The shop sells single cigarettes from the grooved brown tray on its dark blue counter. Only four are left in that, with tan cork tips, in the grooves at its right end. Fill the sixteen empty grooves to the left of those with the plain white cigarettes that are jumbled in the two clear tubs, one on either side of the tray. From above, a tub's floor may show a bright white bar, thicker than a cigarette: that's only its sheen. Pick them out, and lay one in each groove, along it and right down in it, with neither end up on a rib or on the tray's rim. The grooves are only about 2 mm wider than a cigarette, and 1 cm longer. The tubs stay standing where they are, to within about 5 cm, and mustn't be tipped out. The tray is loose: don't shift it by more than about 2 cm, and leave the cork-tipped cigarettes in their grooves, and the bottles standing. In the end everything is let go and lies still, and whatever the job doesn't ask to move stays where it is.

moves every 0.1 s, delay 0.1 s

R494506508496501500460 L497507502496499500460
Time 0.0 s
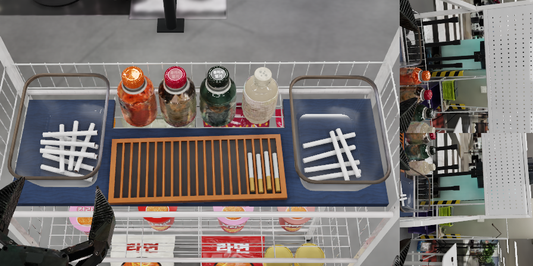C561 R569665306493507600600502507095e563649158 L453662329511507599599505488094e423663182

R488512516491501499460 L494513504491498500460
R481511523489500499460e527515522 L490514506489497500460e488503517
R479511525488501499460e533519530 L489514507488496500460e485504522
R480507520491500499460 L492511506491498501460
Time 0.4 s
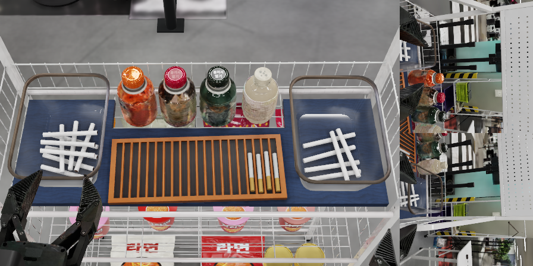C561 R564673313497525597600502503052e567654165 L450671331508524597600503491049e422664186

R480506521492500499464 L493510506491498500467
R481513524489501499475e513523546 L490517506488497500480
R480509525490500499488e514521551 L490513507489497500492e498506527
R482508523491500499500 L490511507490497500500e495505527
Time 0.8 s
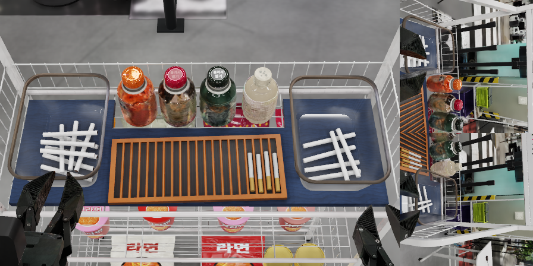C561 R557678321498539592600501501017e572662180 L447677332505539592600501494016e422667195

R484509520491501500500 L490511507491497500500
R486507518492501500500e497512541 L492510506492498500500
R489505515494501500500e503507534 L494508504494498500500
R496504510497500499500 L495504504496499500500e494500512
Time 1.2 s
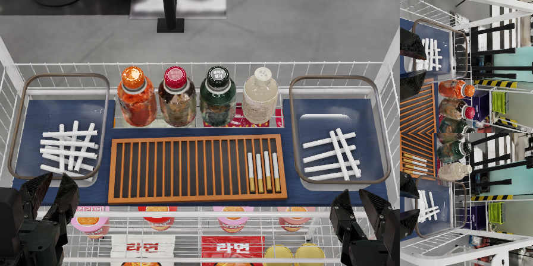C561 R551682328500550587600501499016e570667196 L444682334502550587600501497016e422668203

R495504507497500500500 L497505502497499499500e491499510
R495505506496500500500 L493505503497499500500
R494503507e504501517 L497506502497499500500
R495503507498500500500e508500515 L496503503497499500500
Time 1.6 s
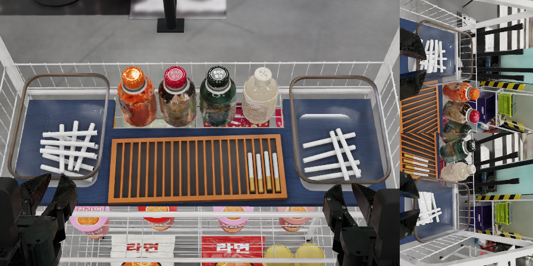C561 R549684330500553585600501499016e570668203 L443684335502553585600500498016e421668207

R497505506497500499500 L498504502497499500500
R496503506497500499500 L496503503497499500500e492498509
R496503505497501500500 L497504502e489497508
R496501504e506499509 L495502502
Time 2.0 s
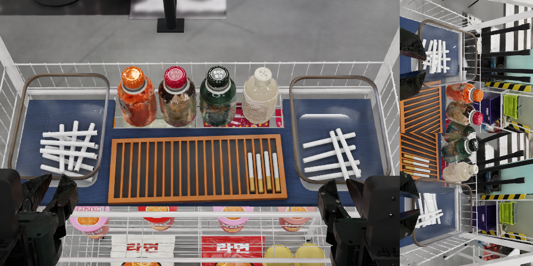C561 R548685332501557582600499499016e571669208 L442685335502557582600500498016e420668210

R498501502e510498504
R502501501
hold
hold
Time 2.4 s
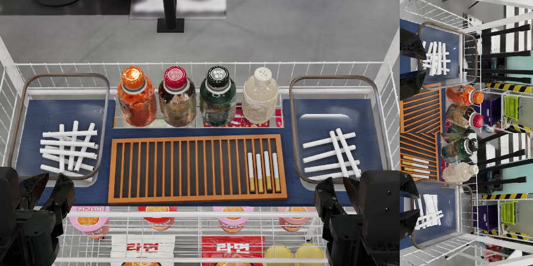C561 R548686333501557582600500498016e574668210 L442685335501557582600500498016e419668210

Re516496502
Re530492504
R503501500e535489506
Re535487507
R503502499e538484509
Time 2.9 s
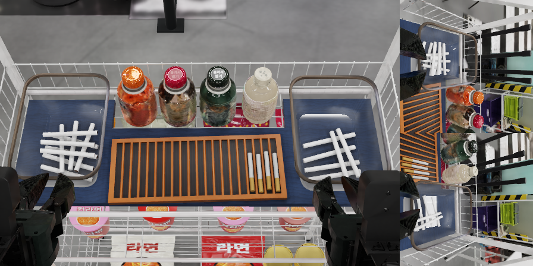C561 R547685333501557582600500499016e583665211 L442686335501557582600500498016e419668210

R503502499e541481511
R503503498e542478512
R504503498e542475513
R505504497e541473515
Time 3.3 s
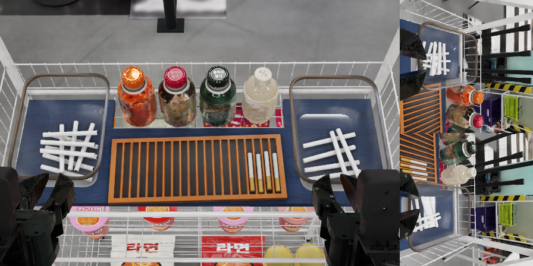C561 R546685333500556583600500500016e594659215 L442686335501557582600500498016e419668210

R506504497e539470516
R506505497e537469517
R506505498e535467519
R507505498e533465520
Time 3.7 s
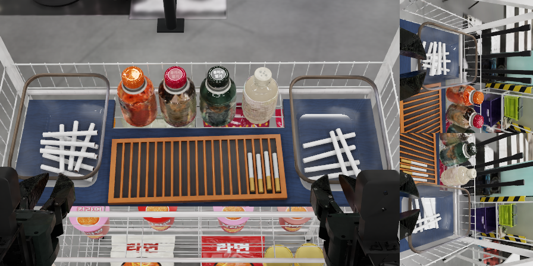C561 R546685333500556583600500500016e605651221 L442686335501557582600500498016e419668210

R508504498e531463521
R509504497e528462522
R509504498e525461522
R510505498e522461523
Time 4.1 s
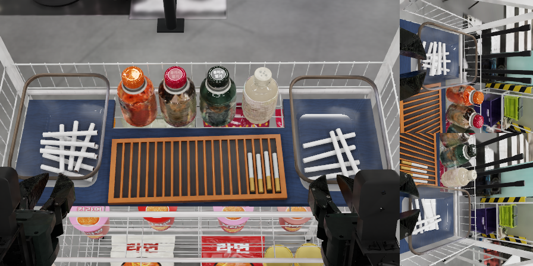C561 R545685333499557582600501501016e612641228 L442686335501557582600500498016e419668210

R511504499e520459524
R512503499e517458525
R512503499e515455527
R516504498499503499500e514450530
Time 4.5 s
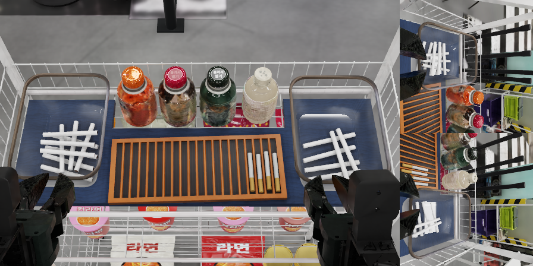C561 R543684333497556583600501502016e616633235 L442686335501557582600500498016e419668210

R520505498499504499500e513445532
R525505499499505499500e510439535
R529506499499506499500e510446529
R534506499498507498500e510451522
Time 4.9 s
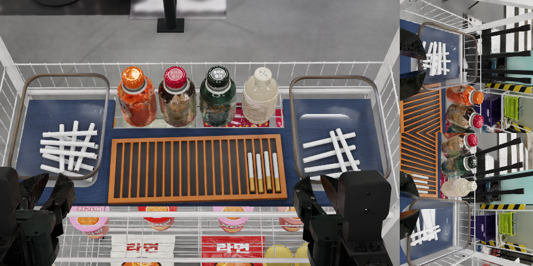C561 R538684333494556583600502506016e616626241 L442686335501557582600500498016e419668210

R538507500498508498500e510457516
R540506501498509498500e509464511
R541506501499509498500
R540506501499509498500
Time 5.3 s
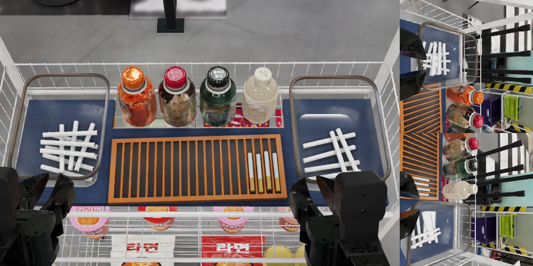C561 R539684333494556583600501506016e617621246 L442686335501557582600500498016e419668210

R536506500498509499500e508482499
R533505500498508499500e507482500
R533504501499508499500
R533505500499508500500
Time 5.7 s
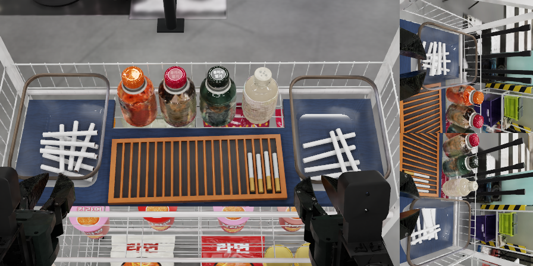C561 R540684333495557582600500506016e617618247 L442686335501557582600500498016e419668210

R533505500499508500500
R523506498498506499500
R514506497498504499500
R508503499
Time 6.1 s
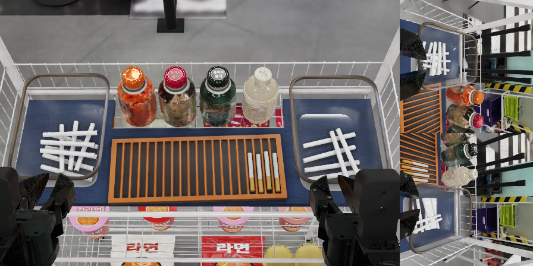C561 R546685333500557582600500500016e618616246 L442686335501557582600500498016e419668210

R505502499
R503501499
R502501499
hold
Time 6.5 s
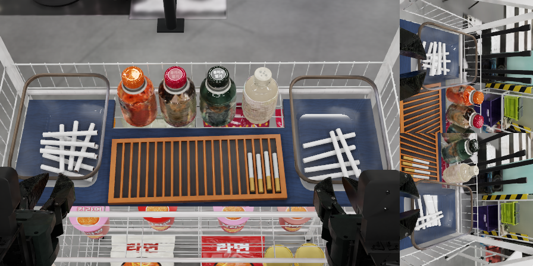C561 R548686333501558582600500499016e619616246 L442686335501557582600500498016e419668210

hold
hold
Le487496503
Le474491504
Le468487505
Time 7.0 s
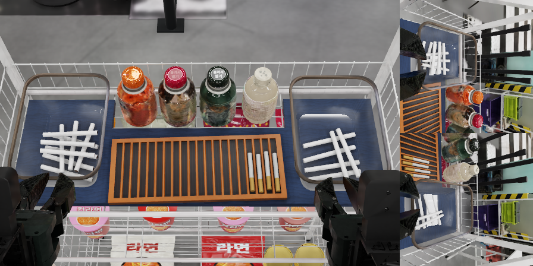C561 R548686333502558582600500498016e619616246 L442685335501557582600500499016e415666211

Le466485507
Le463481508
L498501499e461478509
L497502498e460475511
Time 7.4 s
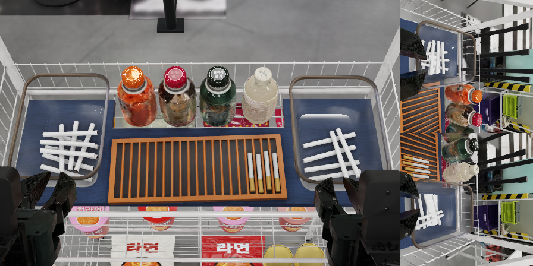C561 R548686333502558582600500498016e619616246 L443685336502556583600500497016e404661213

L496503498e460472512
L496504498e461470514
L495504498e463468515
L495504497e465466516
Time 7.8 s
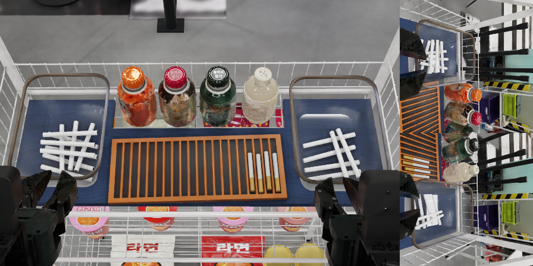C561 R548686333501558582600500498016e619616246 L444685336503556583600500497016e393653217

L494504497e467464517
L494504498e469463519
L493504498e471461520
L492504498e474460521
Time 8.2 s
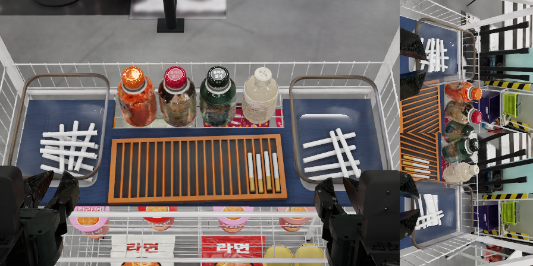C561 R548686333501558582600500498016e619616246 L444685336503556583600500497016e384643222

L491504497498498500500e477459521
L489503498498497501500e479458522
L488503499499497501500e482458523
L488504498e484456524
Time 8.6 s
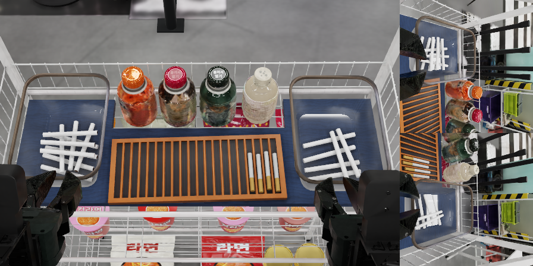C561 R548686333501558582600500498016e619616246 L446685336504557582600500496016e378633229

L486504498499497501500e486452526
L487502499499497501500e488447531
L483503498499496501500e489440535
L478504498499495501500e491433539
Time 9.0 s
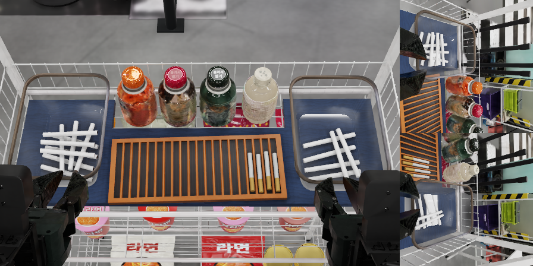C561 R548686333501558582600500498016e619616246 L449685336506556582600499494016e377627234

L473504498499494501500e492434536
L468505498499493502500e492438531
L464505499498492502500e492442526
L460505499498492502500e492446521
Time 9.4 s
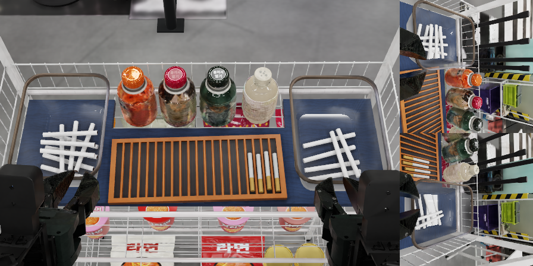C561 R548686333501558582600500498016e619616246 L453684336509556582600498491016e377623239

L457505499498491502500e492451517
L454505500498490503500e492455512
L453505500499490503500e492460508
L453505500499490502500e492465504
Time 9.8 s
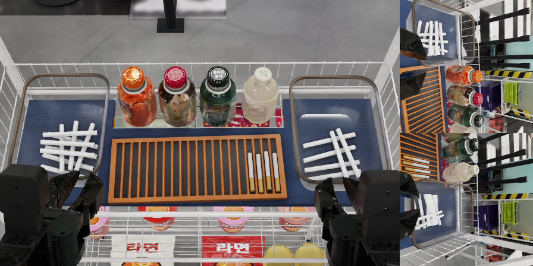C561 R548686333501558582600500498016e619616246 L454684335510556582599498490016e377618243

L453505500499490502500
L455505500499490502500
L462504500498490501500e494480499
L468503500499491500500e495481500
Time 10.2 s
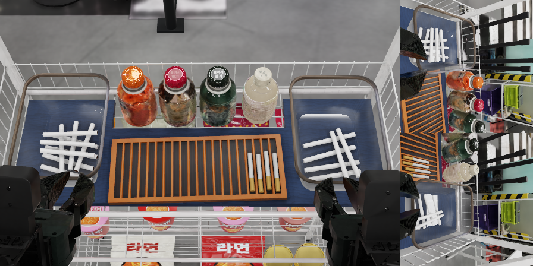C561 R548686333501558582600500498016e619616246 L451685335507557582600500491016e376615244

L466503500499492500500
L465504499498491500500
L464503500499491500500
L479502500500495500500
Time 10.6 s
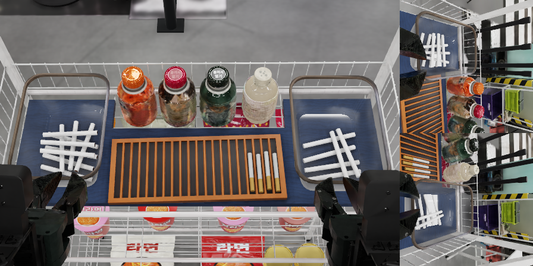C561 R548686333501558582600500498016e619616246 L445685336504557582600500496016e375612244

L486504497499497500500
L492503498
L495502499
L497501499
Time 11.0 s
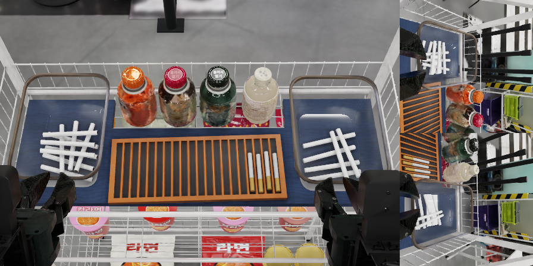C561 R548686333501558582600500498016e619616246 L443685336502557582600500498016e375611243

L498501499
hold
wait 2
R501501502499499500500 L502501504497493500500
R502501503497499500500 L504502508494486500500
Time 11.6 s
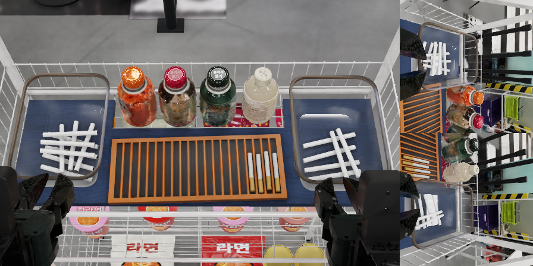C561 R547686333501558581600500499016e619615246 L441687335497560580600500503016e377612246

R505501506494499500500 L510499513495484499500
R506500509493498499500 L507500513495482498500
R508499512493498499500 L507502512494482497500
R509500512491498499500 L506503512494482497500
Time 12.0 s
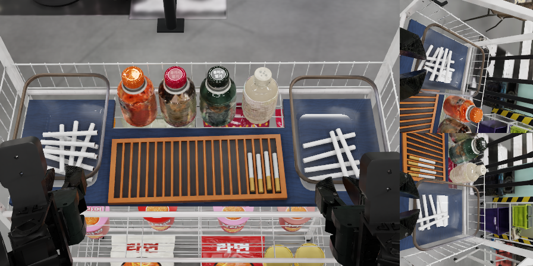C561 R548688334498567574600500502016e619612247 L445688339480567571596499528016e385615257

R510501513490498498500 L506502513494482497500
R509500514490498498500 L506503512494482497500
R508500514489498499500 L505502512495482496500
R509500516488497498500 L505503511495482496500
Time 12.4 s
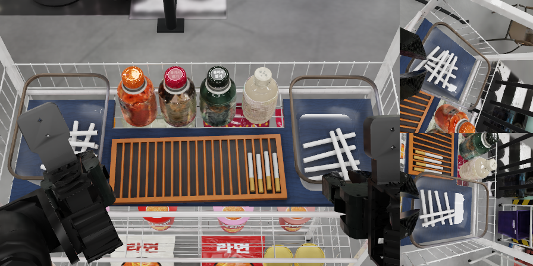C561 R552689337497579561600499506016e617608252 L447689344466574558585498552016e396618267

R509500517488497498500 L505503512495483495500e528495522
R509500517488498498500 L506503513495483494500e528488522
R510501515489498498500 L503500514497482495500
R509501515489498498500 L504502512497482496500
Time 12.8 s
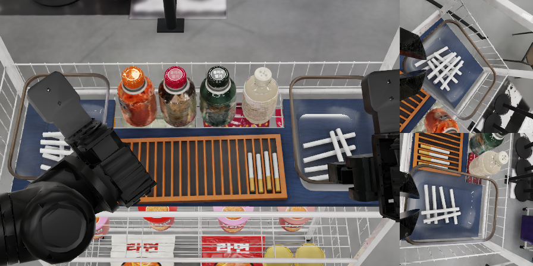C561 R554691342497589545599498511016e612603260 L450690348460581543569496572016e408617275

R509502513489499497500 L504503511496482496500
R509501513490499497500 L504501512497482495500
R507501508495499498500 L500499509499489497500
R506500507497500499500 L501500507499491497500e516491508
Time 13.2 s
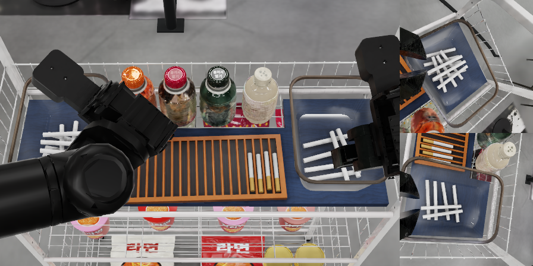C561 R557691346499594534599496514016e604601267 L451691352457585530552496585016e418614281

R504502504495499499500 L503502506498489497500e519489509
R503501506495499499500 L504498510499489498500
R503501504 L500500506500493498500
R503501503498500499500 L501501505500492497500
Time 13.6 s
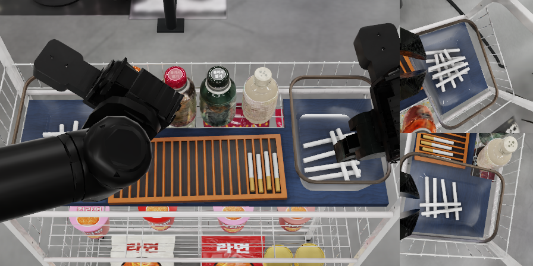C561 R558692348499596528599496515016e600600271 L452691354457587522540496592016e425612283

R502501502497500499500 L503503504499490496500e516492505
R501500503 L505502506499489496500e520490506
R502500502498500500500 L500497507500494499500
L498500503
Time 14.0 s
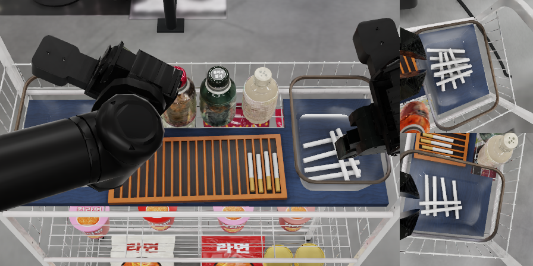C561 R558692348500597525599496516016e598599272 L454692356459590516528496596016e430610285

hold
hold
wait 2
L494507501499497498500
L487514503498494497500
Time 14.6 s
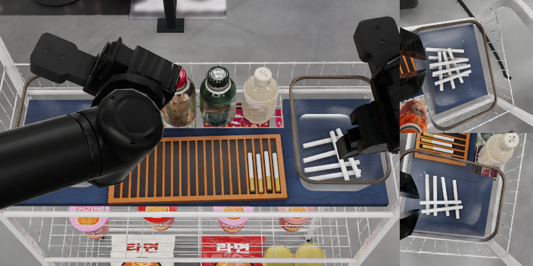C561 R558692348500597524599496516016e597599273 L453693356460590515527496596016e430611284

L479521504497492496500
L477525505496491495500
L478527504497491495500
L481528504498492496500
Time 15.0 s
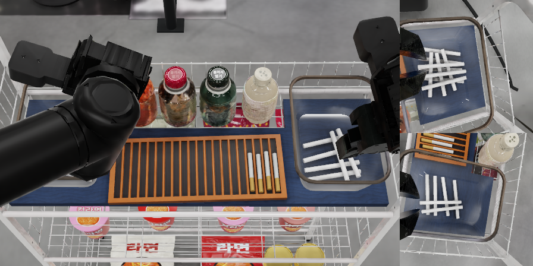C561 R558692348500597524599496516016e597599273 L444703358464593506515499599016e432616284

L490527501498495497500
L496525500
L500518499e510516495
L500512498e506514495
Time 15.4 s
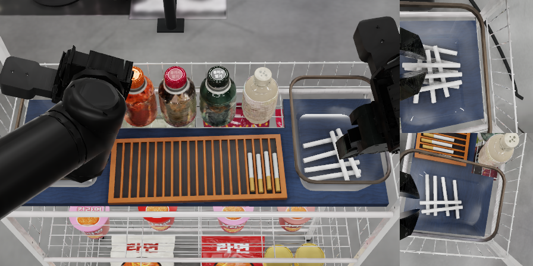C561 R558692348500597524599496516016e597599273 L442712359466594504512500599016e436621282

L501507497
L501503498
L501501499500500500490
L501501499500501500490
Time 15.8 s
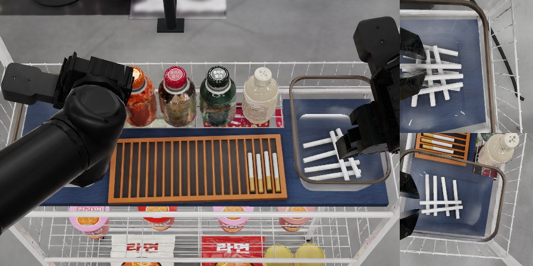C561 R558692348500597524599496516016e597599273 L442714358466594503511500599013e436624281

L501500499500501500493
hold
L501493500
L500487500
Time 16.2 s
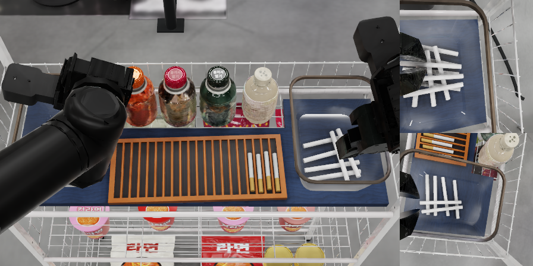C561 R558692348500597524599496516016e597599273 L442714357466594503511501599006e435623282

L500474502
L500467501
L504466501499507501506
L507470500498513502500
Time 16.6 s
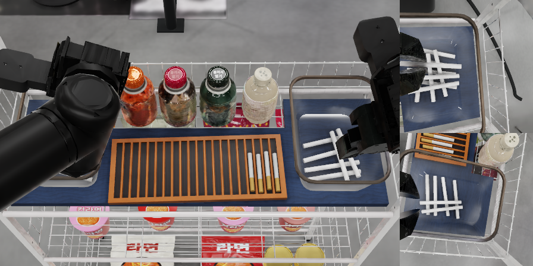C561 R558692348500597524599496516016e597599273 L442702358466594503514502599006e429618282

L511476498497517502500
L513479497496519503500
L516484496496520503500
L518487496496520503500e498481504
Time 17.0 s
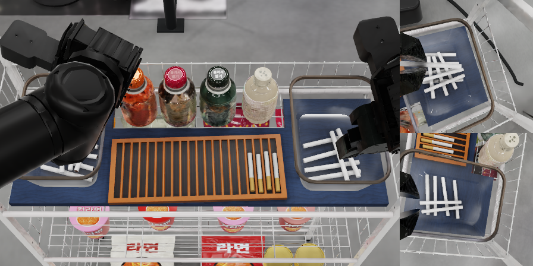C561 R558692348500597524599496516016e597599273 L447694357464593507539508592006e425612283

L520491495496519503500e502482504
L521491496496520504500
L523497494495520504500
L523499494496519504500
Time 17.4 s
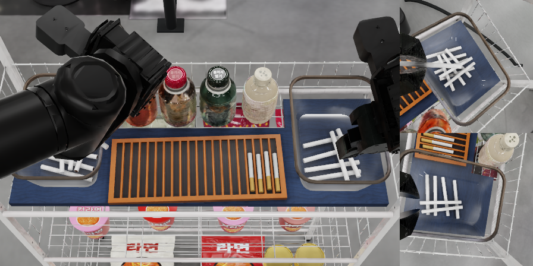C561 R558692348500597524599496516016e597599273 L456691355463592511562516577006e426607285

L521501494496519504500
L520503494496519504500
L517505494496519505500
L514506494496519506500e513492503
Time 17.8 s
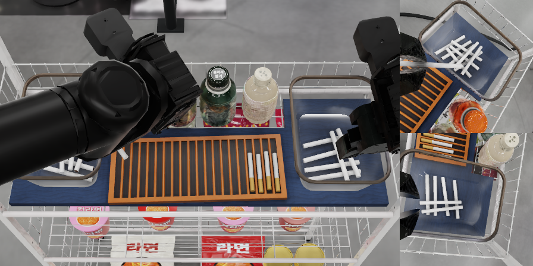C561 R558692348500597524599496516016e597599273 L465693352461591516579524556006e431605286

L508509495496518507500e514493503
L504510496496518508500
L498515497496517509500
L496517497497517510500
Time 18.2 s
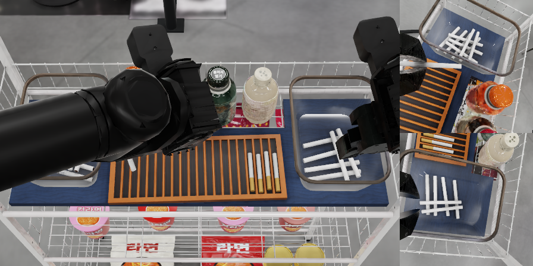C561 R558692348500597524599496516016e597599273 L468697350457588521588535532006e436605286

L493520497497515510500
L493521496497513508500
L493517498498510507500
L493513498499508506500
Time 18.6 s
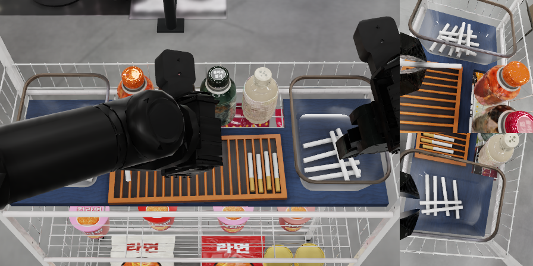C561 R558692348500597524599496516016e597599273 L465704349451583527587547514006e440607286

L495511498499506504500
L495509498499505503500
L497508498499505503500
L497508499499504503500
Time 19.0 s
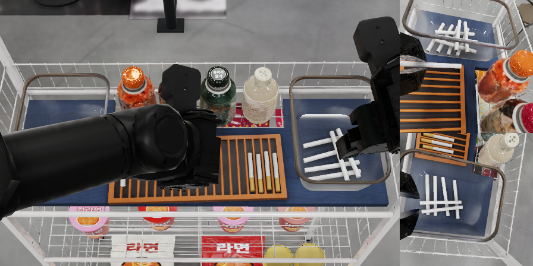C561 R558692348500597524599496516016e597599273 L464708349449581530586551507006e441609286

L497508499500504503500
L495508499500504503500
L497506498499503502500
L499503498
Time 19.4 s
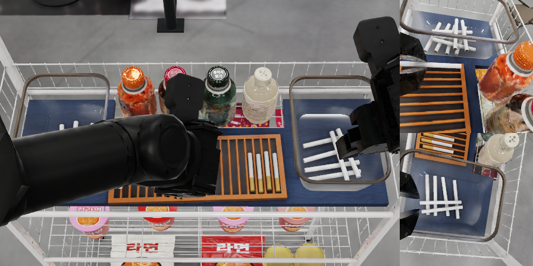C561 R558692348500597524599496516016e597599273 L463710348448579532584554503006e443610286

hold
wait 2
L497506500500499501500
L495510501500497500500
R499508503501500499500 L495512500
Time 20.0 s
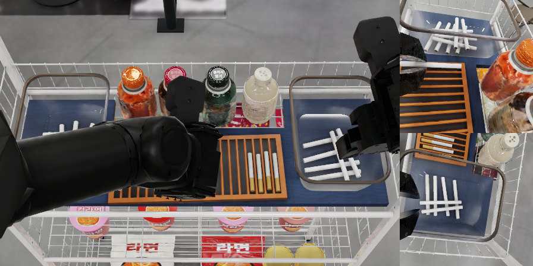C561 R558692348500597524599496516016e597600273 L462712349448579532584554504006e443611285

R499516505 L494509500500498500500
R498526505500500498500 L497505500
R500531507500501497500 L499503500
R499533506 L500501500500500500514
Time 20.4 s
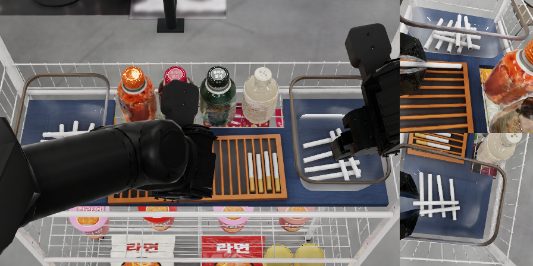C561 R557700351502597526598493516016e593603275 L461714349447579531584554505006e444613285

R501533505500500498500 L500501500500500500509
R503530503 L502497500500500500506e498504499
R503527500 L504494500e498502499
R504519499 L510487499
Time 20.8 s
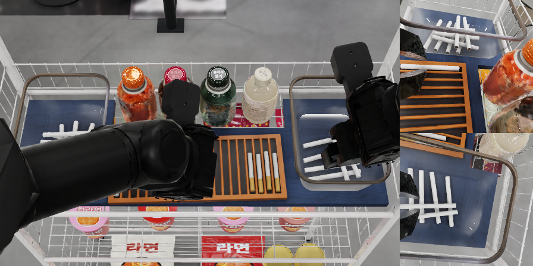C561 R557712353504597526598492516016e588608277 L461714349447579531584555505015e444613285

R503513499 L514480500
R501507500 L513478503500494496500
R501504500 L508482503500488492500
R500502500500500500490 L501484507502484491500
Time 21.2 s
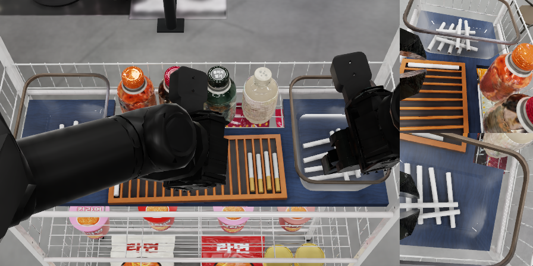C561 R558715353504597526598492516016e587610277 L466707349449582526586550512015e444611285

R500501500500500500490 L498485509502483491500
R501501500500500499493 L499487510502482491500
R501500500 L499486511504481491500
R500494499 L499486510505482492500
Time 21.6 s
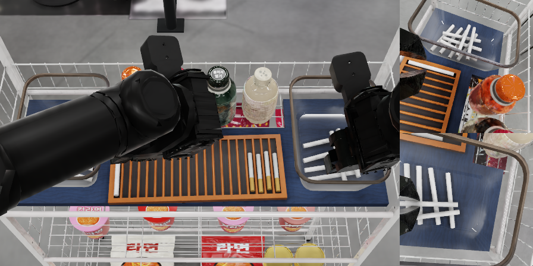C561 R558715353504597526598491516006e587609277 L465701353454587516585538536015e442609286

R500488499 L499487509504482493500
R498475501500500501506 L500486508505482493500
R498466501 L497486509506482494500
R490463502501501500500 L494488507505483495500
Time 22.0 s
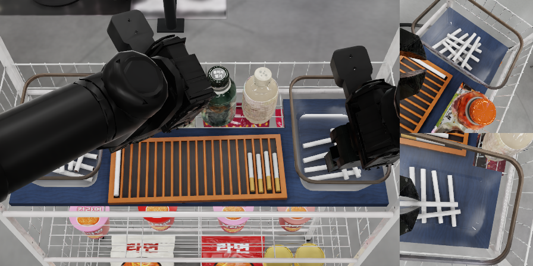C561 R557707352504597525598492516006e588607277 L463696356458590512576527560015e440609286

R483466500 L494489507505483495500
R485478500 L495493504504489496500
R482481500500501500500 L493495503504490497500
R475480498 L491496505504487496500
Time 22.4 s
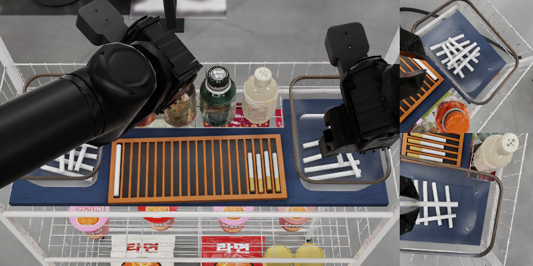C561 R552697352506597524599491514006e589602277 L461693358461592510564519575015e437608286

R475483500501501500500 L492497504503489497500
R475488500 L490499503504488497500
R469491498500502499500 L487499504505485497500
R471493498 L490500503503489497500
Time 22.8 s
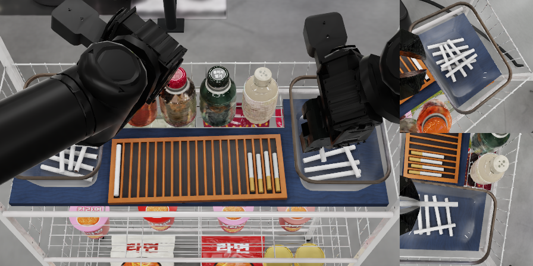C561 R541692351507597525599490511006e585602279 L456692360463593509549511587015e435609286

R474501498500502500500 L494501503503489497500
R472508498500504500500 L491501504505485497500
R473509496 L493501503504489498500
R478515497500502500500 L498501501503490498500
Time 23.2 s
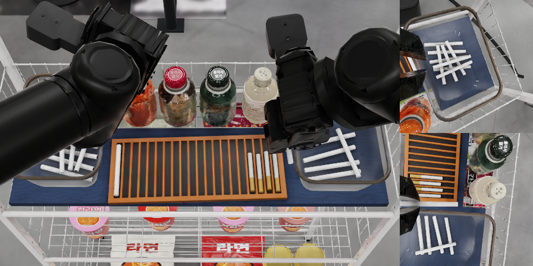C561 R529694350507597524599491509006e578604281 L453692362465593508535505594015e435610285

R479521499501503499500 L498500502504488498500
R475524496500502499500 L500500502504488498500
R488514498 L500501501502493499500
R493512499 L501501500501495499500
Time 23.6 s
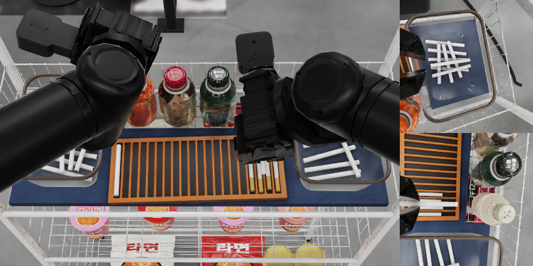C561 R521701349508597525599490506006e572608282 L452692362465594507521500598015e436611285

R492513500500502500500 L501500500501494499500
R489515497 L502500500502494499500
R492512499 L501500500502495499500
R495510500 L501500500501496499500
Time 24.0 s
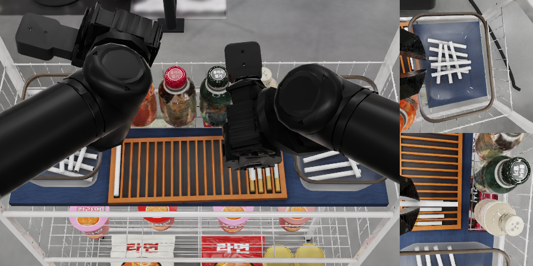C561 R518706349508597525599490504006e568611282 L452692363466594507513498599015e438612285

R495508499500501499500 L502500500
R496507499 L502500500501498499500
R496506499 L501500500501497499500
R497506500500501500500 L501500500500497499500
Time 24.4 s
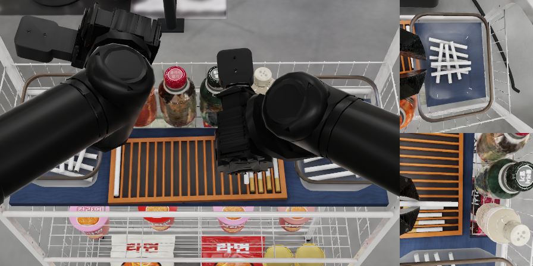C561 R516708349509597524599490503006e565613282 L452692363466594507510496599015e439612285

R496507500 L501500500500497499500
R497505500
R499502500
L502501499
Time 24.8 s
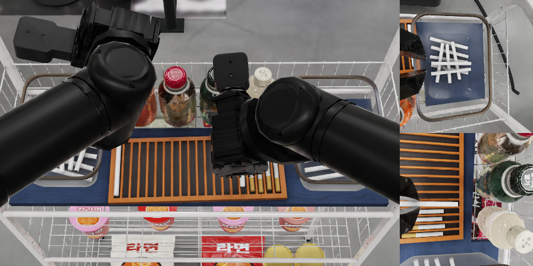C561 R515710349509597524599490503006e564614282 L452692363466594507508496600015e440612285

L502501499
hold
hold
hold
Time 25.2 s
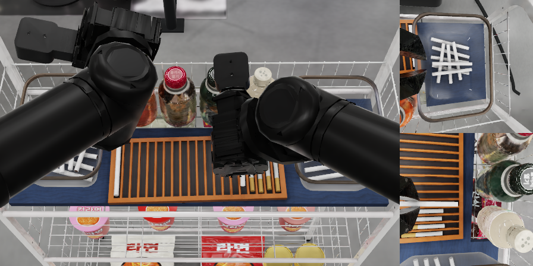C561 R515710349509597524599490503006e563614282 L453692363467594506507496600015e439613285

R501506500500499500500 L490507500501500501500
R502512500500498500500 L481514500502501502500
R502513499 L474521499
R502510499500499500500 L475524499502501501500
R501506500 L483517499
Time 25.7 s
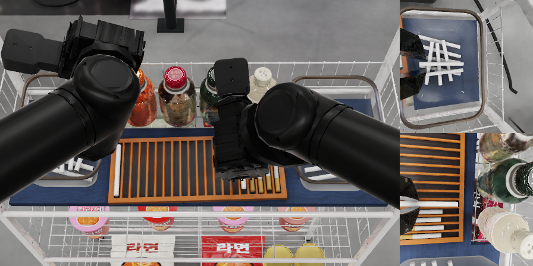C561 R515714349509596525599490505006e562615282 L444699363465593509508493599015e435615284

R501503499 L485519499501500499500
R500501500 L484524502502500498500
R499501500500500500514 L485528500
R499501500500500500510 L495525501e512519495
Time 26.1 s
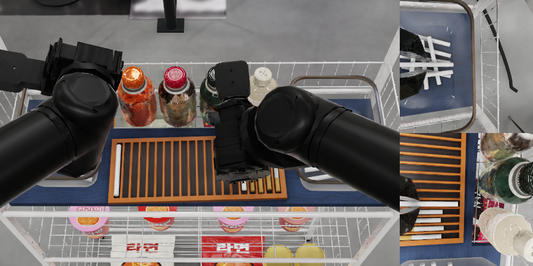C561 R515715349509596525599490505008e562616282 L437709363466594511507491599015e432620282

R500496499500500500507 L502517502e514515496
R499492500 L500514498
R498482501 L498505501
R497474501
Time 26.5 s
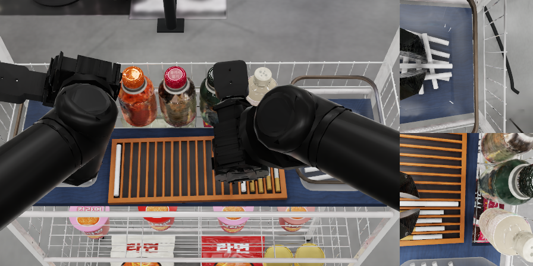C561 R515712348509596525599489505015e563614282 L437714363466594510507492599015e436624281

R498472501 L501500501500501500491
R499474501 L501500501500501500491
R502477501 L500500501500500500494
R503478501501499500500e510496499
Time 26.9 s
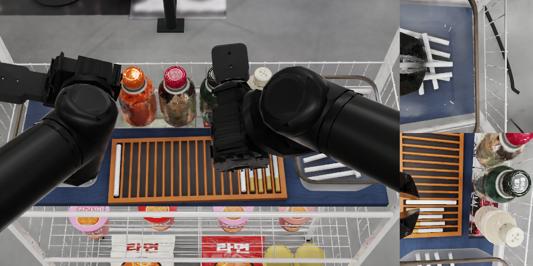C561 R515702349509596525599490505015e567611283 L438714364466594510507492599007e436624281

R505481501e511497499 L500493500
R504483500 L501487499
R507485500 L500475499
R509484501501499501500 L501467498
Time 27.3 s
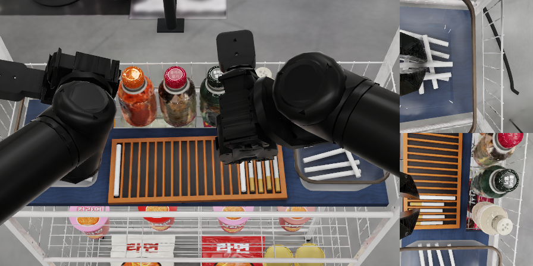C561 R517696349509596526599489506015e571609282 L437709363467594510507492599007e432621281

R511487500 L501465500499508500500
R511488500501499500500 L502467500497516501500
R512489500 L503473499496519502500
R513490500501498501500 L508477499496519501500
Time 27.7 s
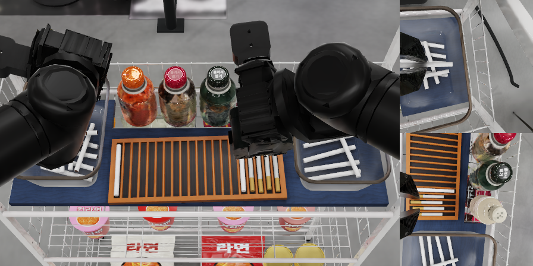C561 R522692348508596527599490507015e576606281 L438696363468594512524496597007e422615282

R515492501 L515485496495519502500
R516493501 L519490494495519503500
R516494501501499500500 L526496492495520503500
R518495501502498500500 L527499492495519503500e505488504
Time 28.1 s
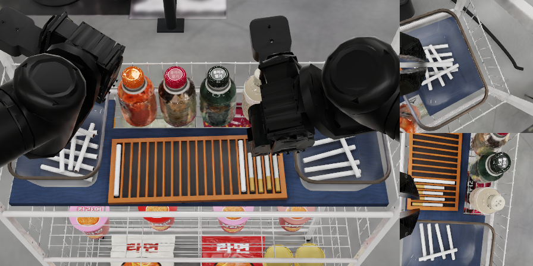C561 R528689349507596528599490509015e582605280 L445692360469594514549503587007e420610282

R518496500 L529500491496519503500e508488505
R519497500501499501500 L528499492497519504500
R519498501502498501500 L528499491496519504500
R521499501 L529499491496519504500
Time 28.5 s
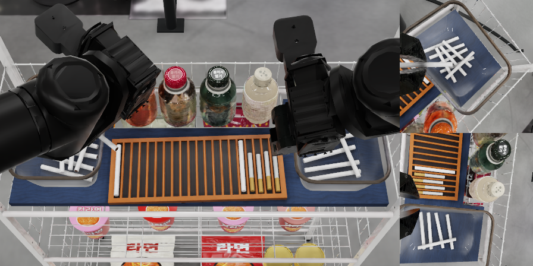C561 R536689349506595530599490511015e588604277 L458692357469594517571511570007e423607284

R521499500501499500500 L527499492497518504500
R522500500501499500500 L526501492497518505500
R523501500502498501500 L520505494498519505500
R523502500 L515509496498519505500e511492503
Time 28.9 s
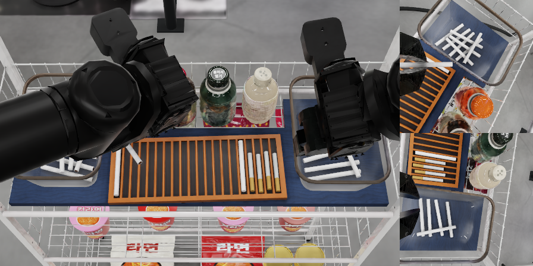C561 R545689349505595532599491513015e594603274 L469693353469593522586518548007e427605285

R523502499501499500500 L504516496498518505500e508494502
R522503499501498500500 L499519498499518505500
R522504499 L490522500499516506500
R520503499501499500500 L490521500499513505500
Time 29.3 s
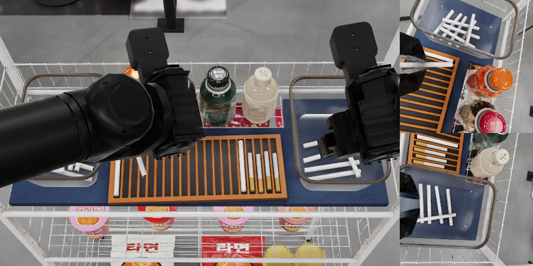C561 R554690349504594534598491515015e600603271 L470700352470591528594524524007e430604286

R515502499 L491519499499511504500
R508502498 L494511499499506502500
R506502499 L495508500499505502500
R508502499500499501500 L495509501500505502500
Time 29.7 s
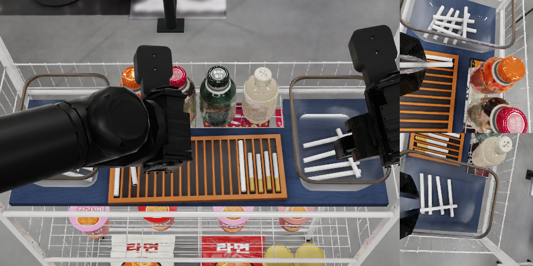C561 R558691349503594534598491516015e602603269 L468705352470591530595527512007e430606285

R510502499 L495510500500505502500
R508501499 L496509499500505502500
R505501499 L496508500500505502500
R507502500501499500500 L496508499500504502500
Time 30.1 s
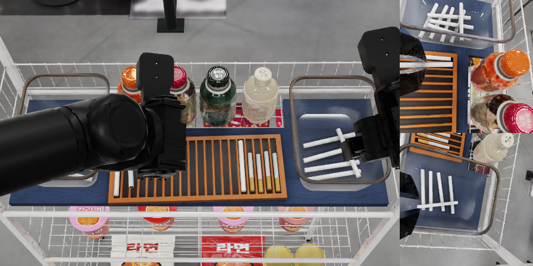C561 R561691349502594535598492516015e604603267 L467709352471590533595529506007e430606285

R507502500 L496508499499504502500
R505501499 L497506500499503501500
R502500499 L497502501e497507498
L497501500e497507498
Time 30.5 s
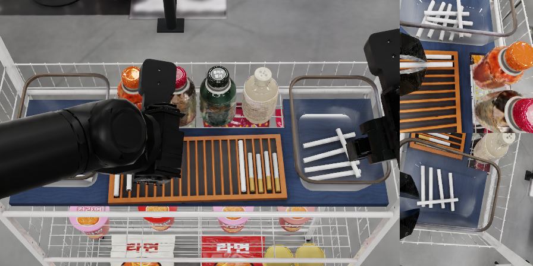C561 R562692349502593535598491517015e605603267 L466710352471589534595531501007e430607285

hold
hold
hold
R498508510500499498500 L497505501500501501500
R495516520500497497500 L496509502501502501500
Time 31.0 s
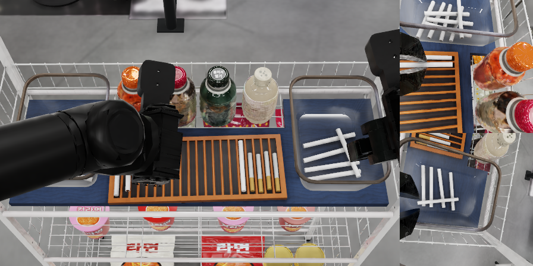C561 R563693350503593536598490517015e602603268 L465711353471590534595531501007e430609285

R492523525500496497500 L496511500
R496525526501497496500 L497510499
R497521520500498496500 L497507500
R496522518500499497500 L498504500
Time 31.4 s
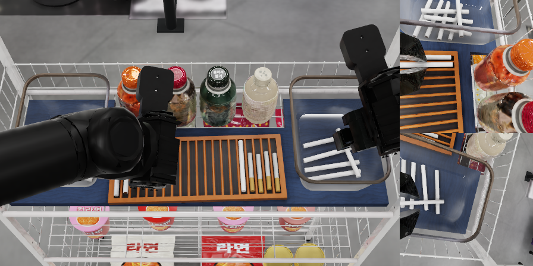C561 R560702360505593537596486523015e592606275 L464715353471589534595531500007e430610285

R498526521501498497500 L499502500
R498521514
R503518506 L500501500500501500509
R505520503 L500500500500500500509e497506498
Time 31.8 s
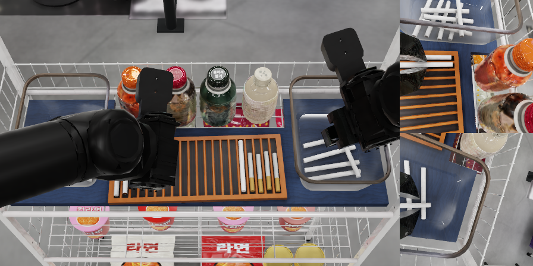C561 R559710366507592538595483525015e583610279 L464715353471589535595531500008e430611285

R503519500 L500496499499500500507e496505498
R501513500 L503493499
R501505501 L505483501
R500503500 L508475502
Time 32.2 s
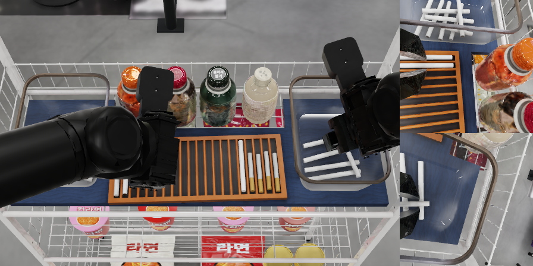C561 R560715366507593537595483525015e581612279 L465713352470590533595531500014e428610284

R499501501500500500491 L506471502501504499500
R499501500500500500491 L502471501500508499500
R499500500500500500494 L495473501500512498500
L495473502500515497500
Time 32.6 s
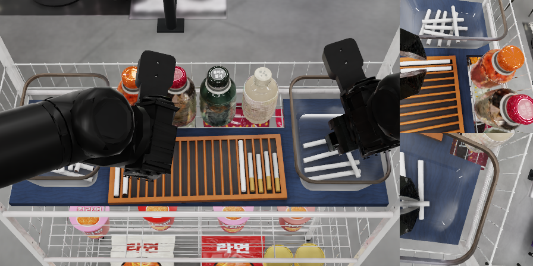C561 R560715366507592537595483525006e581612279 L466702352476590536595529490014e424604284

R498493500 L488477501499516498500
R497487499 L486479501498518498500
R496475500500500500506 L480484500498519499500
R495467500 L478485501498519499500
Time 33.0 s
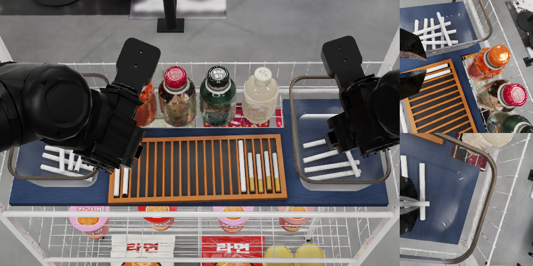C561 R559711365508593536595483525006e582610279 L460694353489592538591525466014e414596282

R487463501501501501500 L478490500497518498500
R481466500500502501500 L477492501498516499500
R483476500 L483496500499511500500
R479480501499501502500 L485497500498512499500
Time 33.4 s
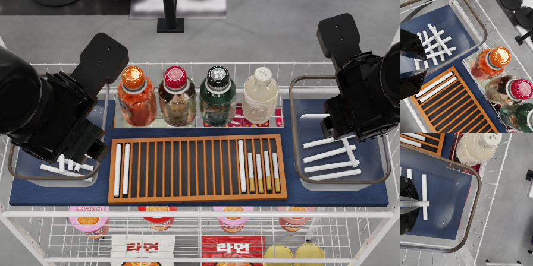C561 R554699365508593536596483523006e583605279 L452692353499593536581522446014e407591278

R473480499498503502500 L482498500498515499500
R475481501499502502500 L480497501499511500500
R473486500500503502500 L483499499498511500500
R470491498499505502500 L482499501497514499500
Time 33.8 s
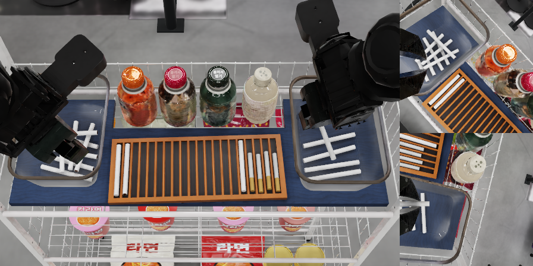C561 R545693364507594534597486519006e578603281 L446692352508594532570518430014e402589276

R469494498499503503500 L482499502498511500500
R473503499500503503500 L483500502499511500500
R471510498500505503500 L482500501498514500500
R469512495499503503500 L481500501498511500500
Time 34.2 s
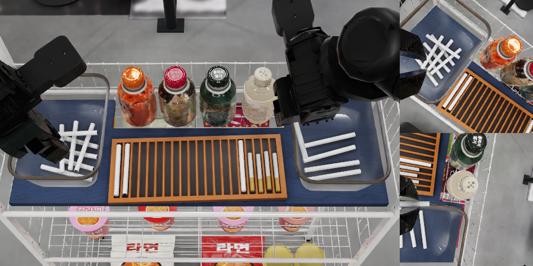C561 R531693363505594533599490514006e573605282 L439692352515596526555514417014e399587274

R473515497500503504500 L484499502499510500500
R476520498501505504500 L483499503499511500500
R475524495500504503500 L482500503498511501500
R482516496499502502500 L487499503499507501500
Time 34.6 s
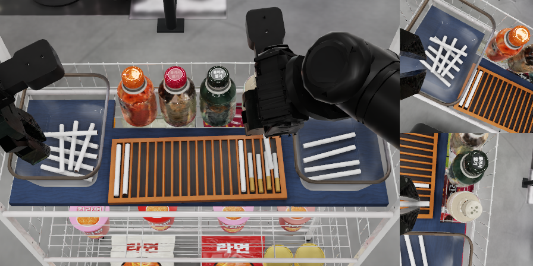C561 R521701361502594533600495509006e568610282 L433692352519596519541510409014e397586272

R487513499500502502500 L490499503500505501500
R489513500501503502500 L492499503500506500500
R488514497 L490499503500505500500
R490511498500502501500 L491499503500504500500
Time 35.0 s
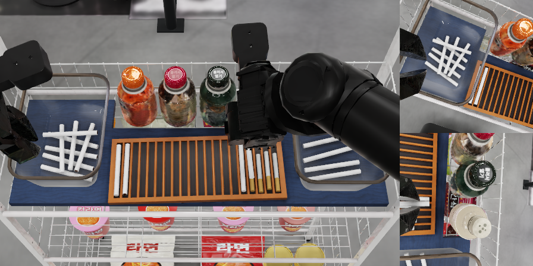C561 R516706361500594533600498506006e565614282 L430692352521596517533509406014e397586272

R493509500 L493500502
R495507499501501501500 L494500502500502501500
R495506500 L495500501500503501500
R495506499500501501500 L495500502
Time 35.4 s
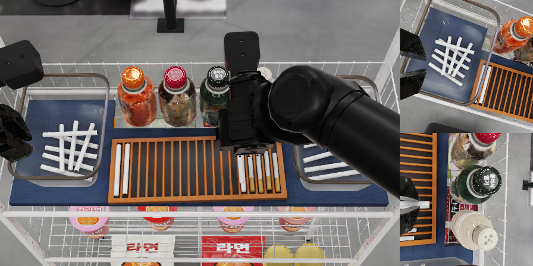C561 R513709361500594534600499504006e563616282 L428692352521597515529509405014e397587272

R495505500 L495500502500502500500
R495506499500501501500 L495500502500502500500
R497504500 L496500502
R499502500 L498500501
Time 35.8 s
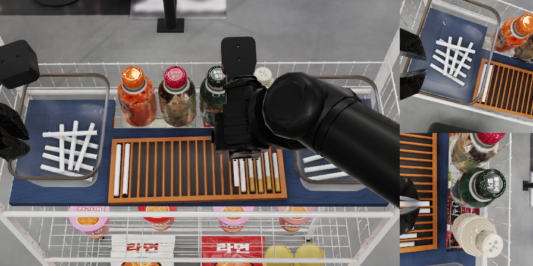C561 R511711360499594534600500503006e562617281 L427692353522597514526508404014e396587272

L498500501
L498500501
hold
hold
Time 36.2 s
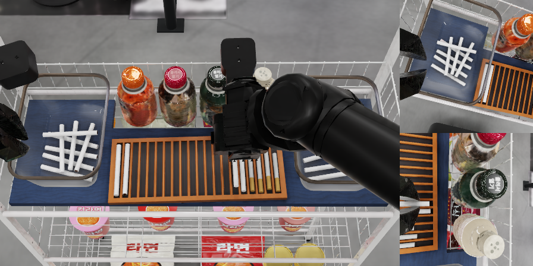C561 R511711360499594534600500503006e561618281 L427692353521597514527508404014e397587272

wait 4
R500505500 L506504506501503501500
R500511500 L512509512502506501500
R501513499 L518513517503508500500
R501511499 L518516520503508500500
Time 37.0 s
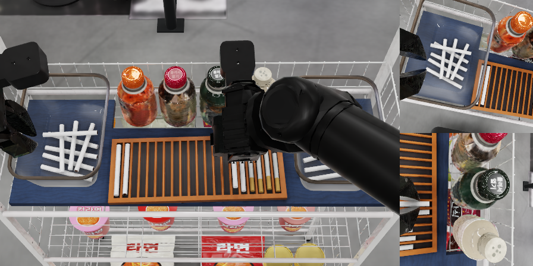C561 R511714360499594534600500503006e560618281 L431695357522596516519512403014e401590275

R501506500 L520519521503509501500
R500503500 L520521522503509501500
L510514513502505500500
R499501499500500500514 L506515511502504500500
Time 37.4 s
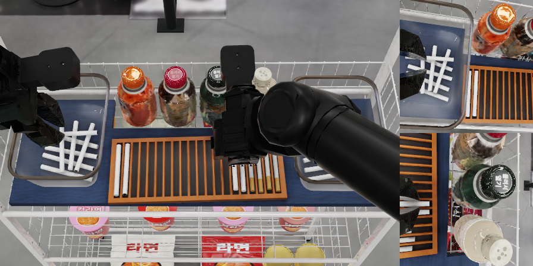C561 R511715361499594534600500503006e559619281 L439703364523596517508515401014e410598280

R499501499500500500510 L509518516502505500500
R499497499500500500507 L509524511501503500500
R500492500 L500523507
R500482501 L496517504
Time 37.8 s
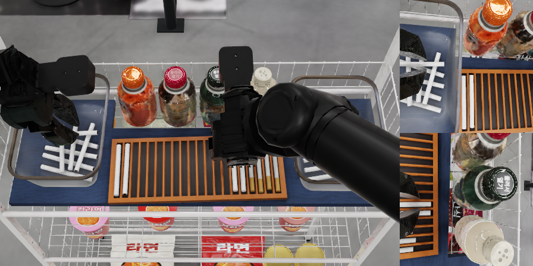C561 R511714360499594534600500503015e560618281 L441711369524596518504517402014e417606282

R501474501 L501511502
R500472501 L501504502
R500474501500501501500
R501476501500503501500 L501500501500501500491
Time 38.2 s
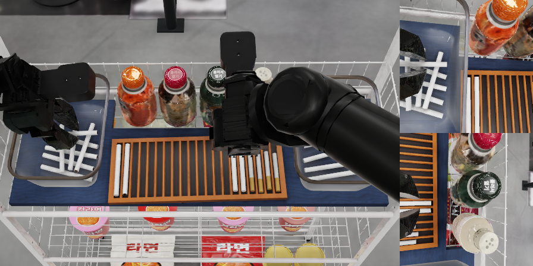C561 R511705360499594534600500502015e564615282 L440714369523596518504518402014e419611282

R502478501501504500500 L502500500500501500491
R503480501501505500500 L501500500500500500494
R503481500500505501500 L500499500
R504483501500506501500 L500493499
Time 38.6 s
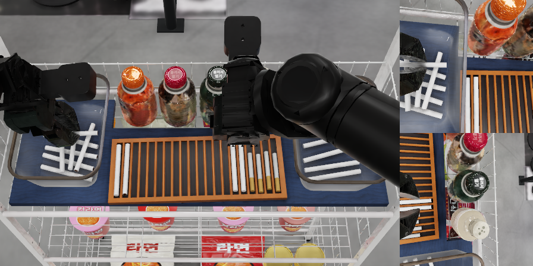C561 R513697360502594534600500496015e567613282 L441714369523596518504517402006e419609282

R505484501500507500500 L500487498
R505486500500507500500 L500476497500500500506
R506487501501508501500 L501468494
R507489501500509501500 L501466497500493500500
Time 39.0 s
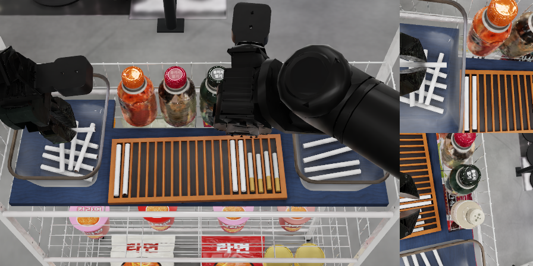C561 R515691361506594534599500485015e569613282 L440705368523596518505517402006e415602282

R506492499500509501500 L501469498499486500500
R507493499500510500500 L505474497499483500500
R508495498500511500500 L507476498500482500500
R508495499500512501500 L515484494499482499500
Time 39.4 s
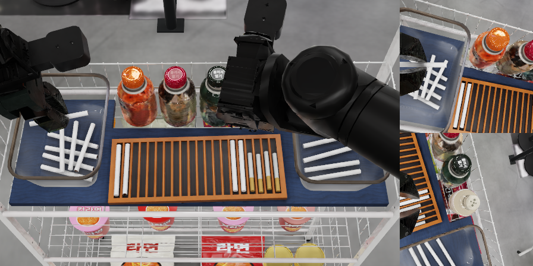C561 R518688360511594533596500470015e571613281 L441695367518596522529516406006e412592281

R509497498499512501500 L519489493499482499500
R509498499500512501500e503494501 L525495491499482500500
R509498499500513500500e502492502 L528497490500482500500
R512497500500513499500 L530499488499482499500
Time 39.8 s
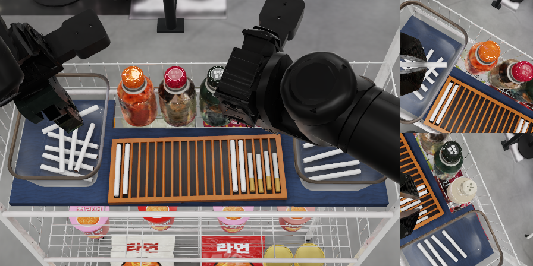C561 R522688360516594531588500453015e572613281 L449692364512596526554516418006e415589282

R511499500500513500500 L528501487499482499500
R509501498500513500500 L528500490499481499500
R508502498500514500500 L527500490499481499500
R508502498500515501500e496493503 L526500491500481499500e512517504
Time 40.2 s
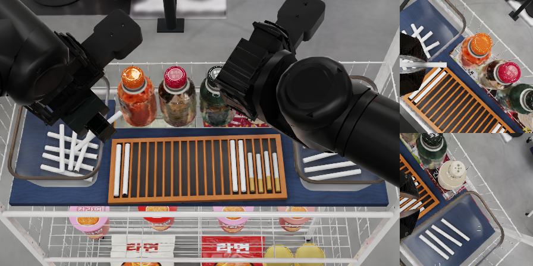C561 R527688360522594527577500437015e571613281 L460692359505596527575514436006e420593284

R510503499500515501500e495490504 L524502491500481499500e510519503
R514501502501515499500 L521507492499481498500
R512503500500515499500 L517511494499482498500
R512505498499516500500 L508517497499481499500
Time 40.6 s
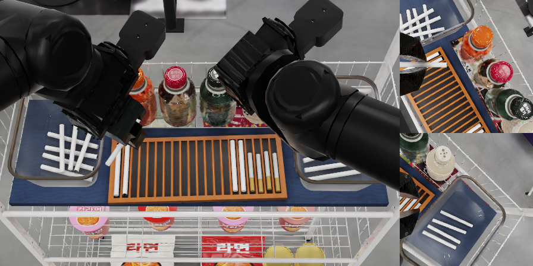C561 R532689360527594522561501421015e569611282 L469694356499596527590513459006e424600285

R511505498499516500500e490495503 L503522498500481499500
R511505499500515500500e490492503 L499524499500482499500
R511501503501512499500 L497523499499485499500
R509502501500510500500 L498518500500488500500
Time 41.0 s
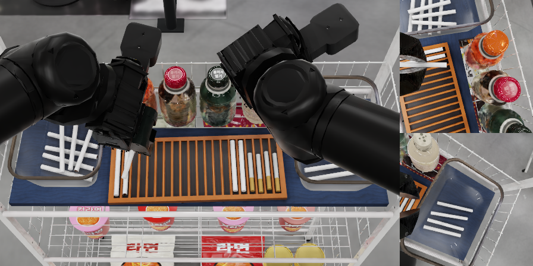C561 R536691360531594515544500410015e565611283 L469702355493596526598511483006e425606284

R505501500500506500500 L500510500500494500500
R503502499500505500500 L501508499500495499500
R503502499500505500500 L500508500500494499500
R503502498499505500500 L498510499499494500500
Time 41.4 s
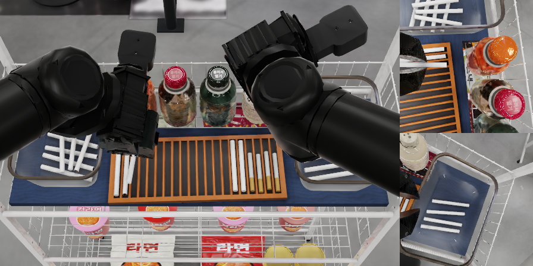C561 R538691360532594513536501407015e563611283 L469706355491596525599511492006e427610284

R503502499499505501500 L498509500500494500500
R503502499500505501500 L500508501500494500500
R504502499500505500500 L500508499500495499500
R502502499500504500500e495497501 L500507500500495499500
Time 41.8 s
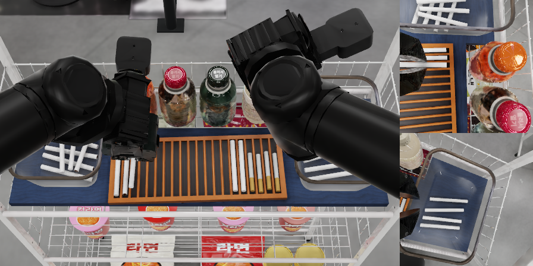C561 R539692359533594511530501405015e562612283 L468710355490596524599511500006e427612284

Re497496501 L499504499
R502498501
hold
hold
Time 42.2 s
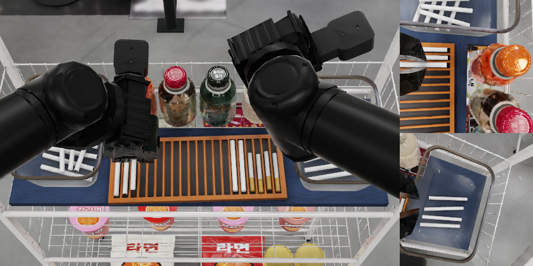C561 R539692359533594510528501404015e562612283 L468710355489597524599510502006e428614283

hold
R510509501 L500506500
R519518501 L499511500
R526527499 L498512499
R526529499 L497510499
R521524499 L498507500
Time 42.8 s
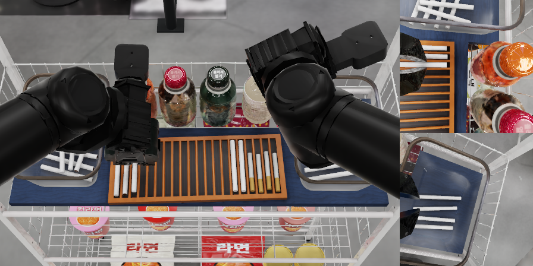C561 R547701360533594511529501404015e564615282 L468714355490597524599510503006e429615283

R520525499 L499505500
R520529500 L499503500
R517523498 L499502499
R508520498 L499501499500501501514
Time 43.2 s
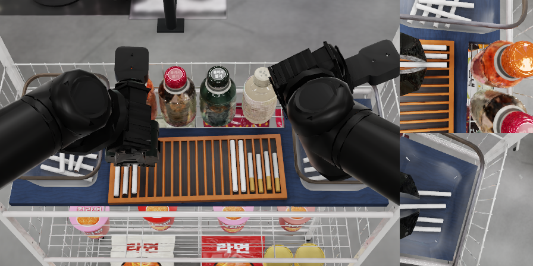C561 R555710360533594510528501404015e565619280 L468715355490597524599510503006e429615283

R501521499 L499501499500501501509
R499520497 L500496499500500500506
R501514498e488512496 L502492499
R501507500e492509497 L502482501
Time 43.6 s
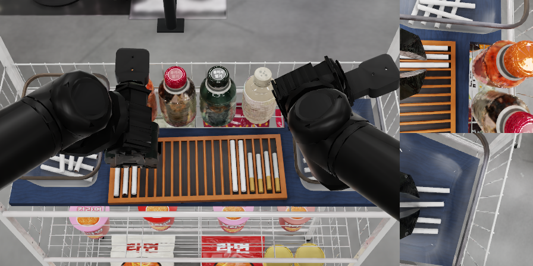C561 R555716361534594511529501404015e562623280 L468714355489597523599511502015e428615283

R498504497 L504474502
R498501499499501500491 L503472502
R499501499499500500491 L502474501
R500501499500500500494 L499477501
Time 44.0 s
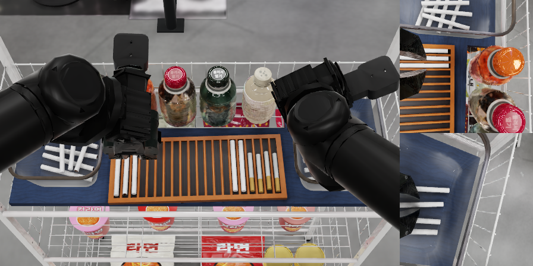C561 R555717360533594510528500404007e560624279 L468705355489597524599511503015e425611284

R500500499 L499478501
R500494499 L497481500
R500488499 L496482500501501499500
R500475502500500500506 L494484499
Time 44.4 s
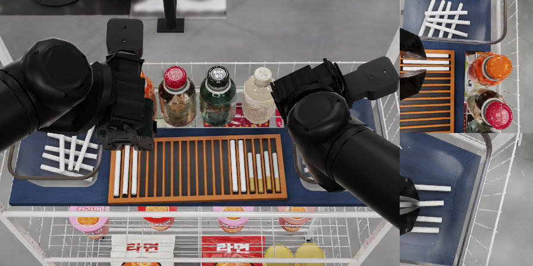C561 R555715359533594509528500404006e563623279 L467698355490597524599510502015e422608283

R499466502 L494485499501501499500
R497462503501496501500 L493488499
R495464502501491501500 L491489499502500499500
R490467500500487500500 L490490498
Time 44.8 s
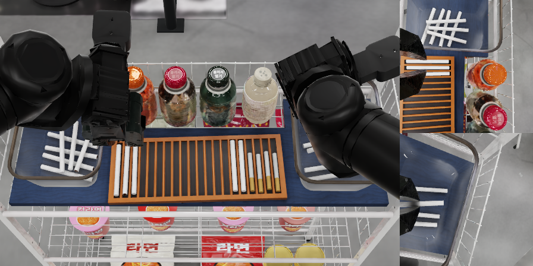C561 R555702359532594511533499405006e571617280 L463693354491596525600509502015e416606282

R486470499500484500500 L490491498
R480476499500481500500 L489492499501501498500
R478480498500481499500 L488493499
R471485497500480499500e503481503 L485494499502500499500
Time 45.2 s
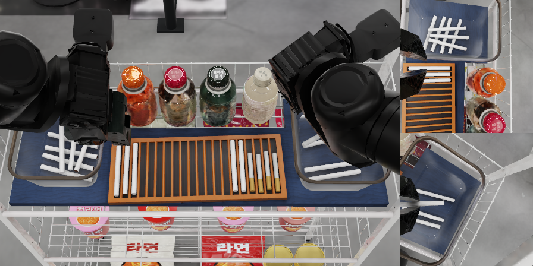C561 R547693358529594517555499417006e577611280 L458691353492596526600508502015e410604280

R468489497500480499500e499481504 L488495498
R467494498500480499500 L485497498502500498500
R463498496500480499500 L486497498
R464503496500480499500 L483499498502501499500
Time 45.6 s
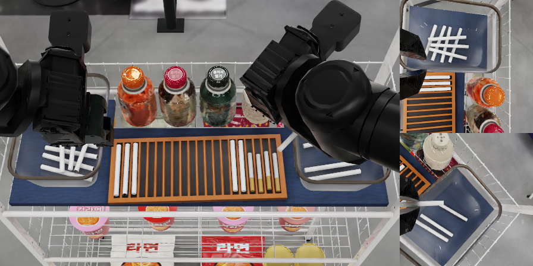C561 R534690357524594524576497435006e576606282 L452690352494596529600506502015e404604276

R464505497500480499500 L485500497
R468510497500480499500 L483500497501500498500
R471512498500480499500 L484501497502500498500
R475517498500481499500 L482502497
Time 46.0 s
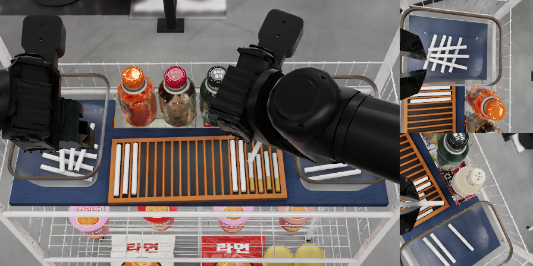C561 R519694355516594530592497461006e571606283 L445690351496595531600504502015e398604273

R477520498500482499500 L483503496501501498500
R483523498500483499500 L483503497
R488521498500486499500 L484503497501500499500
R493517499500489499500 L490502497
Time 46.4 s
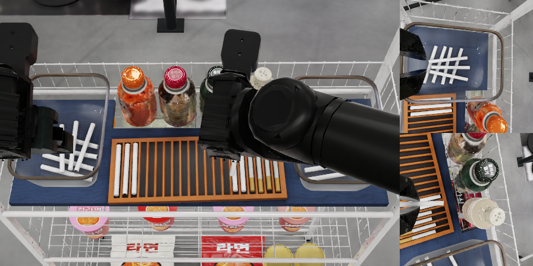C561 R512702355509594533599496484006e566608283 L438691350498595532600502501015e393604269

R495509499500494499500 L494501498
R497508500500496499500 L496501499501500499500
R496510500500495499500 L495501499
R497511499500494500500 L493501499
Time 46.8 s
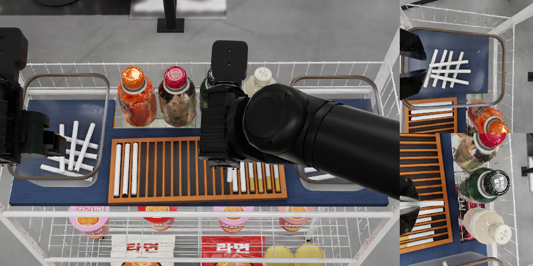C561 R509706355507594534600495493006e563609284 L435692350499594533600501501015e391604267

R497508500500495500500 L496500499
R498507500500496499500 L496500499
R497507500500496499500e497509498 L496501499501501499500
R497508499500496500500e499509498 L496501499
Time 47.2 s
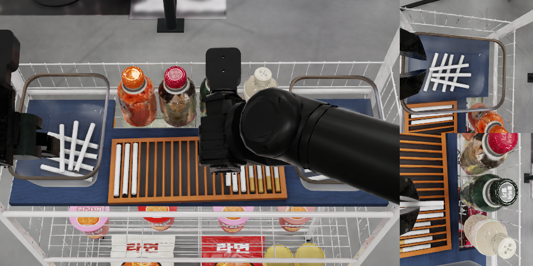C561 R508709355506594535600494500006e562610283 L434692350499594534600500501015e390604266

R497506499500497501500 L496501499
R499502500
hold
hold
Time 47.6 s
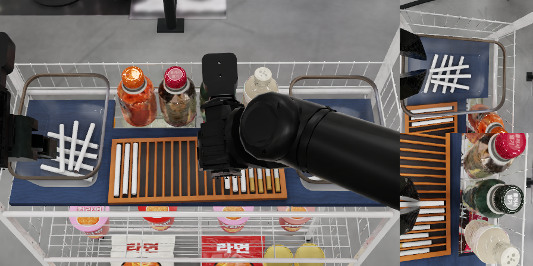C561 R508711354504594534600495503006e561612283 L432692349500594534600500501015e390604266

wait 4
R500505501500501500500 L503504508
R500510502 L506509516
R501512501 L508516523
R501511500500501500500 L506521526
R501506500 L503514516
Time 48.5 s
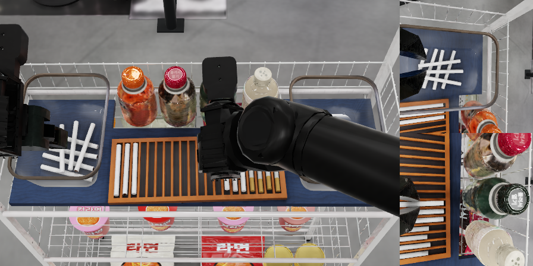C561 R508715355504594535600495501006e560613283 L437698358501594535600499500015e397606271

R500503499 L502514516
R500501500 L504520523
L505517517
R499501500500501500514e499507498 L499518515
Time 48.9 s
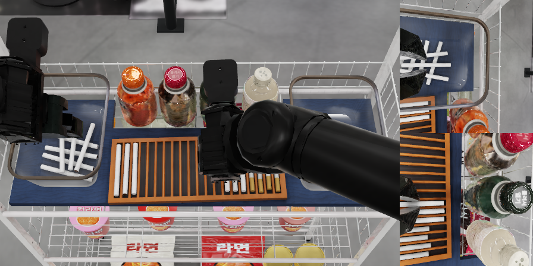C561 R508715355504594535600495501006e560614282 L440704365501594534600499500015e408609277

R499501500500501500509e499508498 L501523518
R499497499499500501507 L503527510
R502492501 L495525503
R500482502 L493519500
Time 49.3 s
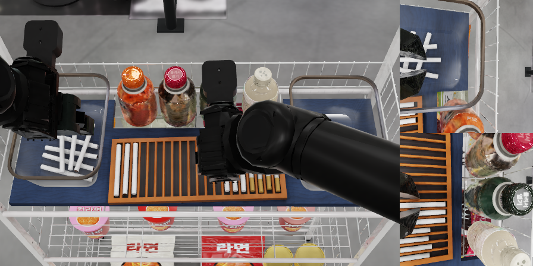C561 R508714355504594534600495501015e560615282 L440713369500594534600500500015e416612281

R498475500 L498513499
R499472502500508500500 L499505501
R501475501500515500500 L498502501
R502479500501518501500 L499500501500500500491
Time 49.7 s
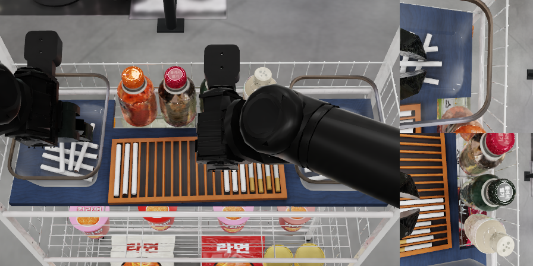C561 R508705355509594533599495490015e563612283 L440716369500594534600500500015e418614281

R505481500501519501500e507508497 L499500500500500501491
R507485498500519501500 L499500500500500501494
R507486498500519502500
R511488499501520501500 L500494500
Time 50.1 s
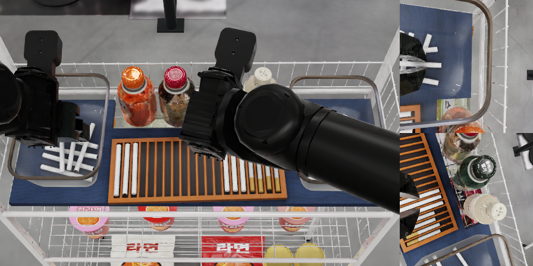C561 R512698354517594530593496463015e564614282 L440716369500594534600500500006e417614281

R513489499501520501500 L500487500
R513492498500519501500e502497501 L500475501
R515492499500519501500e501494502 L501466502
R516492500501517500500 L510463499
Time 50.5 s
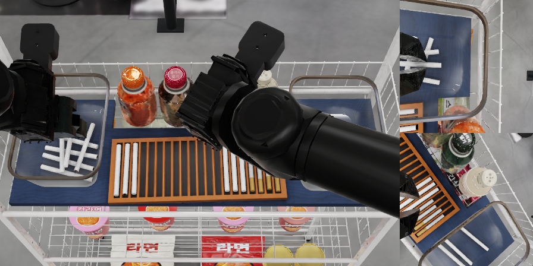C561 R518695354524594525578497438015e565614282 L439708369499594534600501501006e415611280

R513494499501515501500 L518466495
R511496498500513501500 L521473494500501500500
R512497498500513500500e498492502 L524476493500500501500
R513497499500514501500e497490503 L527478491
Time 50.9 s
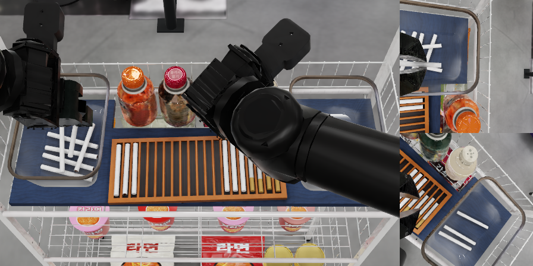C561 R523694353528594520563497423015e565613282 L446697366497594533600502502006e411606280

R513494502501512500500 L527481492501501501500
R513496500501514500500 L527491491501500502500
R517498499501517500500 L532499489500500502500
R510499498500511501500 L527503490
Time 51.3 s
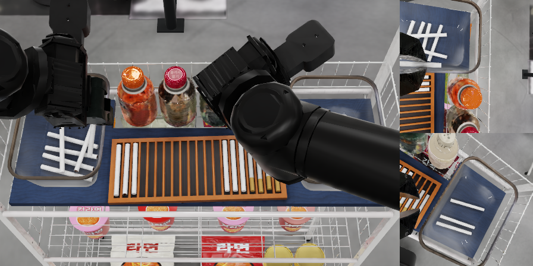C561 R530692353532593516546499411015e565610283 L457693362495594534600505502006e412606280

R509499498500510501500e498496501 L520512493500500502500
R512499498500513501500e497496501 L517521494501499503500
R513497502501513500500 L522525491
R509498500500510501500 L514522493499500502500
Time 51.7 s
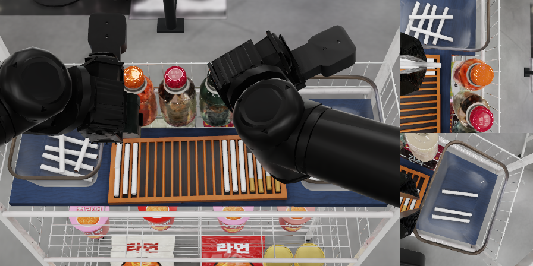C561 R535692353534594511531500405015e564610283 L466700359493594534600507501006e417610282

R506499499500508501500 L508518496
R505500498500506501500 L505516497500499502500
R503501498499505501500 L503514498
R502501498499504501500 L504511498
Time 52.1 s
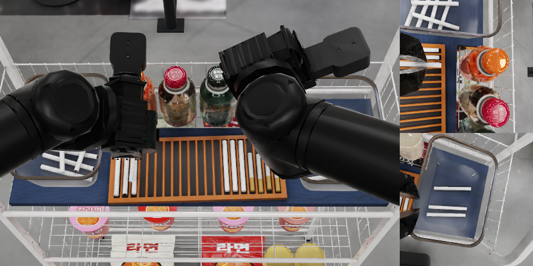C561 R538692352534594508522500402015e564610283 L470706358491594534600509502006e421613282

R502500499500504501500 L502509499
R500500498500503501500 L502508500
R500500499499503501500 L502507499500500501500
R501500499 L502507499
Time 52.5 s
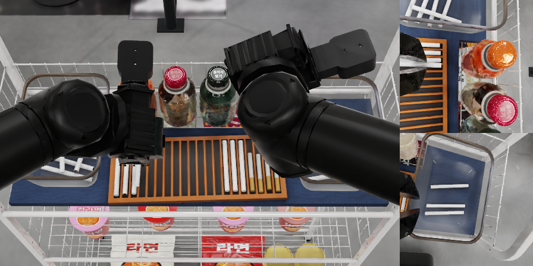C561 R539692352534594507518501402015e563610283 L471709358491594534600509502006e423615282

R501500499500503501500 L502507499
L501505499500499501500
R498501498 L500502500
R498500498
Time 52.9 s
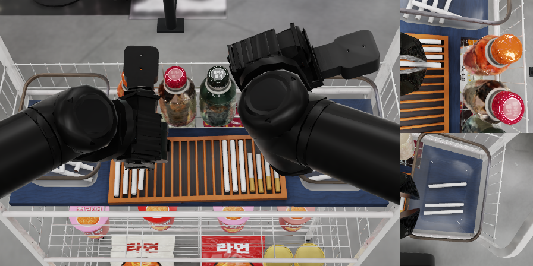C561 R540692352534594506515501401015e563611283 L472711357490594534599510502006e424616282

R498500498
hold
hold
hold
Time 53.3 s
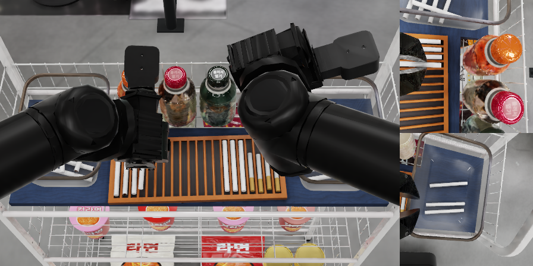C561 R539692352534594506515501401015e564611283 L472711357490593534599510502006e425616282

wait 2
R509510502 L499505500500499500500
R518519503 L499511500500497500500
R525526503 L499512499
R524528503 L499509500
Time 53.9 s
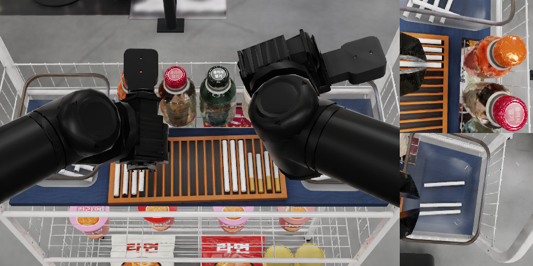C561 R545698353534594506516501401015e565614282 L471714357489594533599510505006e426617282

R519523501 L499505501
R518524501 L500503500
R518528503 L500502500
R515523501
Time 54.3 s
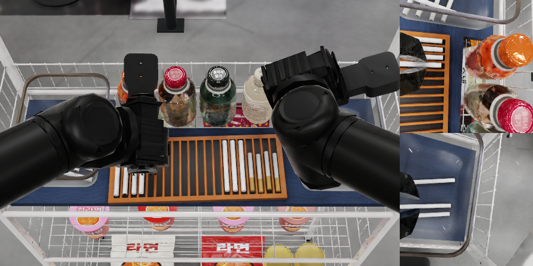C561 R553708354534594506515501401015e566618281 L471715357488594533599510505006e426618282

R505519499 L500500501500500500509
R498520500 L501500501500500500509
R498519499 L501496500500500500507
R500513499e491512496 L501492500
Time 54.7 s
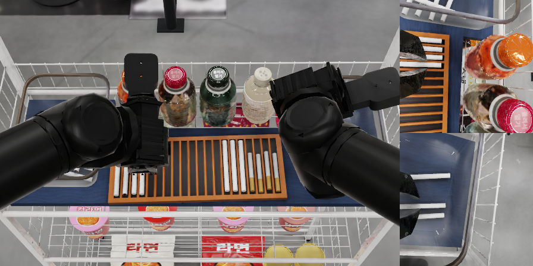C561 R554716354534594506515500401015e564623279 L471715357488594533599511505014e426618282

R499505501e494509497 L503482501
R497504500 L504473502
R498501501499499500491 L504471502
R499500500500499500491 L502474501
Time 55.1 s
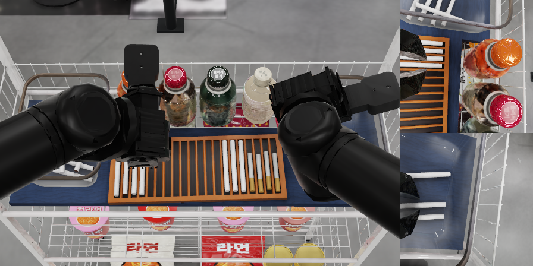C561 R555717355534594505515500401013e562625279 L472707357488594533599511505014e424615282

R499500501500500500494 L500477500
R499500500 L499478500
R499494500 L498480500
R499488500 L497481499501500499500
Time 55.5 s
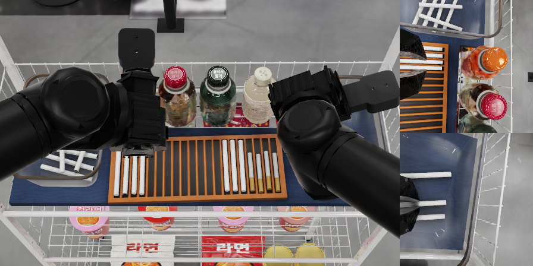C561 R554717354534594505515500401006e563624279 L471699357488594533599511505014e421612282

R500475502501500500506 L495483499
R500466502 L494485499500499498500
R499461502501492500500 L494487498
R497461502500484500500 L492488498
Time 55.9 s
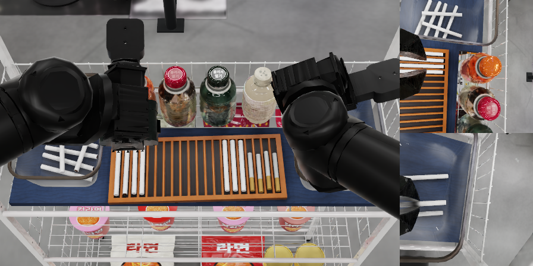C561 R554706354534594507519500402006e569619279 L468694356489594533599509507014e417609281

R499473502500488500500 L496492499
R492476502501487500500 L494492499
R487475500500482500500 L491492498501500499500
R478477500500480500500e512476502 L488492498501499498500
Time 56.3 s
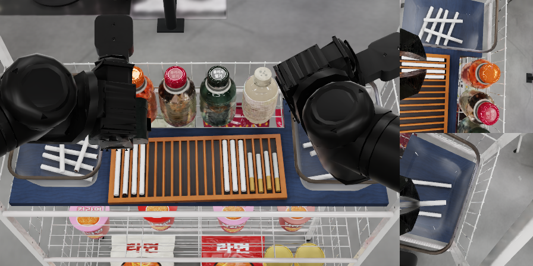C561 R552695354531594513540500408006e578613280 L464692355489594533599509507014e412608280

R471483500500480500500e503479504 L489493497
R466490500501480499500 L489494497
R463496500501482500500 L489495497500500498500
R472499499500487500500 L492496498
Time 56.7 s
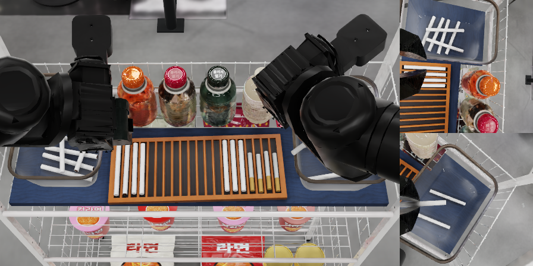C561 R539691354526594522563500423006e579607280 L459690353491594533599507507014e407607278

R474498500500488500500 L491496498
R468498501500485500500 L491497497501500499500
R471498500500487500500 L491497499
R473498501501488500500 L491498498500499498500
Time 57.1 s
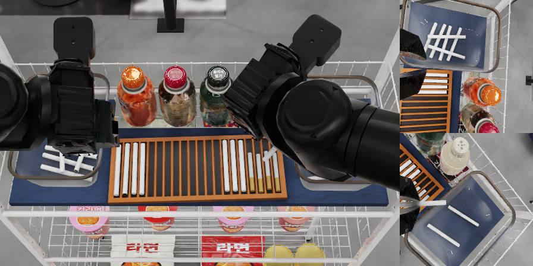C561 R527691353522594525576500436006e575606282 L455690352491594534599506508014e403607275

R468498502501485500500 L489499497
R471498500500488500500e485493505 L489500497
R474499501501487499500 L490501496501500499500
R470501502501483499500 L487501496
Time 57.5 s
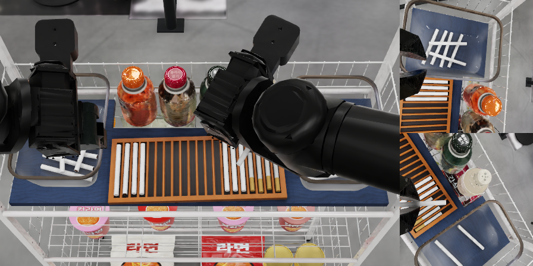C561 R516692353516594530587500451006e570605283 L451690351493594534600504508014e399607273

R478501501500489500500 L489500498
R484505502500489500500 L491500497500500498500
R481512502501484499500 L487502495
R483521500501481499500 L480503495500499499500
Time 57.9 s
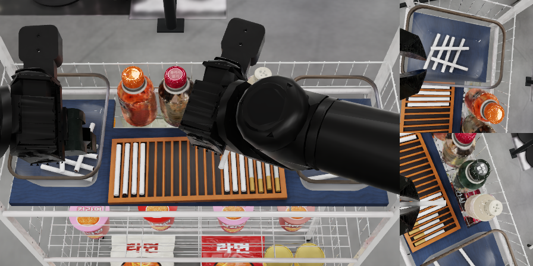C561 R506695353509594533596500471006e566605284 L444691350494594534599503510014e395607270

R492525500500483500500 L486502495
R500521501499489499500 L489502497500499499500
R500516501500492499500e497511498 L492501498
R500514501501493500500e499512498 L494501498
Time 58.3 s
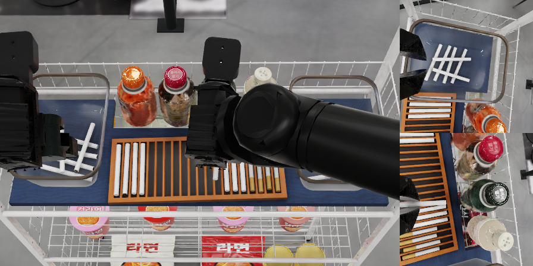C561 R504703354503594535600500491006e563607284 L440692348495594534599502511014e391606267

R501514499499495500500 L495501498
R502510501500496500500 L496501498
R500508502500496500500 L496501498500500499500
R501508500500497499500 L497501499
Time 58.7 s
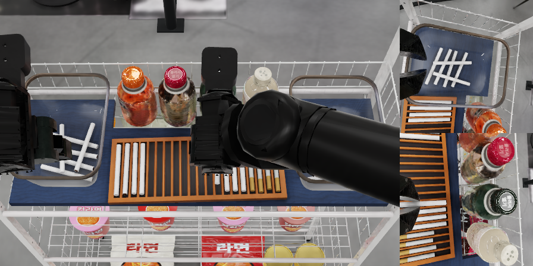C561 R504708353500594534600501498006e563610283 L438692348495594534599501511014e390606266

R501507501501497499500 L496500499
R499507500500497500500 L497500499
R500507500500497500500 L496500499
R500503501e500507499
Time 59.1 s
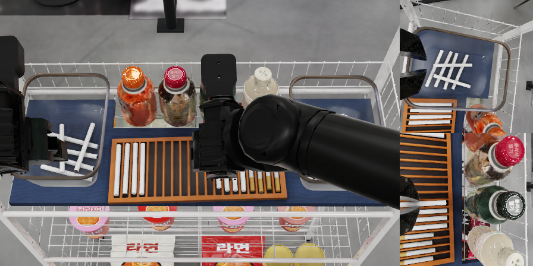C561 R504711353499594534600500502006e562611283 L436692347496594534599501511014e389606265

Re500506499
hold
R502499502
R502499502
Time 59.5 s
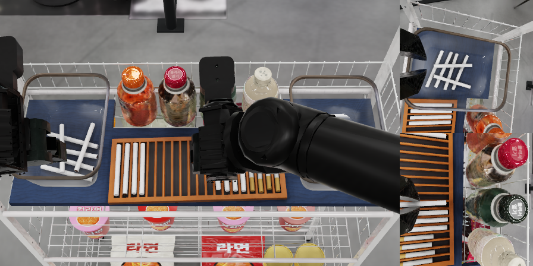C561 R504711353499594534600500503006e562612283 L436692347496594534599501511014e389606265

R502499502
hold
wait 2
R500505501500501500500 L499508511
R500510502500503500500 L498516521
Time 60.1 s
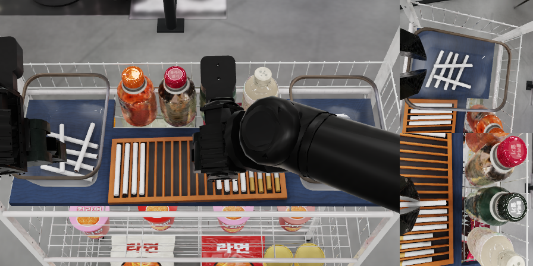C561 R505711354499594535600500502006e562613283 L437693349496594534599500510014e391607266

R498512500 L496523526500498500500
R498510498 L493525527
R499507499 L494521521
R498504499 L493522520
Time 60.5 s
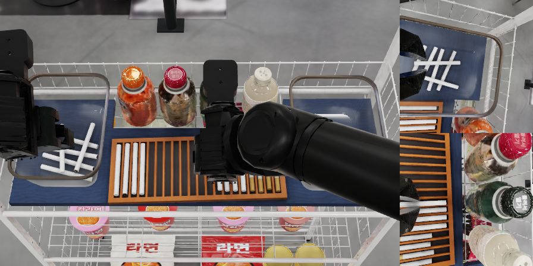C561 R505715354500594534600500499006e561614282 L436702358497594534599500511014e399610272

R497502499 L494526522500498501500
R497501499 L495521515
R497501499500500500514e499507498 L495518506
R497501499500500500509e499507498 L495520502
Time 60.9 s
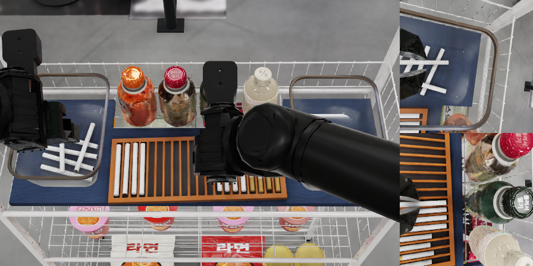C561 R505715354501594535600499500008e560615282 L435710365496594534599500512014e407613276

R496498498499500501507 L498519499
R499492500 L499513500
R500482501 L499505502
R500475501 L499502501
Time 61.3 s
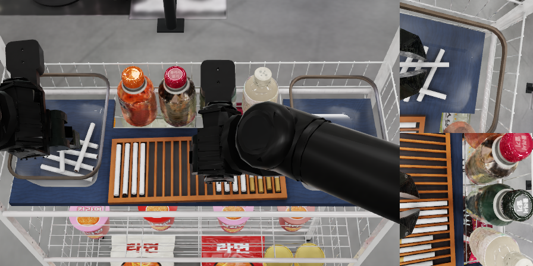C561 R504713353500594534600500499015e561615282 L435716364495594534599500512014e409615277

R503475502501505500500 L499501501500499500491
R507480502501510500500 L499501500500499500491
R511487502501514501500 L500500500500500500494
R513489503501517501500 L500499500
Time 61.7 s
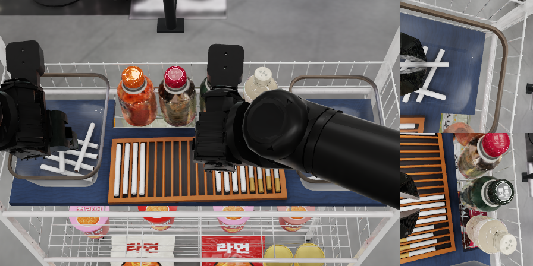C561 R507704354505594535599500486015e566613282 L434716364495594534599500513006e409615277

R516493501500518501500 L500493500
R516494502501519501500e508512495 L500487500
R519494502501519501500e507512495 L500475502500500500506
R517494501500519501500 L501465502
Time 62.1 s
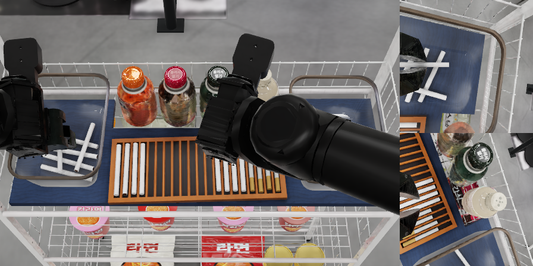C561 R515702355513593533591501459015e569615281 L434712364495594533599501513006e407613276

R518493502501519500500 L509462502
R516493503501518500500 L517465499
R510495501500511501500 L517477499501502500500
R510494502500511501500 L518480499
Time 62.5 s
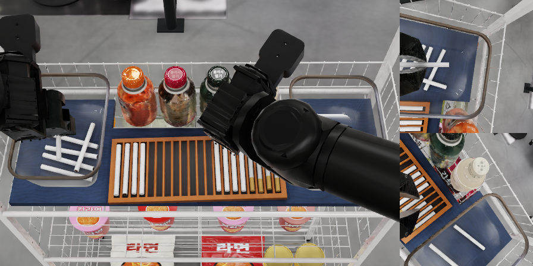C561 R522699356520593530579502439015e569616281 L438699364495594534599501512006e405609276

R514492502501514500500e498494502 L523479496501501501500
R510494502501511500500e498491503 L523481498
R509491503501511499500 L527487497501503501500
R510490503501514500500 L532490495501503502500
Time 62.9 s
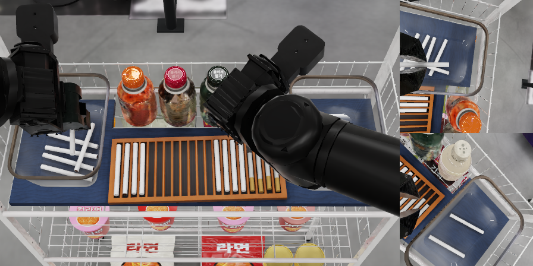C561 R527697357526593526567502426015e569615281 L445693362493594534599503511006e405607277

R508491503501511500500 L530491495
R507491502500511500500 L527499495500502501500
R508490502500513500500e491490504 L529507495500502502500
R507491503501511501500e492488504 L529509493
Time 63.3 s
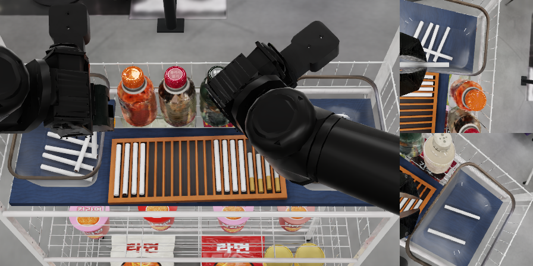C561 R531695357529593520552502415015e567613282 L459693360493593535600505507006e410608279

R508492505502510499500 L520516493499502502500
R509495503501511499500 L521522494500502503500
R508496502500511500500 L524525492499502502500
R505498501500507501500 L511515495
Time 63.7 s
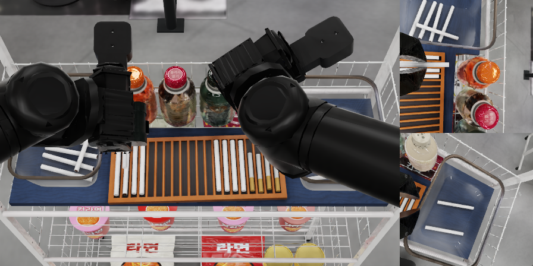C561 R535692358534593517538503408015e564611283 L468700357491593534600508504006e416612281

R502499501500505501500 L506512498500500501500
R503500500500505500500 L508514499
R504500500500506500500 L512516495499501501500
R503500499500505500500 L507512497
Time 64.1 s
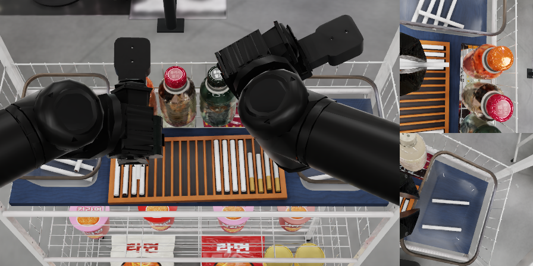C561 R537692359535592515531504405015e562611283 L472706355490594534600509503006e420614281

R502501499500503501500e498497501 L505509499500501501500
R500501499500502501500e498497501 L504509499
R501498501500502500500 L504507499
R500499501500502500500 L503507499
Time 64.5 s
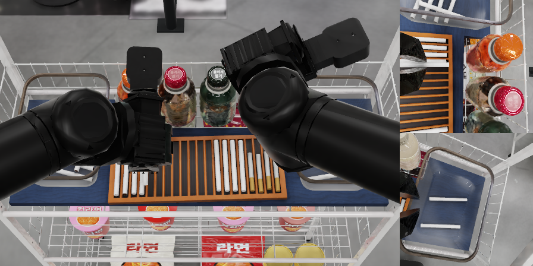C561 R539692359535593514527504404015e562610283 L474709355490593534600510502006e423616282

R500499500500502500500 L504506499
R500499500500502500500 L504507499500500501500
L502504500
hold
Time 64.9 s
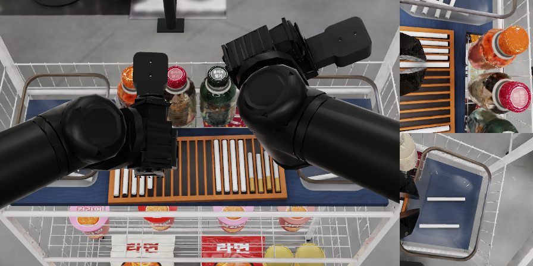C561 R540692359536592513524505403015e561610283 L475711354490593534599510502006e424617282

R498500499
R498500499
R498501499
hold
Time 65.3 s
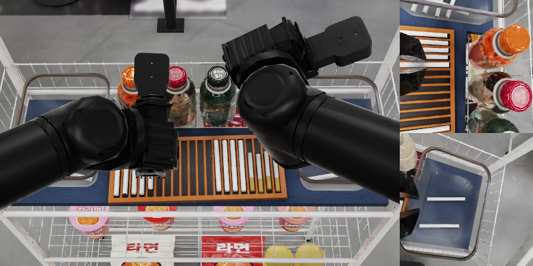C561 R539692359536592513524504403015e561611283 L475711355489593534599510502006e425617282

hold
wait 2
R507509504500500503500 L500505500
R515519507500500505500 L499510499
R525526509500502506500 L500512498
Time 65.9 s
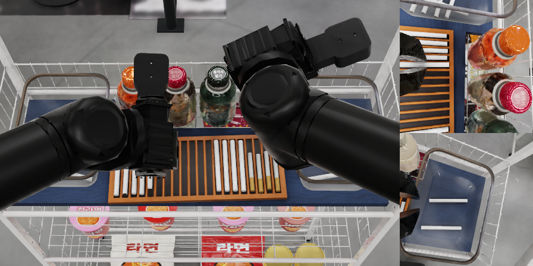C561 R541695361532594514525506403015e562612283 L475713355489593534599511503006e425618282

R524529509500501506500 L500509499499501500500
R519523507500501505500 L500506500
R518524506500501505500 L499503500
R518528508500501505500e500520493
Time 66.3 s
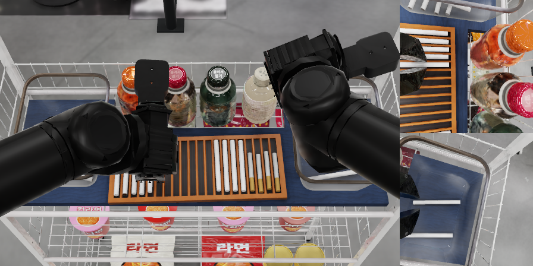C561 R547705364524596515525508404015e565617281 L474715355489593534599511502006e426619282

R517523505500501503500e498518494
R506522500499502503500 L502501500500500500514
R500520502 L502501500500500500509
R501518501 L502496499500500500506
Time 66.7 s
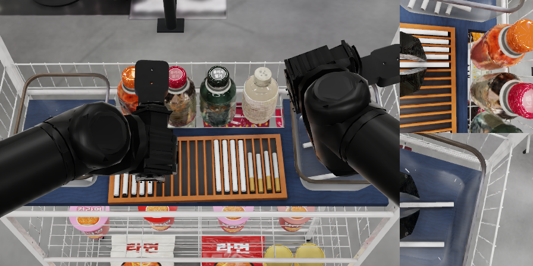C561 R551714366521597514524509403015e562622280 L475715354489593534599511502014e426619282

R503513500 L501492500
R503506500 L503482501
R502502500 L504473502
R501500500500500500491 L504471502
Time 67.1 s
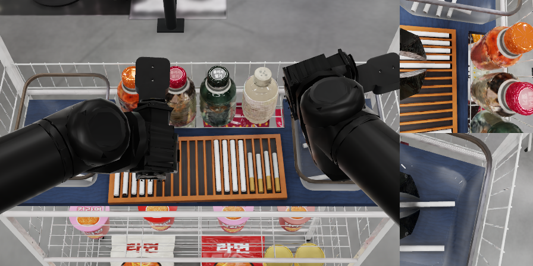C561 R551717366521597514524508403015e558624279 L475710354488594533599512502015e425617282

R501500500500500500491 L503474501
R501500500501500500494 L502477500500501499500
L501478500501502498500
R501494499e507502499 L499479500
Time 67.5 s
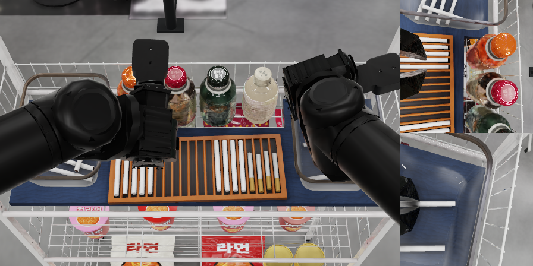C561 R551717366521597514524509403006e559624279 L475701354490594534599510501015e422613282

R501488499e512500499 L498481499
R499477498500501501506 L499483499500502499500
R499467498 L497485499
R498460502501493501500 L495487499500502498500
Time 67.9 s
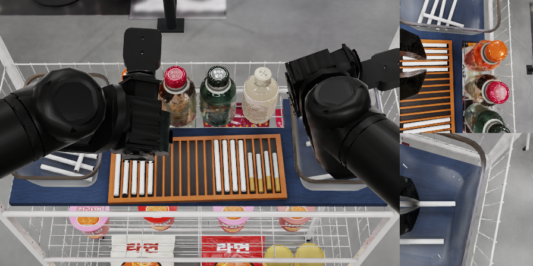C561 R552710364522597513523508403006e566622279 L473695353491594534600510499015e418610282

R496460502501487501500 L495488499
R498473501501491500500 L497492500
R491477499501488500500 L498492499500502499500
R487475496501483500500 L495492498500503498500
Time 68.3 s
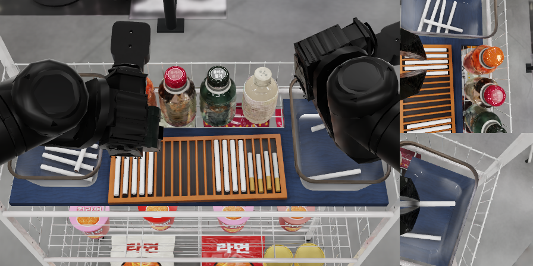C561 R550699364519597516539508408006e576617279 L471693352493594534600508497015e414608281

R481475496502481500500 L492491499501502498500
R472482493501480500500e512484500 L492493498501502498500
R466490490500480501500e505487502 L493495497500503498500
R468493491501482500500 L491495499500503498500
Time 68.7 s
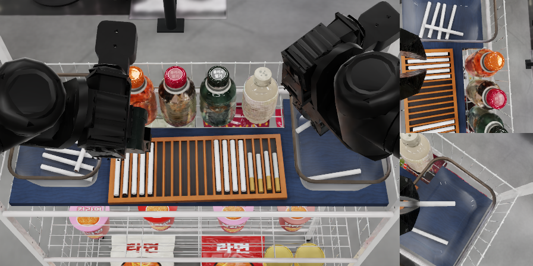C561 R540691362513597522563509423006e580613279 L467691351497594534600506494015e409607279

R477497492501488500500 L495495500
R475498492501489500500 L494496499500501499500
R468498491501486500500 L494497498500502498500
R470498492501488501500 L493497500
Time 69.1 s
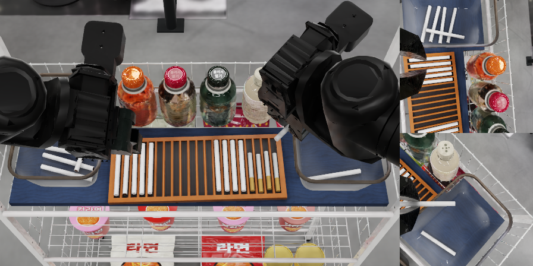C561 R529691358509597524576509436006e580611279 L464690351500594534600504491015e406606277

R471498492501488501500 L493498499501502499500
R468498491501486500500e491492504 L493498498500503498500
R471498491500488500500e491492505 L492498499
R473500491500487500500 L492498499501502499500
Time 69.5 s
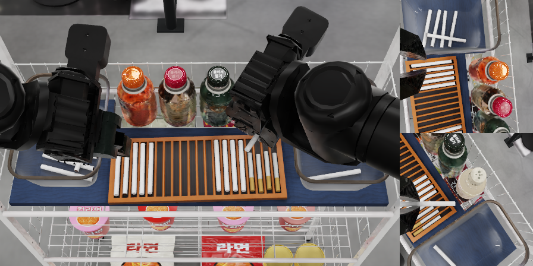C561 R517691355504597525586510450006e576610281 L461690350502594533599502489015e402606275

R470503491501484500500 L489500498501503498500
R478502494501489500500 L492500498
R483506495500489500500 L493500498500502499500
R481513495500485500500 L491501497500503498500
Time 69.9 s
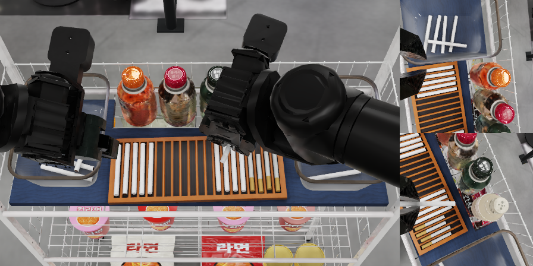C561 R508693352499597526594510467006e572609282 L457691349505594534599500485015e399605273

R481521495501482500500 L486501498500503498500
R489524498501485500500 L489501497499503498500
R496521498500490500500 L493500498
R498517499500492500500 L493500500500501499500
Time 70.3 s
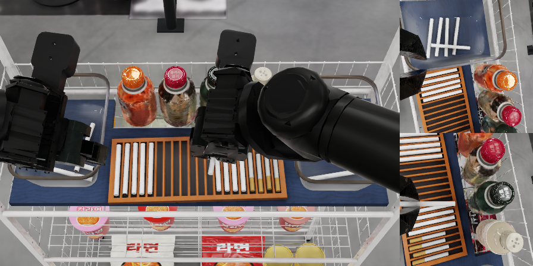C561 R502702350493596525599511488006e567611283 L452692347509594533598497482015e396605271

R499515500500494500500 L494500500
R500514500500495500500 L494500500500501499500
R499511499500496500500 L497500499
R500508500500497500500 L497500500
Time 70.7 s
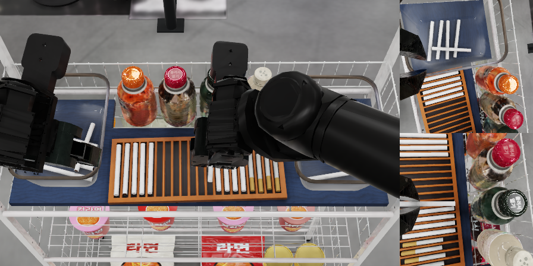C561 R502707350491597524599510496006e564612283 L450692347510594532598496480015e394605270

R499507500500497500500 L498500500
R499507500500497500500 L498500499500501500500
R499508499500496500500 L497500499
R499507499501497500500 L498500499
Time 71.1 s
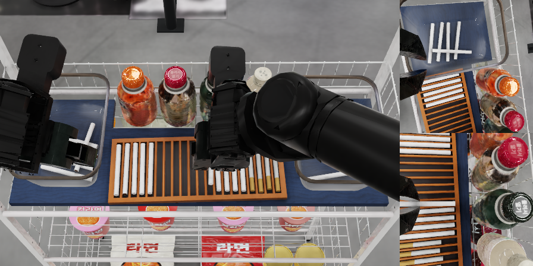C561 R501710350489597524599511501006e562613283 L449693347510594532598496480015e394605269

R500504500e500506498
R499501499
hold
hold
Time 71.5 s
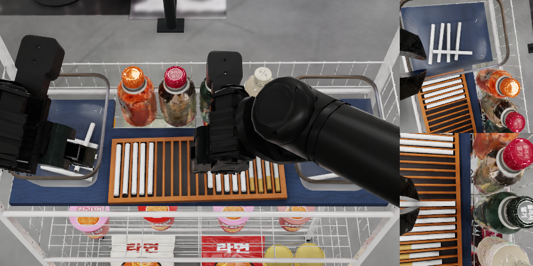C561 R501711350489596524599510502006e562614282 L449693347510594532598496480015e393605269

hold
hold
hold
hold
hold
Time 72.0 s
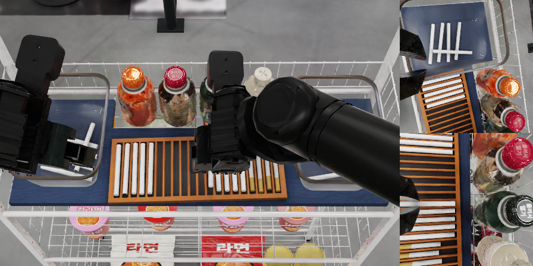C561 R501711350489596524599511502006e562614282 L449692347511594532598496480015e394605269

R499505500 L496508507500501499500
R499511499500499500500 L493516514500501498500
R498512498 L488525519
R498510498 L488529519499499498500
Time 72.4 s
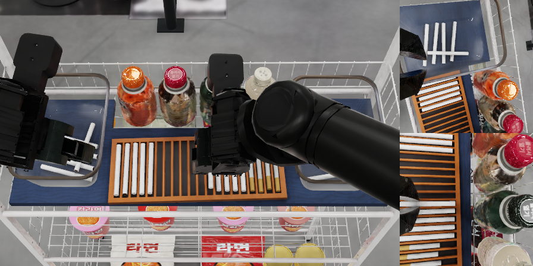C561 R501714350489596524599511503006e561615282 L447697352513594533597494478015e396606271

R498506499 L491521512
R499503500 L490522511
L493528515499499499500
R498501500500500500514 L495531509
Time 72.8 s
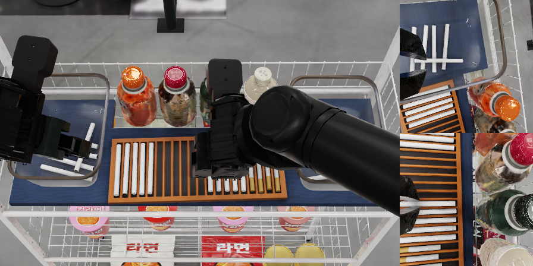C561 R501715350489596524599511502006e560616282 L445707358516594532597491478015e401609274

R496500499500499500509 L496527503
R497496499500499500507 L499519500
R500492500 L500513499
R501482501 L499506500
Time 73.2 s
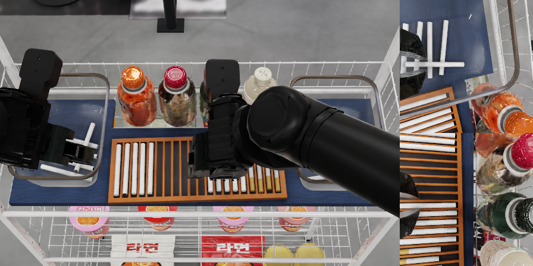C561 R500714349489596524599510503015e561615282 L444715358515594531597492479015e405613275

R502475501 L500503500
R504473502500503500500e515495500 L501502500501500500491
R508475501500506500500e517498498 L501502500501500500491
R510480500500509500500 L500501499500500500494
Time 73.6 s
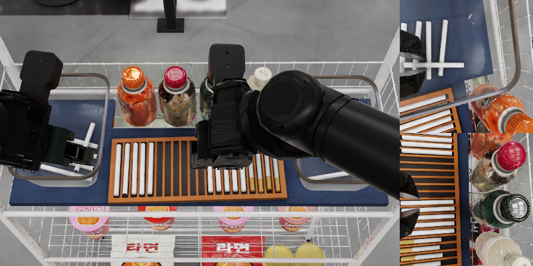C561 R503705350491597525600509499015e566613282 L444716358515594532597492479006e405613275

R513482500500510500500
R516484500501513499500 L499494500
R520485501501515499500 L499488500
R520488499500516499500 L498475502
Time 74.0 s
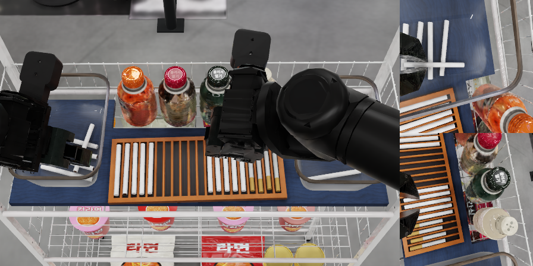C561 R511698351498596527598507480015e573613281 L443714358514594531597492479006e404612275

R524489500500517498500 L499465503
R526491500500518498500 L504461503
R528492500500518498500 L510462500501499501500
R529494500500519498500 L518467498501497502500
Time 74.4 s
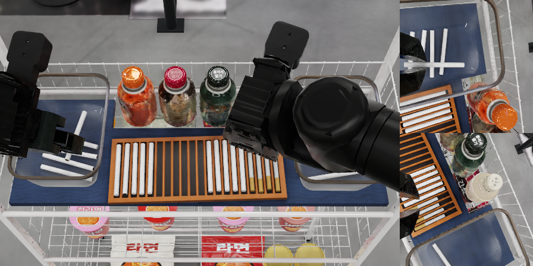C561 R522694351509596526589504455015e579613279 L444701357513594531598493480006e401607274

R530494500500519498500 L522471497501497502500
R531496500500519498500e509491499 L528480494501497503500
R532496501500519498500e507488500 L533486494502496503500
R533495503501518496500 L537499491502496503500
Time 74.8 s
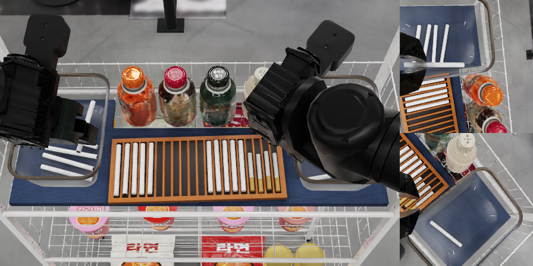C561 R535692351519596522573501432015e583612278 L453692356506594533599498487006e403606275

R531497501500517497500 L535509490501495504500
R520499501500511498500 L527510491500497502500
R518500501499510498500e499490503 L524514492500497502500
R519500501499511498500e497488504 L522520493500496503500
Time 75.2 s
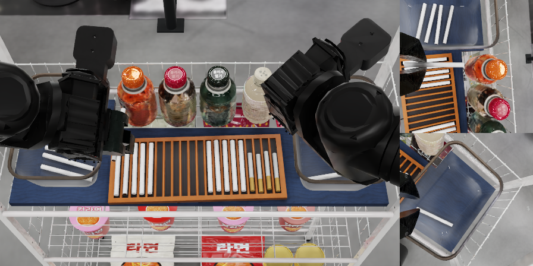C561 R545692351525595516558498419015e584611278 L463696353499594535600503494006e408610278

R521497504501511497500 L529524488499497503500
R514499502500508498500 L517517492500497502500
R510500501500507499500 L513514495500497502500
R510500501500506499500 L511514496500497502500
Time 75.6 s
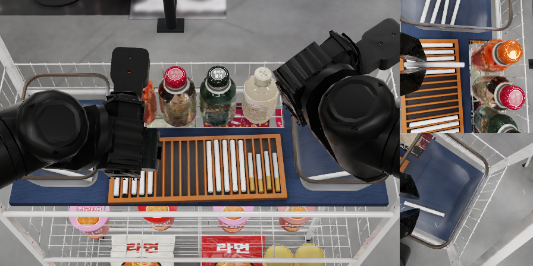C561 R551691352530594514548497412015e583608279 L472703350494594535600507498006e414614279

R510500500499506499500e498494502 L513514495500498501500
R508500500499505500500e497493502 L506512497500498502500
R506498503501503499500 L506509498
R505499502500503499500 L506507498500499501500
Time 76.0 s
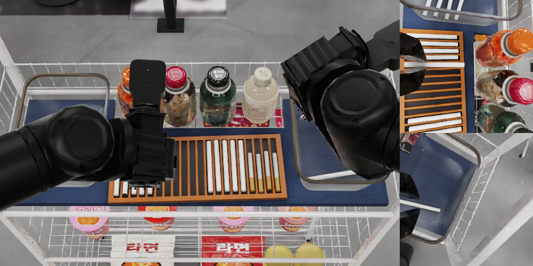C561 R555692352532594511541496409015e582607279 L477708348492594534600509499006e418617280

R505500501500503499500 L503506499
R504499500 L504506499500498501500
R504500500500503500500 L504506499
R505500500500503500500 L505506498
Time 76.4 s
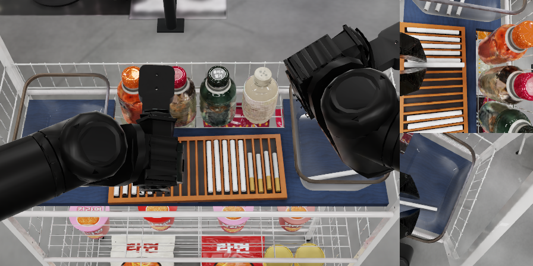C561 R556692352533594510538496408015e582607279 L479710348490594534600510501006e421619280

R503500500 L502504499
L500502500
hold
hold
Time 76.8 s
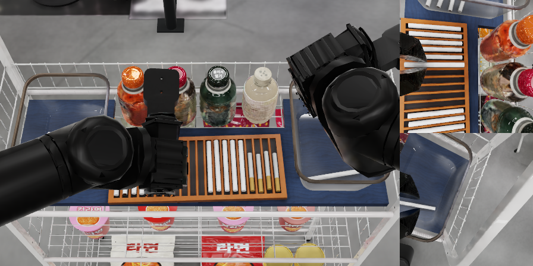C561 R557692352533594509537496407015e581608280 L479711348490594534599510501006e422620280

hold
R504509500499504499500 L499505500
R508519499498508499500 L499510500
R510530498498510499500 L499512499
R512534498498511499500 L499510499
R507522498498507500500 L499506500
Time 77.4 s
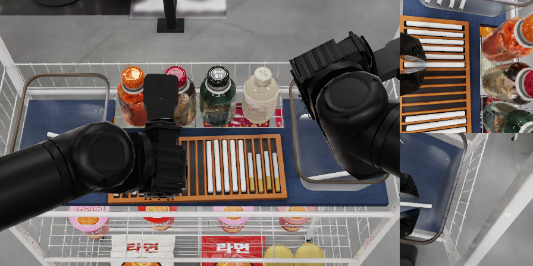C561 R561702352535594502524493403015e576612280 L478715348490594534599510502006e422621280

R506521499499506500500 L500502500
R506528500499507500500 L501501500
R504532497498504500500 L501500500500500501509
R503526498 L501500500500500501509
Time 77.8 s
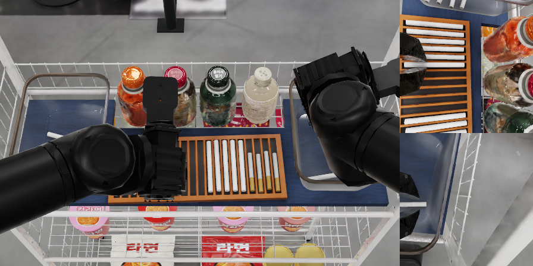C561 R563712351535594497517491402015e570619280 L478715348490593534599510502008e423621280

R501517499e492516495 L501496500500500500507
R499513498e494514496 L501492501
R497508497 L502481501
R498502500 L505473501
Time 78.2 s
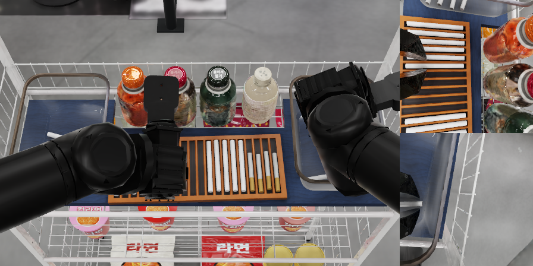C561 R564717351535594497516491402015e567623279 L478713347489594533599511502014e422620280

R498501500500500500492 L504472502
R498501500500500500492 L504474502501499499500
R498501500500500500494 L501476502500497499500
L502477503500496499500
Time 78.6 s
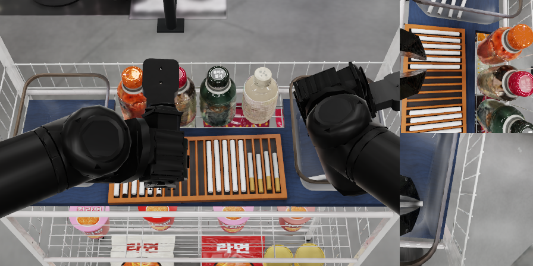C561 R564717351535594497516491402007e567623279 L479703347489594533599510504014e420617281

R498495500 L500479504501495499500
R498488501 L499481503501495499500
R500475503 L498483503500494499500
R501465505501500499506 L498484504500493499500e499487503
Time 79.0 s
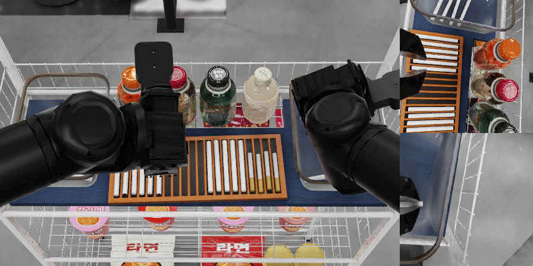C561 R563713350535594496516490402007e570621279 L478696349487594532599510512014e419614281

R499461506503493500500 L497486505501492499500e499486503
R497461505504487501500 L495488506501492500500
R499474502503491500500 L496494502500495500500
R491477503503488501500 L496494503501494499500
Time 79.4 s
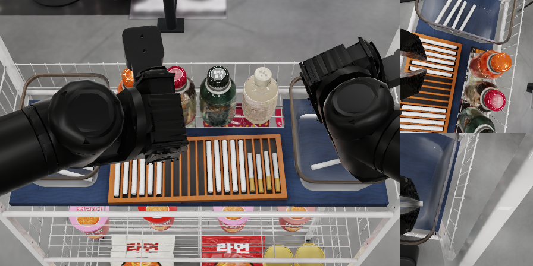C561 R563700352535594503526494404006e580614278 L476692350485594531597509522014e419611282

R486475503504483501500 L494492505501491499500
R479475507505481502500 L493493505500489498500e500489502
R469483506505480502500e508481501 L494494505500489498500e501487503
R465491506505482502500e500484503 L491493507501489500500
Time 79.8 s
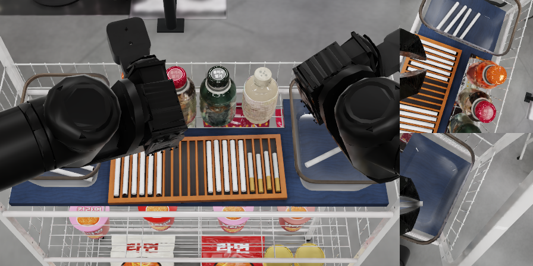C561 R554692353529594517550500413006e585609278 L473690352483594529593506536014e419609282

R467494507504483501500 L492496505501489499500
R475498505502488501500 L494498503501492499500
R473498506502489502500 L494499503500492499500e502491502
R468498508503487502500 L494499504500490499500e504489503
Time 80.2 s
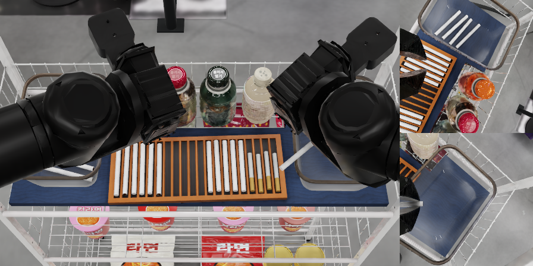C561 R542692355523594525565504424006e584606279 L471689353480594527587504549014e419608283

R472498507503488502500 L493497506501492500500
R473498507503489502500 L493499504501491500500
R469498508503487502500 L491500505501489499500
R471497506502488502500 L494501503500491499500
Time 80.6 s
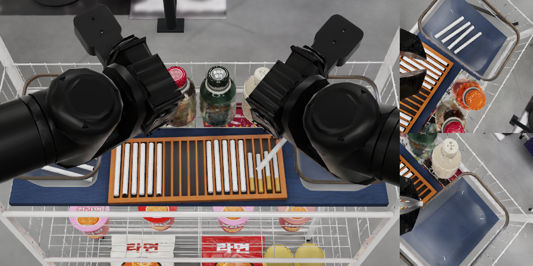C561 R529692357514594532578509438006e581606280 L467689356477594526580503560014e420606283

R474497507502489502500 L493500504500490499500e505494502
R469497509503487502500 L493500505501488499500e506494503
R473497507502489502500 L492499506502491500500
R475500507502488502500 L492501505501490499500
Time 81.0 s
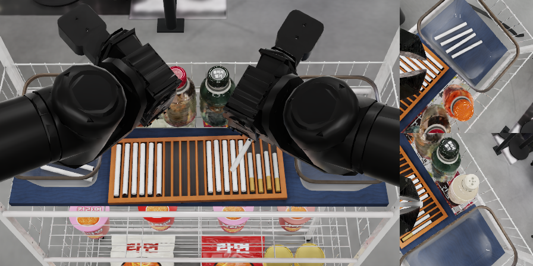C561 R517691359505593536587513452006e576606282 L464689358475594524570501571014e422606284

R470501509502486503500 L490503505501487499500
R477501506501490502500 L493502504501491499500
R482505506502489502500 L493502504500490499500
R478512507502485503500 L490503506501486499500
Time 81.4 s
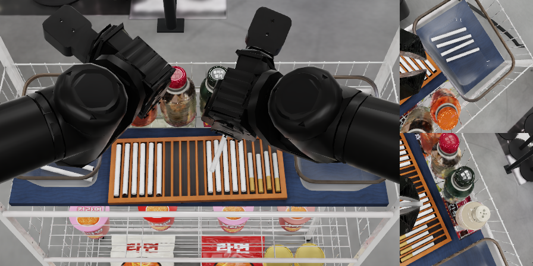C561 R507693361495592538593518469006e571607283 L460690360472594521559500581014e424607284

R479522504501484503500 L489503507502484499500
R488525503501486503500 L490504505501486499500
R495522502501490502500 L493502504500490499500
R497517502500493501500 L494502503500492499500
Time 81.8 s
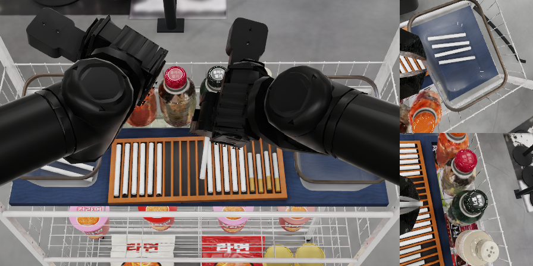C561 R500702362482591537597523489006e566609283 L456692362470594517542497591014e427609284

R497515501500494501500 L496501503501493499500
R499513501501495500500e494510498 L498501502501494499500
R500511500500496500500 L499501501500496500500
R496508500499497502500 L499501501500497500500
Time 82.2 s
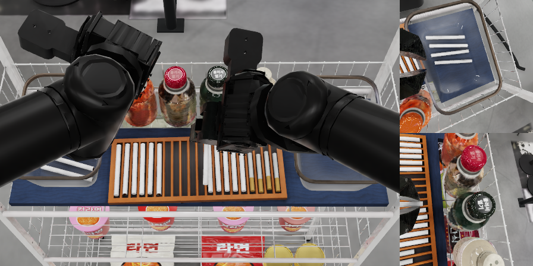C561 R499707362478591535597524496006e563612283 L454692363469594515535496594014e429610285

R498506502501497501500 L499501501500497499500
R500507501501497500500 L498501501500497499500
R499507500500497500500 L499500501500497500500
R499506501500497500500 L500501501500497500500
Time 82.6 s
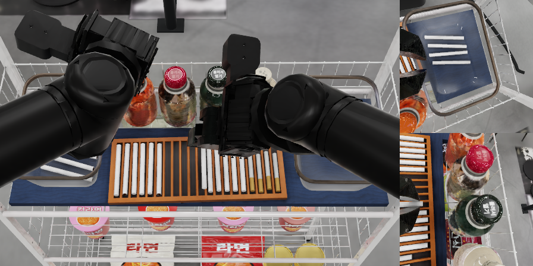C561 R498710362475591534597526500006e562613283 L453692364468594515531496595014e430611285

R500504501
R501502501
hold
hold
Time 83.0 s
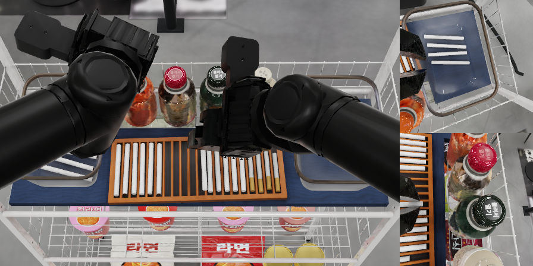C561 R498711362475591534597526502006e560614283 L453693364468594514529496595014e431611285

hold
hold
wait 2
R499504502500501500500 L490509502
R497509502500502500500 L480518504502500499500
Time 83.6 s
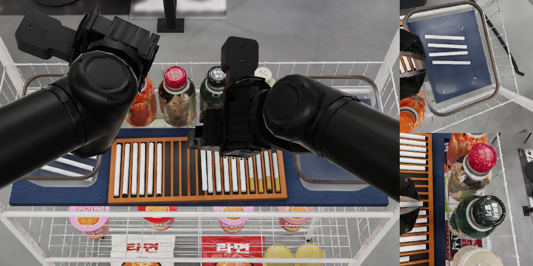C561 R498711363475591534597526501006e559614282 L452693364468594514530496595014e430612284

R497511501 L473525505
R499509500 L474527505501500500500
R500506501 L480523505501500500500
R500504500 L478524504501499500500
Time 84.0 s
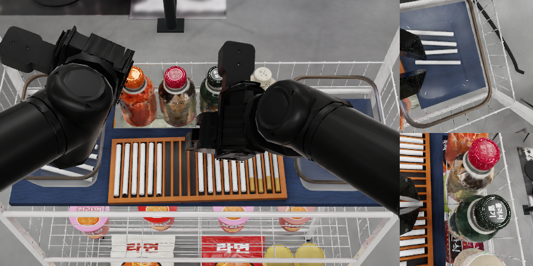C561 R497715363476591534597526500006e556616282 L443704366469594516529493595014e428616283

L478527505502500499500e498519494
L483522503e499517494
R499501500500501500514 L492521500
R498501500500501500509 L499520503
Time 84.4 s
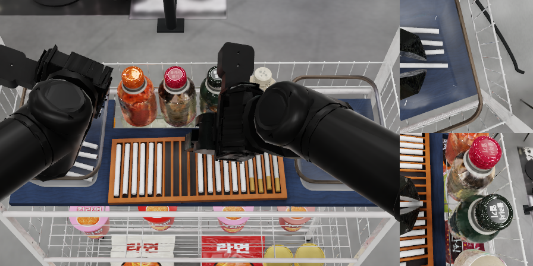C561 R497715363476591534597526500008e556616282 L436712368470594518529491595014e429622281

R499496500500500500507 L501518501
R502492500 L497512500
R505482501e517497501 L497505501
R506475501e522494501 L499503501
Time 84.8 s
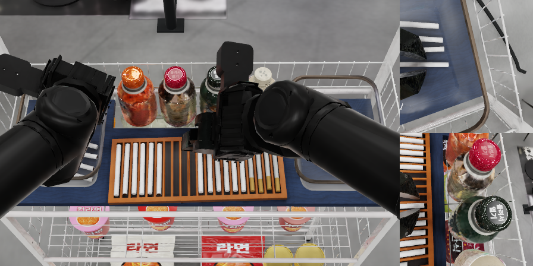C561 R498712363477591534597524501015e558615282 L436718368470594518529491595014e433624281

R505473499 L501501501500500500491
R506474497 L501501501500500500491
R509475497502501500500 L500500500500500500494
R510476496
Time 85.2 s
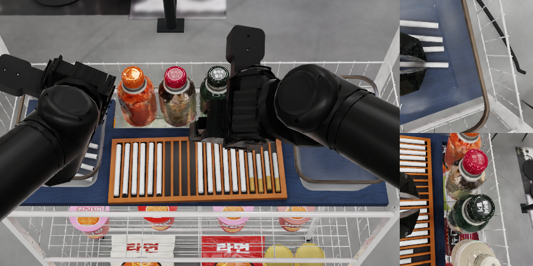C561 R501703362477591535597525499015e567612282 L437718369470594518529491595006e433624281

R509478492502500500500 L500494500
R511477493502500499500 L500487499
R513479491502500498540 L500474500
R513480492503500498540 L501466499e475489500
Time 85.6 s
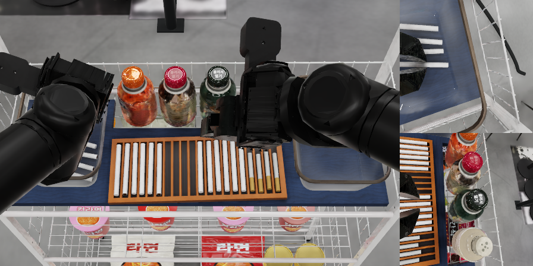C561 R506695359479590538597523499023e578609280 L436714367470594517528492596006e429622281

R514482490503500499540 L504462500500508500500e471485499
R514483489503501499540 L508463500499515500500
R509488493502501499540 L505474501500511501500
R509489492502500499532 L511478499499512501500
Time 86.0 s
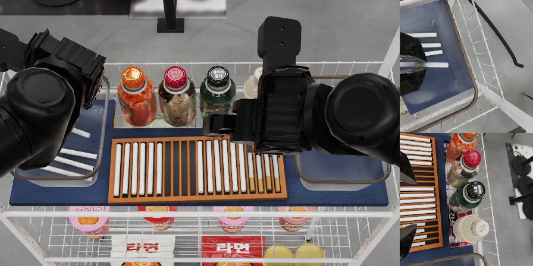C561 R512689355482589541598521499075e587606277 L437700368471594520540493592006e419616280

R515486489504500498519 L517477495497518502500
R520485487504501497508 L524476496498520502500
R517486485504500497500 L531484493498520502500
R510490491503500498500 L521493494499512501500e499486503
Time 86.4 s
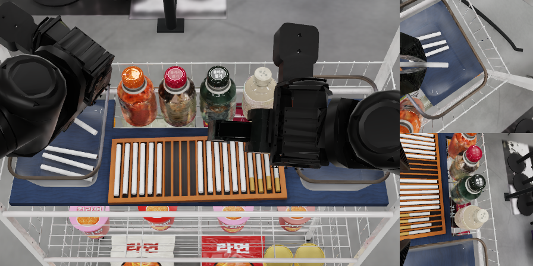C561 R519684351486588546599516499095e594605274 L447693365475594523562497578006e416611281

R510492491502500499500 L521496495500510501500e503487504
R513491489503500498500 L527496493499513503500
R515491491503501498500 L531498492499514502500
R512492489503501498500 L529498493499513502500
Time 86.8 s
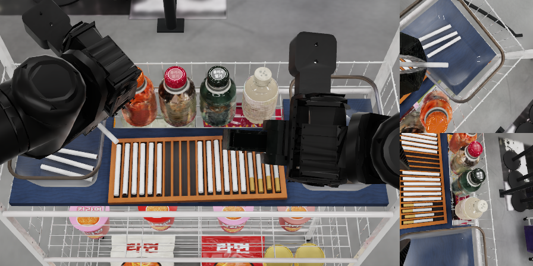C561 R523682347488587549599514499095e600604270 L457691362478594525574499567006e418608282

R515492488504501498500 L530499492499514502500
R514493488503500498500 L532499492499514502500
R515493486503500498500 L531501492499514502500
R517491486504500497500 L533501492499515502500
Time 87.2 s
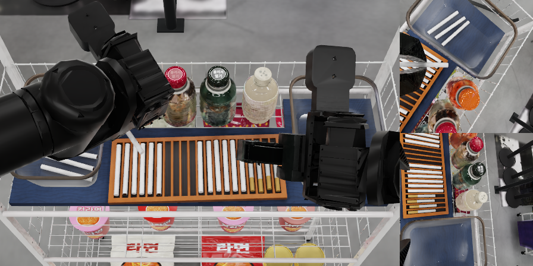C561 R529679342491584553599511499095e606603265 L470692359480594528585503552006e422606284

R514493488503500498500 L526501493500512502500e513491504
R515493486503500498500 L521506495500513502500e512492504
R521491483504501496500 L522512494499518503500
R522491481505501496500 L518521495499519504500
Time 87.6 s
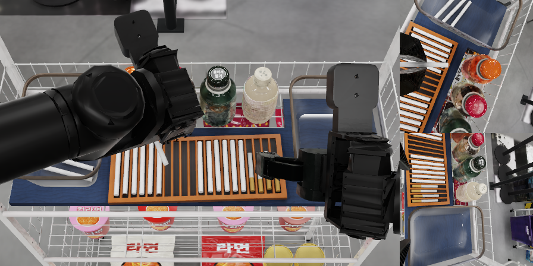C561 R537676337496582557600506499095e612602259 L481695355485594530595505532006e427605285

R518492482505500497500 L508524498500516503500
R514496486503500498500 L501521498500511502500
R510497490 L497518499500508502500
R509497492501500499500 L497516500500507502500
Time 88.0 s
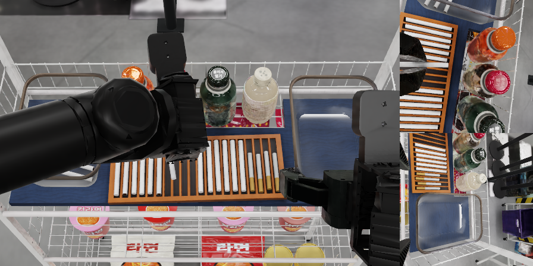C561 R543674332498579561600503499095e617602253 L484702355488594533599508514006e431607285

R508497494502500498500 L496515499500505502500
R506497494 L497512500500504501500
R505498495 L498510500500504501500
R505498496501501499500 L497508500500503501500
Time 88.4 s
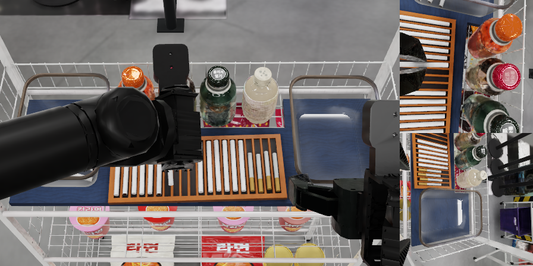C561 R546673329499578563600501499095e619601250 L483707355489593534599509507006e432609285

R504498497 L498508499500503501500e500509498
R504498496 L498508500500504501500e500509498
R505499496501500499500 L498509499499503500500
R503499497 L498504501
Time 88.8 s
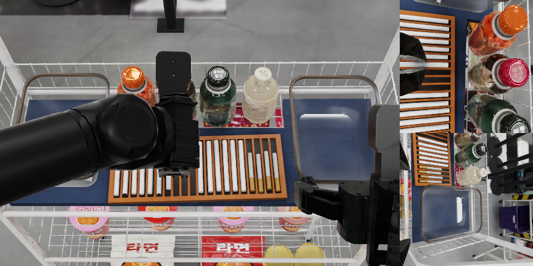C561 R547672329501577564600500499095e620601249 L483711355490594534599510503006e432611285

R501500498
hold
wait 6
L500505501
L499510501
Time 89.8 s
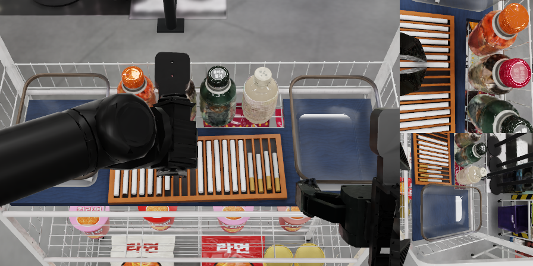C561 R547672328501577564600500499095e621601248 L483711355490593534599510502006e432612285

L498512499
L498511499
L499506500
L499503500
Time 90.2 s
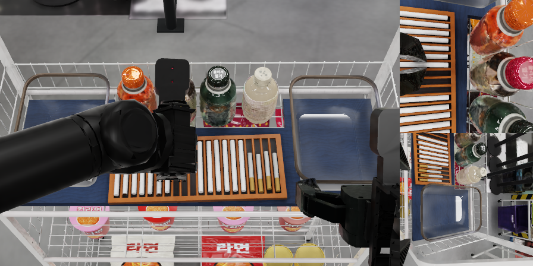C561 R547672328501577564600500499095e621601248 L482715355490594534599510502006e433613285

L500500501500499500509
L500500500500499500509
L501496500500499500507e498504499
L501492499e496503499
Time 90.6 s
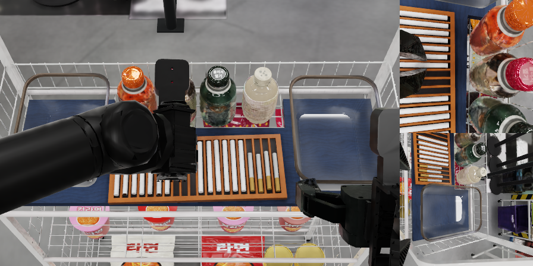C561 R547672328501577564600500499095e621601248 L482715355489593534599511503014e433613284

L504483499
L505476500
L501475503501496499500
L495480503501491499500
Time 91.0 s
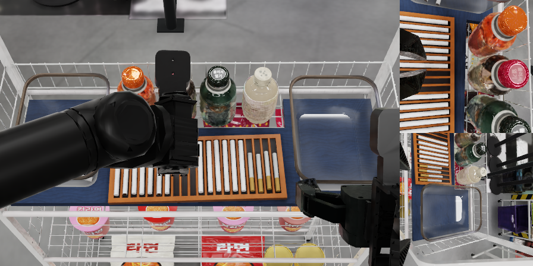C561 R547672328501577564600500499095e621601248 L482707355488593534599510506014e431612284

L490486503500486499500
L489489504500483498500
L485492504500481498500
L483495503500481498500
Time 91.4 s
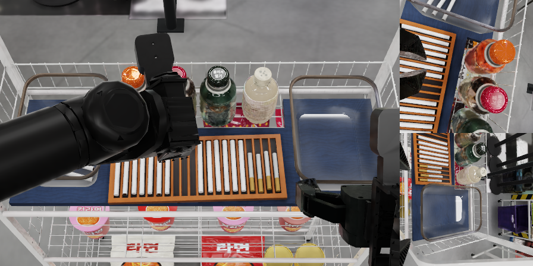C561 R547672328501577564600500499095e621601248 L476703356482594530595509529014e429612284

L484495504501481498500
L483495504501481498500
L485494503501481498500
L485493504501480498500
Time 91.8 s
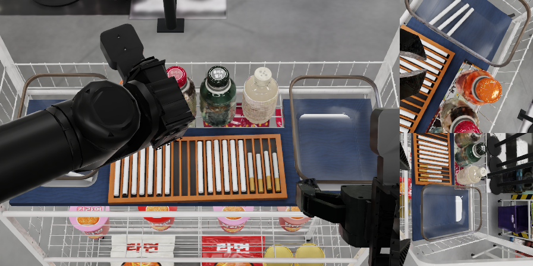C561 R547672328501577564600500499095e621601248 L469701358476593526584506554014e427613283

L488492503500480498500
L488491504500480498500
L489489505501481498500e506493503
L489489504501480498500e507491503
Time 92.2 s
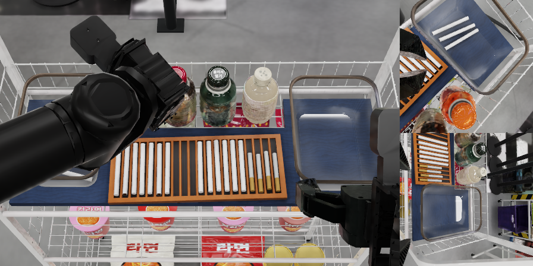C561 R547672328501577564600500499095e621601248 L464698359472594519565504576014e429614284

L488487506502481500500
L488489505502482500500
L487492505501483499500
L488494504501484499500
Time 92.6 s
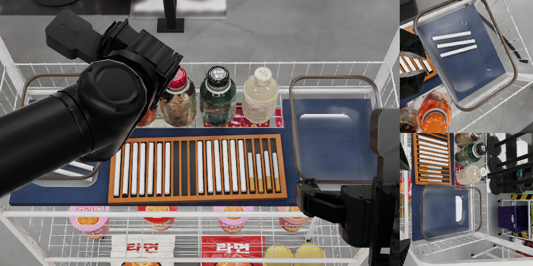C561 R547672328501577564600500499095e621601248 L459694361468594513543502590014e432612285

L490496503501488500500
L493499501500491500500
L493499501500492499500
L493499501500493499500
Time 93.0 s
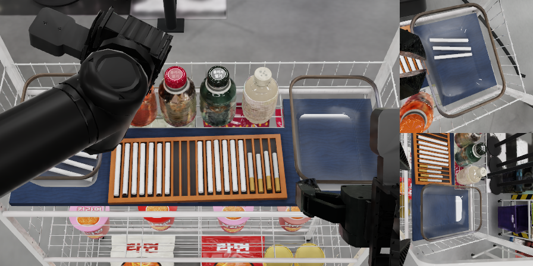C561 R547672328501577564600500499095e621601248 L455693362467594510530501595014e435612285

L493499501500493499500
L494499501500493500500
L495499500500495500500
L498500500
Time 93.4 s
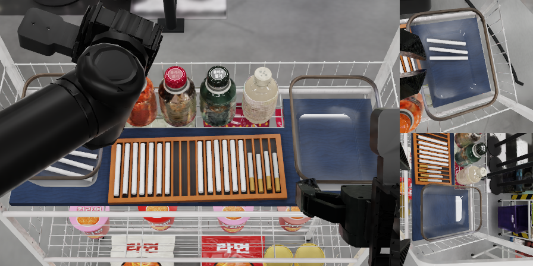C561 R547672328501577564600500499095e621601248 L453692363466594508522500598014e436613285

hold
hold
hold
hold
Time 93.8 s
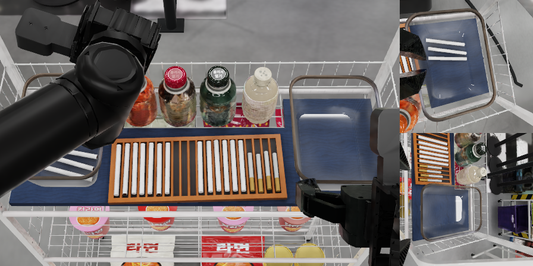C561 R547672328501577564600500499095e621601248 L452692363466594507521500598014e436613285

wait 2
L494509499
L487519498
L481528496
L480531496
L486522497
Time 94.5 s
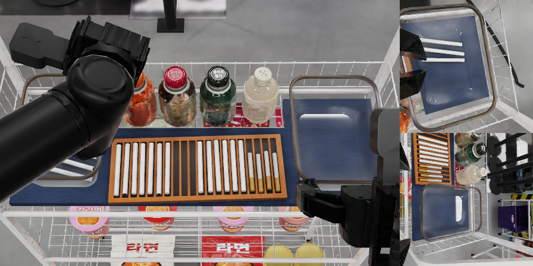C561 R547672328501577564600500499095e621601248 L447702362467594507522500598014e435617284

L486522498
L485528499
L489522497
L495517498
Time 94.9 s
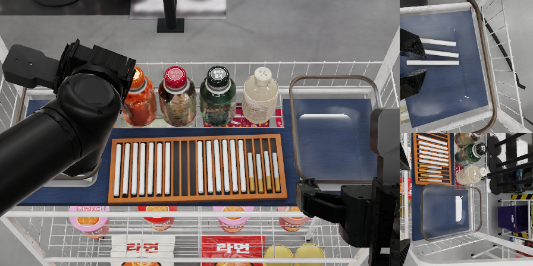C561 R547672328501577564600500499095e621601248 L442711361467594506521501598014e436621282

L500518501
L499519499
L497513500
L497505501
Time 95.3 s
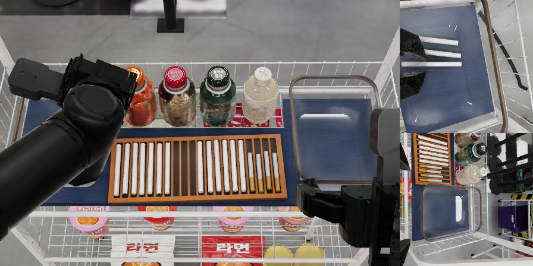C561 R547672328501577564600500499095e621601248 L442717362467594507522500598014e439624281

L498502500
L499500500501500500491
L500500500501500500491
L500500500500500500494e500504498
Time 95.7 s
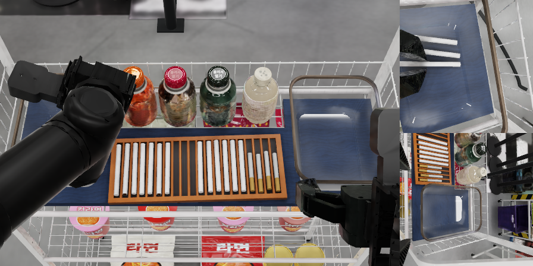C561 R547672328501577564600500499095e621601248 L442718361467594507521500598006e440625281

L500499501e502504498
L501495499
L499487500
L499474502501500501506
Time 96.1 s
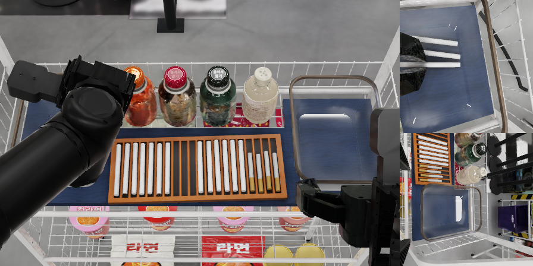C561 R547672328501577564600500499095e621601248 L442716361467594506520501598006e437624281

L500465503
L502461504501507500500
L503460503500514500500
L507463501500518501500
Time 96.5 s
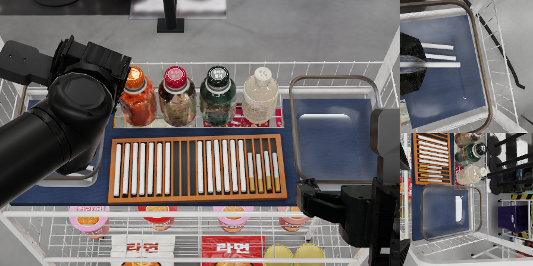C561 R547672328501577564600500499095e621601248 L441703360467594508528502596006e428618282

L514466501500520501500e476474501
L522475498500521501500e485476502
L525479499501521501500
L532488495500520501500
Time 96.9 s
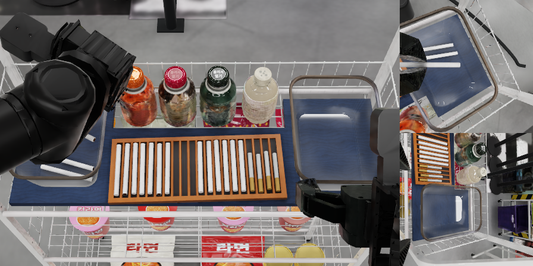C561 R547672328501577564600500499095e621601248 L449694358470594515554504584006e420610282

L535491496500519501500
L525493499501513501500
L525494499502512501500
L529495498501514501500e509490504
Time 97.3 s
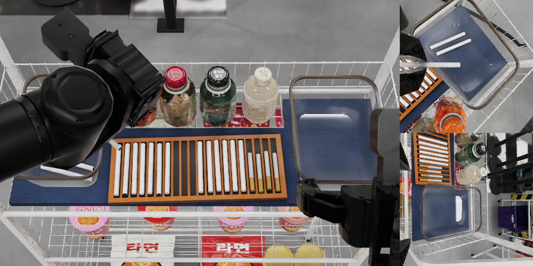C561 R547672328501577564600500499095e621601248 L460693356473594520570505572006e421607283

L529495497501512501500e510489505
L527493499502513502500
L531495497501515501500
L528495498501512500500
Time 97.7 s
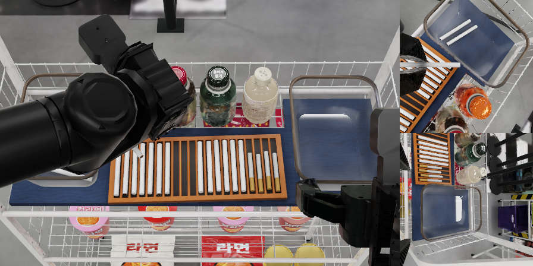C561 R547672328501577564600500499095e621601248 L472693352476594523582507557006e425605285

L526497500502513501500
L530500498502517501500
L531505497501519501500
L523509499502519502500
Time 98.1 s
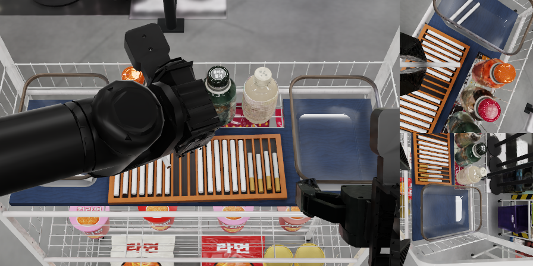C561 R547672328501577564600500499095e621601248 L483695349481594527592508537006e429605285

L513517502502518502500
L507520503501516501500
L501516504501511501500
L500512504502508501500
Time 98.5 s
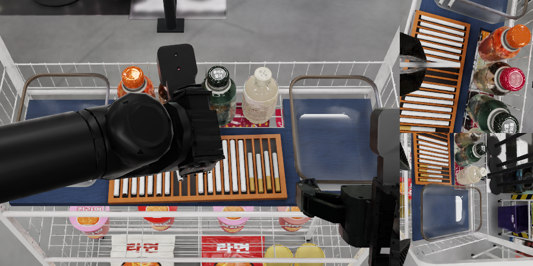C561 R547672328501577564600500499095e621601248 L487703349486594530598509517006e431606286

L500510504502507501500
L500509503502506501500
L501506505502505501500
L501505504502505501500
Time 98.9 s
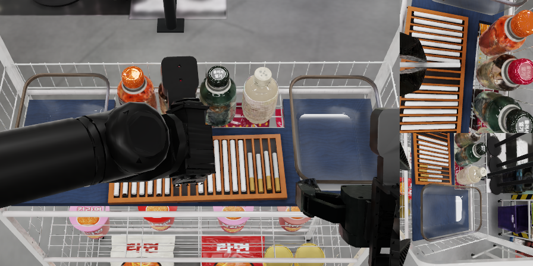C561 R547672328501577564600500499095e621601248 L486708349488594532599510509006e432608285

L501504505502505501500
L500504504501504501500
L500504505501504500500e499510498
L501503505502504500500e498510498
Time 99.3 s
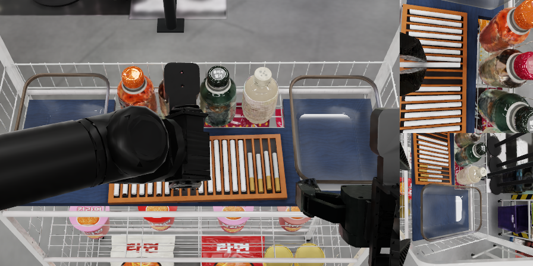C561 R547672328501577564600500499095e621601248 L486711349489594532599511503006e432609285

L502500504
L503496505
L503496505
L503496505
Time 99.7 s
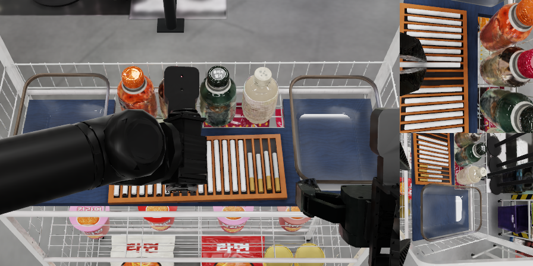C561 R547672328501577564600500499095e621601248 L486711349490594533599510502006e431610285

L501498503
L500498502
hold
hold
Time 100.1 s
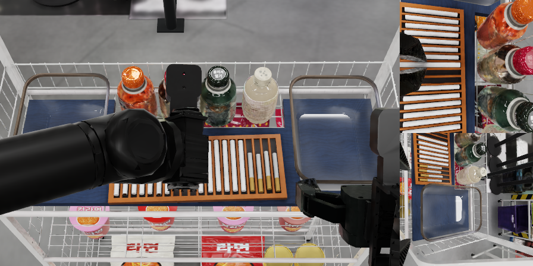C561 R547672328501577564600500499095e621601248 L486711350490594534599510502006e432611285

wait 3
L500505500
L499510500
L500512499
L499511499
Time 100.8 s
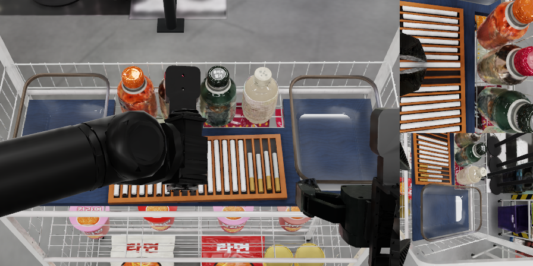C561 R547672328501577564600500499095e621601248 L486714350490593534599510502006e432612285

L500507500
L500503500
L501501500500500500514
L501501500500500500509e499506498
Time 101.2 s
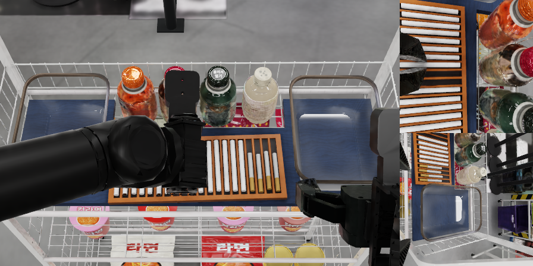C561 R547672328501577564600500499095e621601248 L486715350490593534599510502009e432613284

L502497499500500500506e498505499
L502493498
L503482500
L504474501
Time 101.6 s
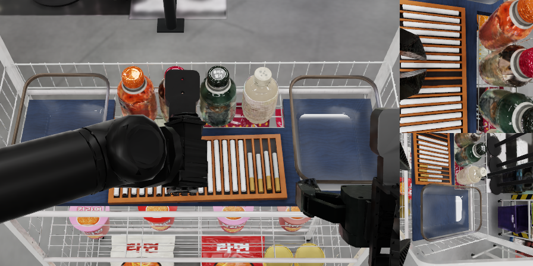C561 R547672328501577564600500499095e621601248 L486713349489594533599511502015e431613284

L500475503501495499500
L495480502500489499500
L489485502500485499500
L487487504501482498500
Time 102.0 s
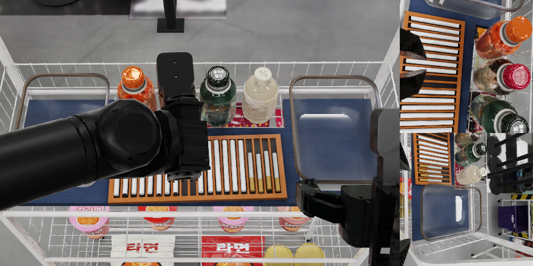C561 R547672328501577564600500499095e621601248 L483704351485594532598510516015e428611284

L483491503501481498500
L483493502500481498500
L482492503500481498500
L481491504501481498500
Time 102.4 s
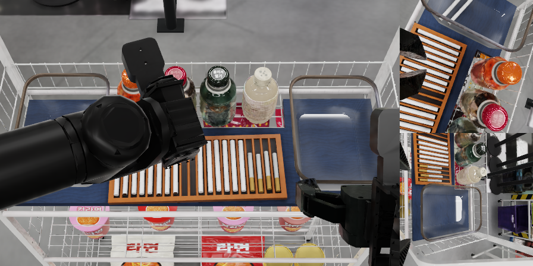C561 R547672328501577564600500499095e621601248 L475701352479594527590507544015e425612283

L480491503501481498500
L481492503501481498500
L482491503502481499500e498492501
L483490503501481499500e500490502
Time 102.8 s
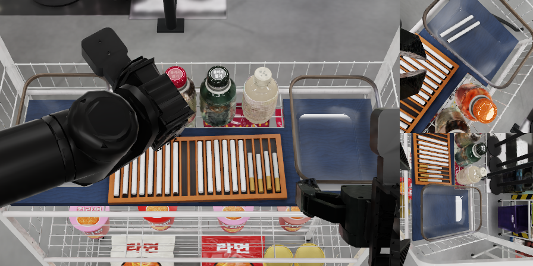C561 R547672328501577564600500499095e621601248 L467698353474594522573505568015e423612283

L482488505502482500500
L483490505502481499500
L491494503501489499500
L492497502501490499500
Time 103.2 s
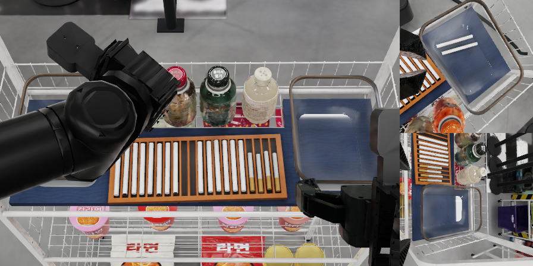C561 R547672328501577564600500499095e621601248 L460694355470594518556502583015e424610283

L490497502501488499500
L489497502501488499500e504495502
L495498501500493500500e504494502
L495497503501495501500
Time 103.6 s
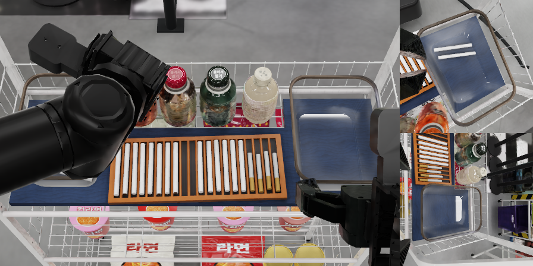C561 R547672328501577564600500499095e621601248 L456693355469594514543501590015e424609284

L494498502501494500500
L492499502500493499500
L493500501500493499500
L494499501500492500500
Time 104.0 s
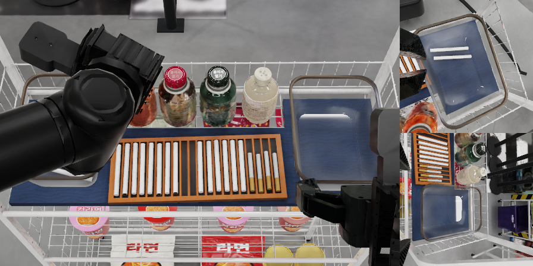C561 R547672328501577564600500499095e621601248 L453692356468594512534500594015e425609284

L497500500500495500500
hold
hold
hold
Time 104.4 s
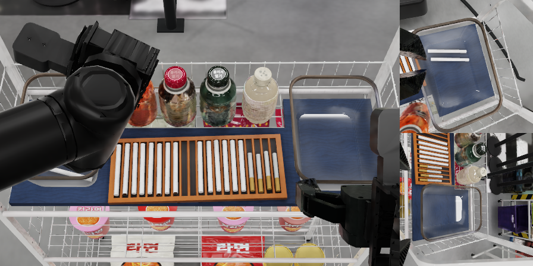C561 R547672328501577564600500499095e621601248 L452692356467594510530500595015e426610284

hold
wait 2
L491509501500500498500
L481518502499500496500
L475526500498499496500
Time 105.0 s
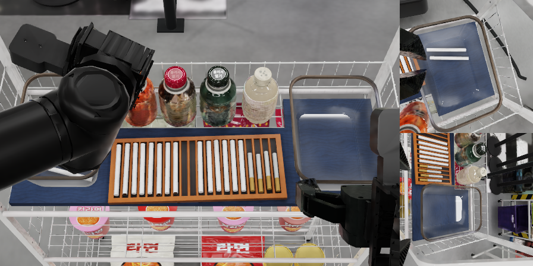C561 R547672328501577564600500499095e621601248 L449696357470595510531500595015e424611283

L477527501498499496500
L482523500498500497500
L481523500499500497500
L482527501499500496500e494519492
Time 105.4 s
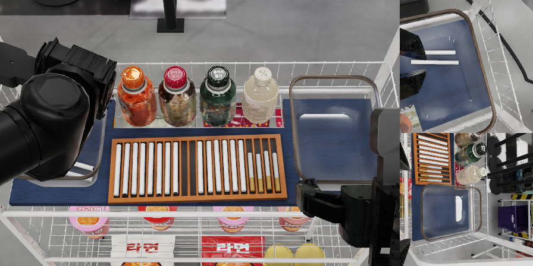C561 R547672328501577564600500499095e621601248 L441706358475596509531499595015e420616281

L484523499499499497500e497518493
L494521498
L501520501
L502518500
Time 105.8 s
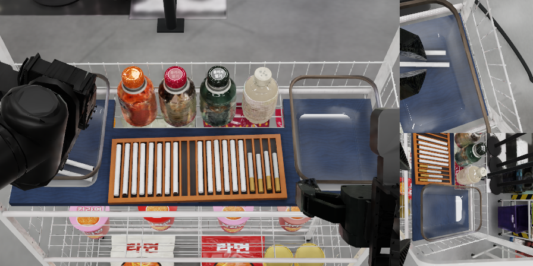C561 R547672328501577564600500499095e621601248 L437715358477597508530499595015e419621279

L500513499
L500506499
L501503499e503507498
L501501500499500500491e502506498
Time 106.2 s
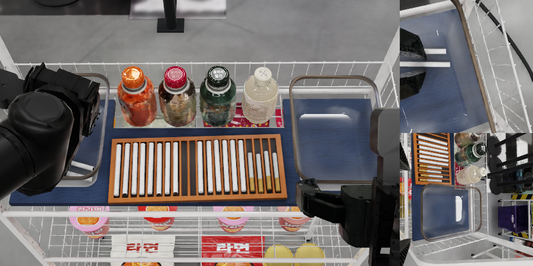C561 R547672328501577564600500499095e621601248 L436718358477597508530499595015e421623279

L502501499499500499491
L502500500500500500494
hold
hold
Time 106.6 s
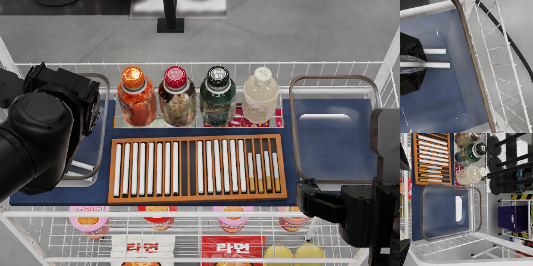C561 R547672328501577564600500499095e621601248 L437718358477597507529500596006e422624279

hold
hold
L500500500
L500493500
L500487500
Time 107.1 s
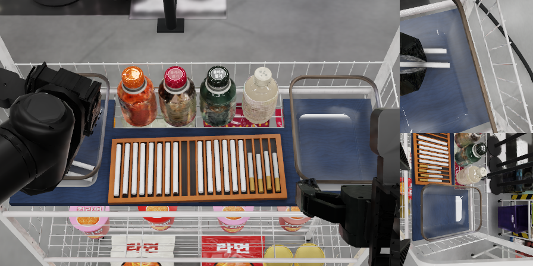C561 R547672328501577564600500499095e621601248 L437718357477597506530501596006e421623279

L500474502
L501465502
L503459503501508499500
L506458503501515499500
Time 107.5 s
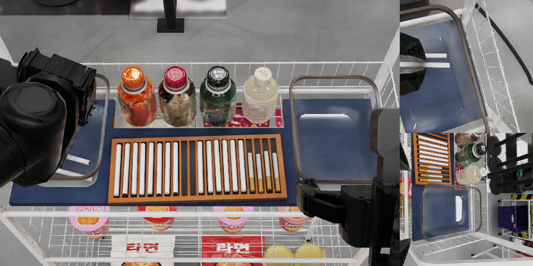C561 R547672328501577564600500499095e621601248 L437706357477597507533501594006e416619278

L512462502501518500500
L520467501501520500500
L528478499501520500500
L531485499501518500500
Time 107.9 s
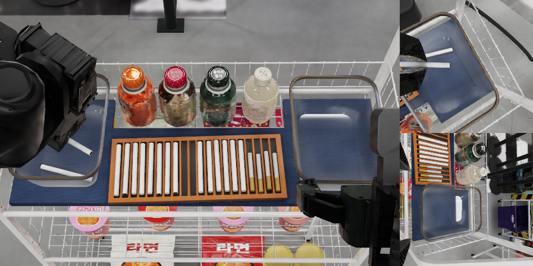C561 R547672328501577564600500499095e621601248 L444693357480597514557500582006e411612278

L524493498500512500500
L525496500501511500500e508490506
L530498499501513500500e511490507
L532497498500513500500
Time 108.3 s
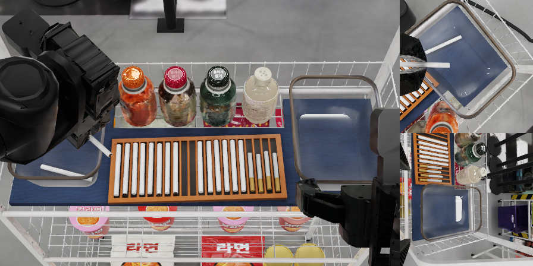C561 R547672328501577564600500499095e621601248 L456692356483597517572500570006e413610280

L531498499500512500500
L532498500500513500500
L532498499501512500500
L531499500501512500500
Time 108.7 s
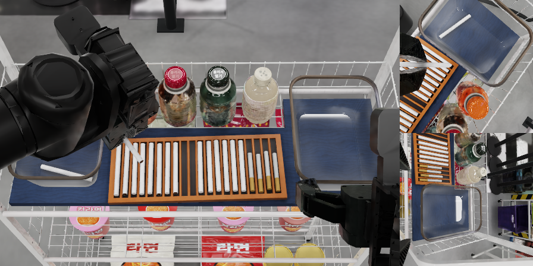C561 R547672328501577564600500499095e621601248 L469691355487597520583500556006e419608282

L534500499500514500500
L529499500500512500500
L525504501501513500500
L527510501501516501500
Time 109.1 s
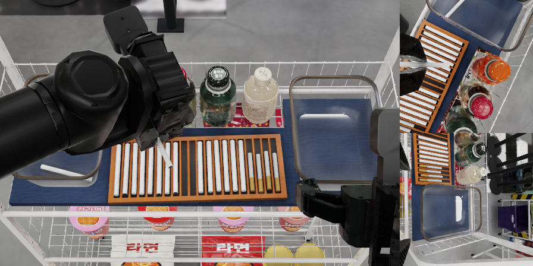C561 R547672328501577564600500499095e621601248 L482692354491597522592499538006e427608284

L523520500500518501500
L513525501500516500500
L502521502500510501500
L500517501500507501500
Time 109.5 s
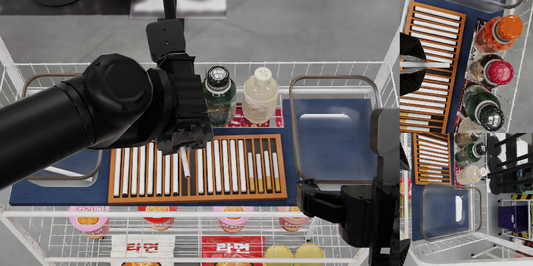C561 R547672328501577564600500499095e621601248 L489701354496597523599500516006e433610285

L500515501500506500500
L497515500500505500500
L498512501500504500500
L499509501500503500500
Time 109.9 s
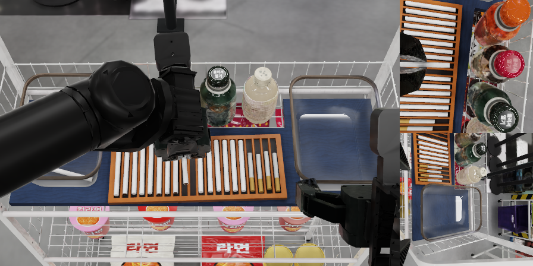C561 R547672328501577564600500499095e621601248 L490706354498597524600500508006e435611285

L499508501500503500500
L499508501500503500500
L499508501501503500500
L499507500501503500500
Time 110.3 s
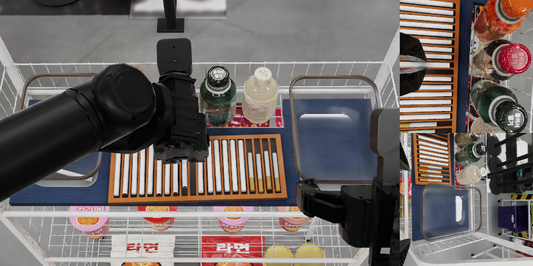C561 R547672328501577564600500499095e621601248 L490709354499597524600500504006e437612285

L499505499
L499502500
hold
hold
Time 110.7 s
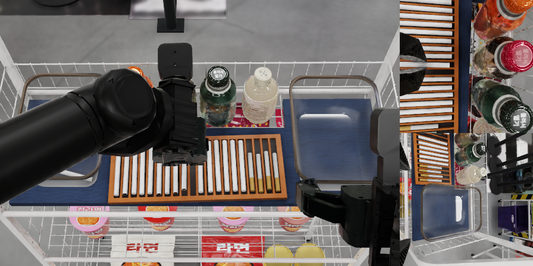C561 R547672328501577564600500499095e621601248 L489711354500597525600500502006e437613285

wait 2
L500505502
L500510502500499500500
L499512501
L499511501
L499506501
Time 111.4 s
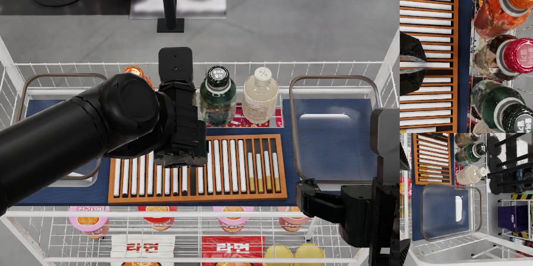C561 R547672328501577564600500499095e621601248 L490715354500597525600499503006e439615285

L499503500
L500500500500499500509
L501500500500499500509
L502496500500500500507
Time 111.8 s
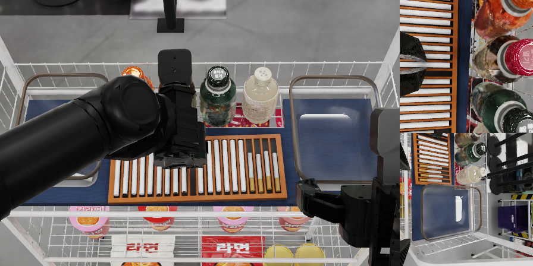C561 R547672328501577564600500499095e621601248 L489715354499597525600500504012e439615284

L502492500
L501481500
L500474501
L498472502500497500500e487495500
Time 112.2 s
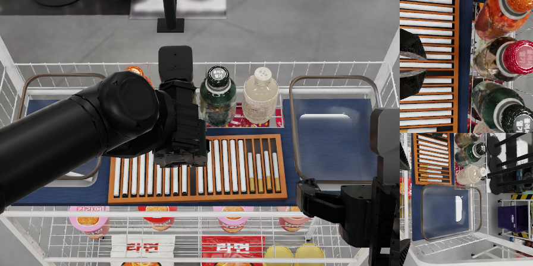C561 R547672328501577564600500499095e621601248 L489710354499597524600500503014e437613285

L496475501500495500500e485497499
L492480500501492499500
L488481500501490500500
L484482500501488501500
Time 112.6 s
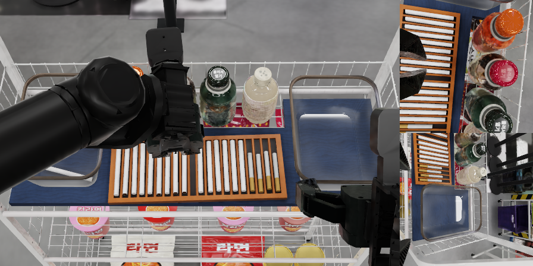C561 R547672328501577564600500499095e621601248 L485702354495597524599502515014e431612284

L482483501501487501500
L478486501501485501500
L475488501502484501500
L473491499501483501500
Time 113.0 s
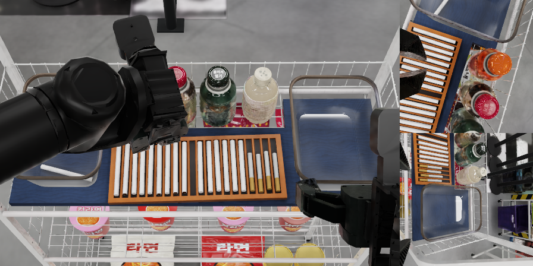C561 R547672328501577564600500499095e621601248 L475696355487596525593503536014e424611283

L471493498500482501500
L469494500501481502500
L466495500501481502500e488491498
L466496499500481502500e489489499
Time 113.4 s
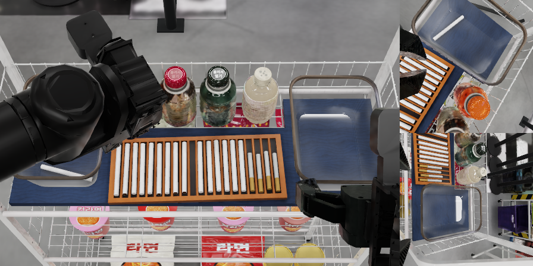C561 R547672328501577564600500499095e621601248 L462694354479596520580505560014e418611282

L462495502501482503500
L476498501501489502500
L477499500500489501500
L476499499500488501500
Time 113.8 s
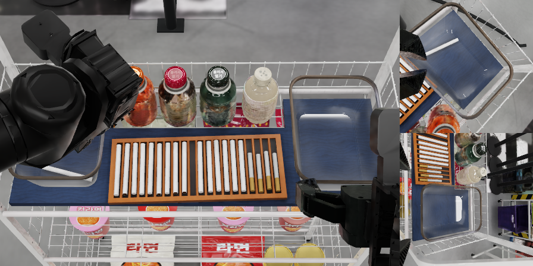C561 R547672328501577564600500499095e621601248 L451693355472595517567507574014e415608281

L473499500500487502500e496493500
L485499500500493501500e500492501
L488498502500495501500
L486499500500493501500
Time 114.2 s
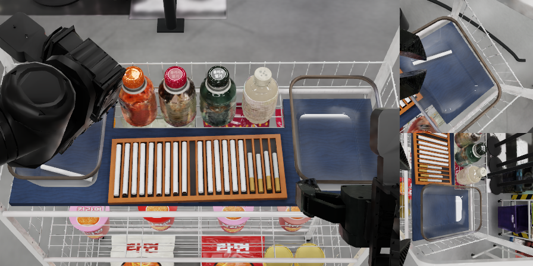C561 R547672328501577564600500499095e621601248 L443693355469594513557508582014e414607281

L485499500500493501500
L488500500500495501500
L489500500500495501500
L490500499499495501500
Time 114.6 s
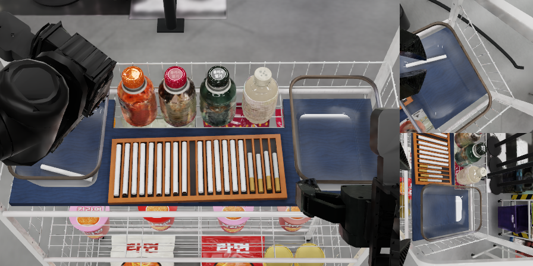C561 R547672328501577564600500499095e621601248 L439692356467594511551508586014e413607281

L491500499499496500500
L492500499500496500500
L492500499500496500500
L495500500
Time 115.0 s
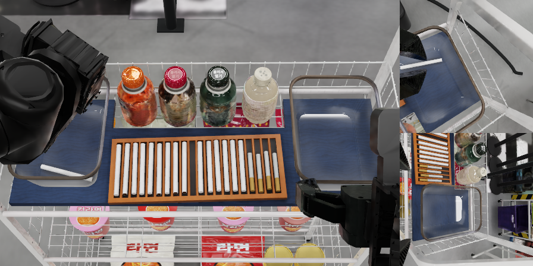C561 R547672328501577564600500499095e621601248 L436692355466594509546508588014e413607281

hold
hold
hold
hold
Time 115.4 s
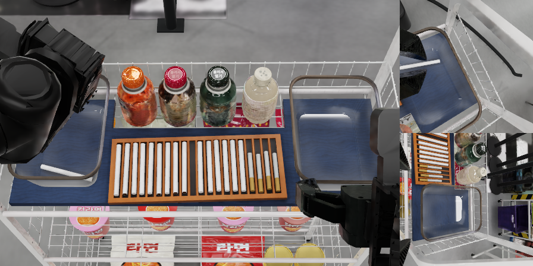C561 R547672328501577564600500499095e621601248 L435692356466594508545509589014e415608281

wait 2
L498509499499497501500
L496519499497493502500
L494529498496491502500
L491534498496489502500
L490536497496490502500
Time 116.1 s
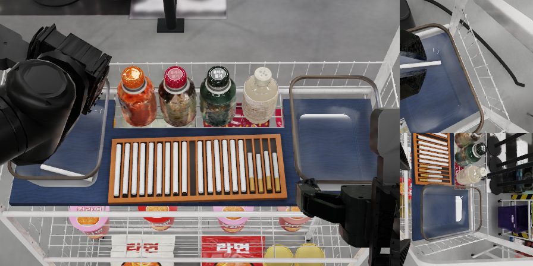C561 R547672328501577564600500499095e621601248 L434702355464593500535514593014e422613282

L491536497496491502500
L492530497498494501500
L493525496
L495517497
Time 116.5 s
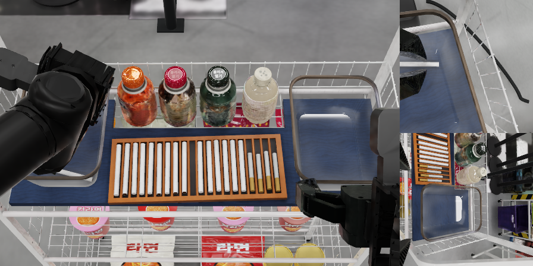C561 R547672328501577564600500499095e621601248 L431715354463593494527517595014e432621282

L499512497
L499506499e504509497
L499503500e502507497
L502502499500500499492
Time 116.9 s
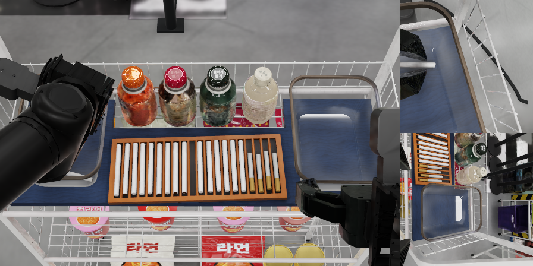C561 R547672328501577564600500499095e621601248 L431718353463593494527517595014e434623281

L500501500500500500491
L500501500500500500494
L500500500
L500494501
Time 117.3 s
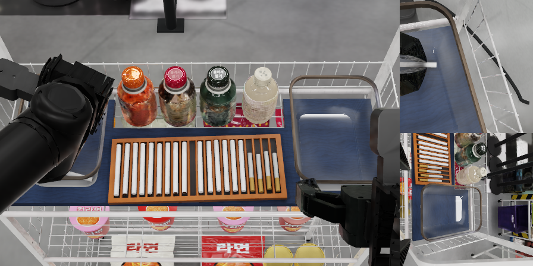C561 R547672328501577564600500499095e621601248 L431718353463593494527517595006e433623281

L501488502
L502475505
L503466508
L504459509502508499500
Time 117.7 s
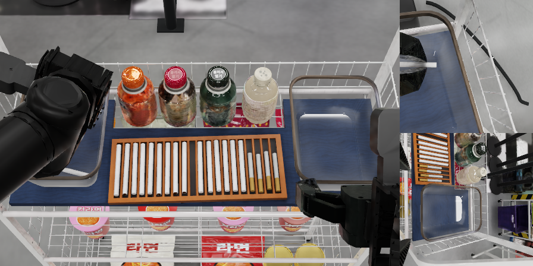C561 R547672328501577564600500499095e621601248 L431710354463593493526518595006e428620281

L506458508503516499500
L514461506503520498500
L524465504503521498500
L530475503503519498500
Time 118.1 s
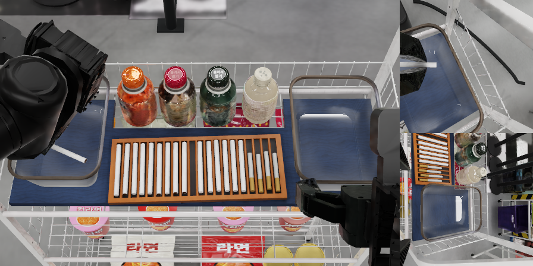C561 R547672328501577564600500499095e621601248 L436695356465594506549513586006e418612281

L534483502502517498500
L530489502502513499500e503484504
L530492503502512499500e506484505
L531494503502513500500
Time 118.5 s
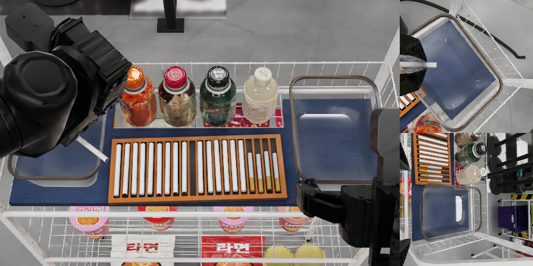C561 R547672328501577564600500499095e621601248 L448690357469594515566510575006e417607282

L535496502502514499500
L536497503503513499500
L536499503502513499500
L537501502502514498500
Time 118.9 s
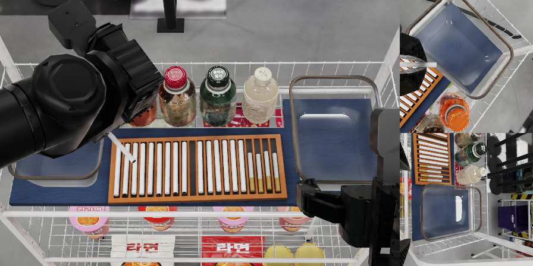C561 R547672328501577564600500499095e621601248 L464690357475594522579507561006e421606284

L534503504502514498500
L534505504502514499500e517497504
L530505503502512499500
L526509504502513499500
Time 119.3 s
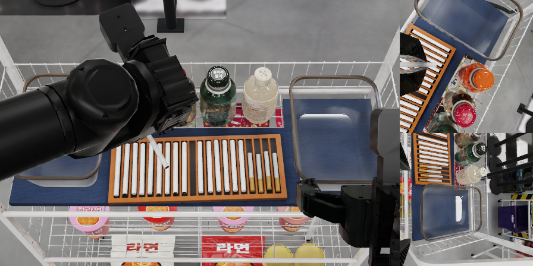C561 R547672328501577564600500499095e621601248 L478692358483594529590502544006e427606285

L526515505502516498500
L519513502501512499500
L512516502500510499500
L512519503501512498500
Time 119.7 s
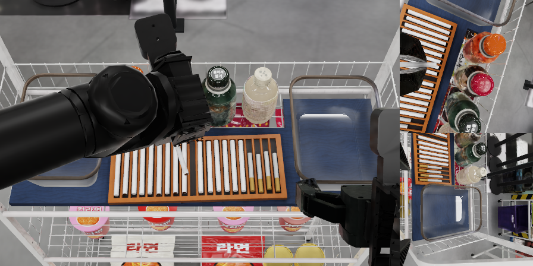C561 R547672328501577564600500499095e621601248 L487698359493594533596498526006e432607285

L511521501501512499500
L506518501500509500500
L504514502500507499500
L501511503501505499500
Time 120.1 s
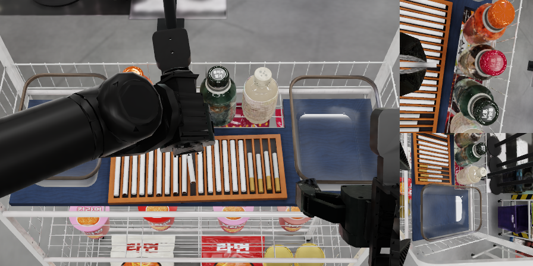C561 R547672328501577564600500499095e621601248 L492705359500594534599496512006e434609285

L500509502501504500500
L501508500500504500500
L502507501500504500500e503508498
L501507502500503500500e503509498
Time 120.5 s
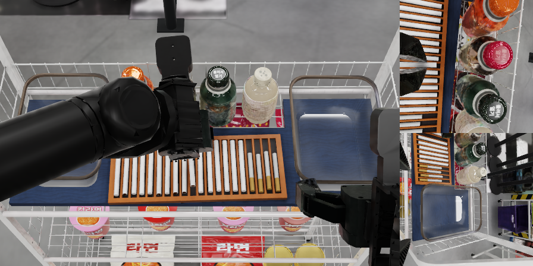C561 R547672328501577564600500499095e621601248 L492709360502594535600496506006e435611285

L503507500500503499500
L502505501501503500500
L500502501
hold
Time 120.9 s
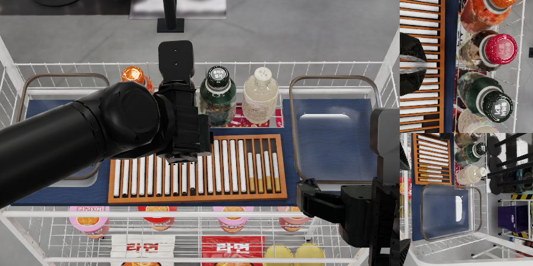C561 R547672328501577564600500499095e621601248 L493711359504594534600495502006e436613285

hold
hold
L500505502
L501510502
L500512500
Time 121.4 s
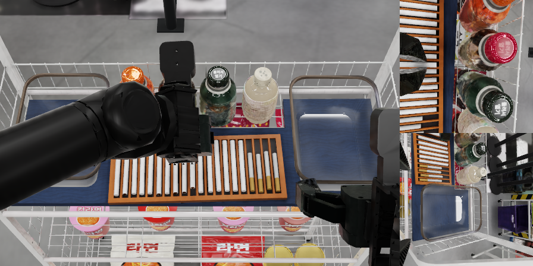C561 R547672328501577564600500499095e621601248 L493713360504594535600495502006e437614285

L499511499
L499506500
L500503500
L500500500500499500509
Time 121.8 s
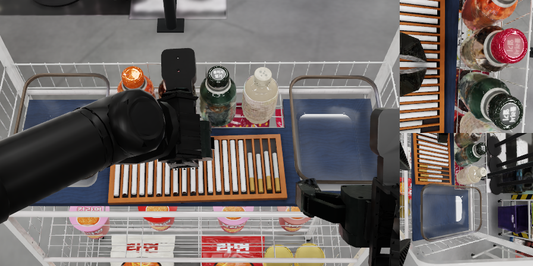C561 R547672328501577564600500499095e621601248 L493715360504594535600495502006e439615284

L501500500500499500509
L501496499499500500507
L501492499
L499481502e490497500
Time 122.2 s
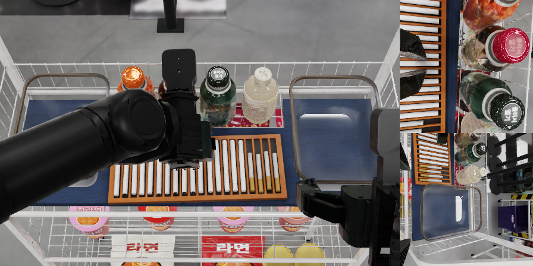C561 R547672328501577564600500499095e621601248 L493714360504594534600495502014e437615284

L499474502e485494501
L496472497502500499500
L490472492503500499500
L481472487504500500500
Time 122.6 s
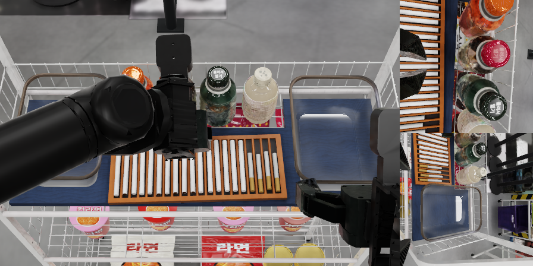C561 R547672328501577564600500499095e621601248 L489704359503593536600496503014e429612284

L480472484505501500500
L476472480506502500540
L472473478506502500540
L473476479506501500540
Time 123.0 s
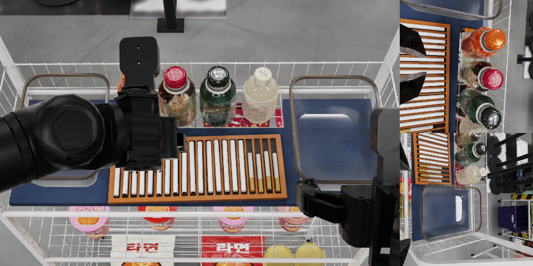C561 R547672328501577564600500499095e621601248 L477694352502590543600497502042e411608279

L477479481506501500540
L480481482505502500540
L477481483505501501530
L475481483506501501516
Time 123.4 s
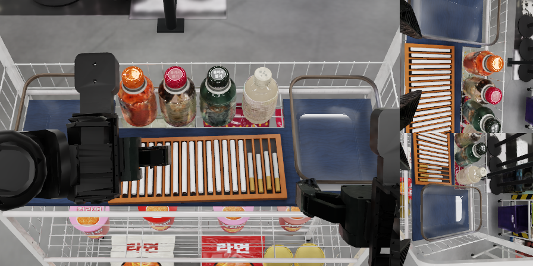C561 R547672328501577564600500499095e621601248 L466687345501587550600498501089e396605271

L475482482506501500506
L486490488503500500500
L486490488503500501500
L479486485505501501500
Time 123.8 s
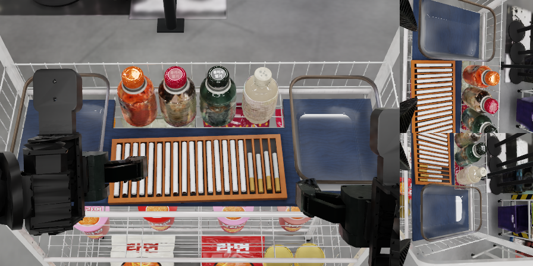C561 R547672328501577564600500499095e621601248 L459681339501583555600498500095e386603262

L473484483505500501500
L485489487503501500500
L488491490503501500500
L487491490503501500500
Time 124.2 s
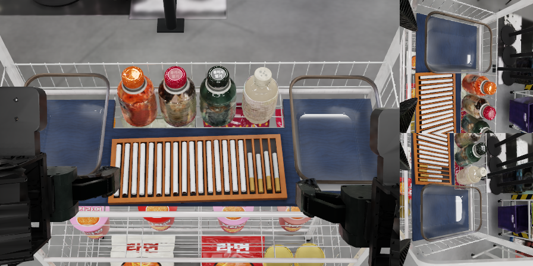C561 R547672328501577564600500499095e621601248 L450677334501580560600499500095e379602253

L487492490503500500500
L491493493
L493495494501501500500
L494495495
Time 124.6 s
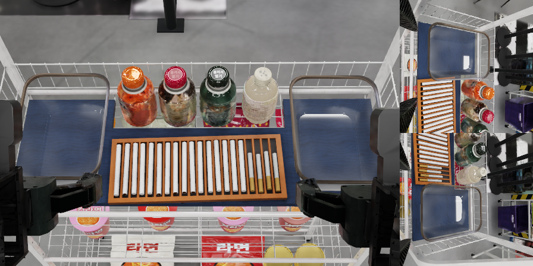C561 R547672328501577564600500499095e621601248 L445674331501578562600500499095e375601247

L494496496502500500500
L495496497
L495497495
L495497495501500500500
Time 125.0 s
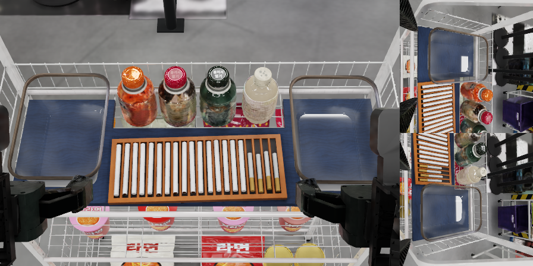C561 R547672328501577564600500499095e621601248 L443673330501577563600500499095e373601244

L497497498
L500498499
hold
hold
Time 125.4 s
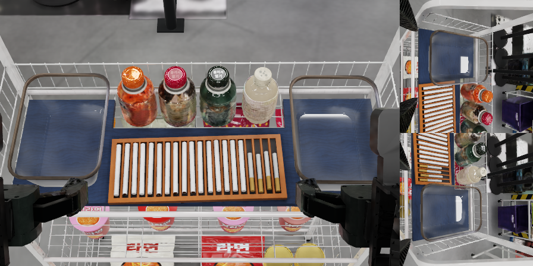C561 R547672328501577564600500499095e621601248 L442672329501577564600500499095e373600242

hold
hold
hold
hold
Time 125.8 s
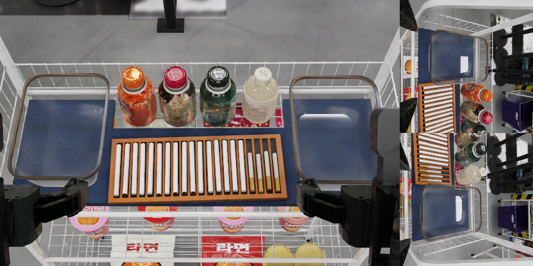C561 R547672328501577564600500499095e621601248 L442672329501577564600500499095e373600242

hold
hold
hold
hold
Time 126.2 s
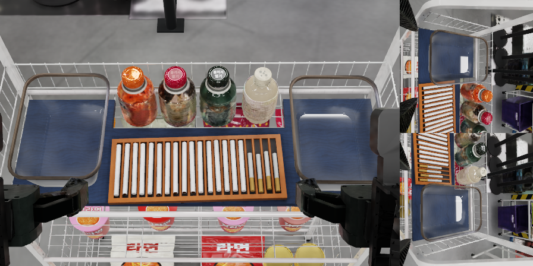C561 R547672328501577564600500499095e621601248 L442672329501577564600500499095e373600242

hold
hold
hold
hold
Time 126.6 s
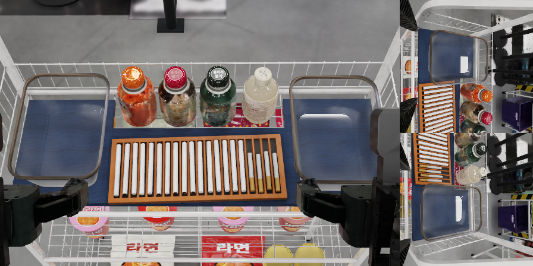C561 R547672328501577564600500499095e621601248 L442672329501577564600500499095e373600242

done
